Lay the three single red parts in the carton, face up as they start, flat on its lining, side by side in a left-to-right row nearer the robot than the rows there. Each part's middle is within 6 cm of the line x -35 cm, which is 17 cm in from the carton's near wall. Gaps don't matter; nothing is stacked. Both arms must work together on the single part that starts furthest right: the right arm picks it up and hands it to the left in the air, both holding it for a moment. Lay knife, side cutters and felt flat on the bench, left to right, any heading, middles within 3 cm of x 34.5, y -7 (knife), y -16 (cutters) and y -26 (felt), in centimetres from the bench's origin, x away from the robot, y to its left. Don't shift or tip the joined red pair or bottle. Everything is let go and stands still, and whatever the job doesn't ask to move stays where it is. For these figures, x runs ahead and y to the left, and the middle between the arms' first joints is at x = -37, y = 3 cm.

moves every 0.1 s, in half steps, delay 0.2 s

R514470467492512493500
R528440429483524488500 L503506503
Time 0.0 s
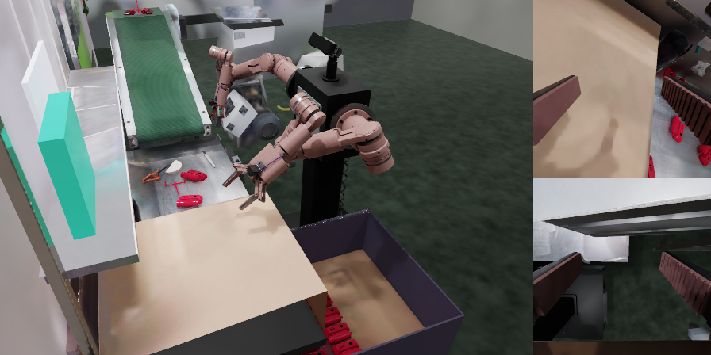C534 R440722689474596487464503593081e450686741 L477675478426562474443464574082e514675528

R514430414483526488500e454442422 L503506503
R502430411481524487500e463434438
R498458452489512494500
R502488484
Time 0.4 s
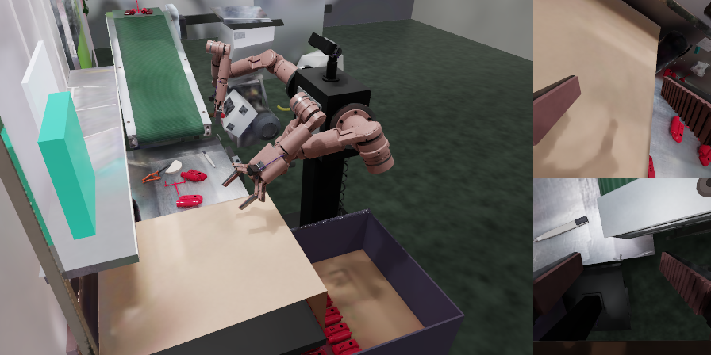C534 R444710676480596482484515598081e444679729 L477675478426562474443464574082e514675528

R502498494
R501498496
R501500496
R502500494
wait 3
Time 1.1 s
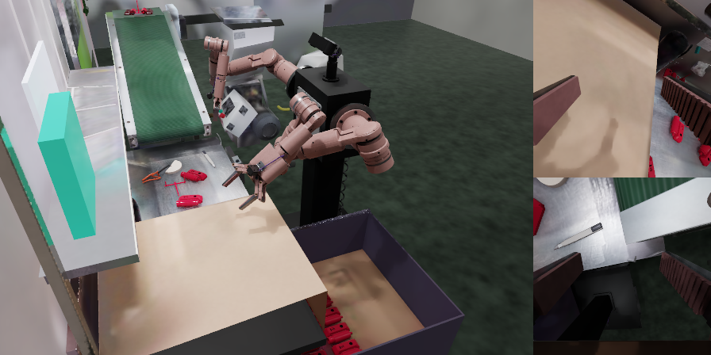C534 R443707672481596480488518598081e442676725 L477675478426562474443464574082e514675528

R498498495e499500497
R492492480494504498500e499502491
R487484461487508495500e498504482
R478476443481512495500e499506474
R471470428477516492500e498504465
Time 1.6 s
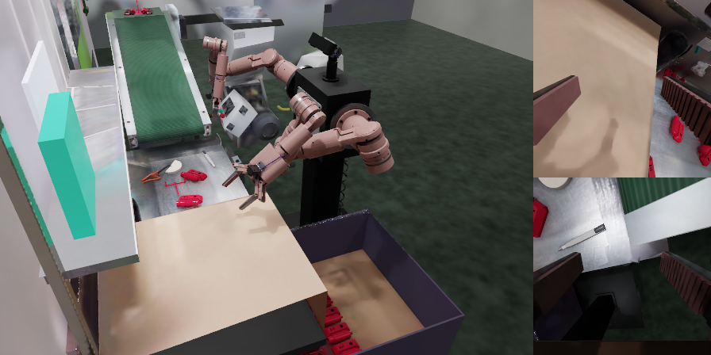C534 R442706670482596478490521597081e442676723 L477675478426562474443464574082e514675528

R464464417476520489500e497504454
R458460412474522489500e498502446
R451458406473524486500e502502443
R446460404474526484500e502500435
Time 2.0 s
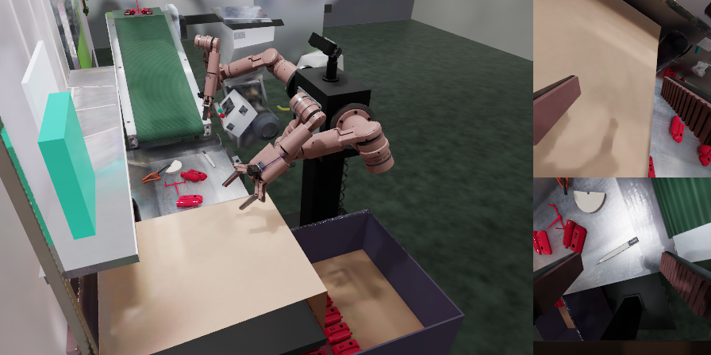C534 R435699653483592464506538592081e441677715 L477675478426562474443464574082e514675528

R443466405477528481500e506498430
R445474405482528481500e510494425
R446486408486526480500e514490422
R451502412490526479500e518488421
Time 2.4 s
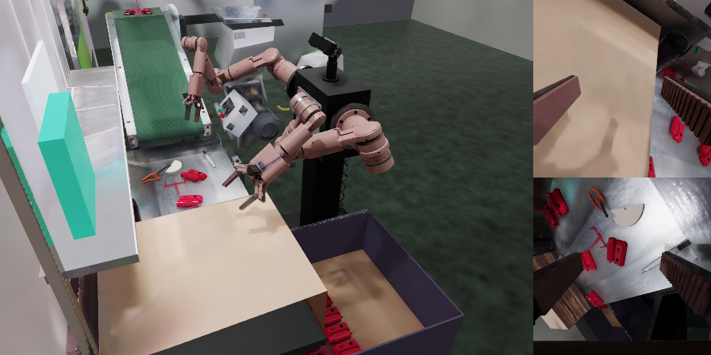C534 R422691632485586451530552580081e442676701 L477675478426562474443464574082e514675528

R462518416499524478500e523484419
R476534421505520481500e528478419
R491546426511516483500e533478422
R505556434518512485500e536474424
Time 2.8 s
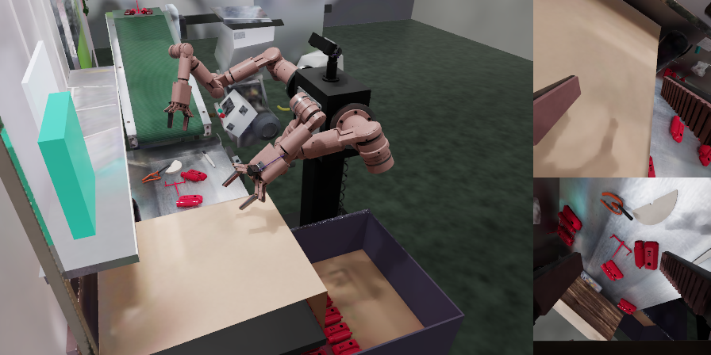C534 R411693613487586450553548569081e447673684 L477675478426562474443464574082e514675528

R519564443522508491500e542472426
R532568454525504494500e544474431
R543568464529500496500e547470436
R548564473532496501500e547468441
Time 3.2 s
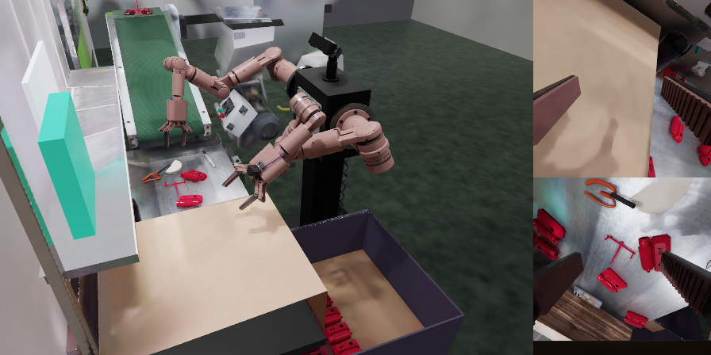C534 R411707601491593464564533570081e454668667 L477675478426562474443464574082e514675528

R551558482530490505500e549470448
R550550491531488507500e549472452
R546544496529488508500e547470458
R542534502526486510500e543476464
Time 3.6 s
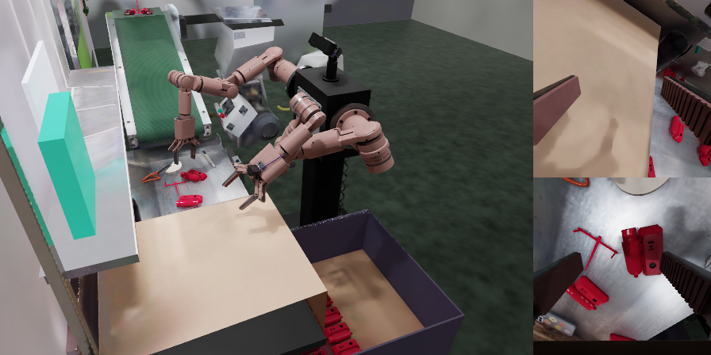C534 R421721596490599487561516578081e464662655 L477675478426562474443464574082e514675528

R535528504524484509500e541476470
R528520504520486509500e534478476
R526512505516488508500e527488484
R513508505512492507500e522488487
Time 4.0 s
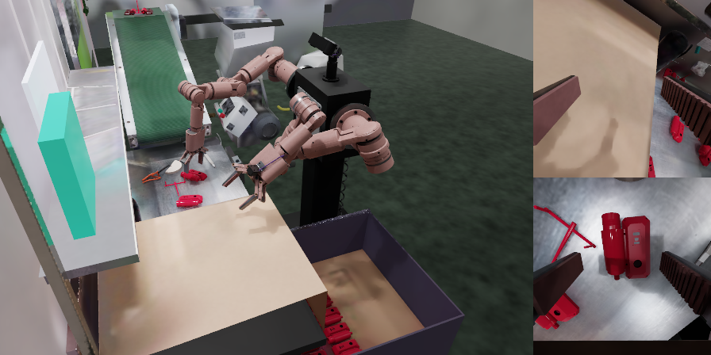C534 R428728597483598506551504586081e473657648 L477675478426562474443464574082e514675528

R508504501505496504500e514492492
R507500498e503502499
Re503494497
Re506492496
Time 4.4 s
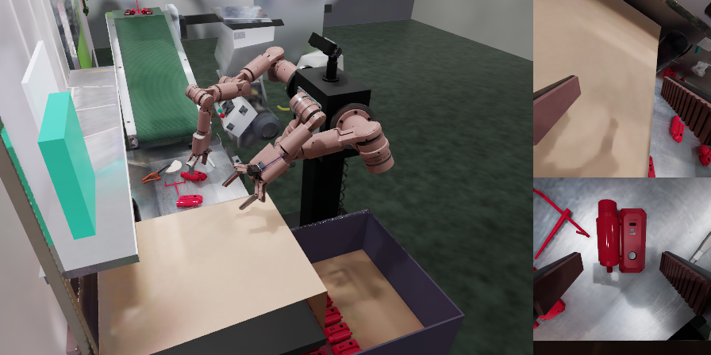C534 R432729597478597511546501589081e477655646 L477675478426562474443464574082e514675528

Re506492496
Re506492496
Re506492496
R497522501e500496500
R493562502e499516502
R489566507e503522499
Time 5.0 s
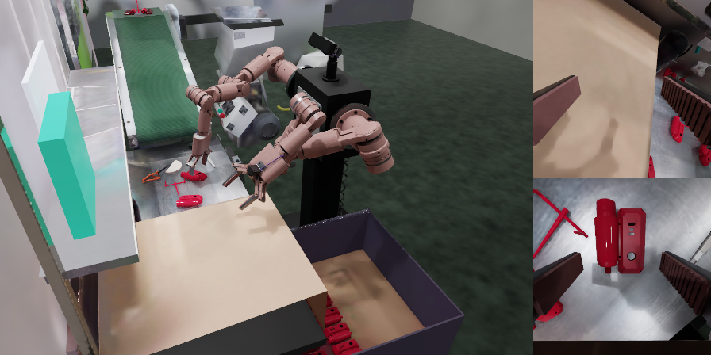C534 R432730597478597511546500589081e477656646 L477675478426562474443464574082e514675528

R501534504e506508496
R502506501e506498494
Re506496494
hold
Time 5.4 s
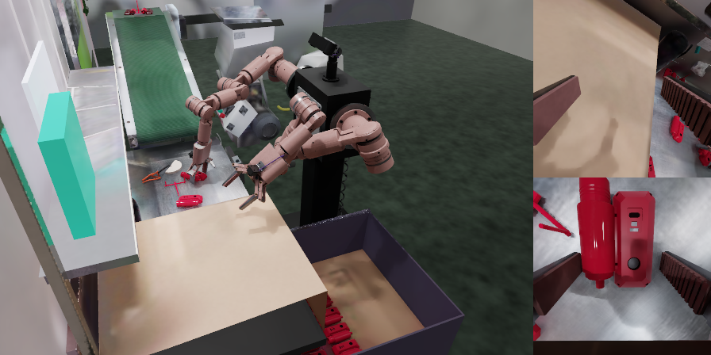C534 R431740598478597512546500589081e476660647 L477675478426562474443464574082e514675528

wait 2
R500502500
R500504500
R500504500e501488496
R500506500e501488496
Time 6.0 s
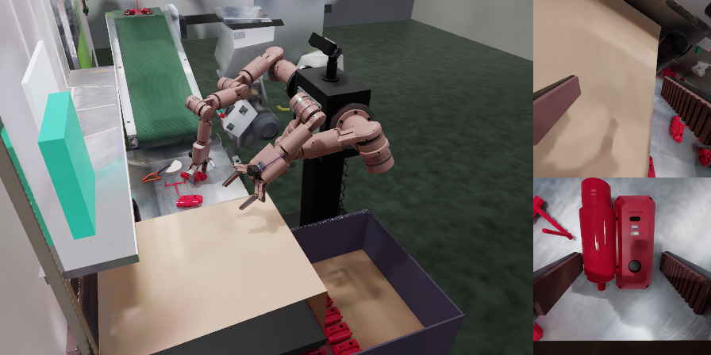C534 R430740598478597511547500588081e476659647 L477675478426562474443464574082e514675528

R500500500
R500500500
hold
hold
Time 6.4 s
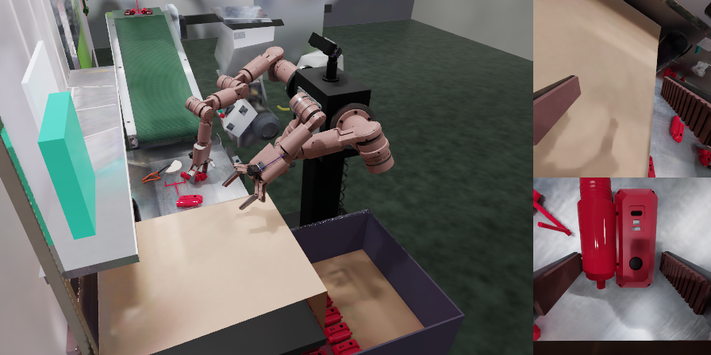C534 R431741598478597511546500589081e475658647 L477675478426562474443464574082e514675528

R500494500
R500486500
R498492499500500500460
R498498499500500500460
R502500501500500500460
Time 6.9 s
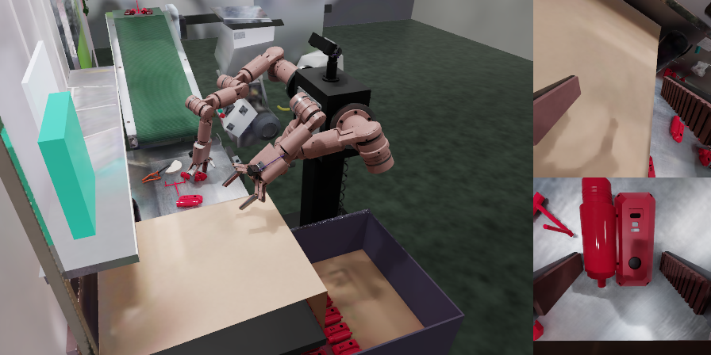C534 R431740598478597511546500589076e475658647 L477675478426562474443464574082e514675528

R500500500500500500460
R500500500500500500460
R502500501500500500460
R500460500
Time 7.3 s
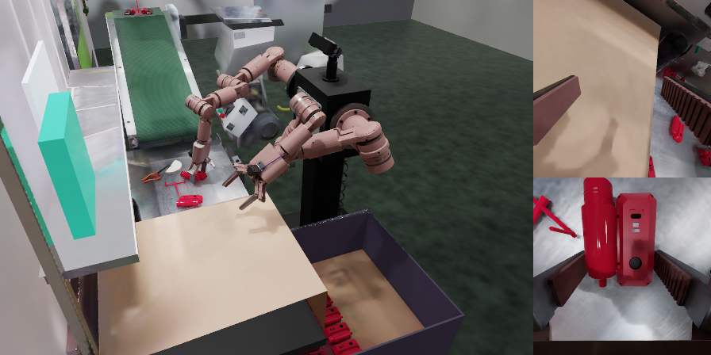C534 R431739598478597511546500589069e475657647 L477675478426562474443464574082e514675528

R498422499
R499438496496484499490
R505468498495468496490
R500492500498480499490
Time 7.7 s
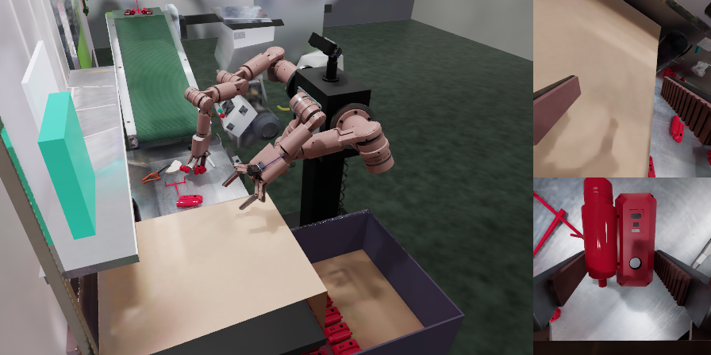C534 R431729597478597510544501590069e475655647 L477675478426562474443464574082e514675528

hold
hold
hold
hold
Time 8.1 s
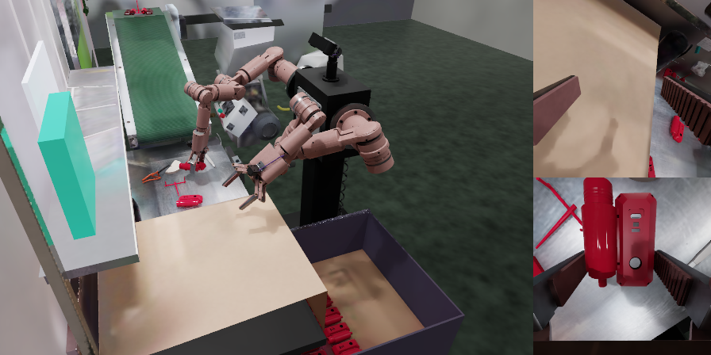C534 R431727598479598507534501594069e471661650 L477675478426562474443464574082e514675528

R504498499500496500490e500498500
R512490491501486498490e503496499
R522480480503472499490e506490496
R537474473502458501490e505492498
R547470470504446501490e502494501
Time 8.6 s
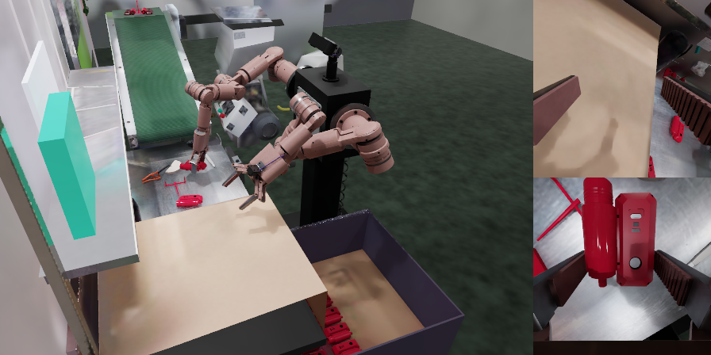C534 R433726596479598506526500597069e472661650 L477675478426562474443464574082e514675528

R555470473508438501490e506488496
R566468477510430502490e506488496
R572472484513424500490e504490499
R574480495516422502490e504488499
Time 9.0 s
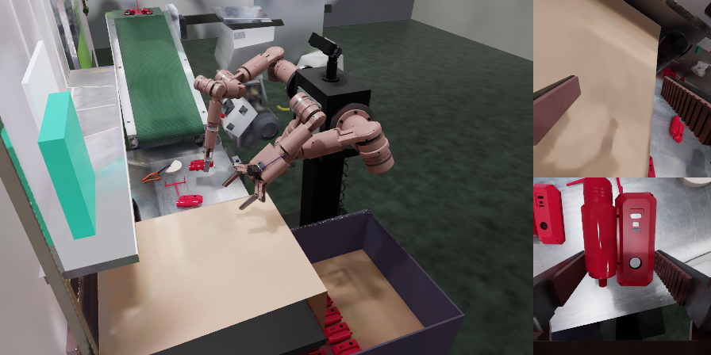C534 R444719591478598500481496598069e472659650 L477675478426562474443464574082e514675528

R574484506518424502490e502488501
R569490515521426501490e502488501
R560494522521430501490e502490501
R550498527519440501490e499492502
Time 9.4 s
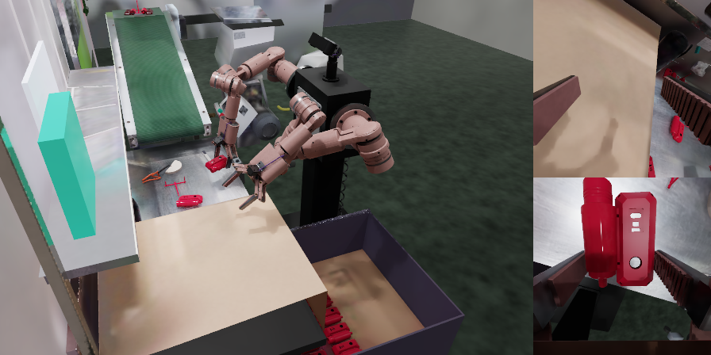C534 R461715591479598500429484569069e473656650 L477675478426562474443464574082e514675528

R541500528517452500490e500494500
R528500523515464501490e502494501
R515500512508478501490e502496501
R507500505502492501490e500498500
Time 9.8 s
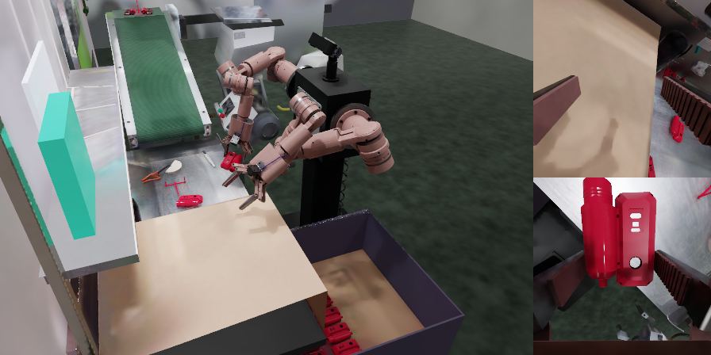C534 R471714597478597505407478530069e473655650 L477675478426562474443464574082e514675528

hold
hold
hold
hold
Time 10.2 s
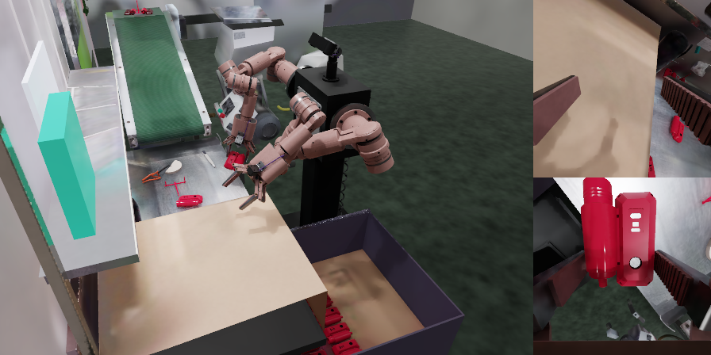C534 R473714598477597505405477523069e473654650 L477675478426562474443464574082e514675528

L497498501e500500500
L492496504e500500500
L485496507502502501500e501502498
L477494511504504501500e501504498
L473492516506504502500e501504498
L466494522508504503500e503508499
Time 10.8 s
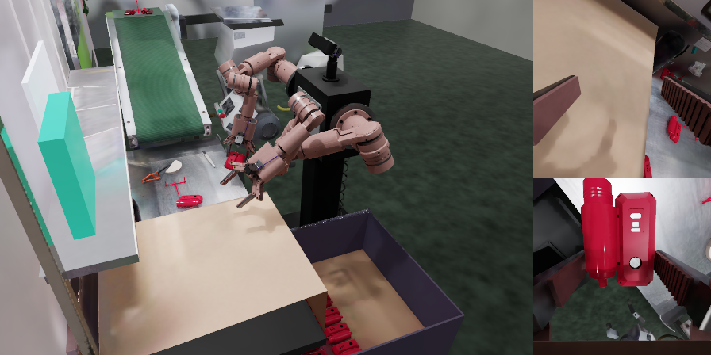C534 R473714598477597505405477523069e473654650 L475674480425562475444463574082e515675528

L460494528508504503500e503510499
L457496537510506502500e503510499
L454500545513508500500e503510497
L451502552515508499500e503510497
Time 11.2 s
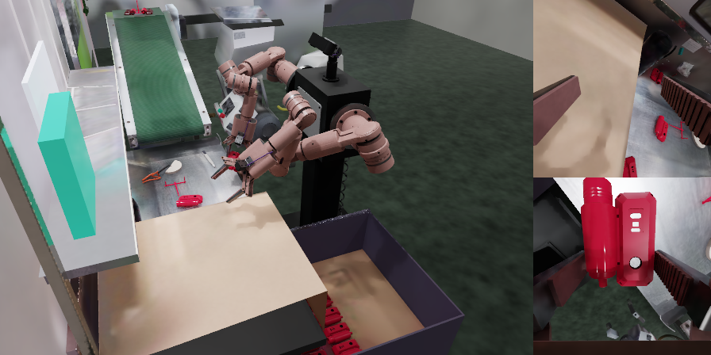C534 R473714598477597505405477523069e473654650 L466673485423562482448456573082e515677527

L452508561518508498500e503510497
L454514568518508496500e503512497
L457520576522510493500e503512497
L463526584525510490500e503510497
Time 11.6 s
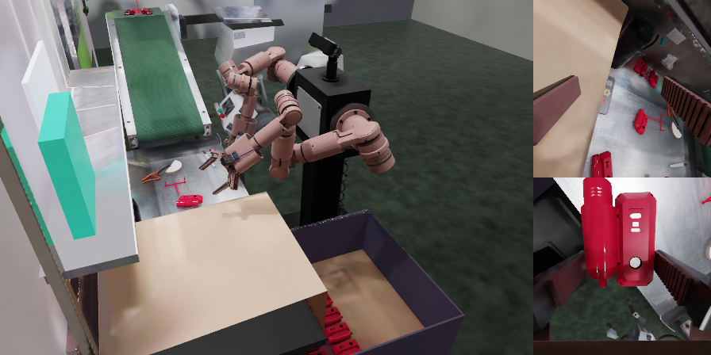C534 R473714598477597505405477523069e473654650 L456673498423564495452447570082e515679527

L468530588526508486500e503512497
L477536594527508484500e503512497
L485542599528508481500e505514498
L493546600530508477500e503512497
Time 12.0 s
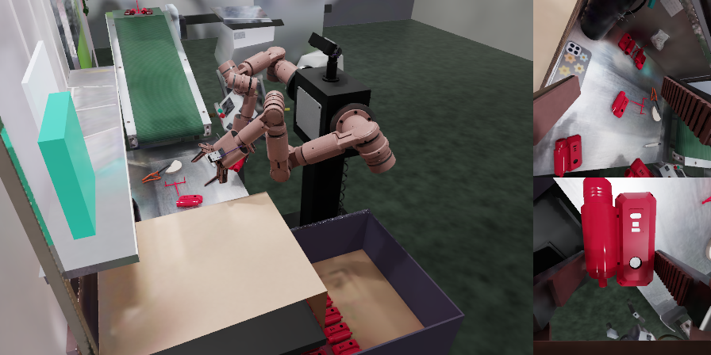C534 R473714598477597505405477523069e473654650 L448679517429569514451438561082e516681526

L504546599530506475500e505514498
L513548598529504472500e505514498
L523548596529504468500e505512498
L530544592529502466500e503512497
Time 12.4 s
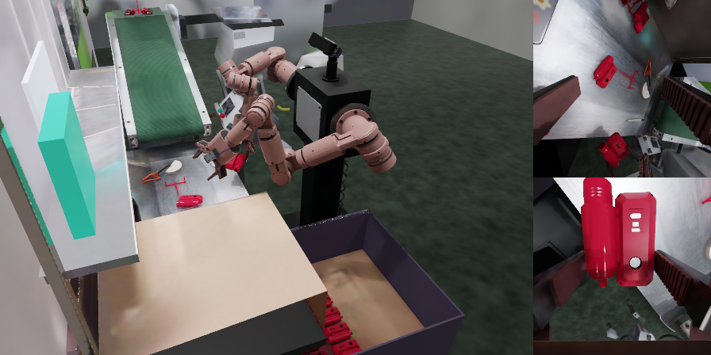C534 R473714598477597505405477523069e473654650 L447689540443575534442434548082e517684526

L535540585525500467500e505512498
L541540581523500466500e505512498
L544536573522498463500e505510498
L544530565519498464500e503508497
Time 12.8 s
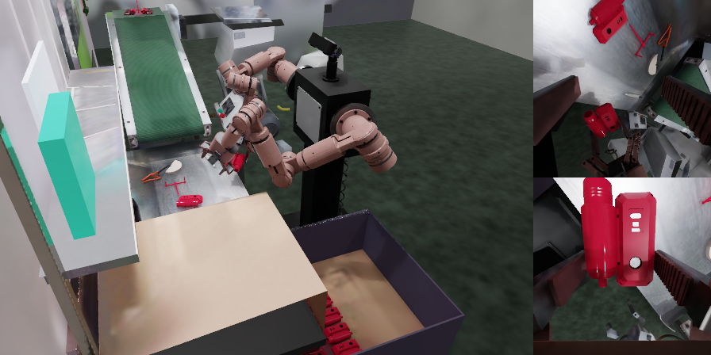C534 R473714598477597505405477523069e473654650 L454698560464578551426442535082e518686525

L545524557516498468500e503508497
L544520550514498469500e503508497
L538516542512500472500e503506499
L533512533510498478500e503506499
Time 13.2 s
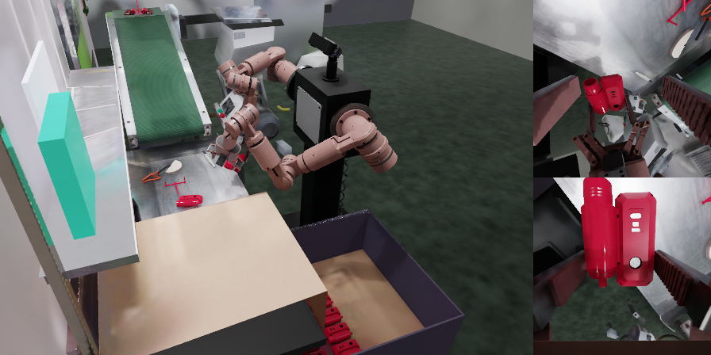C534 R473714598477597505405477523069e473654650 L464704575484576562412460526082e519688524

L525508526507498481500e503506499
L519506518505500487500e500502500
L511502510503500492500e502502501
L503502503e500500500
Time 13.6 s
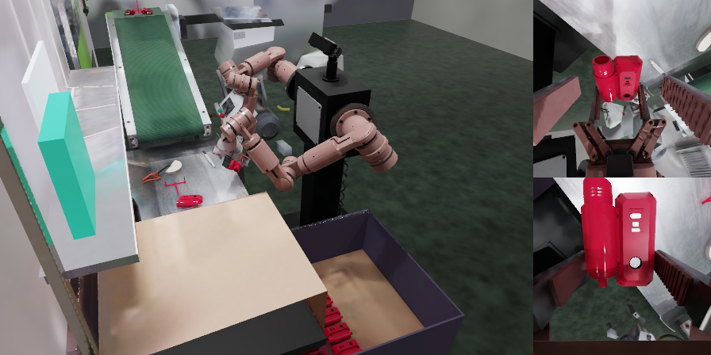C534 R473714598477597505405477523069e473654650 L470706581496574567406473523082e519689524

hold
hold
hold
hold
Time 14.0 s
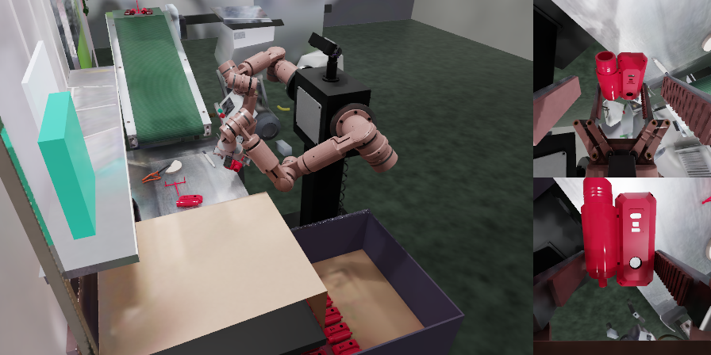C534 R473714598477597505405477523069e473654650 L471706582497573568406476523082e520690524

L498508506
L498516510498498499500
L498518510
L498514510
L499512508
L501512509e501506485
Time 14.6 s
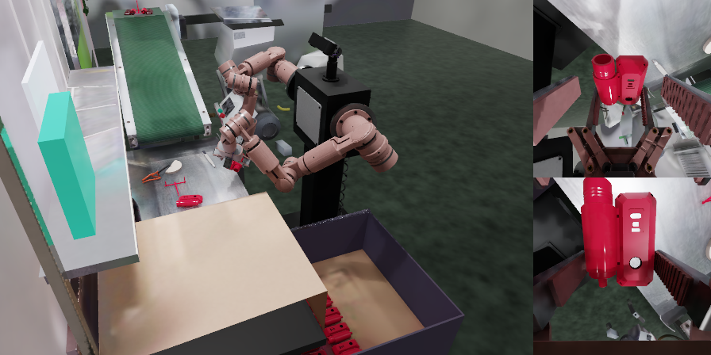C534 R473714598477597505405477523069e473654650 L470709584497574567405476522082e520691525

L500510511e500506483
L500512506
L500510506
L500508506
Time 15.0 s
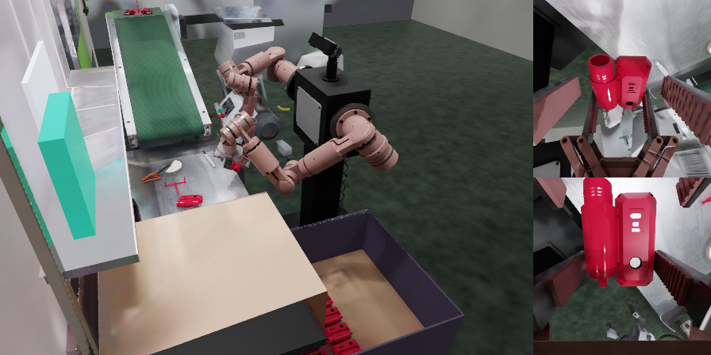C534 R473714598477597505405477523069e473654650 L470711586497574567405476522082e521692523

L501506504
L501506504
L500506506e499500485
L501506504e498500482
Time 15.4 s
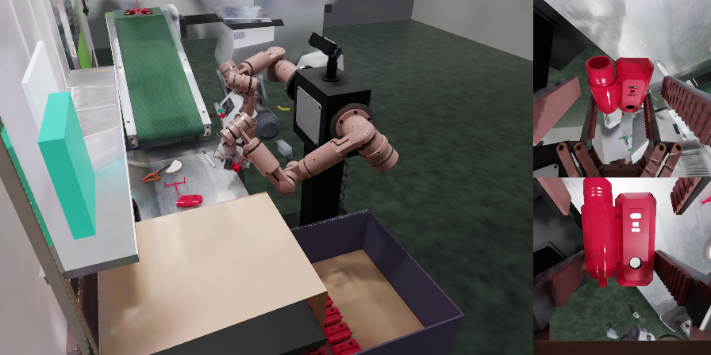C534 R473714598477597505405477523069e473654650 L470713587497574567405476522082e521693523

L500506500
L499504502
L501504504
L501504504
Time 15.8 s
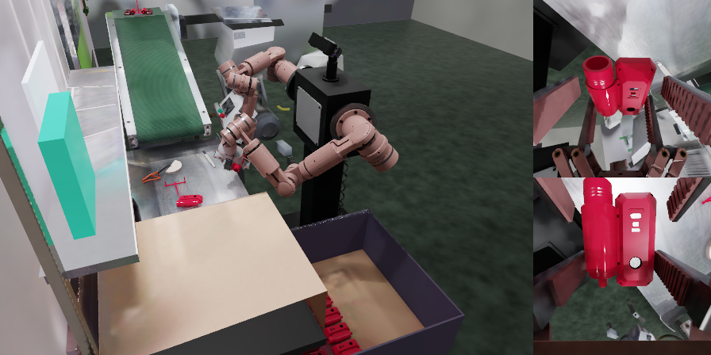C534 R473714598477597505405477523069e473654650 L470714588497574567406476522082e521693522

L499504502
L499504502
L501504503e498500489
L501504504e498498489
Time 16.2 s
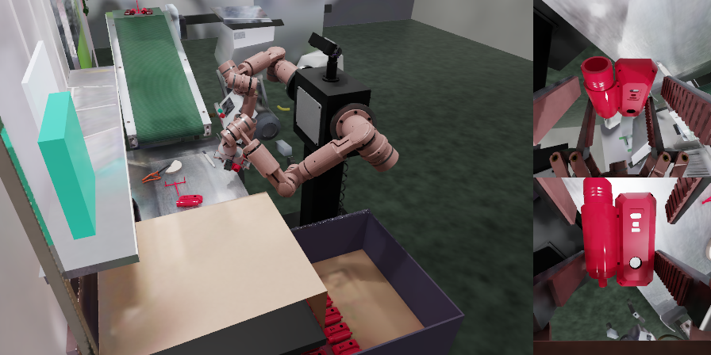C534 R473714598477597505405477523069e473654650 L470715589497574567405476522082e521694522

L499506502
L499504502
L501502503
L501502503
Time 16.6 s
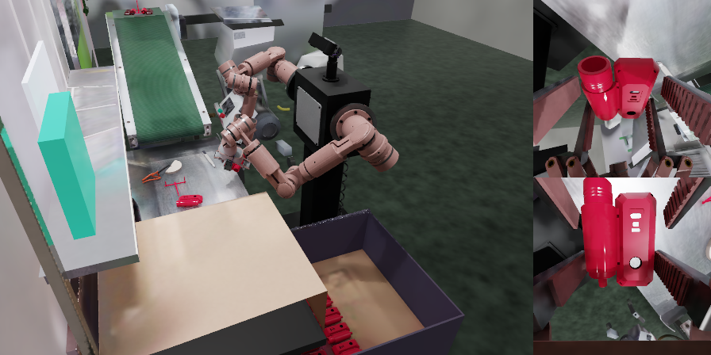C534 R473714598477597505405477523069e473654650 L470715590497574568405476522082e521694521

L499502502498500499460
L500502500498500499460
L500500500500500500460
L500500500500500500460
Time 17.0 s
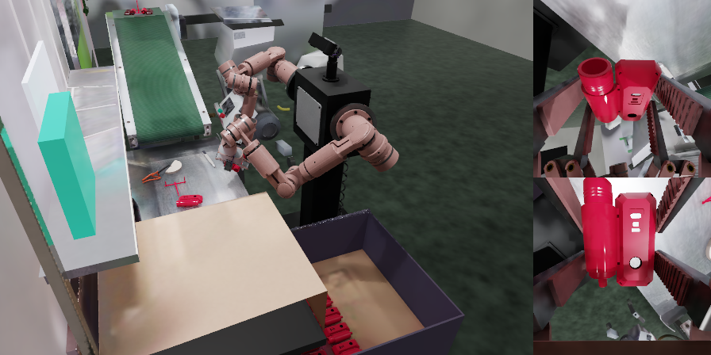C534 R473714598477597505405477523069e473654650 L470716590497574567405476522070e521694521

L500500500500500500460
L500500500500500500460
hold
hold
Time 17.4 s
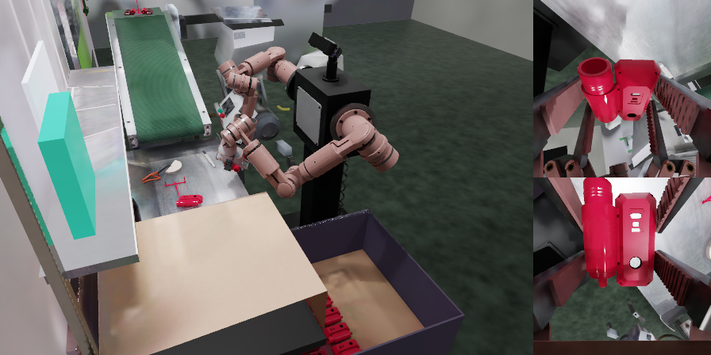C534 R473714598477597505405477523069e473654650 L470716590497574567405476522069e521694521

hold
hold
R498500499500500500514
R500500500500500500513
R500500500500500500512
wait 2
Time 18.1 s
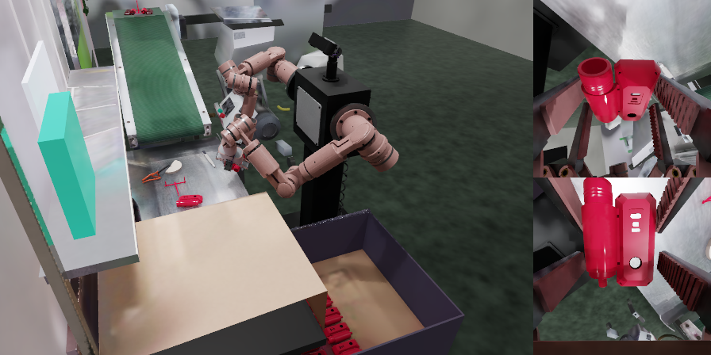C534 R473714598477597505405477523079e473654650 L470716590497574567405476522069e521694521

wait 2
R511454498
R523406496
R498398487489492490496
R470402478480486478500
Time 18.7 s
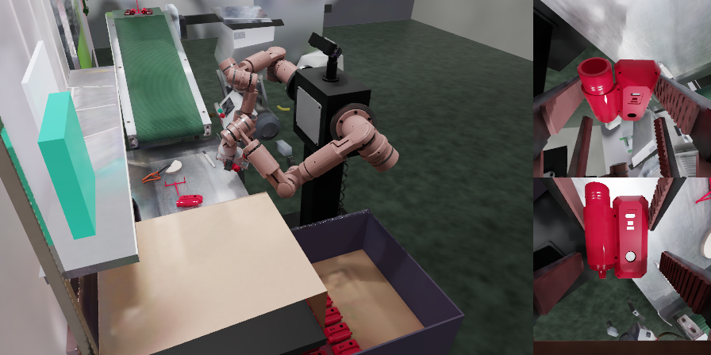C534 R473707598477597506406476523081e474650650 L470716590497574567405476522069e521694521

R444414473479488475500
R431428466477488475500
R457462482488496487500
R489492500
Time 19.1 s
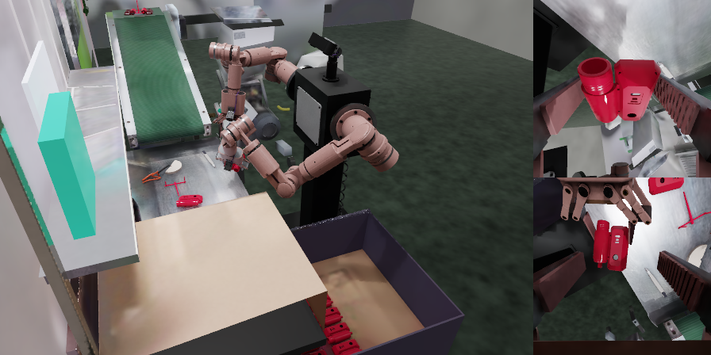C534 R466688592493599491401494514078e470638653 L470716590497574567405476522069e521694521

hold
hold
hold
L517506500499508502490e504508499
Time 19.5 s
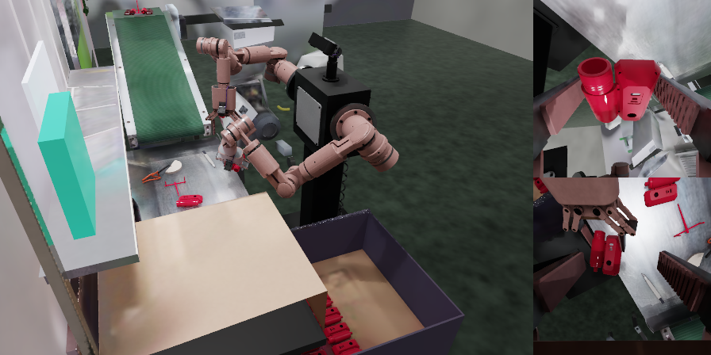C534 R463685591497599487401498514078e468635655 L470716590497574567405476522069e522694521

L565520496500526506490e520528499
L622538487501548509490e537552498
L662548476503566514490e552566498
L679548463506574517490e564572500
L679548452510574519490e570568502
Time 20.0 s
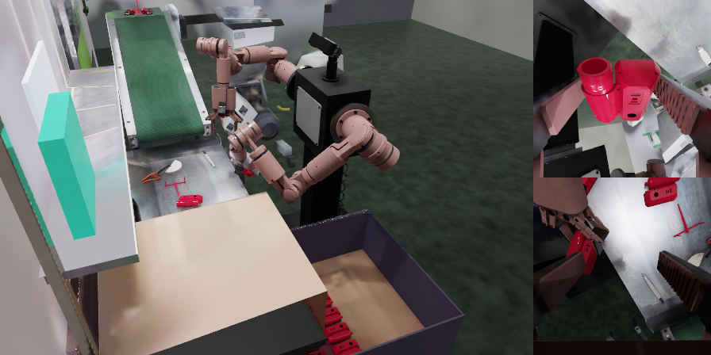C534 R463685591497599487401498514078e468635655 L490722588511575566417471547069e527701521

L659540449512568519490e570560502
L623530455509552516490e557544502
L572518473507530511490e536526500
L525508490503510503490e515510501
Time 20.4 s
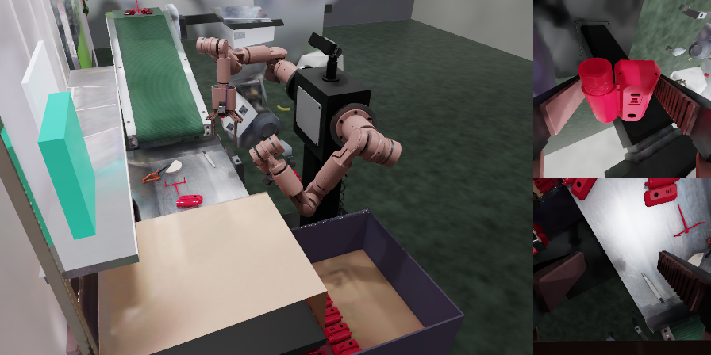C534 R463685591497599487401498514078e468635655 L526731577534574558458457580069e540714521

L503502499
hold
hold
hold
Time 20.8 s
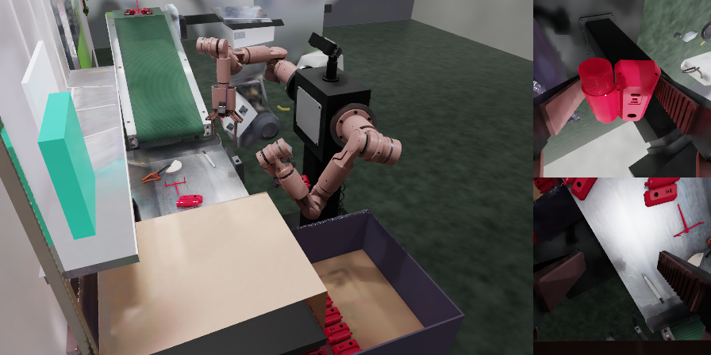C534 R463685591497599487401498514078e468635655 L532733575537574556467454582069e544717520

L514504492499508502490e501502492
L547516470494526504490e505506470
L588532439490546505490e512510445
L626540405487564502490e519512426
L655536373485576495490e523508415
L666524350486584486490e527504410
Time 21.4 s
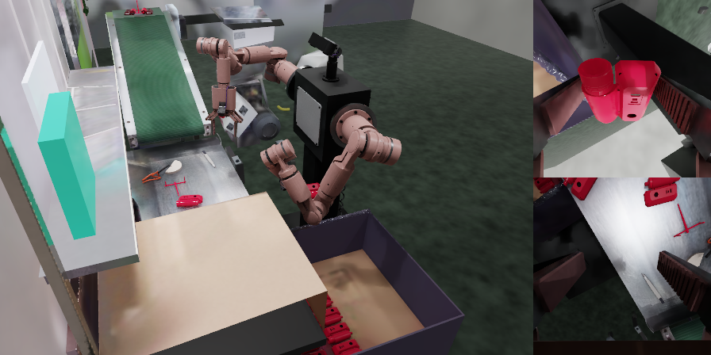C534 R463685591497599487401498514078e468635655 L547737565548577541492457590069e546718513

L661506337487582476490e529498415
L639486342489572471490e527496425
L603476369494556475490e523494442
L559480421497532484490e515494465
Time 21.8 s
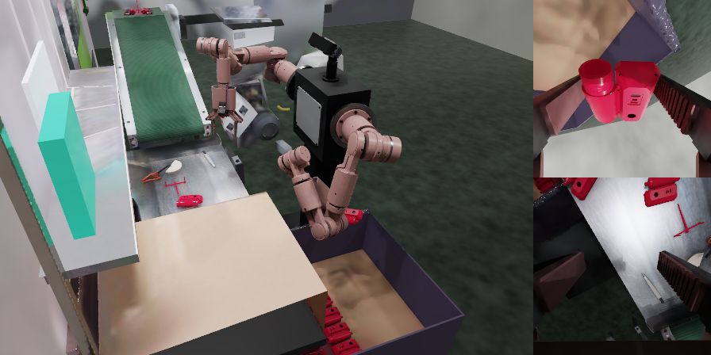C534 R463685591497599487401498514078e468635655 L581740533570571497542462583069e551719495

L521492471498510493490e505498487
L502500494
hold
hold
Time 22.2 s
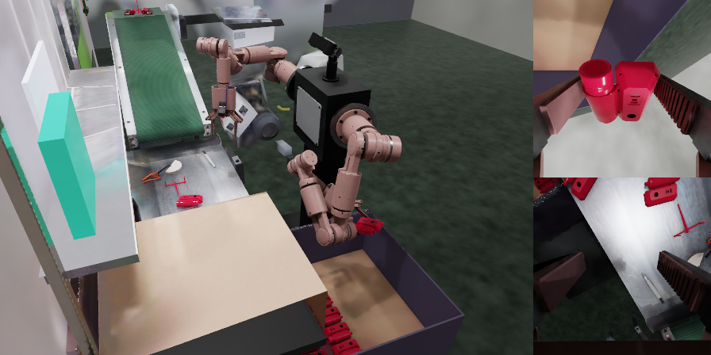C534 R463685591497599487401498514078e468635655 L592737518575563480554459573069e554718488

hold
L505502508501496498490e504502499
L516508531501482492490e522506493
L524516558503464486490e545510482
L522530578504448484490e565512473
L508552588501438485490e584510467
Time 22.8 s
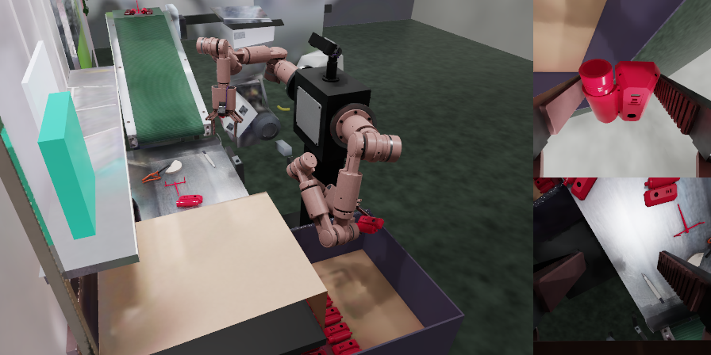C534 R463685591497599487401498514078e468635655 L595738523579560489545456578069e558719486

L488578579497430490490e598504464
L471610549490428498490e611496459
L463640503481432506490e614486461
L465660449472440513490e613476465
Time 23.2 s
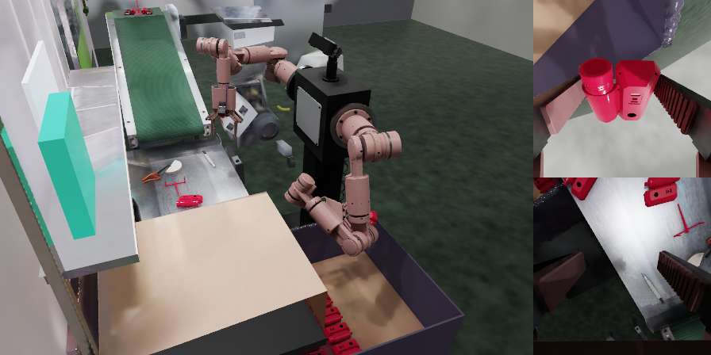C534 R463685591497599487401498514078e468635655 L593753541579554529499453588069e577720479

L482666391463454519490e610466468
L506654345456468520490e600458471
L529630315453482517490e588454475
L543598307457494514490e571454479
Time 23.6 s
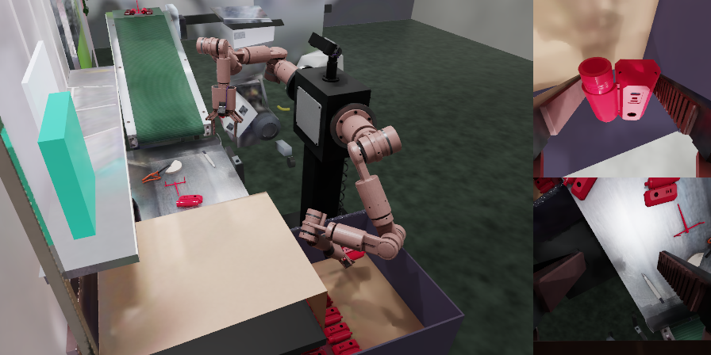C534 R463685591497599487401498514078e468635655 L586788526554572543467471590069e600715472

L547564325464500512490e557458483
L541536364472504507490e543466488
L529516419482504502490e521482495
L510506472494502500490e507494498
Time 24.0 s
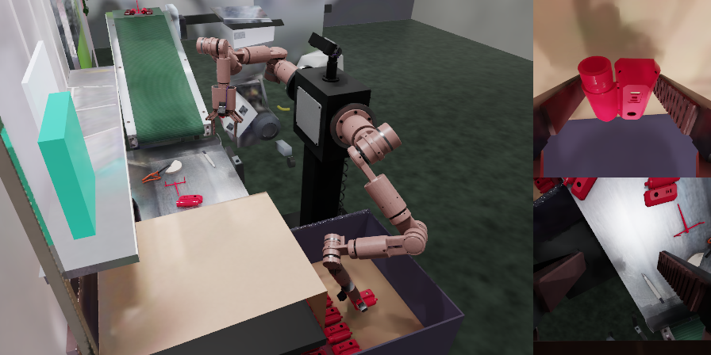C534 R463685591497599487401498514078e468635655 L593808488543588521466494594069e614706467

L502502494
hold
hold
hold
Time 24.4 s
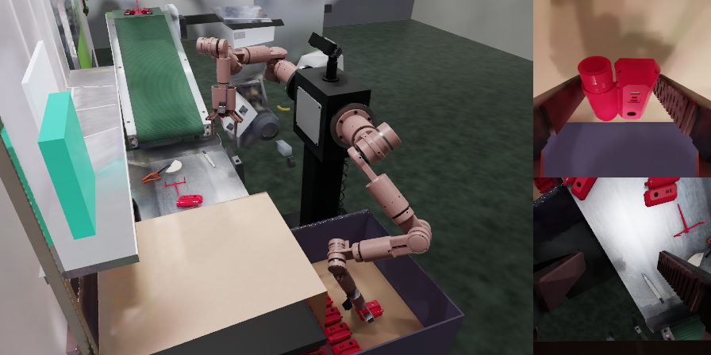C534 R463685591497599487401498514078e468635655 L596809481543589516467499594069e617704467

L500502500
L500504500
L500504500
L500504500
L500504500
L500506500
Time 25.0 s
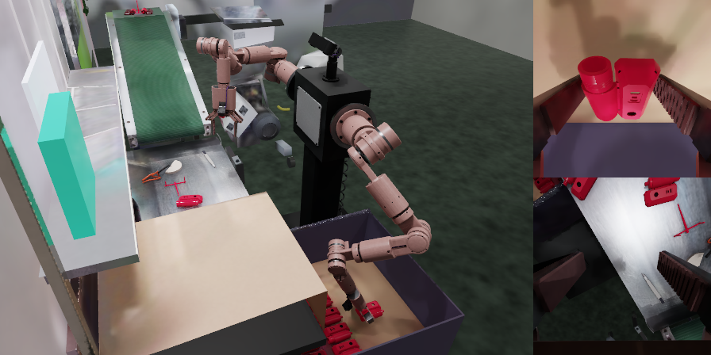C534 R463685591497599487401498514078e468635655 L596810481543589516467499594069e616704467

L500506500
L499504502
L500504500
hold
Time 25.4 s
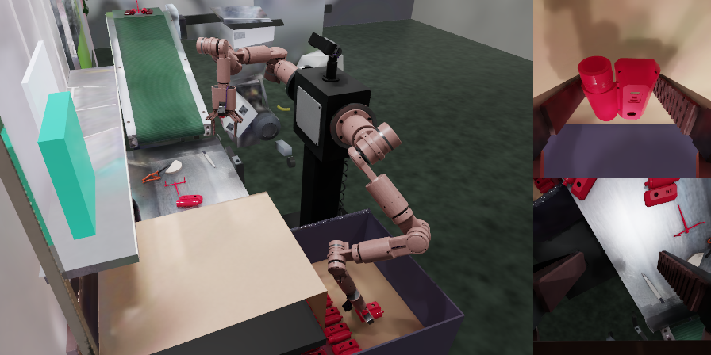C534 R463685591497599487401498514078e468635655 L596811481543589516467499594069e616705467

L500502500
L497504501
hold
L500502500
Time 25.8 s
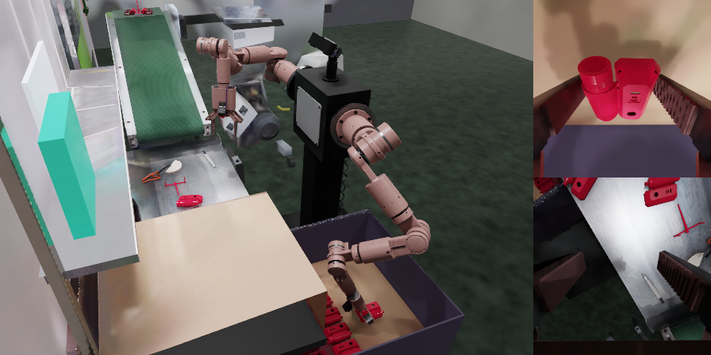C534 R463685591497599487401498514078e468635655 L596811481543589516467499594069e616705467

hold
L500502500
L500504500
hold
L500502500
L500504500
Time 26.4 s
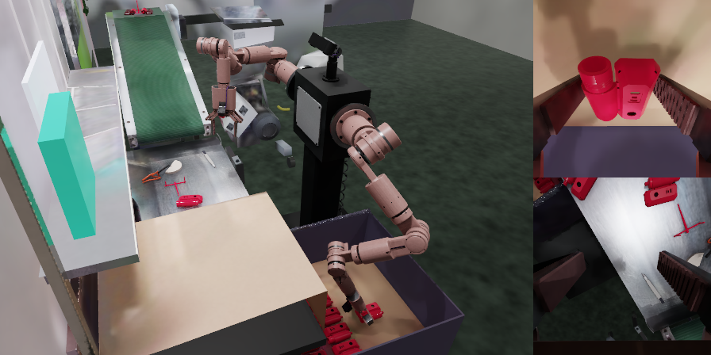C534 R463685591497599487401498514078e468635655 L596812481543589516467499594069e616705467

hold
L500502500
L500504500
hold
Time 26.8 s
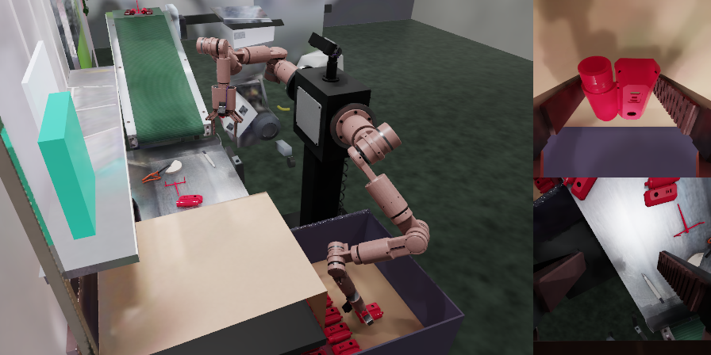C534 R463685591497599487401498514078e468635655 L596812481543589516467499594069e615706467

hold
L498502499
L500504500
L500504500
hold
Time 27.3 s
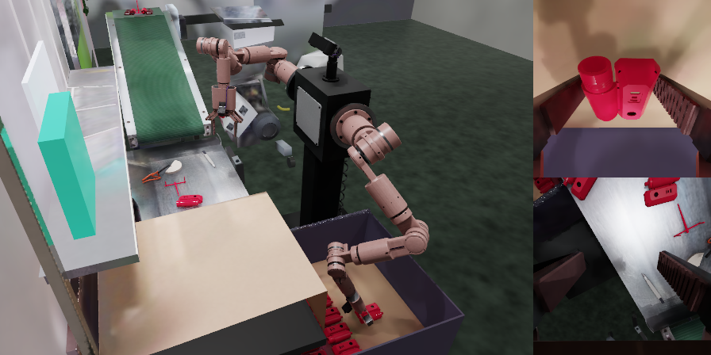C534 R463685591497599487401498514078e468635655 L596813481543589516467499594069e615706467

L500504500
L500504500
hold
L500504500
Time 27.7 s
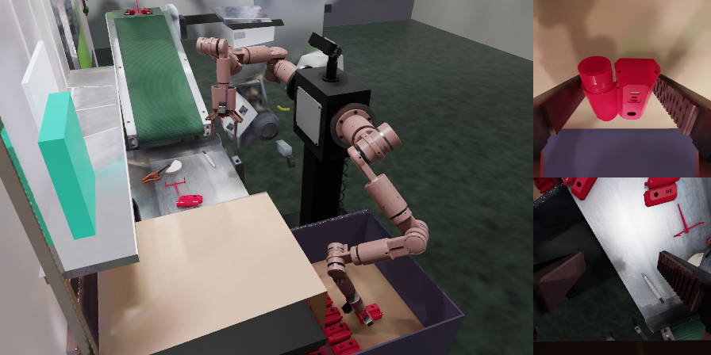C534 R463685591497599487401498514078e468635655 L596814481543589516467499594069e615706467

L500504500
L500500500
hold
L500500500
L500498500
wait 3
L500498500500500500514
L500498500500500500512
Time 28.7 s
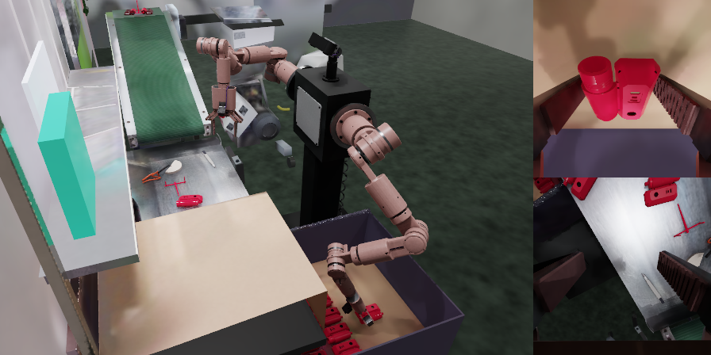C534 R463685591497599487401498514078e468635655 L596814481543589516467499594069e615706468

L500500500500500500511
hold
hold
hold
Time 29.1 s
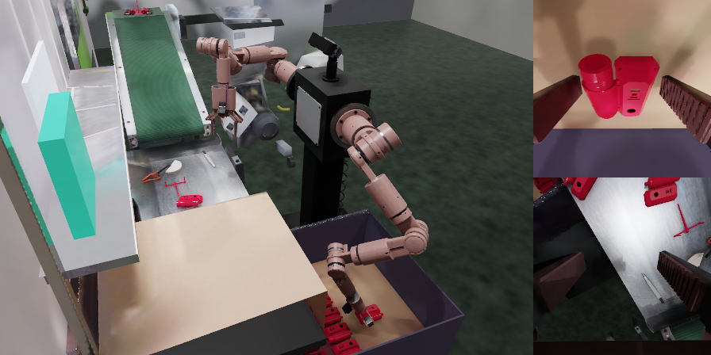C534 R463685591497599487401498514078e468635655 L596814481543589516467499594080e615706467

hold
L501458498
L501418498
L497408478
L494406459
L492406452
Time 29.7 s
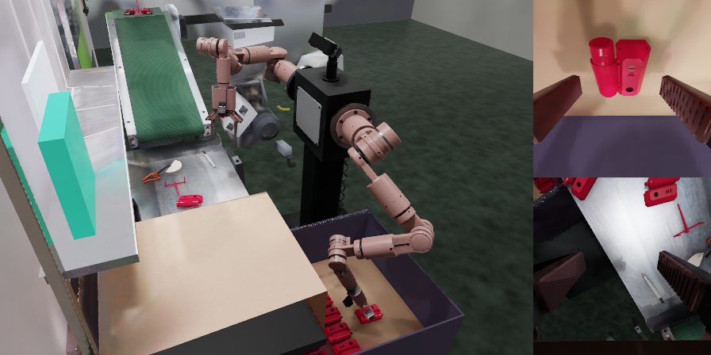C534 R463685591497599487401498514078e468635655 L596802480543589516467499594080e618701464

L492408452
L495450473
L498490493
hold
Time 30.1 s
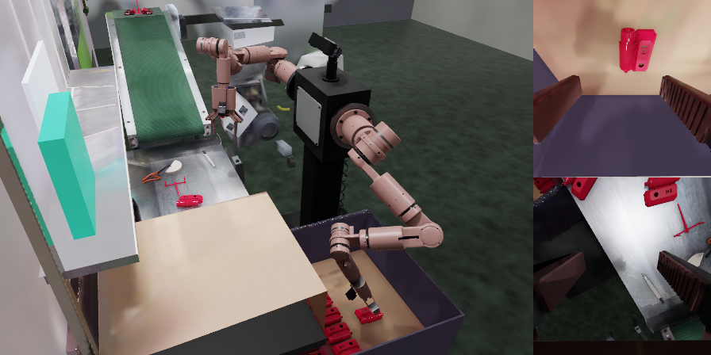C534 R463685591497599487401498514078e468635655 L594783471543589516467499594080e620691458

hold
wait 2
R491502497498500499500e494504504
R464512489490500498500e475514516
R430528483483502500500e451530535
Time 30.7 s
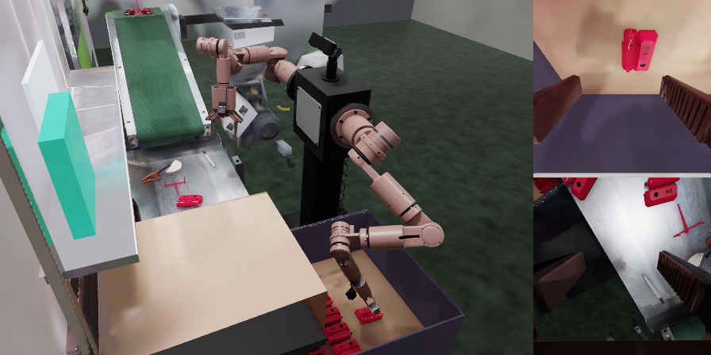C534 R463685591496599487401498514078e467636656 L594782471543589515467500594080e620690457

R399542485477506500500e436544553
R377556492474508501500e427558571
R365570508473508503500e427566588
R364582527473508503500e429572606
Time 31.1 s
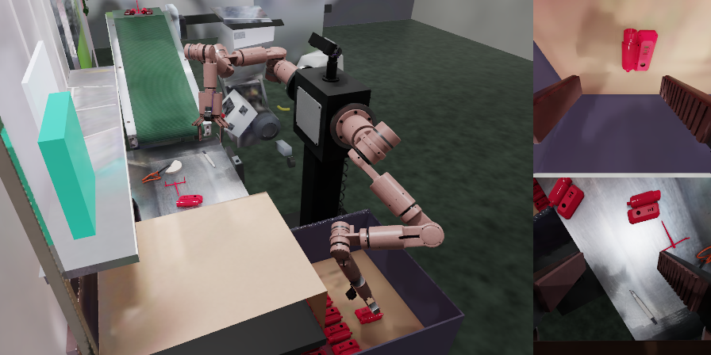C534 R446691587496596472401500516078e458643665 L594782471543589515467500594080e620690457

R370594548477510504500e442574619
R386598567481510506500e457568625
R406600583485508505500e471560628
R427596590489508502500e485550622
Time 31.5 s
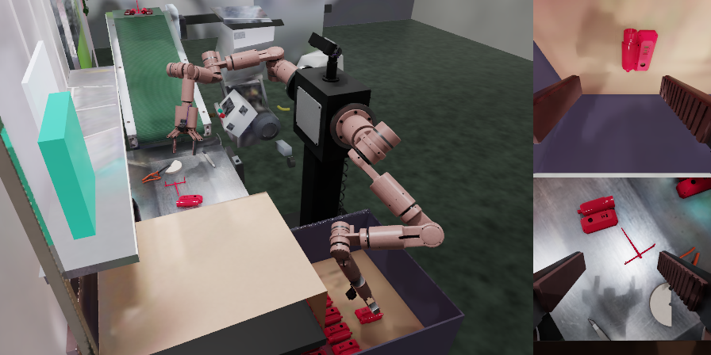C534 R418709592490588453402500521077e444658688 L594782471543589515467500594080e620690457

R449586588491508501500e496538611
R467572579495506502500e502526592
R481552563497504501500e506516570
R490530539e505508540
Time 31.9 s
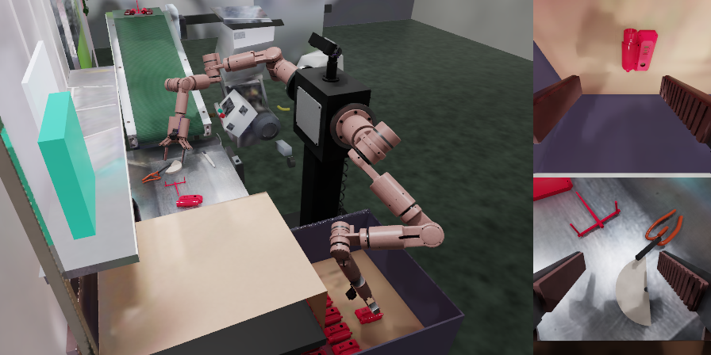C534 R404728610485583446404500526077e441668712 L594782471543589515467500594080e620690457

R496512516e503502516
R501502504
hold
hold
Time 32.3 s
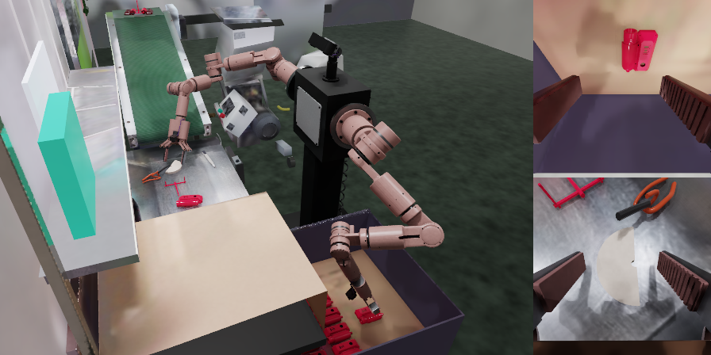C534 R402734617484582446404500528077e441669720 L594782471543589515467500594080e620690457

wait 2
R501502498500500500495
R501504498500498500495
R503504499
R503504499
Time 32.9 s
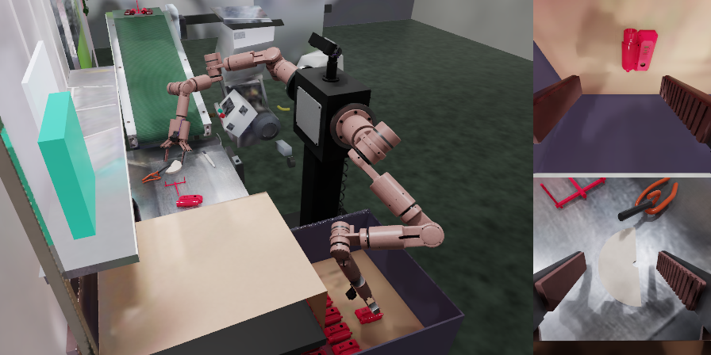C534 R402734617484582446404500527075e441669720 L594782471543589515467500594080e620690457

R501506498500498500500
R501504498500496500500
R503504499
R503504499500496500500
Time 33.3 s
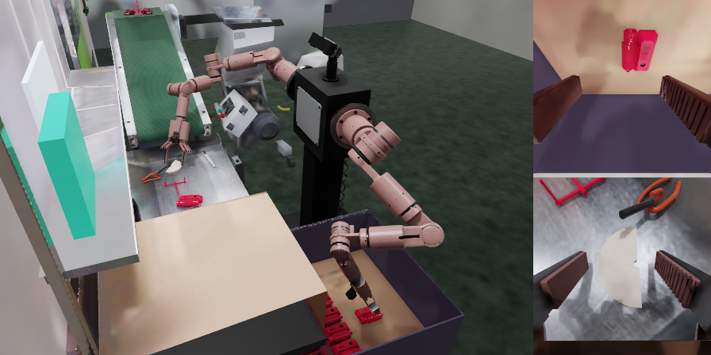C534 R402735617485582445403500526073e441670720 L594782471543589515467500594080e620690457

R503504499
R503506499
R501506498500498500500
hold
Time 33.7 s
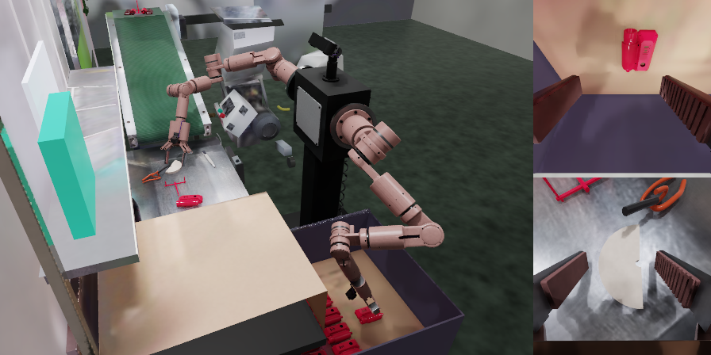C534 R402736617486583445403500524073e442670720 L594782471543589515467500594080e620690457

R500502500
R503504499
R502506501
R500506500
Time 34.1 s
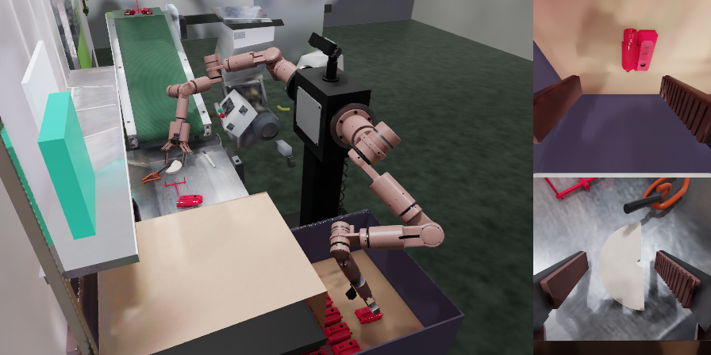C534 R403737617487583445403500523073e442671720 L594782471543589515467500594080e620690457

R498504499
R500504500
R500506500
hold
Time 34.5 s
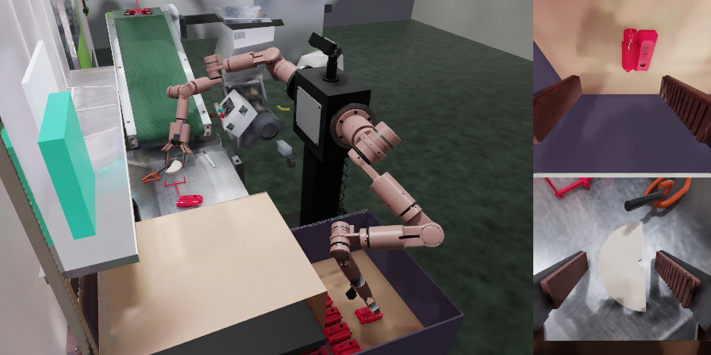C534 R403737617487582445403500523073e442671720 L594782471543589515467500594080e620690457

R501502498
R501504498
R500506500
R500506500
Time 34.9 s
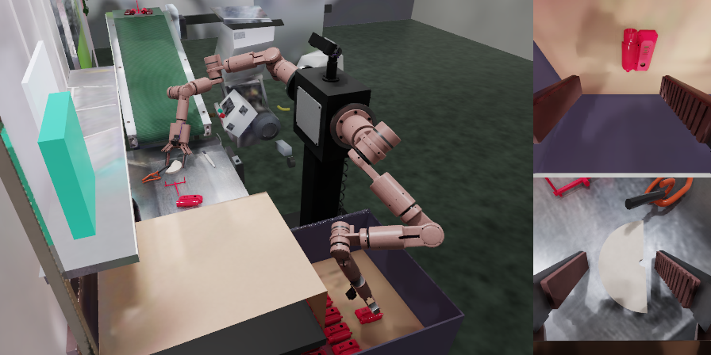C534 R403738616487582445403500523073e442672720 L594782471543589515467500594080e620690457

R500504500
R500504500
R500506500
R500504500
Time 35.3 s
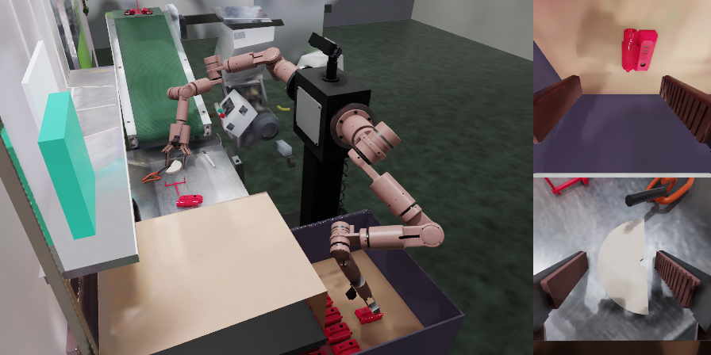C534 R403739616487582445403500523073e442672720 L594782471543589515467500594080e620690457

R500504500
R500500500
R500500500
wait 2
R500494500
R500488500
R500492500500500500460
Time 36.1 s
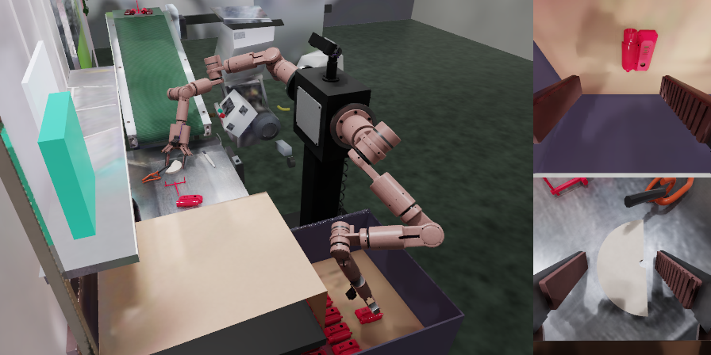C534 R403739616487582444403500523074e442672719 L594782471543589515467500594080e620690457

R500498500500500500460
R500502500500500500460
R498502499500500500460
R500502500500500500460
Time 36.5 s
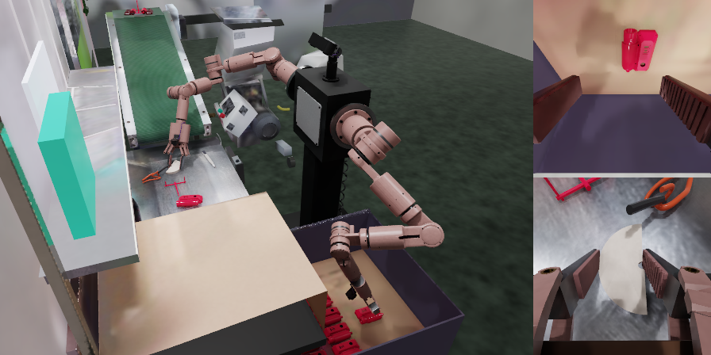C534 R403737616487582444403500523048e442672719 L594782471543589515467500594080e620690457

R500502500500500500460
R500476500
R499452502
R494436487507510511490
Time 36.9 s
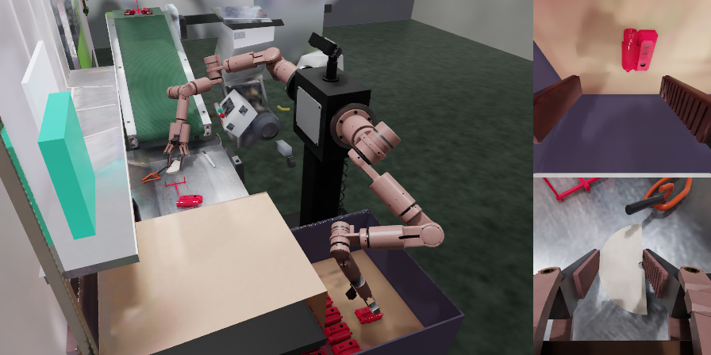C534 R403737616487582445403501523048e442671719 L594782471543589515467500594080e620690457

R487428476513520522490
R494456481507510515490
R499486491
hold
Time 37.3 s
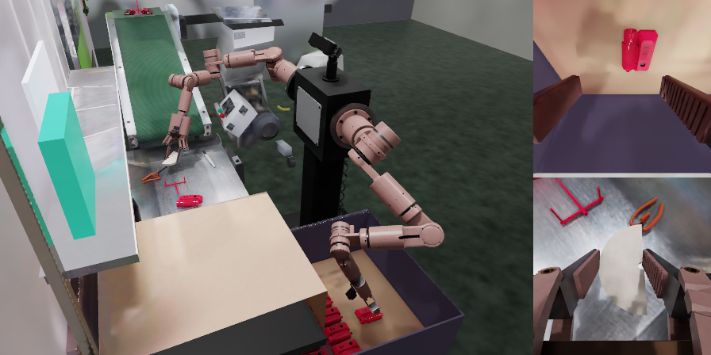C534 R402725613475583451406491532048e440663716 L594782471543589515467500594080e620690457

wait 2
R490500498500504500490e500502494
R462498494498516499490e501504481
R431494492496532501490e502506467
R408494490493546502490e503510452
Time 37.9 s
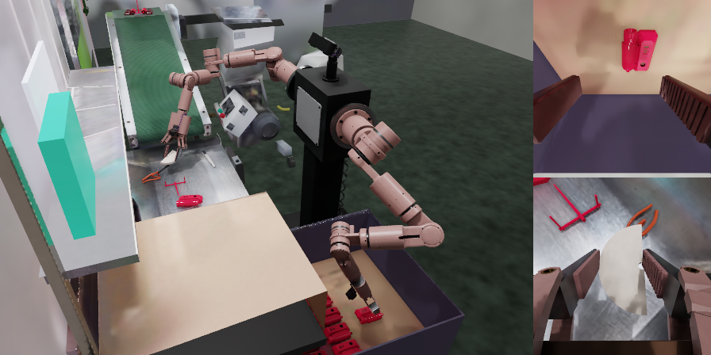C534 R399724613473583452407490536048e440663713 L594782471543589515467500594080e620690457

R398498495492556499490e506512443
R400506506491560497490e509510435
R409514516491562497490e513510435
R427526525493564495490e516510431
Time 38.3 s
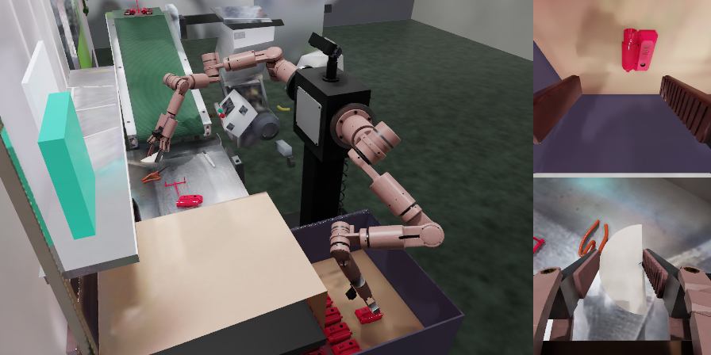C534 R378724613456581462428493569048e441665703 L594782471543589515467500594080e620690457

R449534530495560496490e520508433
R468538531496552494490e519506443
R483538530498542495490e518504451
R496532524499530497490e514504467
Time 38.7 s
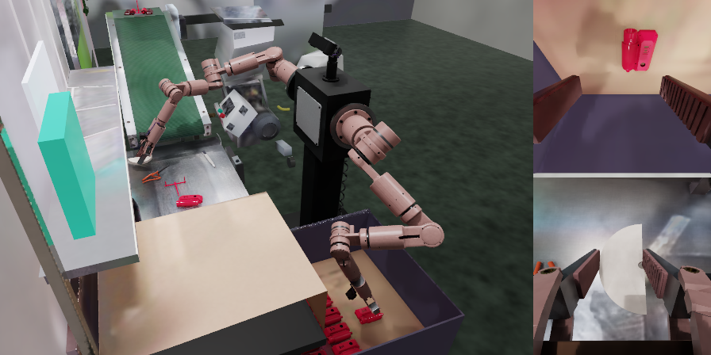C534 R363730620444581482468499595048e444667689 L594782471543589515467500594080e620690457

R502520513501516498490e509504482
R501508504e503500491
R501500498
hold
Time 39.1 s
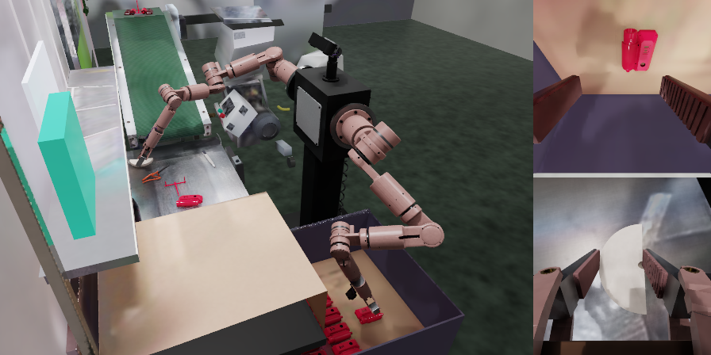C534 R362735624443582493487500599048e447667682 L594782471543589515467500594080e620690457

hold
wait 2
R500510500
R500520500
R502514501
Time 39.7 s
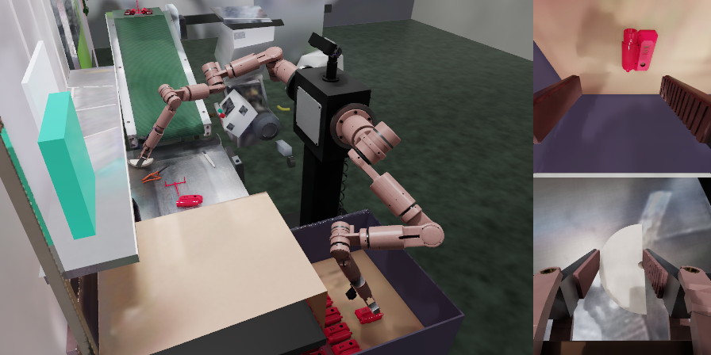C534 R362735624443582493487500599048e447667682 L594782471543589515467500594080e620690457

R502506501
R500504500500500500521
R500502500500500500521
R500500500500500500518
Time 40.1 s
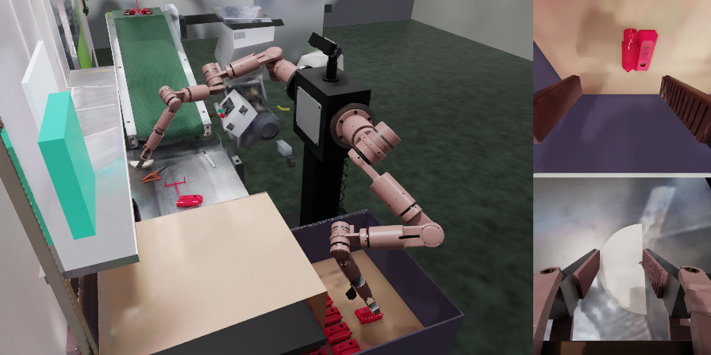C534 R362737624443582493487500599049e447668682 L594782471543589515467500594080e620690457

R500500500500500500505
hold
hold
hold
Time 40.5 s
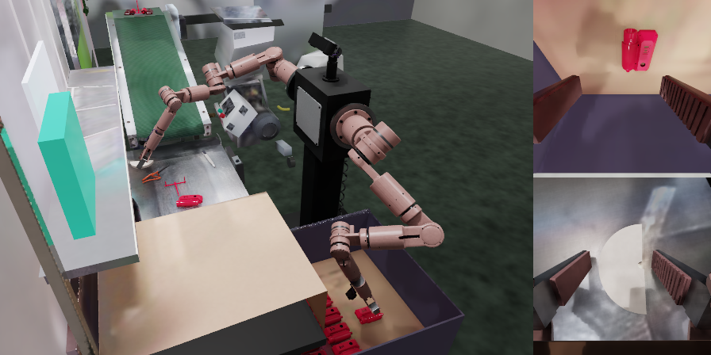C534 R362737624443582493487500599068e447668682 L594782471543589515467500594080e620690457

R500476500
R500454500
R511426483489510507500
R521406467479520511500
R511444481486510508500
R502488494
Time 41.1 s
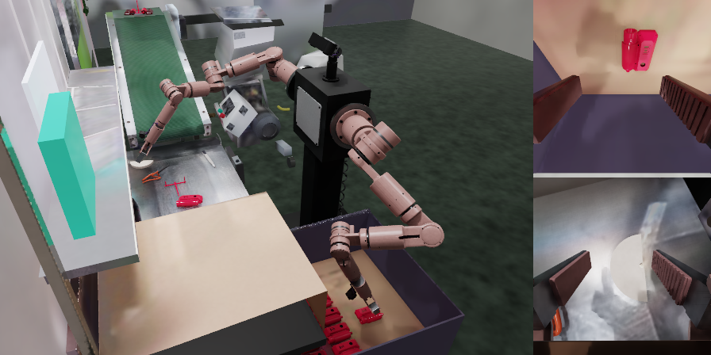C534 R364726621441580491493506600068e446666683 L594782471543589515467500594080e620690457

hold
hold
hold
R518514475509488505500e509516486
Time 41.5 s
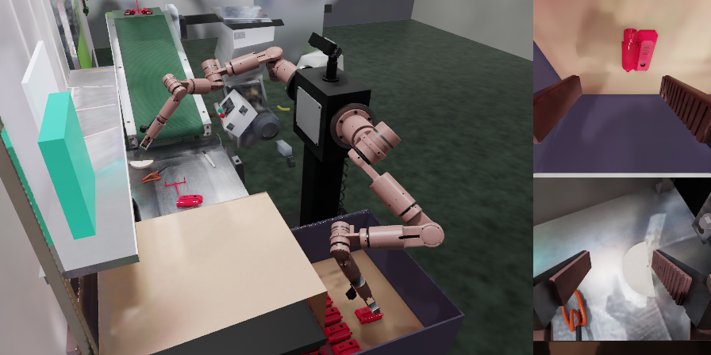C534 R365720619438578490495510599068e446666683 L594782471543589515467500594080e620690457

R562540412521462518500e529558466
R602550365524444528500e547586458
R594536389515456523500e543570471
R545516453504482508500e519530488
R509504493
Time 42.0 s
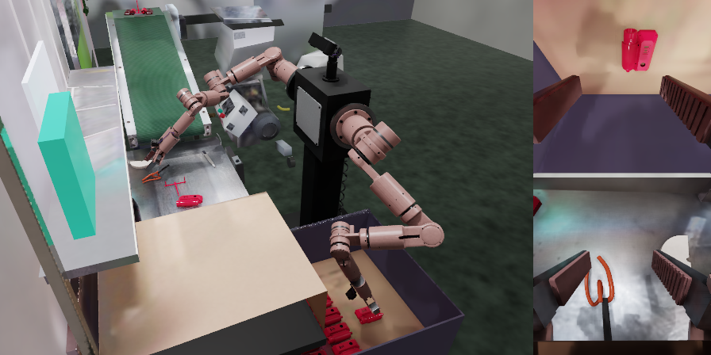C534 R378728601431570482468493594068e452676678 L594782471543589515467500594080e620690457

hold
hold
hold
R498514499500498500500e502504501
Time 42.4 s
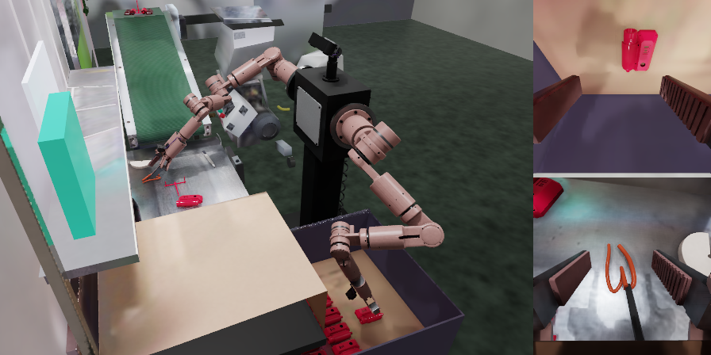C534 R382730597431569479463491593068e454680677 L594782471543589515467500594080e620690457

R494540498500494500500e504516508
R494544498503494499500e504518508
R497522501e504508501
R500504500
hold
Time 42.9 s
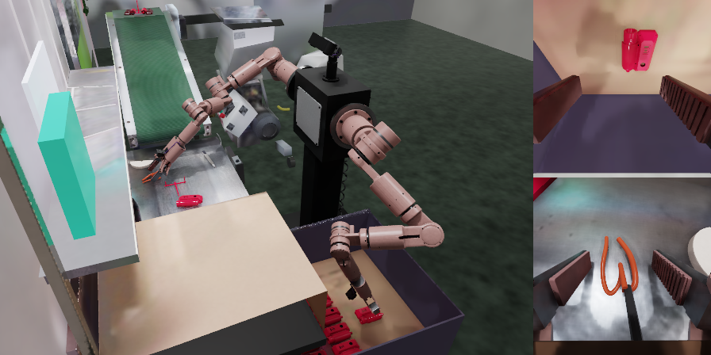C534 R381736597432570478460490591068e454682678 L594782471543589515467500594080e620690457

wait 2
R500502500
R500504500
R500506500
R500506500
R500504500
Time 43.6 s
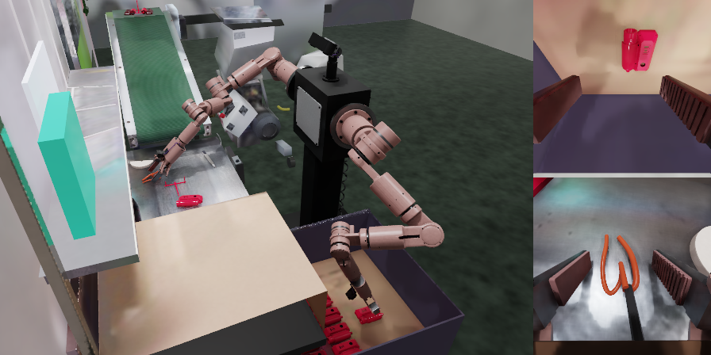C534 R380737597432569477460491591068e455683678 L594782471543589515467500594080e620690457

R500504500
R500506500
R500506500
R500504500
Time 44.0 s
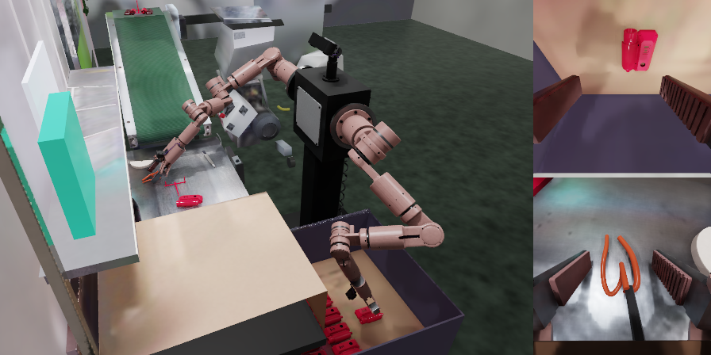C534 R380737597432569477460491591068e455683678 L594782471543589515467500594080e620690457

R500500500
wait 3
R500496500
R500490500
R500492500500500500460
R501498498500500500460
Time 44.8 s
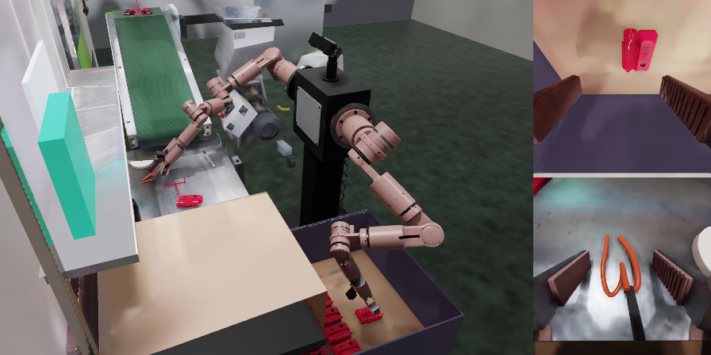C534 R380737597432569477460491591068e455683678 L594782471543589515467500594080e620690457

R500500500500500500460
R500500500500500500460
R500500500500500500460
R500500500500500500460
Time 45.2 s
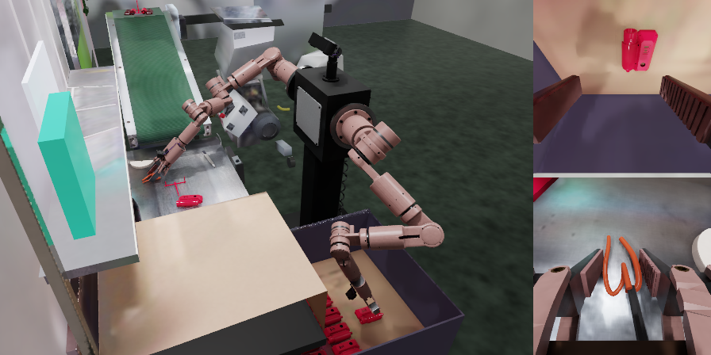C534 R381736596432569477460491591041e455682677 L594782471543589515467500594080e620690457

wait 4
R500494500
R500488500
R489492502
R477498504500502500490
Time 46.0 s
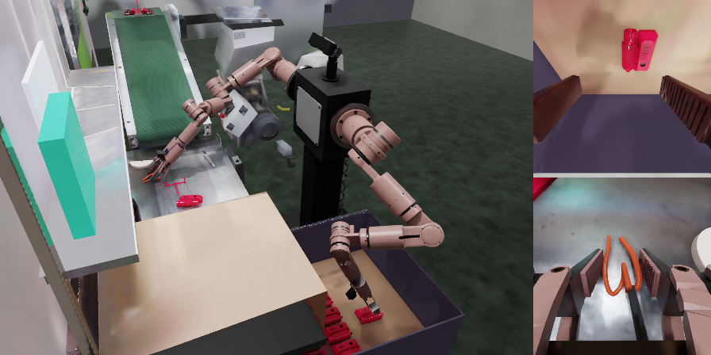C534 R381736596432569477460490591041e455682677 L594782471543589515467500594080e620690457

R474500507498504499490
R474500507498504499490
R474500507500504500490
R484500503
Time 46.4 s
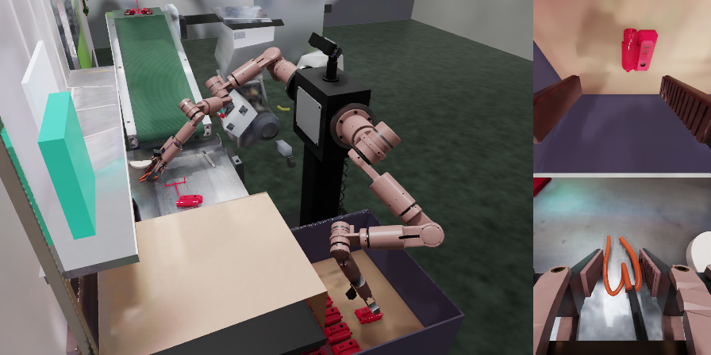C534 R376736598432570478462491592041e454681677 L594782471543589515467500594080e620690457

R483500505500504500490
R476498506
R475498506500504500490
R474500507
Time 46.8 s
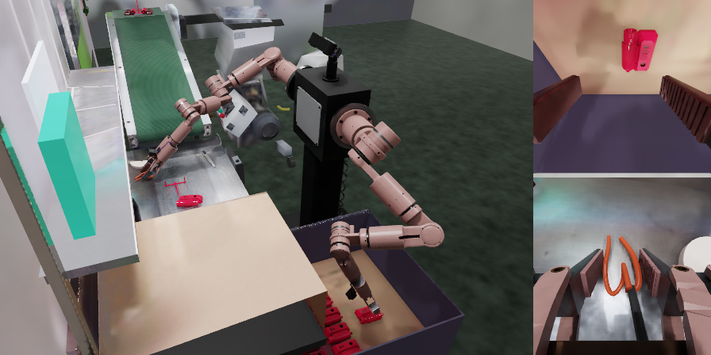C534 R371736600431570480464491593041e454679675 L594782471543589515467500594080e620690457

R475500506500504500490
R483500505
R497504501
R500508500
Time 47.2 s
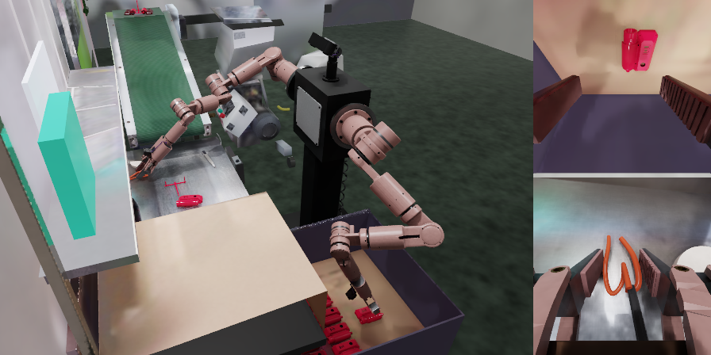C534 R366736601430570482467491594041e455676673 L594782471543589515467500594080e620690457

R500506500500500500520
R500502500500500500520
R500500500500500500518
hold
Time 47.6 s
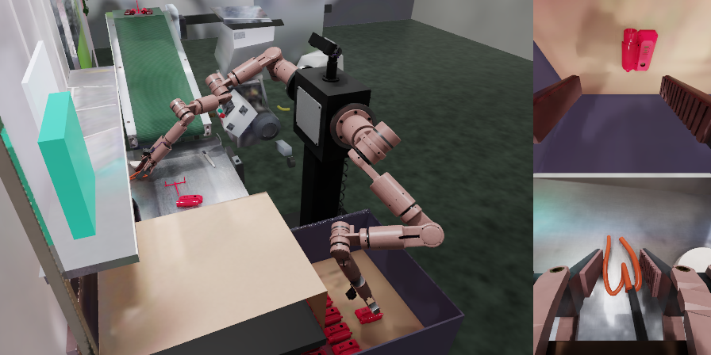C534 R365736601430569482467491594049e455676672 L594782471543589515467500594080e620690457

hold
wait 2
R500466500
R500432500
R510422502490510509491
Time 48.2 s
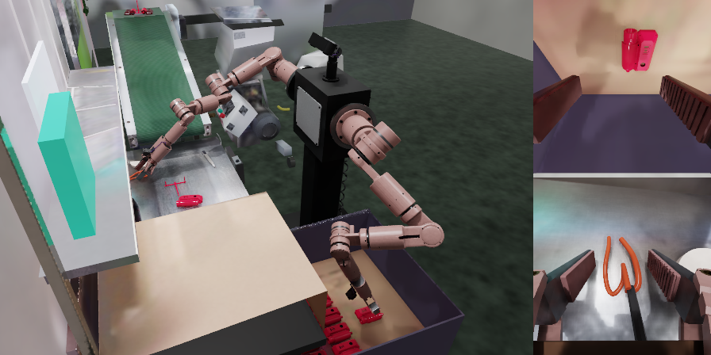C534 R366735601431570482467491594060e455676673 L594782471543589515467500594080e620690457

R523430506481520517491
R538442512481522518493
R547450517482522519500
R548454520482522519500
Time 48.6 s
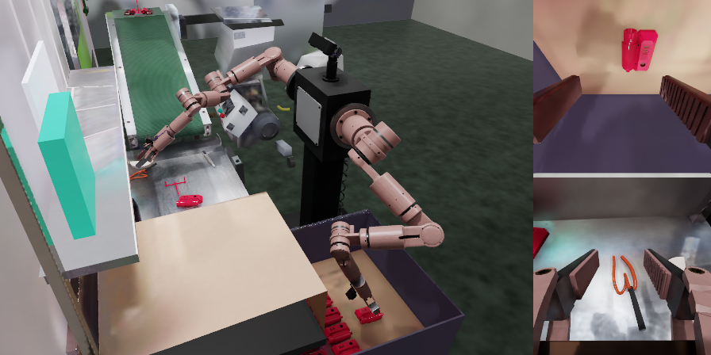C534 R370719601423562483478499597051e453676676 L594782471543589515467500594080e620690457

R549454524481522518500
R528474512490510511500
R506496500
hold
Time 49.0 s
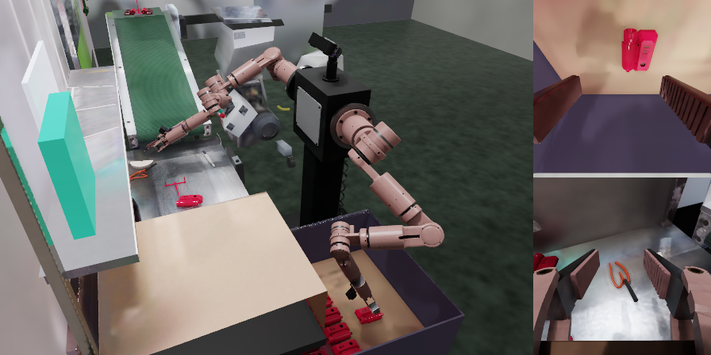C534 R379709606413549490494510599051e454681678 L594782471543589515467500594080e620690457

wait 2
R502502507497508497500e506500489
R507512528487530489500e521500467
R526530552478554479500e538500443
R564554570477572470500e555498426
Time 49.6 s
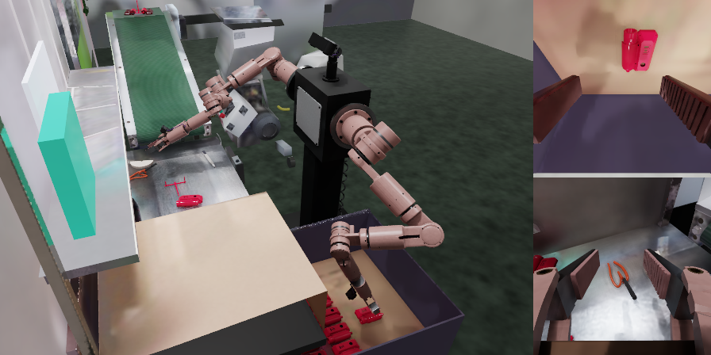C534 R380710608414550494501512599051e456681675 L594782471543589515467500594080e620690457

R612576579481582465500e569494417
R659582579488584464500e578492420
R692574570498578463500e579486429
R693550555509564469500e573480439
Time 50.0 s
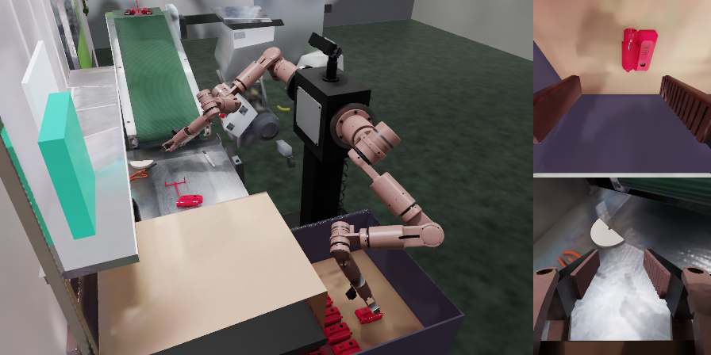C534 R398723625434569531559521578051e468681661 L594782471543589515467500594080e620690457

R664526541513546475500e559482455
R603510522510526484500e537488475
R538502506504508495500e514494490
R506500500
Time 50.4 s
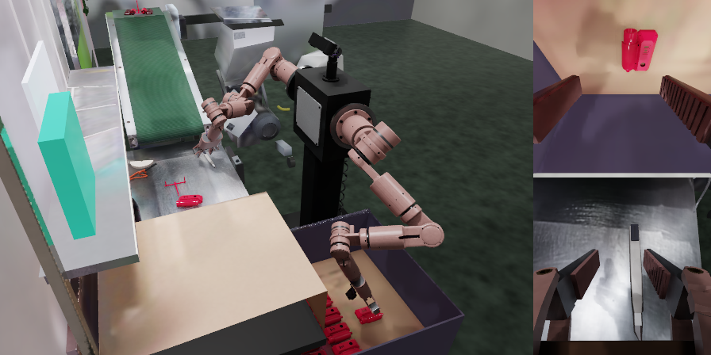C534 R434732636469576557589502545051e481678649 L594782471543589515467500594080e620690457

hold
hold
hold
hold
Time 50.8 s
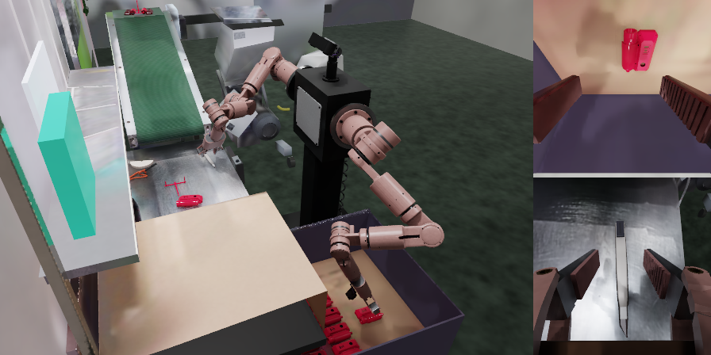C534 R437732637471576558590501543051e483678648 L594782471543589515467500594080e620690457

R498502499500500500492
R498504499500500500492
R500504500500500500494
R499506502
R499506502
R498504499
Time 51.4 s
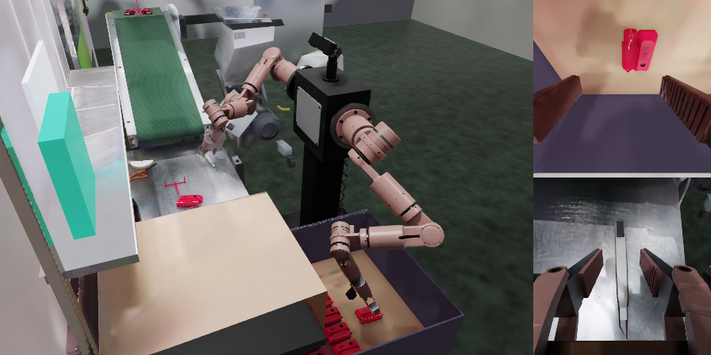C534 R437733637472576558590500543043e483678648 L594782471543589515467500594080e620690457

R498504499
R500506500
R499506502
hold
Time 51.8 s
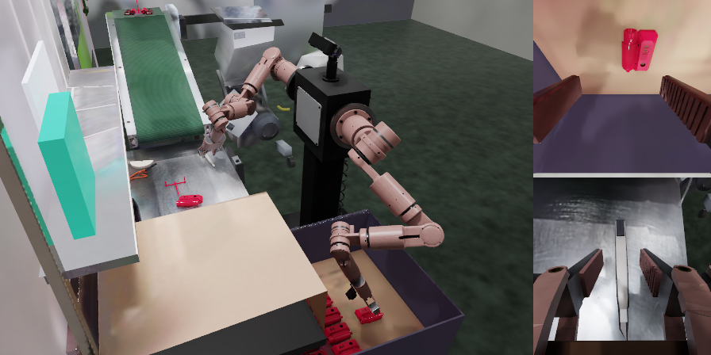C534 R437734637471576558590500544043e483678648 L594782471543589515467500594080e620690457

R498504499
R498504499
R500504500
R500506500
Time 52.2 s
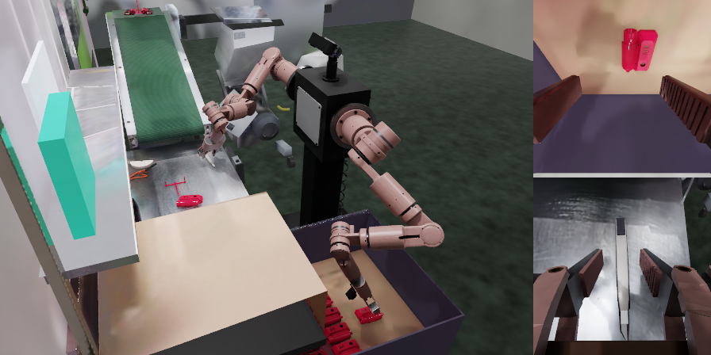C534 R437734637471576558590500544043e483679648 L594782471543589515467500594080e620690457

R500506500
R500504500
R500504500
Re490500505
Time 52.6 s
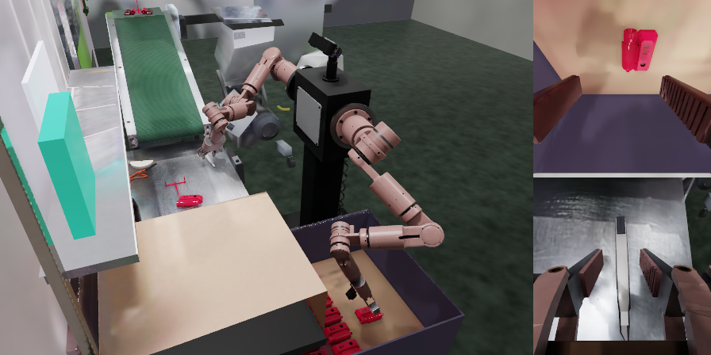C534 R437735637471576558590501544043e483679648 L594782471543589515467500594080e620690457

R500504500e489500507
R497504501
R498504499
R498504499
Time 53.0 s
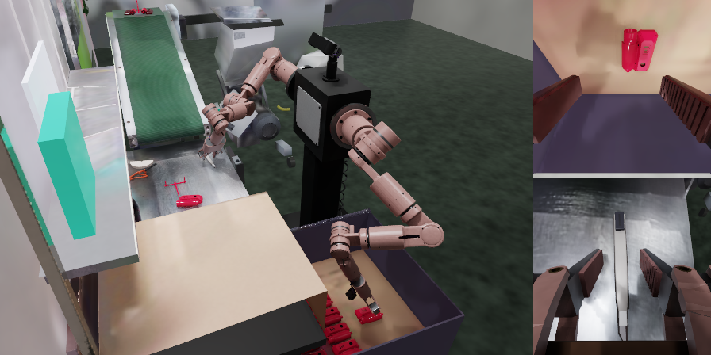C534 R437737637472576558590500543043e482679649 L594782471543589515467500594080e620690457

R500506500
R500500500
R500500500
hold
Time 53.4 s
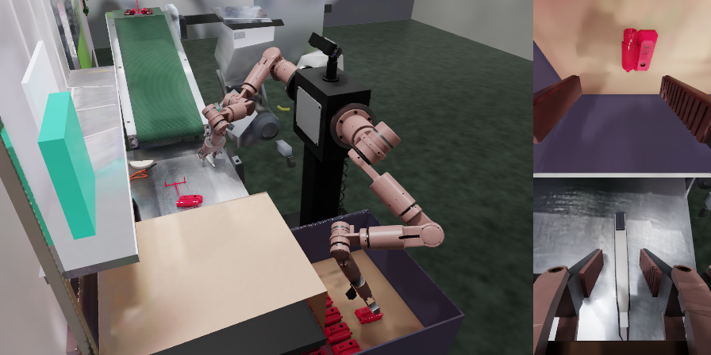C534 R437737637471576558590500544043e482679649 L594782471543589515467500594080e620690457

hold
R500496500
R500492500
R500496500500500500460
R500500500500500500460
R500500500500500500471
R500500500500500500487
R500500500500500500487
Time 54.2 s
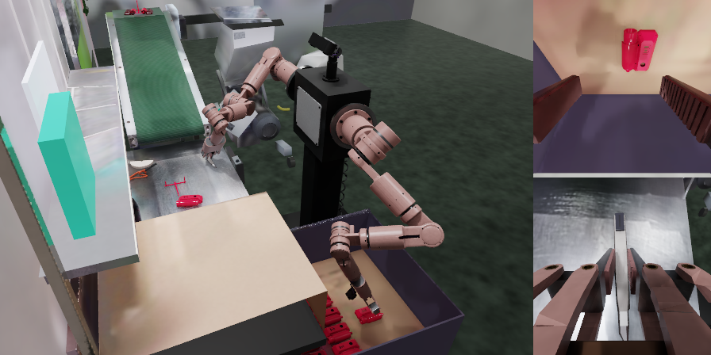C534 R437736637472576558590500543014e482679649 L594782471543589515467500594080e620690457

R500500500500500500487
R500476500
R500450500
R481426489500484500490
R463410478501468498490
R443416469501466498490
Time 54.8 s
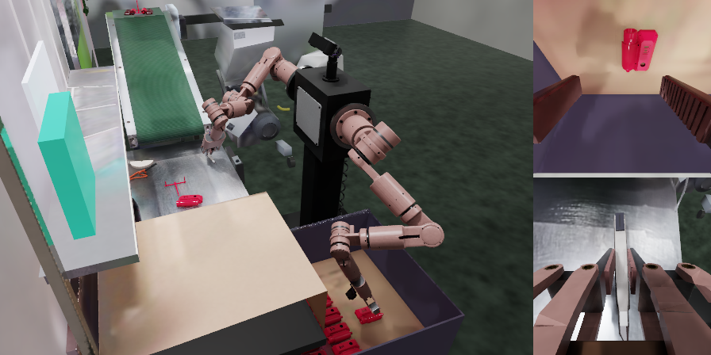C534 R437729637471576558589499546014e481676649 L594782471543589515467500594080e620690457

R431428462501466498490
R428432463501466496490
R428432463501466496490
R428430465501466498490
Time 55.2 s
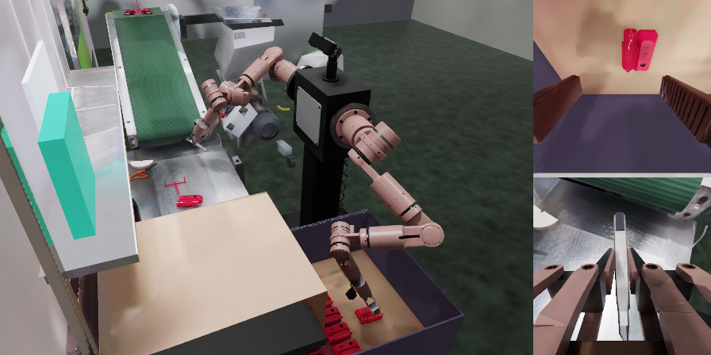C534 R424712630458576549573496568014e477666648 L594782471543589515467500594080e620690457

R427430467501466498490
R459460483500482500490
R494490498
hold
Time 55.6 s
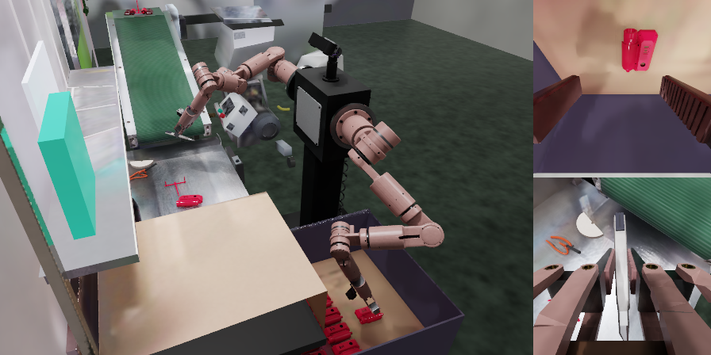C534 R409698623449577538554494584014e474653648 L594782471543589515467500594080e620690457

hold
hold
R495504496501496498490e500496500
R485518484502486494490e497500503
R471536468501474492490e492510505
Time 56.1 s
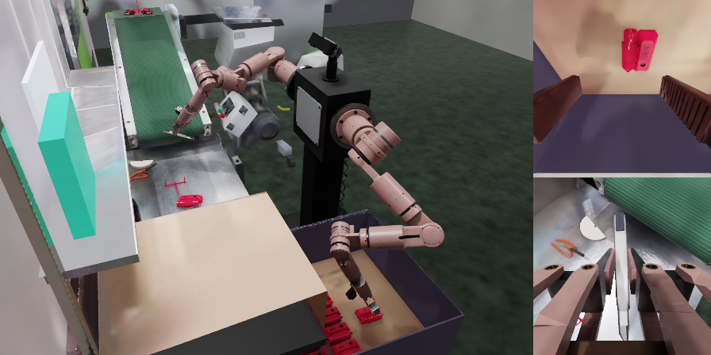C534 R408697623448577537553495585014e473652649 L594782471543589515467500594080e620690457

R461550454500464489490e486520510
R457562444498456489490e483524513
R454570434496450488490e479530518
R451574431497448490490e479528518
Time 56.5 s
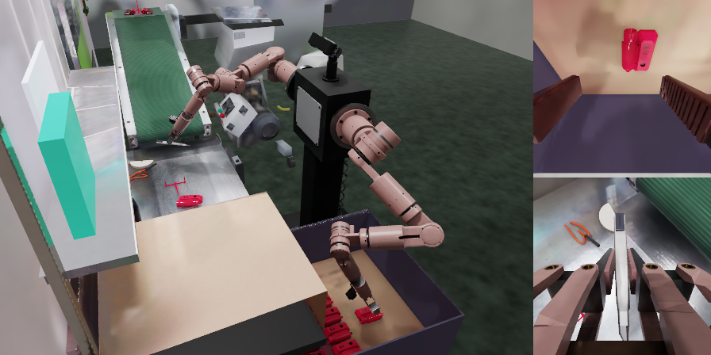C534 R402706614446581525531491595014e471655650 L594782471543589515467500594080e620690457

R455572426494448494490e481530518
R456566427492448499490e478538524
R459558432490452503490e478538524
R460548441492456505490e483532524
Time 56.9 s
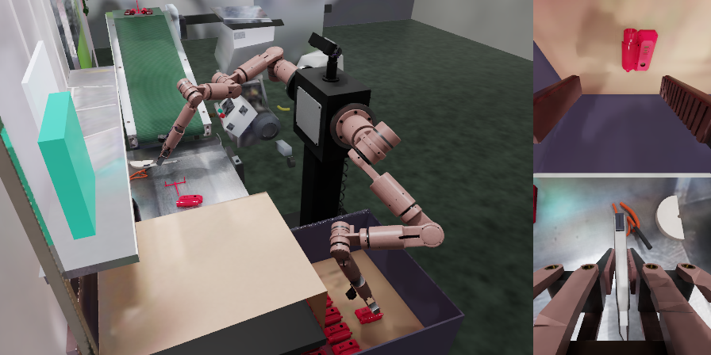C534 R391721597446584498488494599014e467661654 L594782471543589515467500594080e620690457

R465538451491462507490e485530522
R467528462492470510490e486528520
R469520474494478511490e490520516
R477514481495484507490e494516511
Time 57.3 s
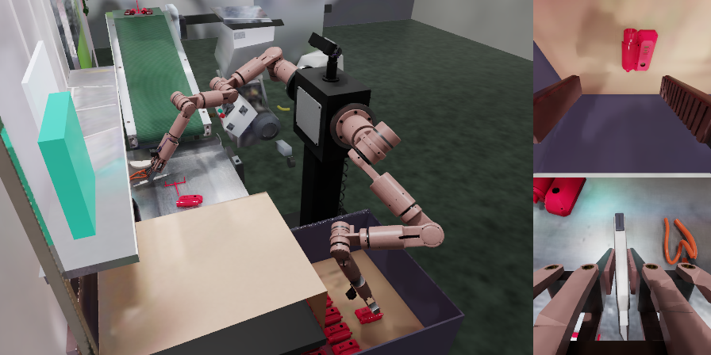C534 R383731584446580475457500590014e463668659 L594782471543589515467500594080e620690457

R486508491497492503490e497510508
R496504499e498506506
hold
hold
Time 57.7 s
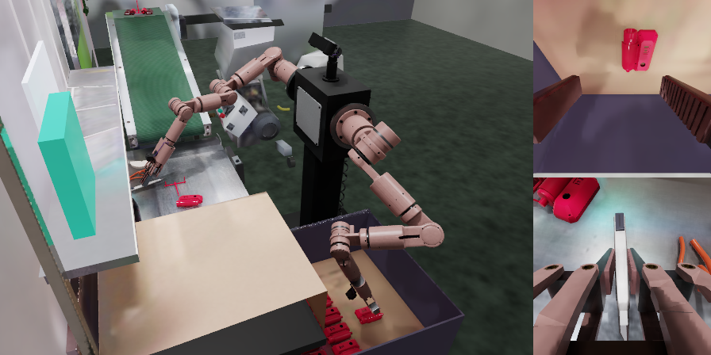C534 R378733580446577466448500585014e462671661 L594782471543589515467500594080e620690457

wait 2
R502510501
R500520500
R500516500
R502506501
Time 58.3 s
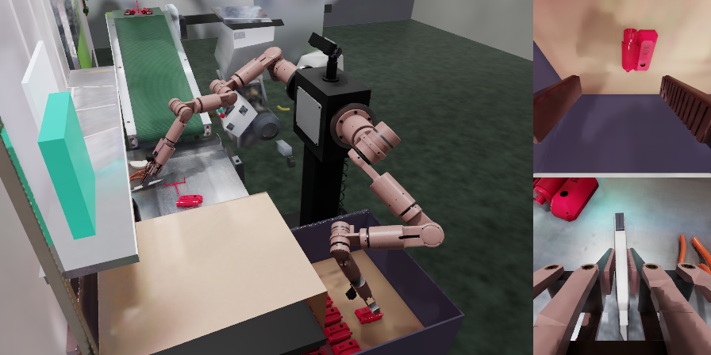C534 R378735581446577466448500585014e462672661 L594782471543589515467500594080e620690457

R500502500500500500522
R500502500500500500522
R500500500500500500518
hold
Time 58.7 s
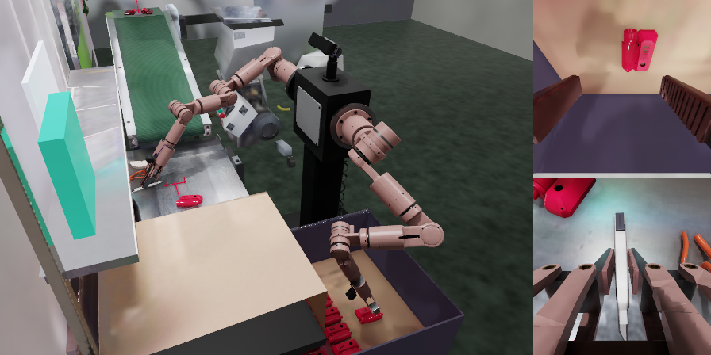C534 R378736581445577467448500585024e462672661 L594782471543589515467500594080e620690457

hold
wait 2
R500462500
R500422500
R516406504499500502540
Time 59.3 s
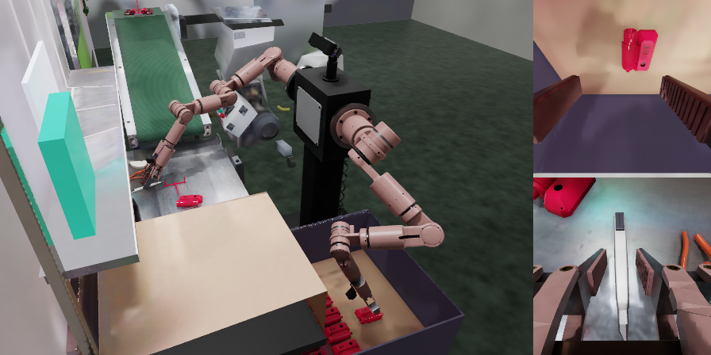C534 R379735581446577467448500585034e461672661 L594782471543589515467500594080e620690457

R534404512499500502540
R539404514499498502535
R538406514499500502517
R519446507499500502506
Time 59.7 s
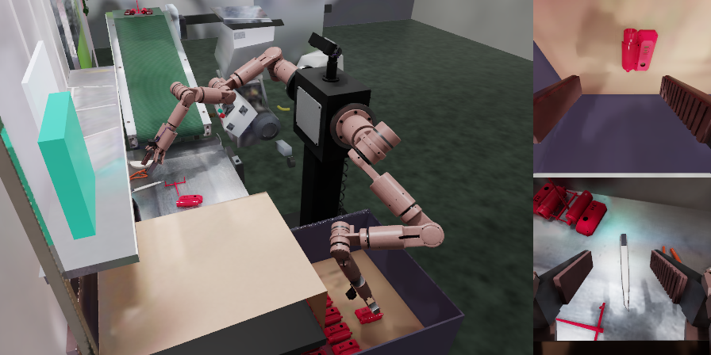C534 R384715583446577466448500585070e460671663 L594782471543589515467500594080e620690457

R503484499
hold
hold
hold
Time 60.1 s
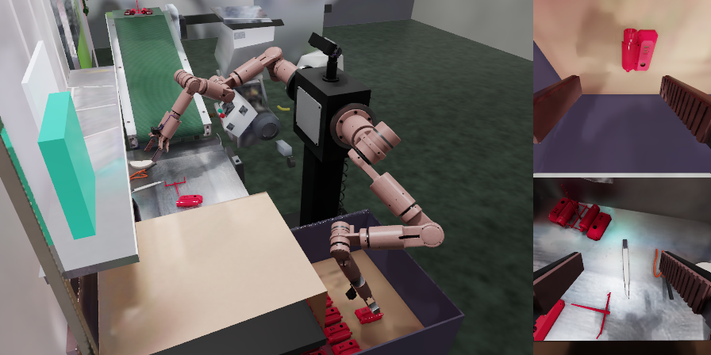C534 R387705584445576466448500585081e459670663 L594782471543589515467500594080e619691458

L477496528507498505500e494512504
L418476598525494518500e482542521
L357442669547496534500e462576539
L332404703559506543500e440594555
L351378693558516547500e421590559
L391382652546520542500e425570554
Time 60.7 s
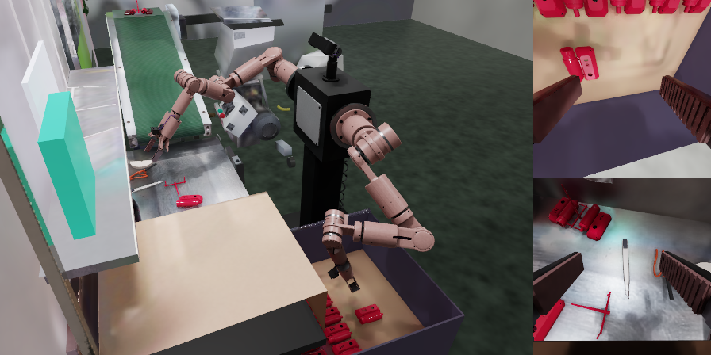C534 R387705584445576466448500585081e459670663 L574773497528588539468470590080e614701463

L440422589528516527500e447542534
L476470532510508512500e478514513
L494494504
hold
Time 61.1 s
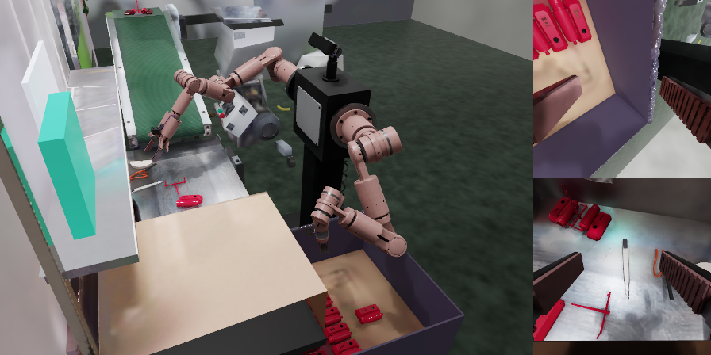C534 R387705584445576466448500585081e459670663 L555753525514578561490440579080e602714472

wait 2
L494498504499500502500e494500498
L474486512502506507500e477496487
L449472522505512515500e452490474
L433458533507518522500e432484465
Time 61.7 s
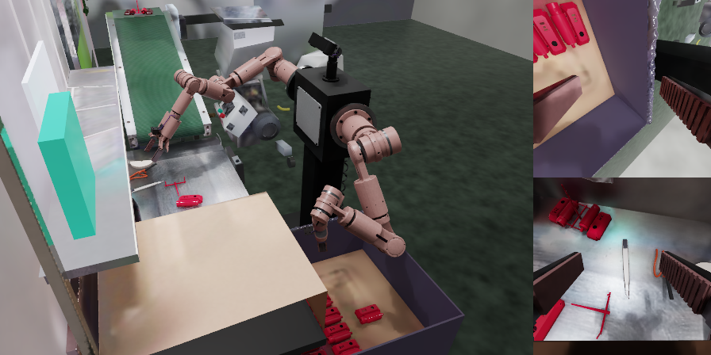C534 R387705584445576466448500585081e459670663 L553752526513578561493439579080e599714472

L425444543508522524500e414472456
L425432549510526525500e403458452
L430424551507528526500e395442449
L439418550506526525500e395424449
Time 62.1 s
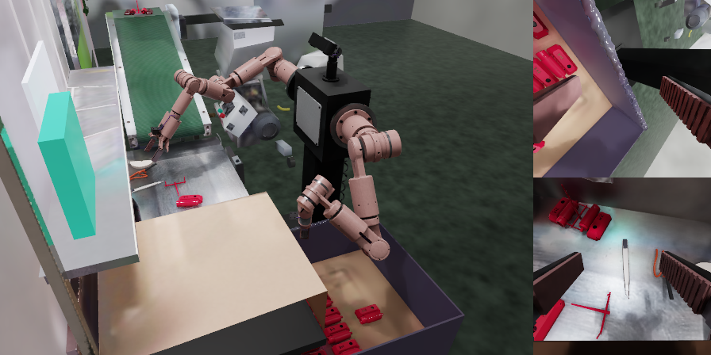C534 R387705584445576466448500585081e459670663 L539741534509575565514434574080e584709464

L451418548503524520500e402410454
L461422543500520517500e410398461
L470426536501516515500e429390466
L477434528500512513500e447388470
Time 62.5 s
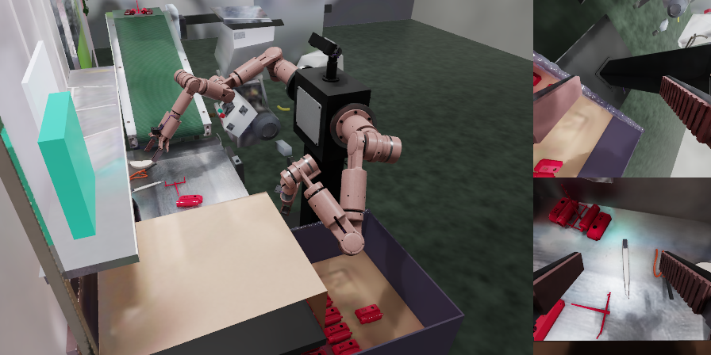C534 R387705584445576466448500585081e459670663 L527724546509574567538435566080e563692454

L480442520498506512500e461390477
L481448517497502509500e475400482
L483458511497500508500e484412490
L483466506500498506500e497428490
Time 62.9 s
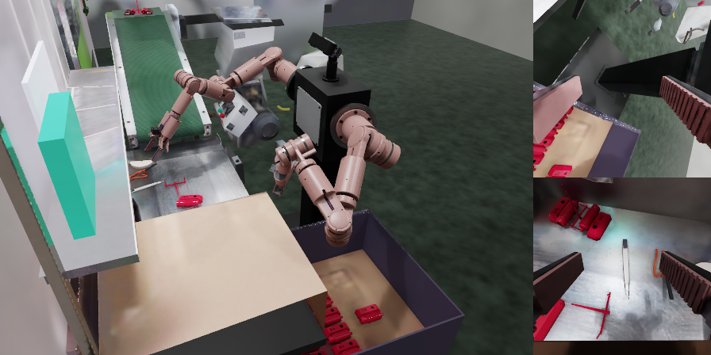C534 R387705584445576466448500585081e459670663 L522710552507574567549439563080e552669448

L487474502499496504500e500448494
L494486500e501470498
L497496501e501488498
hold
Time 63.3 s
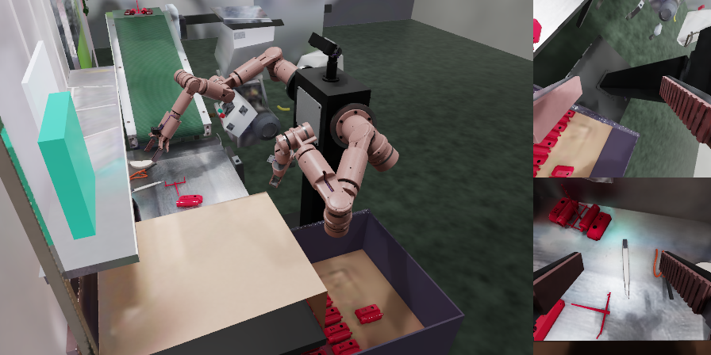C534 R387705584445576466448500585081e459670663 L519703554504575566550441564080e550655446

hold
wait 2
L490500498499498502500e500502500
L464502500500496506500e490510505
L430504500499492508500e476520515
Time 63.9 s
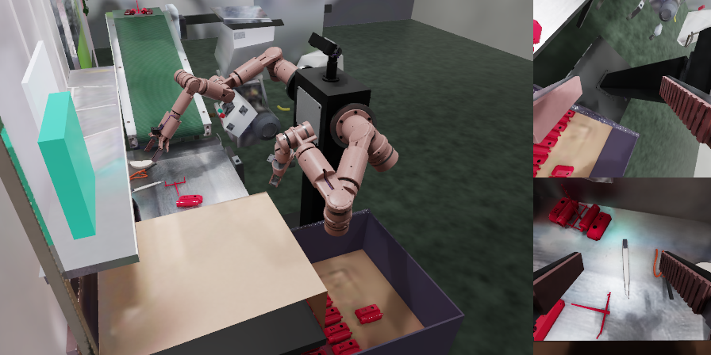C534 R387705584445576466448500585081e459670663 L519703554503575566550442564080e549655447

L398506499498486512500e464528523
L375506499497482514500e454536532
L356508497495480513500e446540544
L343510498495476515500e440542555
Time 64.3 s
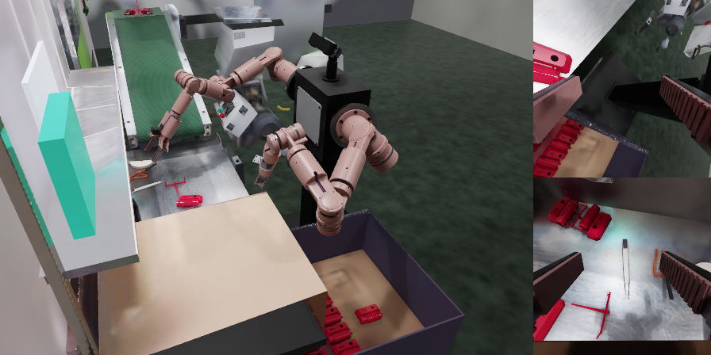C534 R387705584445576466448500585081e459670663 L500704553492576564548447569080e544659451

L341514497493474512500e438544565
L344520496490472509500e436542577
L351526499489468507500e438538588
L367534503488470504500e442534596
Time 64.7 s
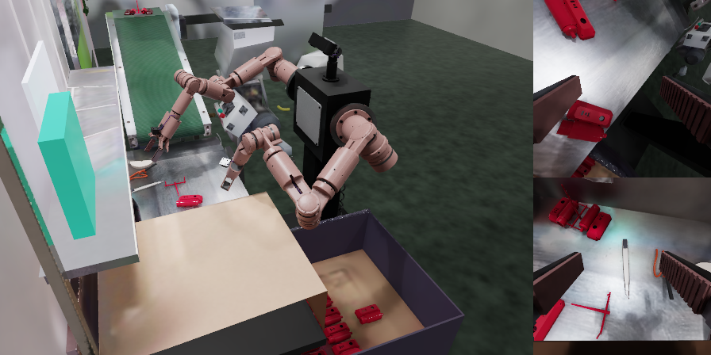C534 R387705584445576466448500585081e459670663 L465707551472578556538456581080e531668463

L386540503485472501500e448528602
L408544507482472498500e454520609
L429546513481474495500e461514612
L451544516479476494500e470508611
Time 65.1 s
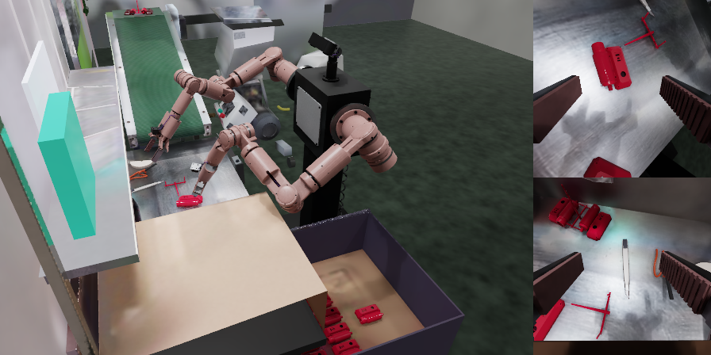C534 R387705584445576466448500585081e459670663 L437716550458583538518467593080e519675485

L472542519477480494500e479502605
L486536520477484494500e488498598
L496528522479488494500e493496589
L504520518481490495500e499494574
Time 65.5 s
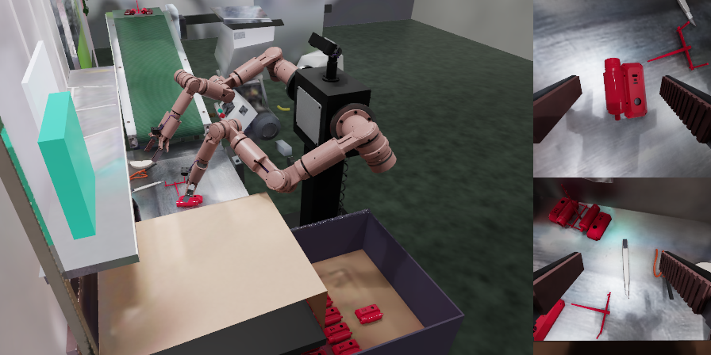C534 R387705584445576466448500585081e459670663 L427726552457589514500484599080e513676507

L507514515484492498500e501494560
L508508514487496500500e503498544
L505504508494498498500e501496526
L502500505e500496511
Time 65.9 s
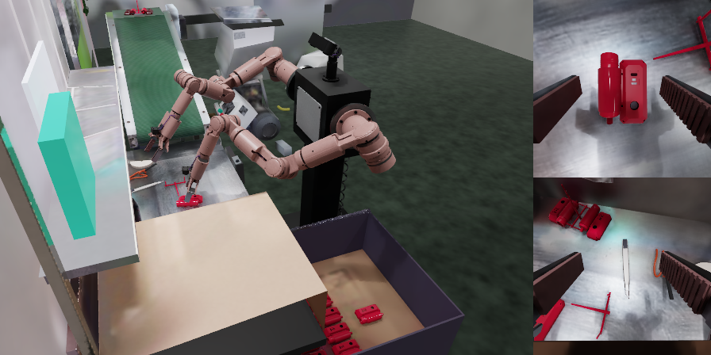C534 R387705584445576466448500585081e459670663 L427729555458591498492498600080e512675522

hold
hold
hold
hold
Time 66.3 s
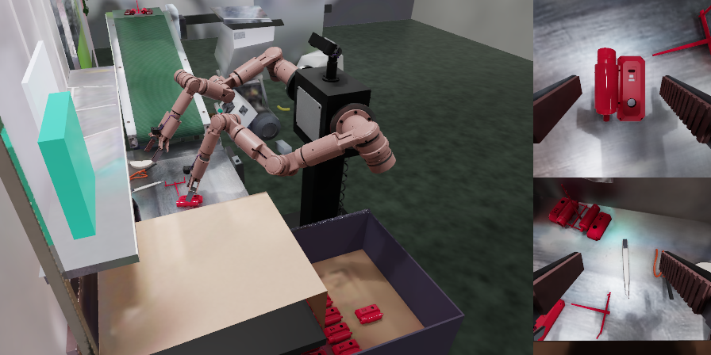C534 R387705584445576466448500585081e459670663 L427730556459591497491500600080e513675525

L498518499e502508501
L498550499e508524501
L501556498e508526501
L503528499e504512501
L502506501
hold
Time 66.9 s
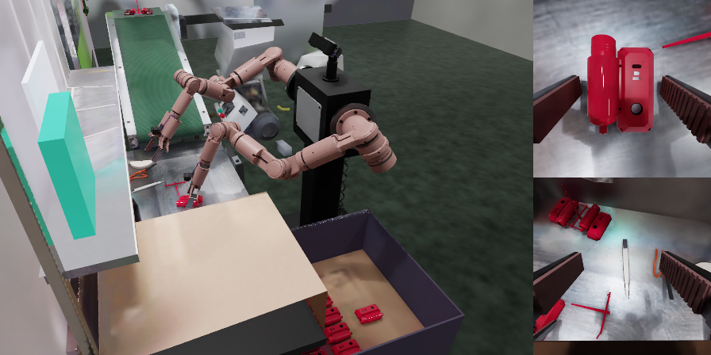C534 R387705584445576466448500585081e459670663 L427738555459591497491500600080e514679525

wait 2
L500502500
L500504500
L500506500
L500506500
hold
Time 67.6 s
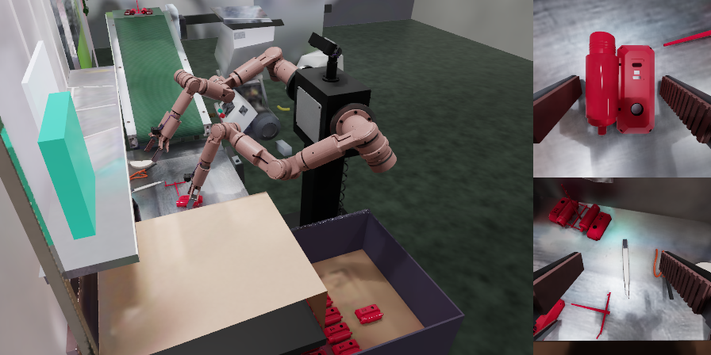C534 R387705584445576466448500585081e459670663 L427739555459591497491500600080e514679525

L500504500
L500504500
L500506500
L500506500
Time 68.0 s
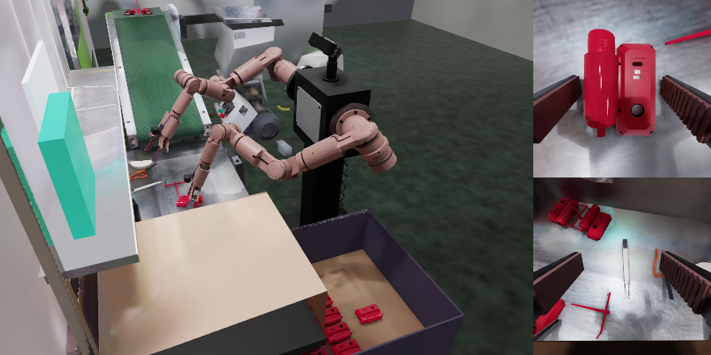C534 R387705584445576466448500585081e459670663 L427739555459591497491500600080e514680525

L500504500
L500500500
hold
hold
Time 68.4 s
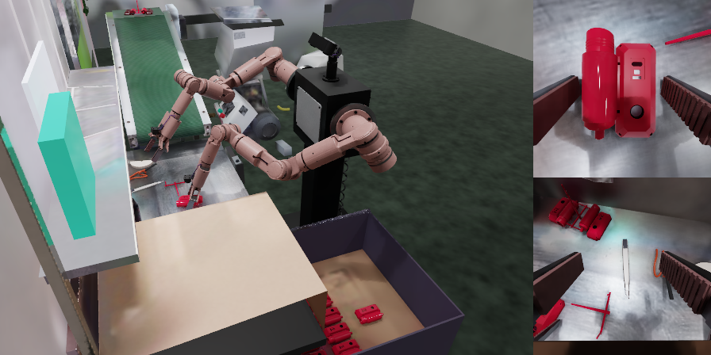C534 R387705584445576466448500585081e459670663 L427740555459591497491500600082e514680525

hold
L500494500
L500488500
L498492499500500500460
L498498499500500500460
L499498502500500500460
L500500500500500500460
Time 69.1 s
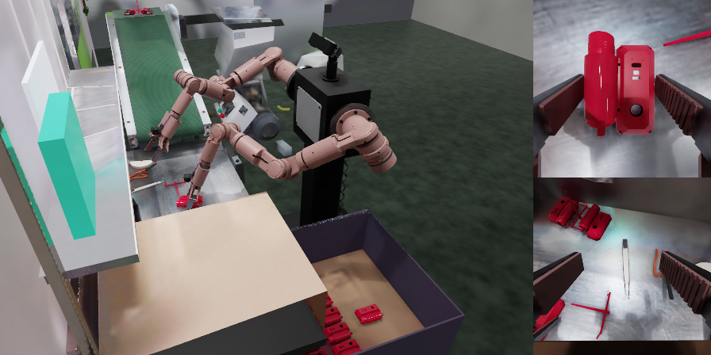C534 R387705584445576466448500585081e459670663 L427739555459591496491500600070e514679525

L500500500500500500460
L500500500500500500460
L500460500
L500420500
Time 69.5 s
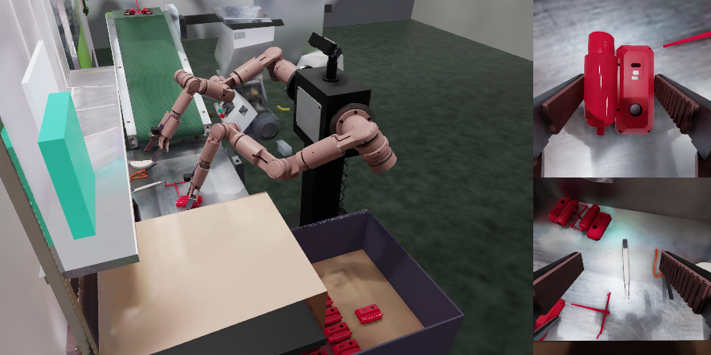C534 R387705584445576466448500585081e459670663 L427739555459591496491500600069e514678525

L512406507499516504490
L529406508495532507490
L518450502499518504490
L502492501
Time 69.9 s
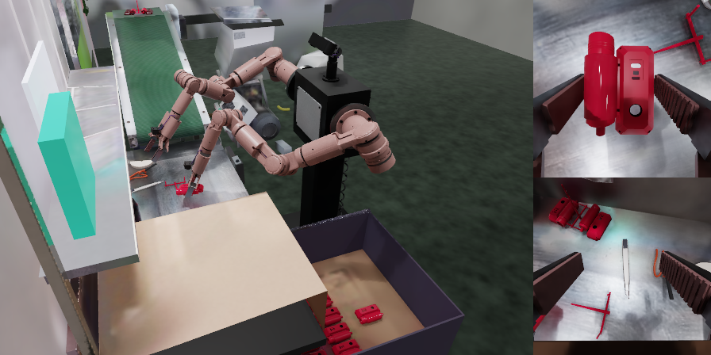C534 R387705584445576466448500585081e459670663 L430723556458591499500501600069e512674524

hold
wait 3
L500498500500504500490e499500496
L501492503499512502490e499500485
L505486504497524503490e498500470
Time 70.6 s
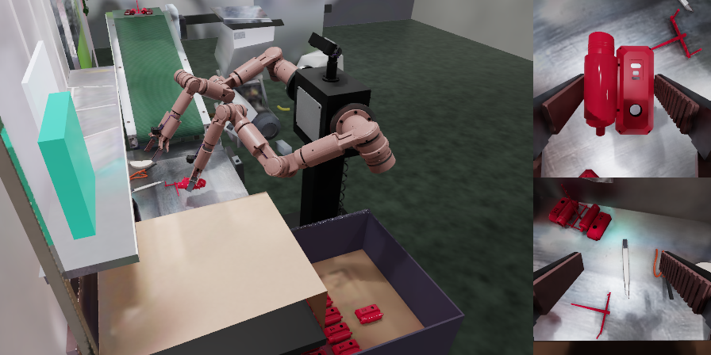C534 R387705584445576466448500585081e459670663 L431719556457590501505501600069e512674521

L512482507496538505490e498500452
L523480508494550506490e499500440
L537484509491558507490e502496430
L556488510489564507490e505494423
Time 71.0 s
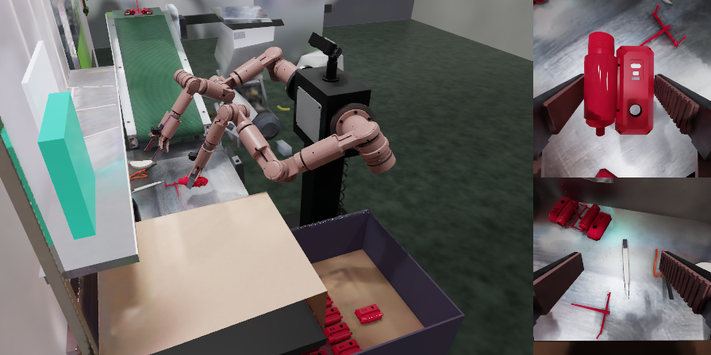C534 R387705584445576466448500585081e459670663 L433716558456589509528504596069e512674514

L578500507484572503490e510490421
L600510505483578500490e512486419
L624518498484580498490e520486416
L642528490484578496490e523484419
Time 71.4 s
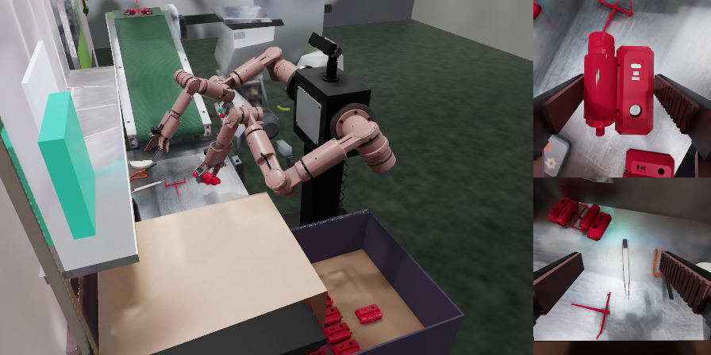C534 R387705584445576466448500585081e459670663 L448714561462590523573514567069e513672498

L654534480484576492490e526482424
L661534472485572488490e527480431
L657530466490566488490e529480438
L644526461492558486490e528482446
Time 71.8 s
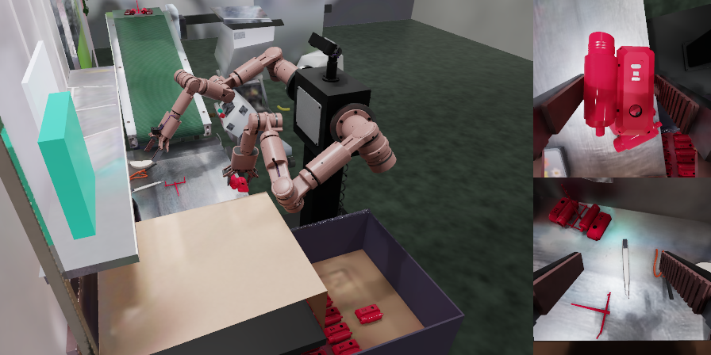C534 R387705584445576466448500585081e459670663 L480720559483594529598514512069e518669481

L622518464494546487490e524484458
L593510472497534490490e517488470
L554506481498518495490e511492483
L520502492499506497490e504496495
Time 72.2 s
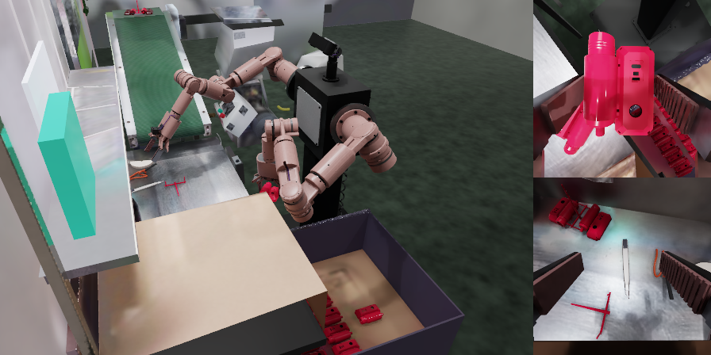C534 R387705584445576466448500585081e459670663 L509725552504596527596505471069e523665471

L504500499
hold
hold
hold
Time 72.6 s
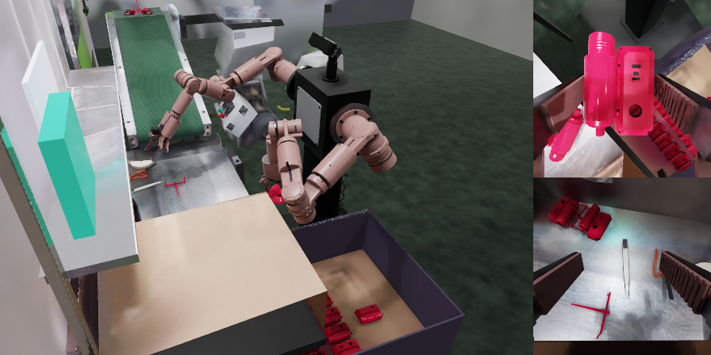C534 R387705584445576466448500585081e459670663 L514726550507596526594503466069e524665469

L512510491499506497490e503508499
L542538473494518494490e510532495
L580566450488532485490e519558494
L616582434487546476490e532578493
L637584427491554473490e546590491
L649574424494558470490e557592491
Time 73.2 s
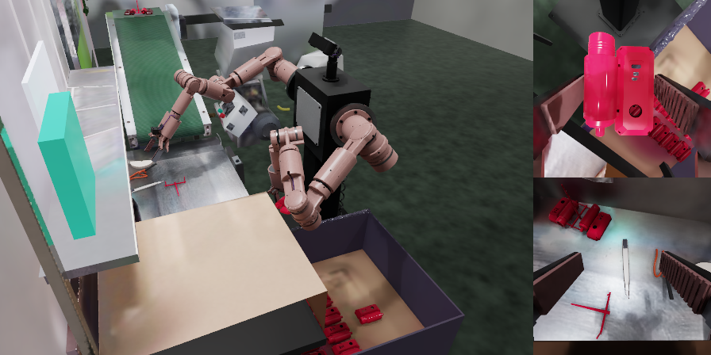C534 R387705584445576466448500585081e459670663 L527736542519597518585493448069e528673468

L649556429499556468490e562584493
L635536440503548469490e562572495
L604522455504538476490e552554498
L562510476505522487490e532532499
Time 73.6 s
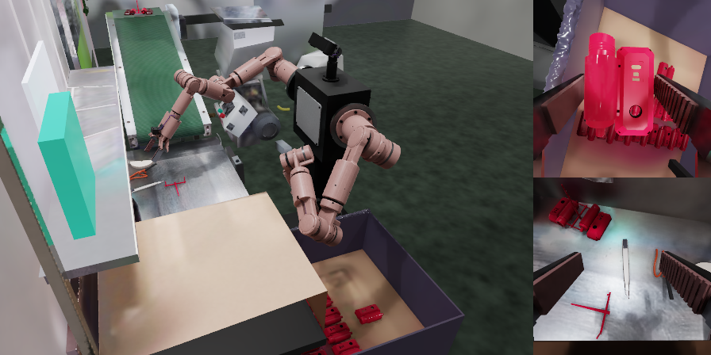C534 R387705584445576466448500585081e459670663 L557750526543590501552476418068e538691467

L524502492502508494490e513510498
L505500498
hold
hold
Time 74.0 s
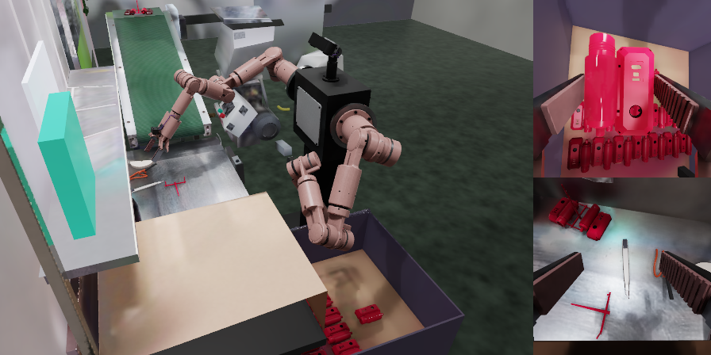C534 R387705584445576466448500585081e459670663 L568752521551586496537474411068e545698466

hold
L502508505503498499490e508504496
L509528516508492496490e528512489
L518552526514486497490e552518479
L523574525518484498490e575520470
L527596514517484500490e593518466
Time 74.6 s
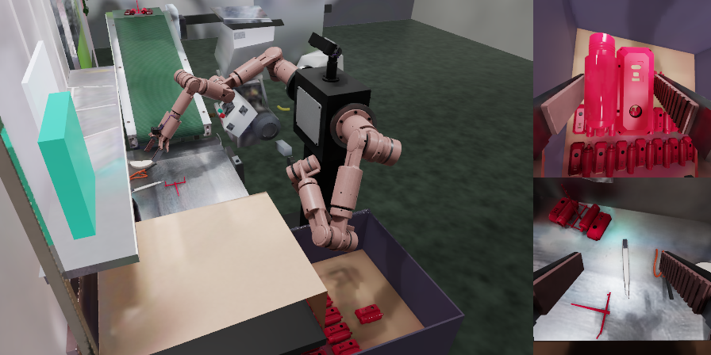C534 R387705584445576466448500585081e459670663 L570757524552585502540478411068e550699464

L532612495514486503490e604512466
L541618470510494508490e609500465
L552616445506504513490e606486466
L563606427503512514490e598476470
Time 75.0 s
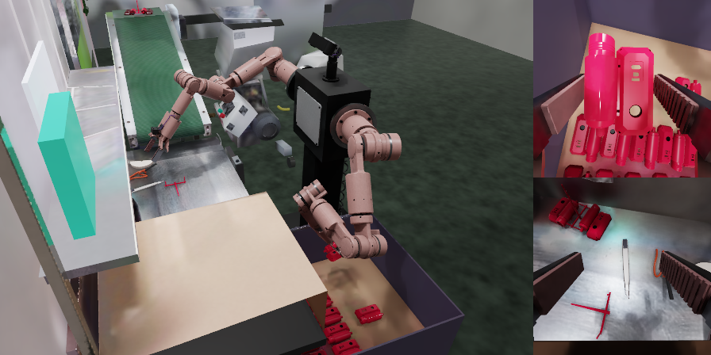C534 R387705584445576466448500585081e459670663 L574779526548586519549491413068e569702457

L571588422502518511490e584472475
L569566427501520509490e566472482
L557544442499518508490e547476487
L538524467499512504490e526484493
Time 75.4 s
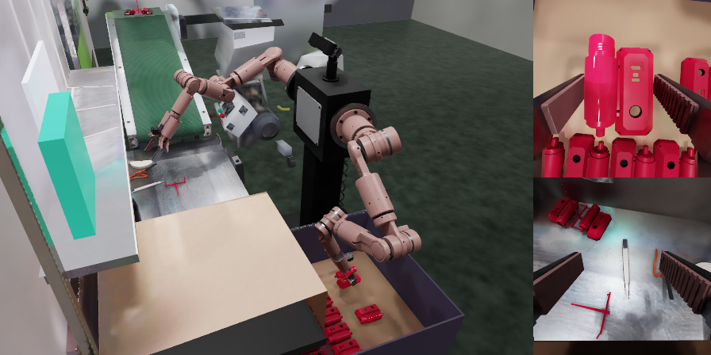C534 R387705584445576466448500585081e459670663 L585800512540590518540500408068e588698451

L517508487e507496498
hold
hold
hold
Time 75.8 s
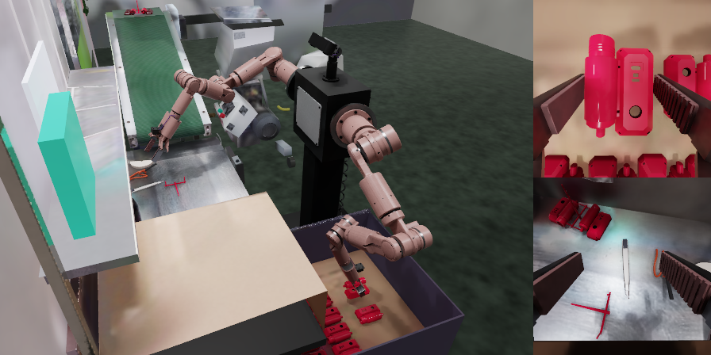C534 R387705584445576466448500585081e459670663 L592805505538591514533501406068e594695450

hold
L500512500
L500524500
L500526500e523524519
L500524500e528524523
L501520503
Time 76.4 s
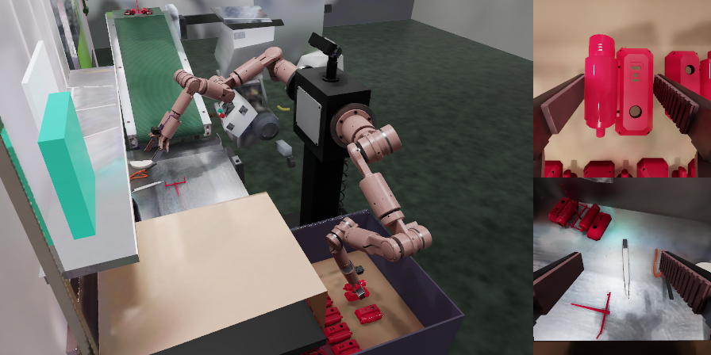C534 R387705584445576466448500585081e459670663 L591808505538591514533501406068e594696451

L499516502
L499510502
L499506502e516510510
L500504500500500500514e514508509
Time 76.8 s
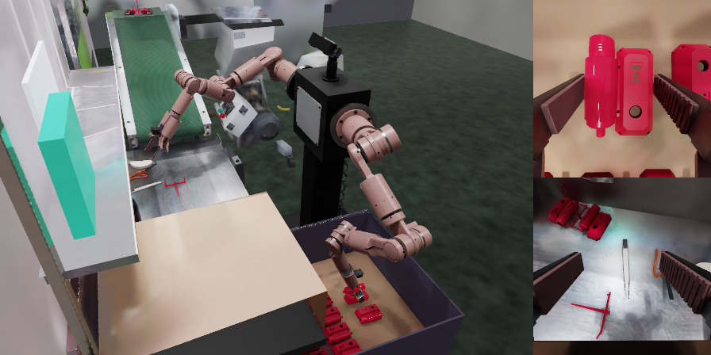C534 R387705584445576466448500585081e459670663 L592812505538591514533500406068e597700454

L502502501500498500513
L500500500500500500512
hold
hold
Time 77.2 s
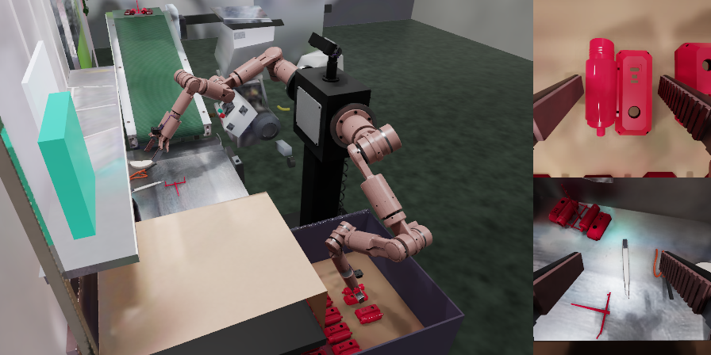C534 R387705584445576466448500585081e459670663 L592813505538591514533501406079e599701455

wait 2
L500462500
L500424500
L501414498488496491500
L501414496474494484500
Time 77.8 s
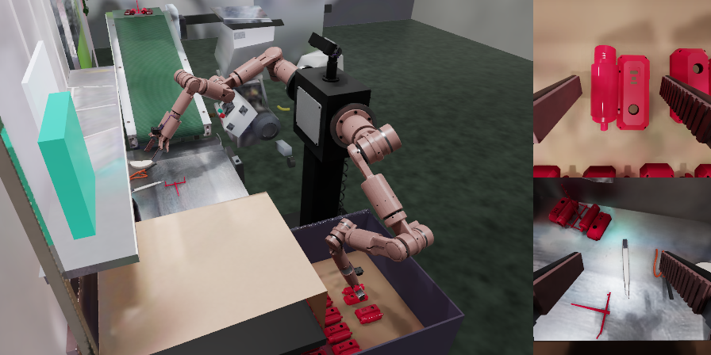C534 R387705584445576466448500585081e459670663 L592807505538591514533501406080e598700454

L493414502474496484500
L491414507476496483500e464560546
L489414507474494484500e460568562
L490416511474494484500
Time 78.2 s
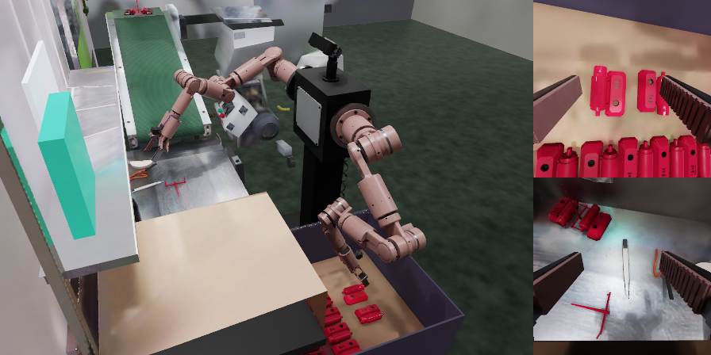C534 R387705584445576466448500585081e459670663 L593788503549587498536478409080e592703456

L491456507488498491500
L490494505
hold
Le506506506
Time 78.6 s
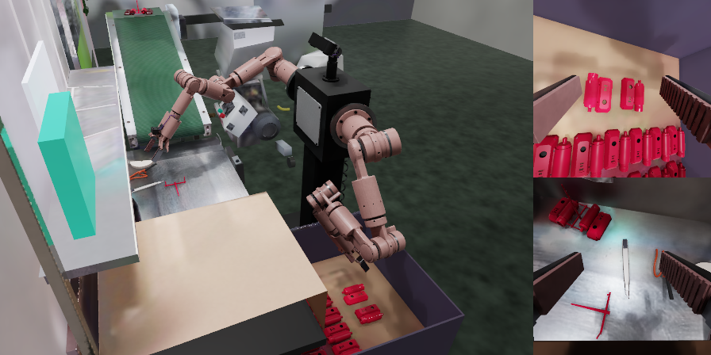C534 R387705584445576466448500585081e459670663 L591775505557581489536463414080e584713465

Le506506506
hold
hold
hold
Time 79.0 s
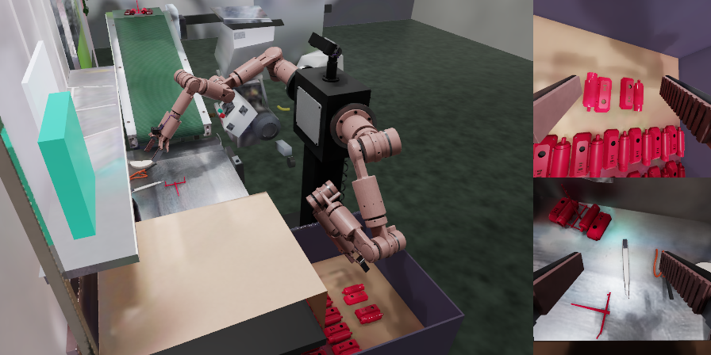C534 R387705584445576466448500585081e459670663 L591775504557581489536463414080e584713466

hold
L492498504e495502502
L472494511505502504500e480500501
L446488521512502509500e463496497
L423480531515504512500e444490497
L404468542520506516500e426486499
L391452548524508517500e417476500
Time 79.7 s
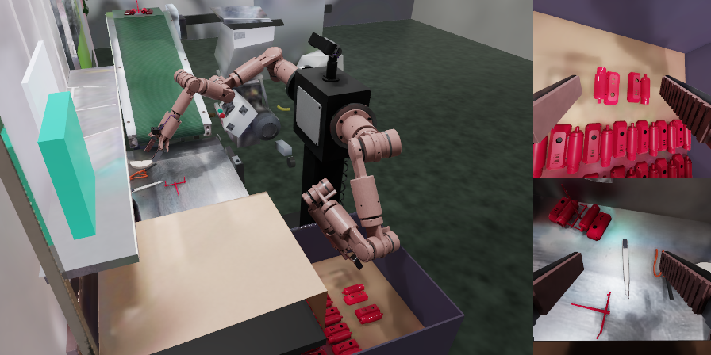C534 R387705584445576466448500585081e459670663 L583773508554584492536469412080e578712466

L385436554527510518500e406468500
L384422560529514521500e404456501
L395408562528518523500e401446504
L405396561528522523500e406438506
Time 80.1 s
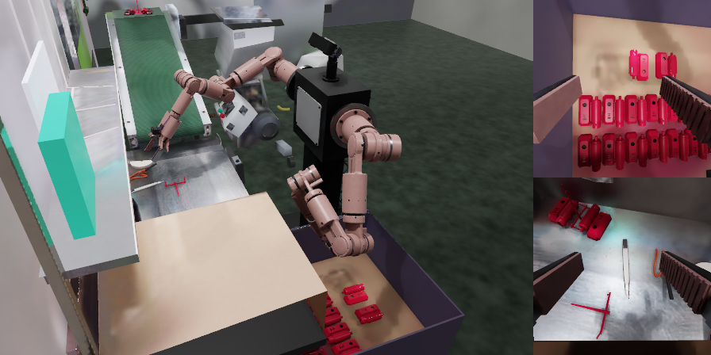C534 R387705584445576466448500585081e459670663 L561761519544590506532491406080e560706465

L421390559528524523500e412430508
L442386555526524522500e423426508
L459390549520526520500e430424511
L474400542517526519500e440426512
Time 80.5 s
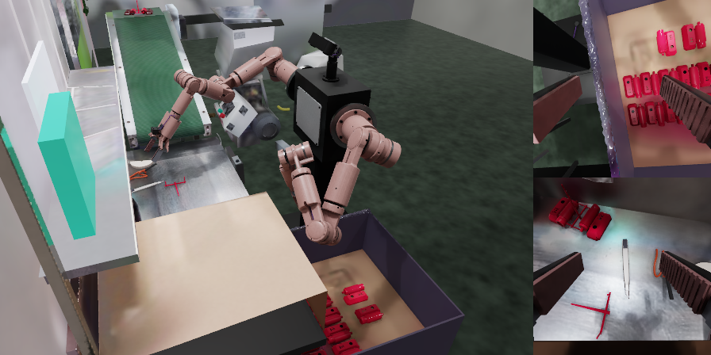C534 R387705584445576466448500585081e459670663 L543738533531593520515516402080e541693467

L486414533515522516500e456434510
L496430524512520513500e469444508
L500450517507516509500e476458506
L499472508504508506500e487476506
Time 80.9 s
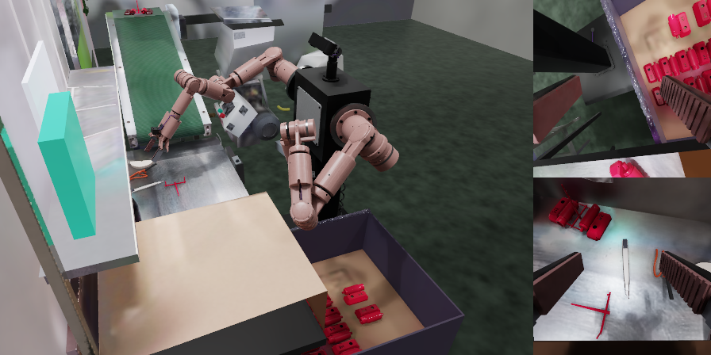C534 R387705584445576466448500585081e459670663 L539717541525593527495529404080e530678469

L499490502e495492502
hold
hold
hold
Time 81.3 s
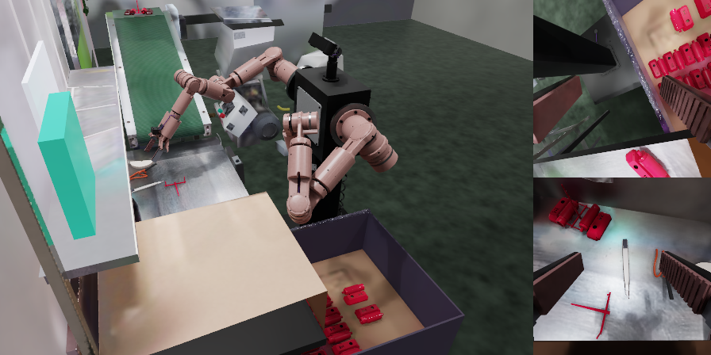C534 R387705584445576466448500585081e459670663 L539712543523593529489532406080e527673470

hold
L495500502e497498503
L484498509499494497500e494498506
L469498514500488494500e492496510
L455500520499484491500e490496511
L441502521497478490500e486494516
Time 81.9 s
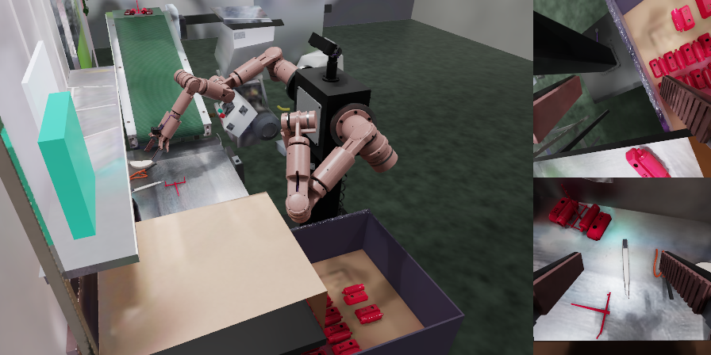C534 R387705584445576466448500585081e459670663 L537712544523593529492532406080e526673471

L432504522498474489500e485494518
L424508521497472486500e484492522
L417514517495470485500e481490523
L416520510492468486500e482490525
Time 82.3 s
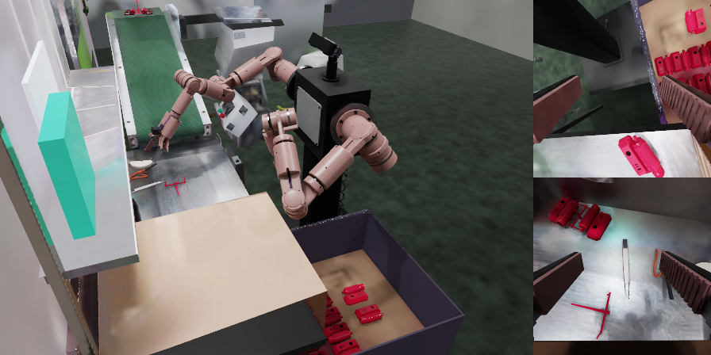C534 R387705584445576466448500585081e459670663 L523713549526591532512530405080e523672474

L418526502490468486500e482490527
L420530497490468486500e482488525
L425534490488468487500e482486525
L433536484488472487500e484488526
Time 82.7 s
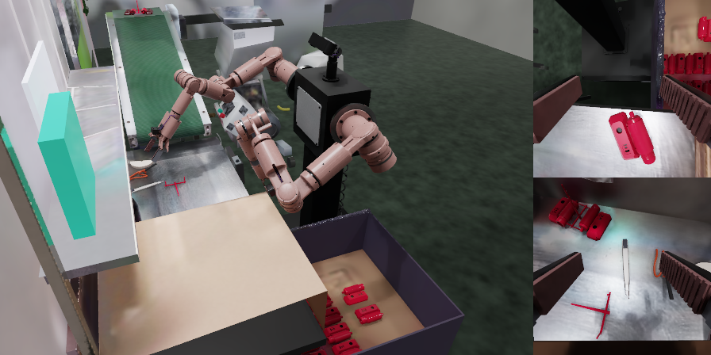C534 R387705584445576466448500585081e459670663 L504718550527590533538522410080e519670479

L442534479487474489500e485488524
L451532476486476491500e488490521
L462528476488478491500e491490518
L471524479492482493500e493492514
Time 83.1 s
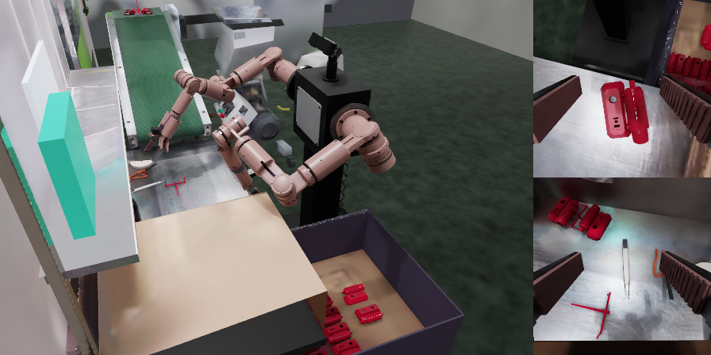C534 R387705584445576466448500585081e459670663 L490725546529591530558509419080e516667485

L480518484493488495500e494494511
L489510490495494496500e497496509
L497502497e499498504
hold
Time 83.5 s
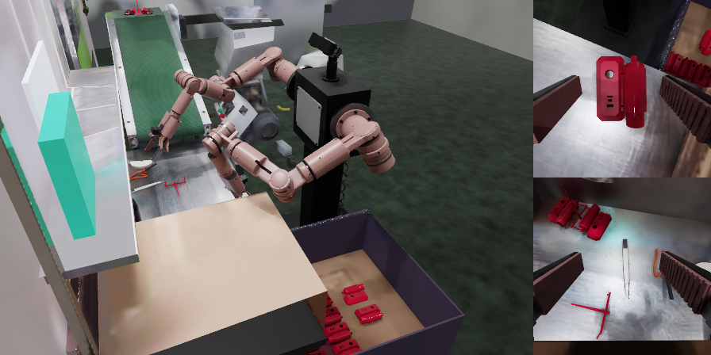C534 R387705584445576466448500585081e459670663 L484730542529591528568501426080e515666488

hold
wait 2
L500518500e503510497
L501550503e508530496
L505554504e508534496
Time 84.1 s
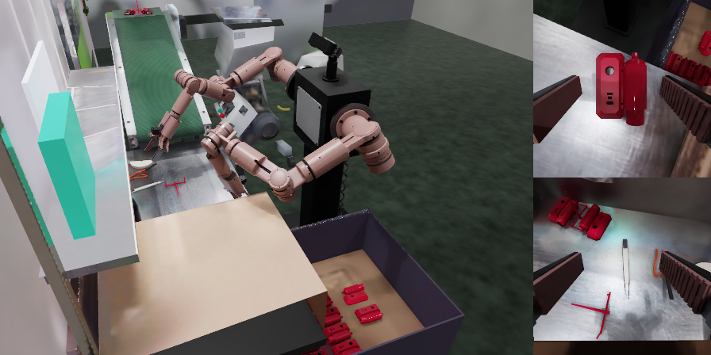C534 R387705584445576466448500585081e459670663 L484731541530591528568500427080e514666488

L506526502e506518496
L502506501
hold
hold
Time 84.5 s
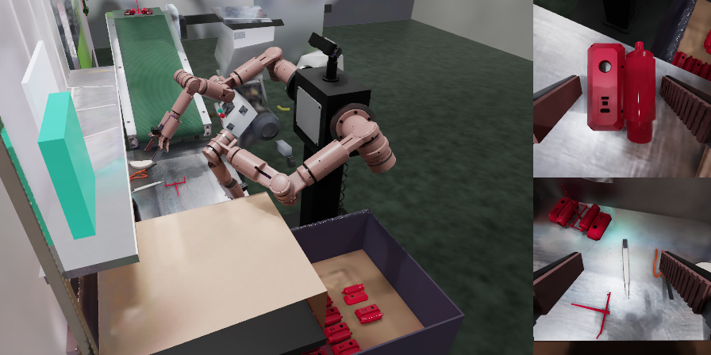C534 R387705584445576466448500585081e459670663 L484738542530591528568500427080e515670488

hold
L500502500
L500504500
L500504500
L500504500
L500504500
L500504500e504516501
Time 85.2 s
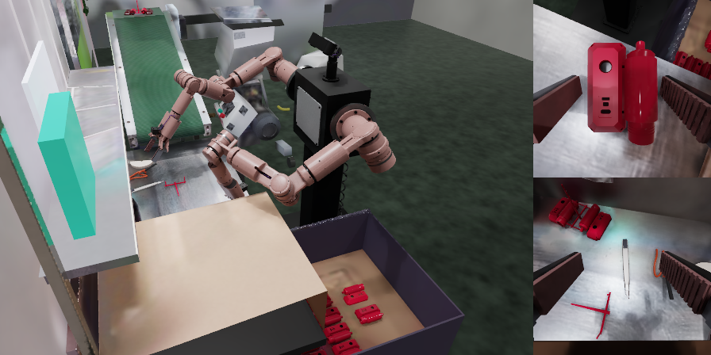C534 R387705584445576466448500585081e459670663 L484739542530591528568500427080e515670489

L501506498e506518502
L501506503
L500500500
L500500500
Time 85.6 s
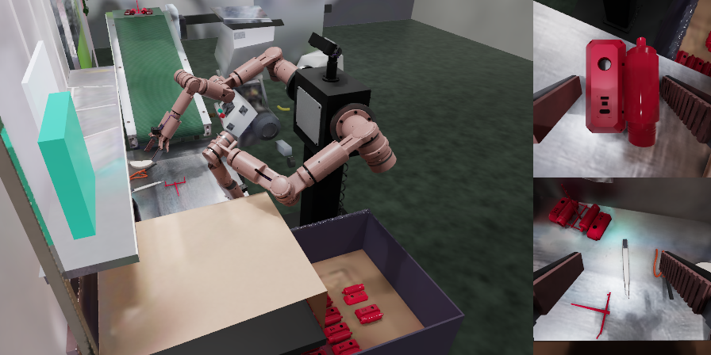C534 R387705584445576466448500585081e459670663 L484740542530591528568500427081e515672489

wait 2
L500494500
L500488500
L500492500500500500460
L500498500500500500460
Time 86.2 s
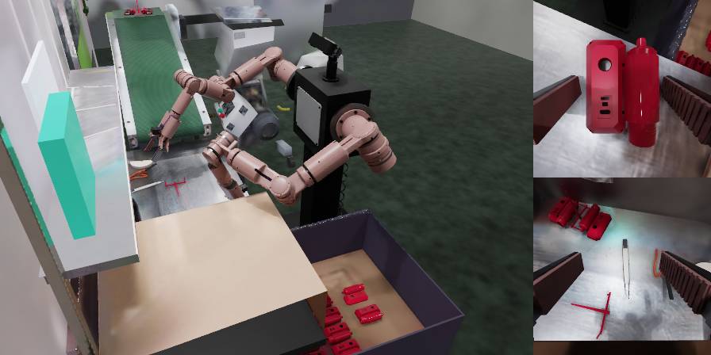C534 R387705584445576466448500585081e459670663 L484740542530591528568500427081e515672489

L498498499500500500460
L503498499500500500460
L500498500500500500460
L498500499500500500460
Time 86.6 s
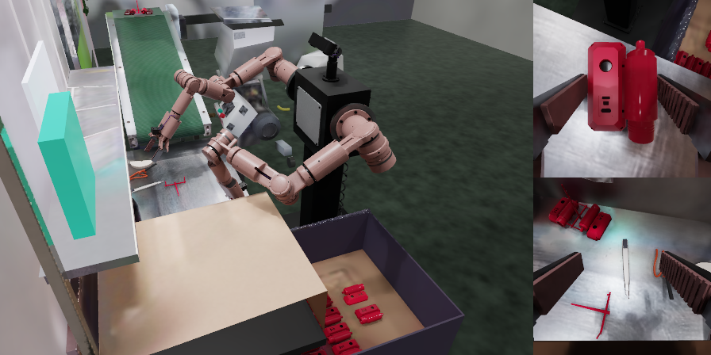C534 R387705584445576466448500585081e459670663 L484738542529591528568501427069e515671489

L500460500
L500420500
L505420508501508515490
L518430515502516530490e513506471
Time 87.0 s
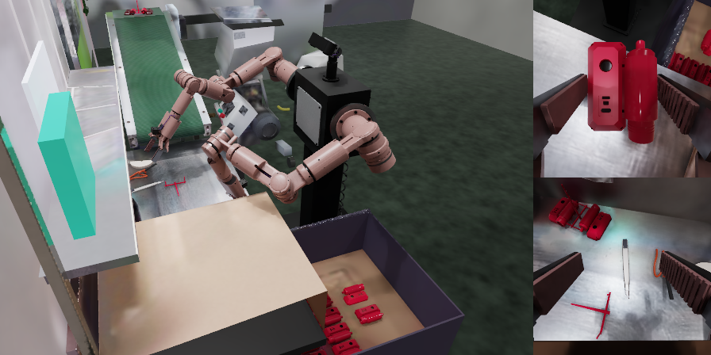C534 R387705584445576466448500585081e459670663 L484732542530591528568500427069e515669489

L536442519501518532490e516520474
L542450530501518532490
L545454529502518530490
L545454527502516530490
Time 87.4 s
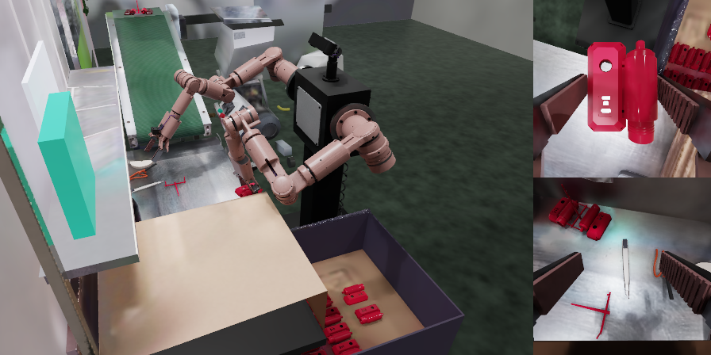C534 R387705584445576466448500585081e459670663 L490717546514596526558514420069e517668484

L527474514502510518490
L506494502e500510506
Le498510510
hold
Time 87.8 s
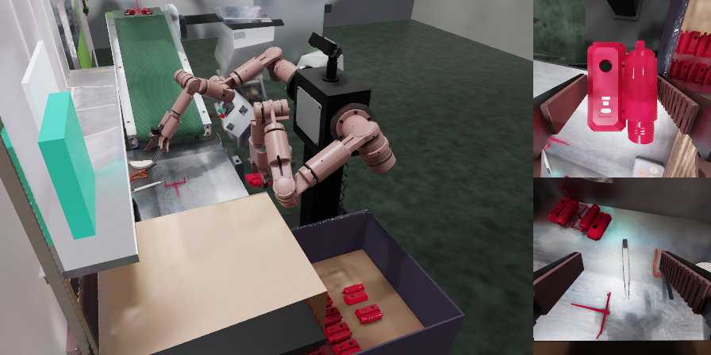C534 R387705584445576466448500585081e459670663 L497710550500596526547523415069e518667482

hold
hold
L509518493497498497490e504508495
L535562468491494488490e519530477
L578612439485490477490e542556454
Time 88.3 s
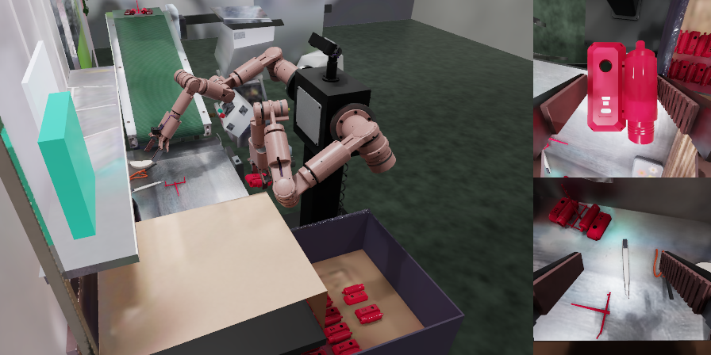C534 R387705584445576466448500585081e459670663 L498711550501597526548523415069e519670481

L627646421480488467490e563572438
L675652412479490458490e583576430
L715632412479492452490e596568431
L734598424482496449490e597554438
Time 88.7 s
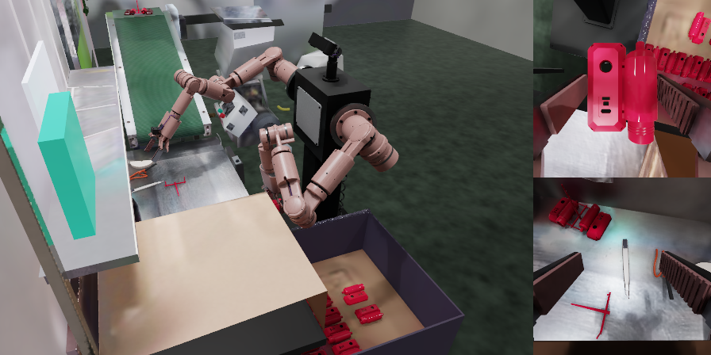C534 R387705584445576466448500585081e459670663 L519736537518597515556503417069e528680472

L726558442488498451490e591540448
L683522458491498461490e573524463
L611504477496498477490e544512478
L541500492499500491490e518504492
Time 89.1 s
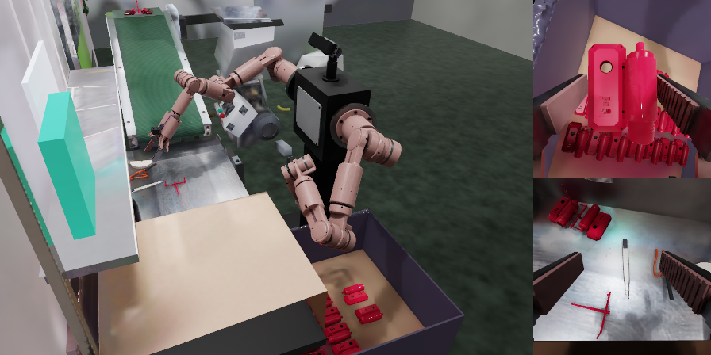C534 R387705584445576466448500585081e459670663 L565754522550586505555473421069e546691460

L507500498
hold
hold
hold
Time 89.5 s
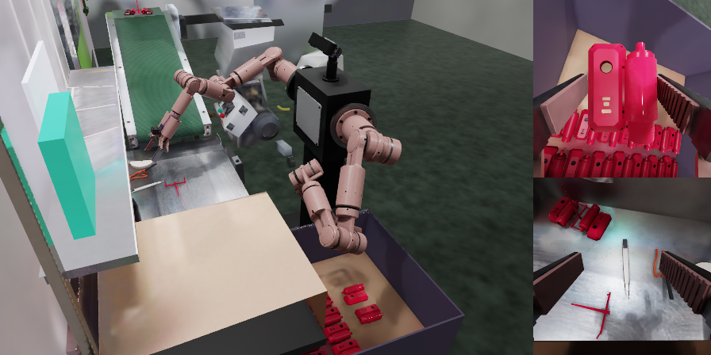C534 R387705584445576466448500585081e459670663 L575754520556583505553468421069e552693457

L499508504502500501490e506504500
L495528513508500503490e516518502
L493552525513500505490e532532505
L495574532514502507490e545544510
L499592532516506510490e558552515
L505604527517508512490e573552516
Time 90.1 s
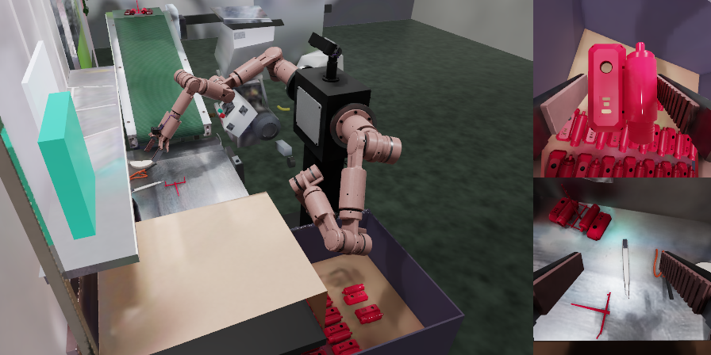C534 R387705584445576466448500585081e459670663 L573762524553584510553476419069e557697458

L517608519514510514490e583550517
L529606508512514513490e587544519
L538598501509518512490e586536521
L543586494505518510490e580528521
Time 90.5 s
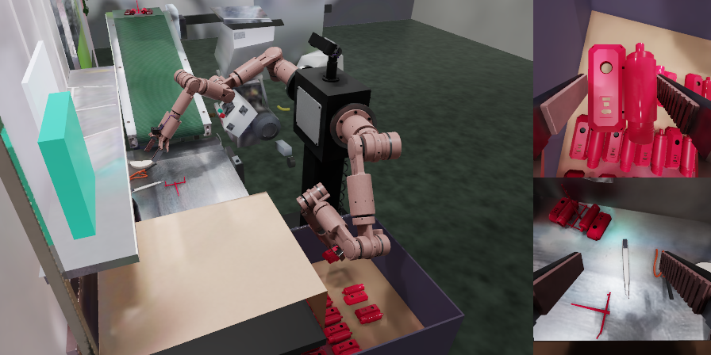C534 R387705584445576466448500585081e459670663 L574785529545588517548492412069e572708462

L543570494505516510490e570518517
L539550493502514507490e555510514
L527526495501508503490e531506509
L511508500e511502504
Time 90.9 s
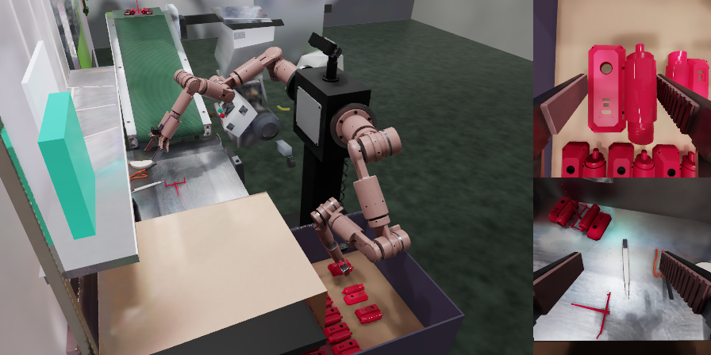C534 R387705584445576466448500585081e459670663 L581803528538591515536500407069e587713465

hold
hold
hold
hold
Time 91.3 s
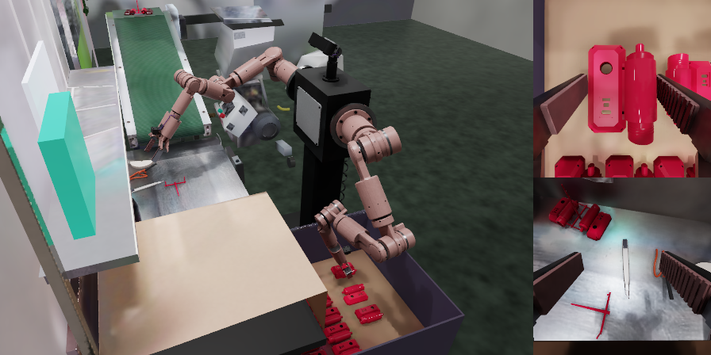C534 R387705584445576466448500585081e459670663 L584805528538591515534501406069e591714467

L500512500
L500524500
L500528500e525520530
L500524500e534522536
L502518505
L501516503
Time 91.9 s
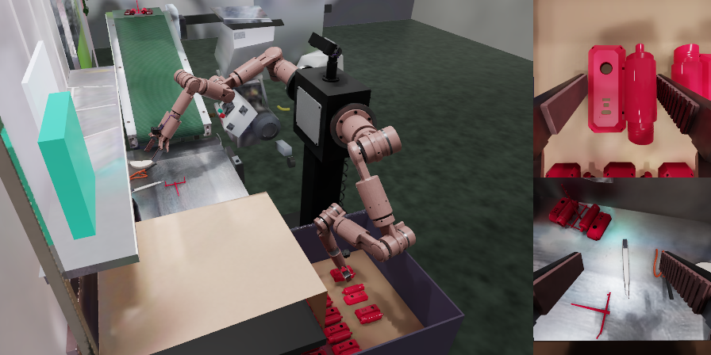C534 R387705584445576466448500585081e459670663 L583810528538591515533501406069e594716470

L500510500e518512521
L501506498e521512525
L501502503500500500514
L500500500498500499513
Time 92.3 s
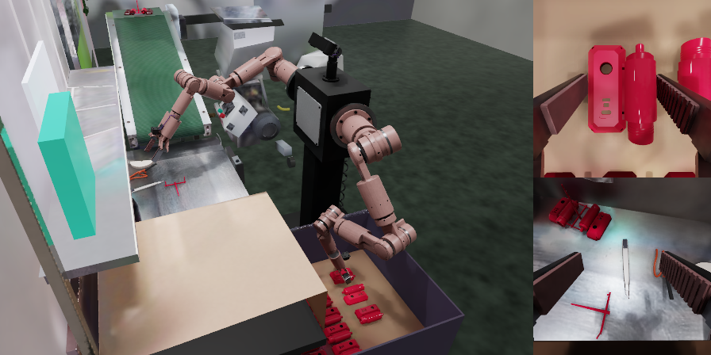C534 R387705584445576466448500585081e459670663 L583813528538591515533501406069e597718473

L500500500500500500511
hold
hold
hold
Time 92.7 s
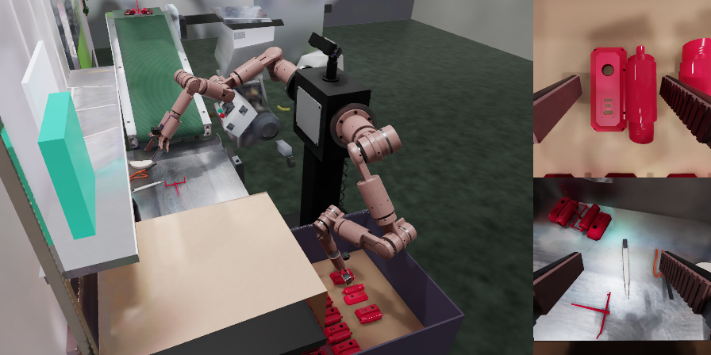C534 R387705584445576466448500585081e459670663 L583813528538591514533501406080e598718475

hold
L500462500
L500424500
L488412487
L474408471e492490482
L468408465e485490484
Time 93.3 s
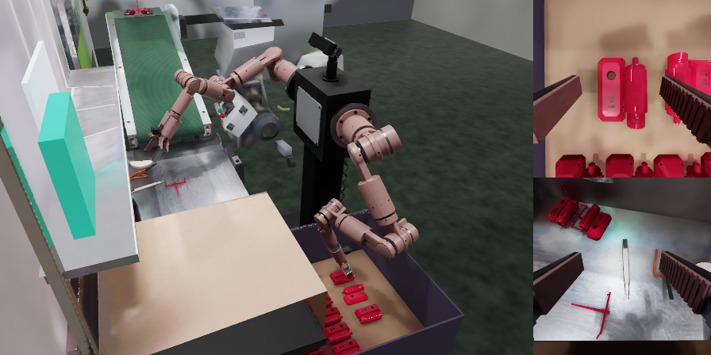C534 R387705584445576466448500585081e459670663 L583802527538591514533501406080e598717472

L469408469
L481450482
L493490495
hold
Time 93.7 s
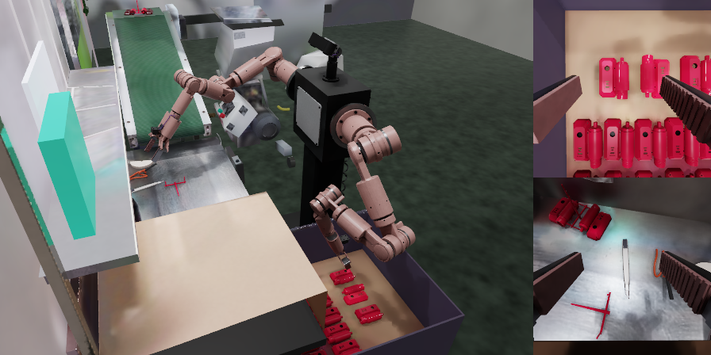C534 R387705584445576466448500585081e459670663 L577783521538591514533501406080e595714468

hold
hold
hold
hold
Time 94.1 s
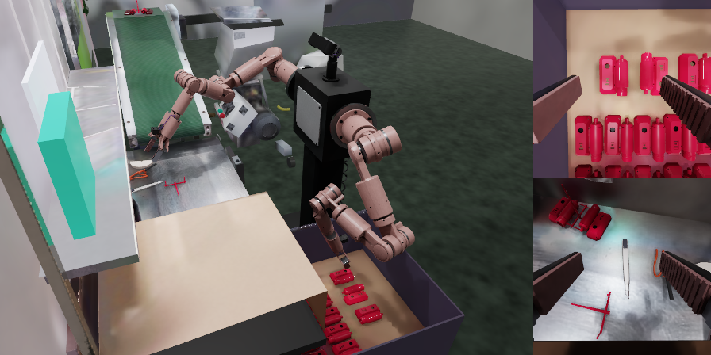C534 R387705584445576466448500585081e459670663 L577783520538592514533501406080e595714468

hold
hold
hold
hold
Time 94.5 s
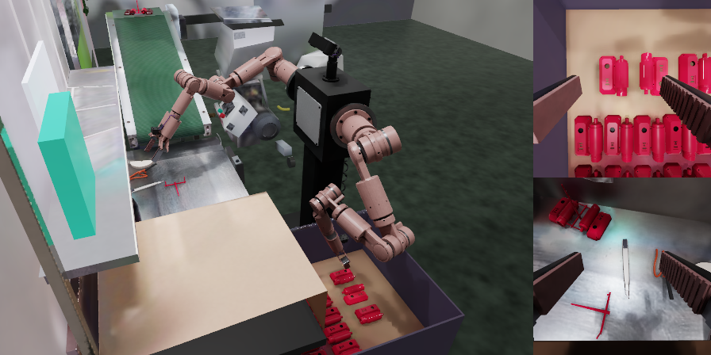C534 R387705584445576466448500585081e459670663 L577783520538592514533501406080e595714468

hold
hold
hold
hold
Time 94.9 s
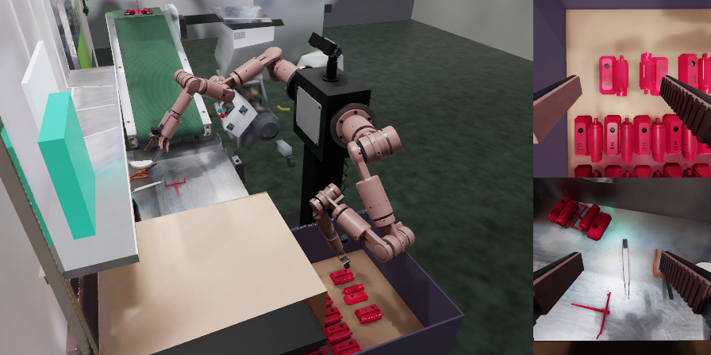C534 R387705584445576466448500585081e459670663 L577783520538592514533501406080e595714468

done
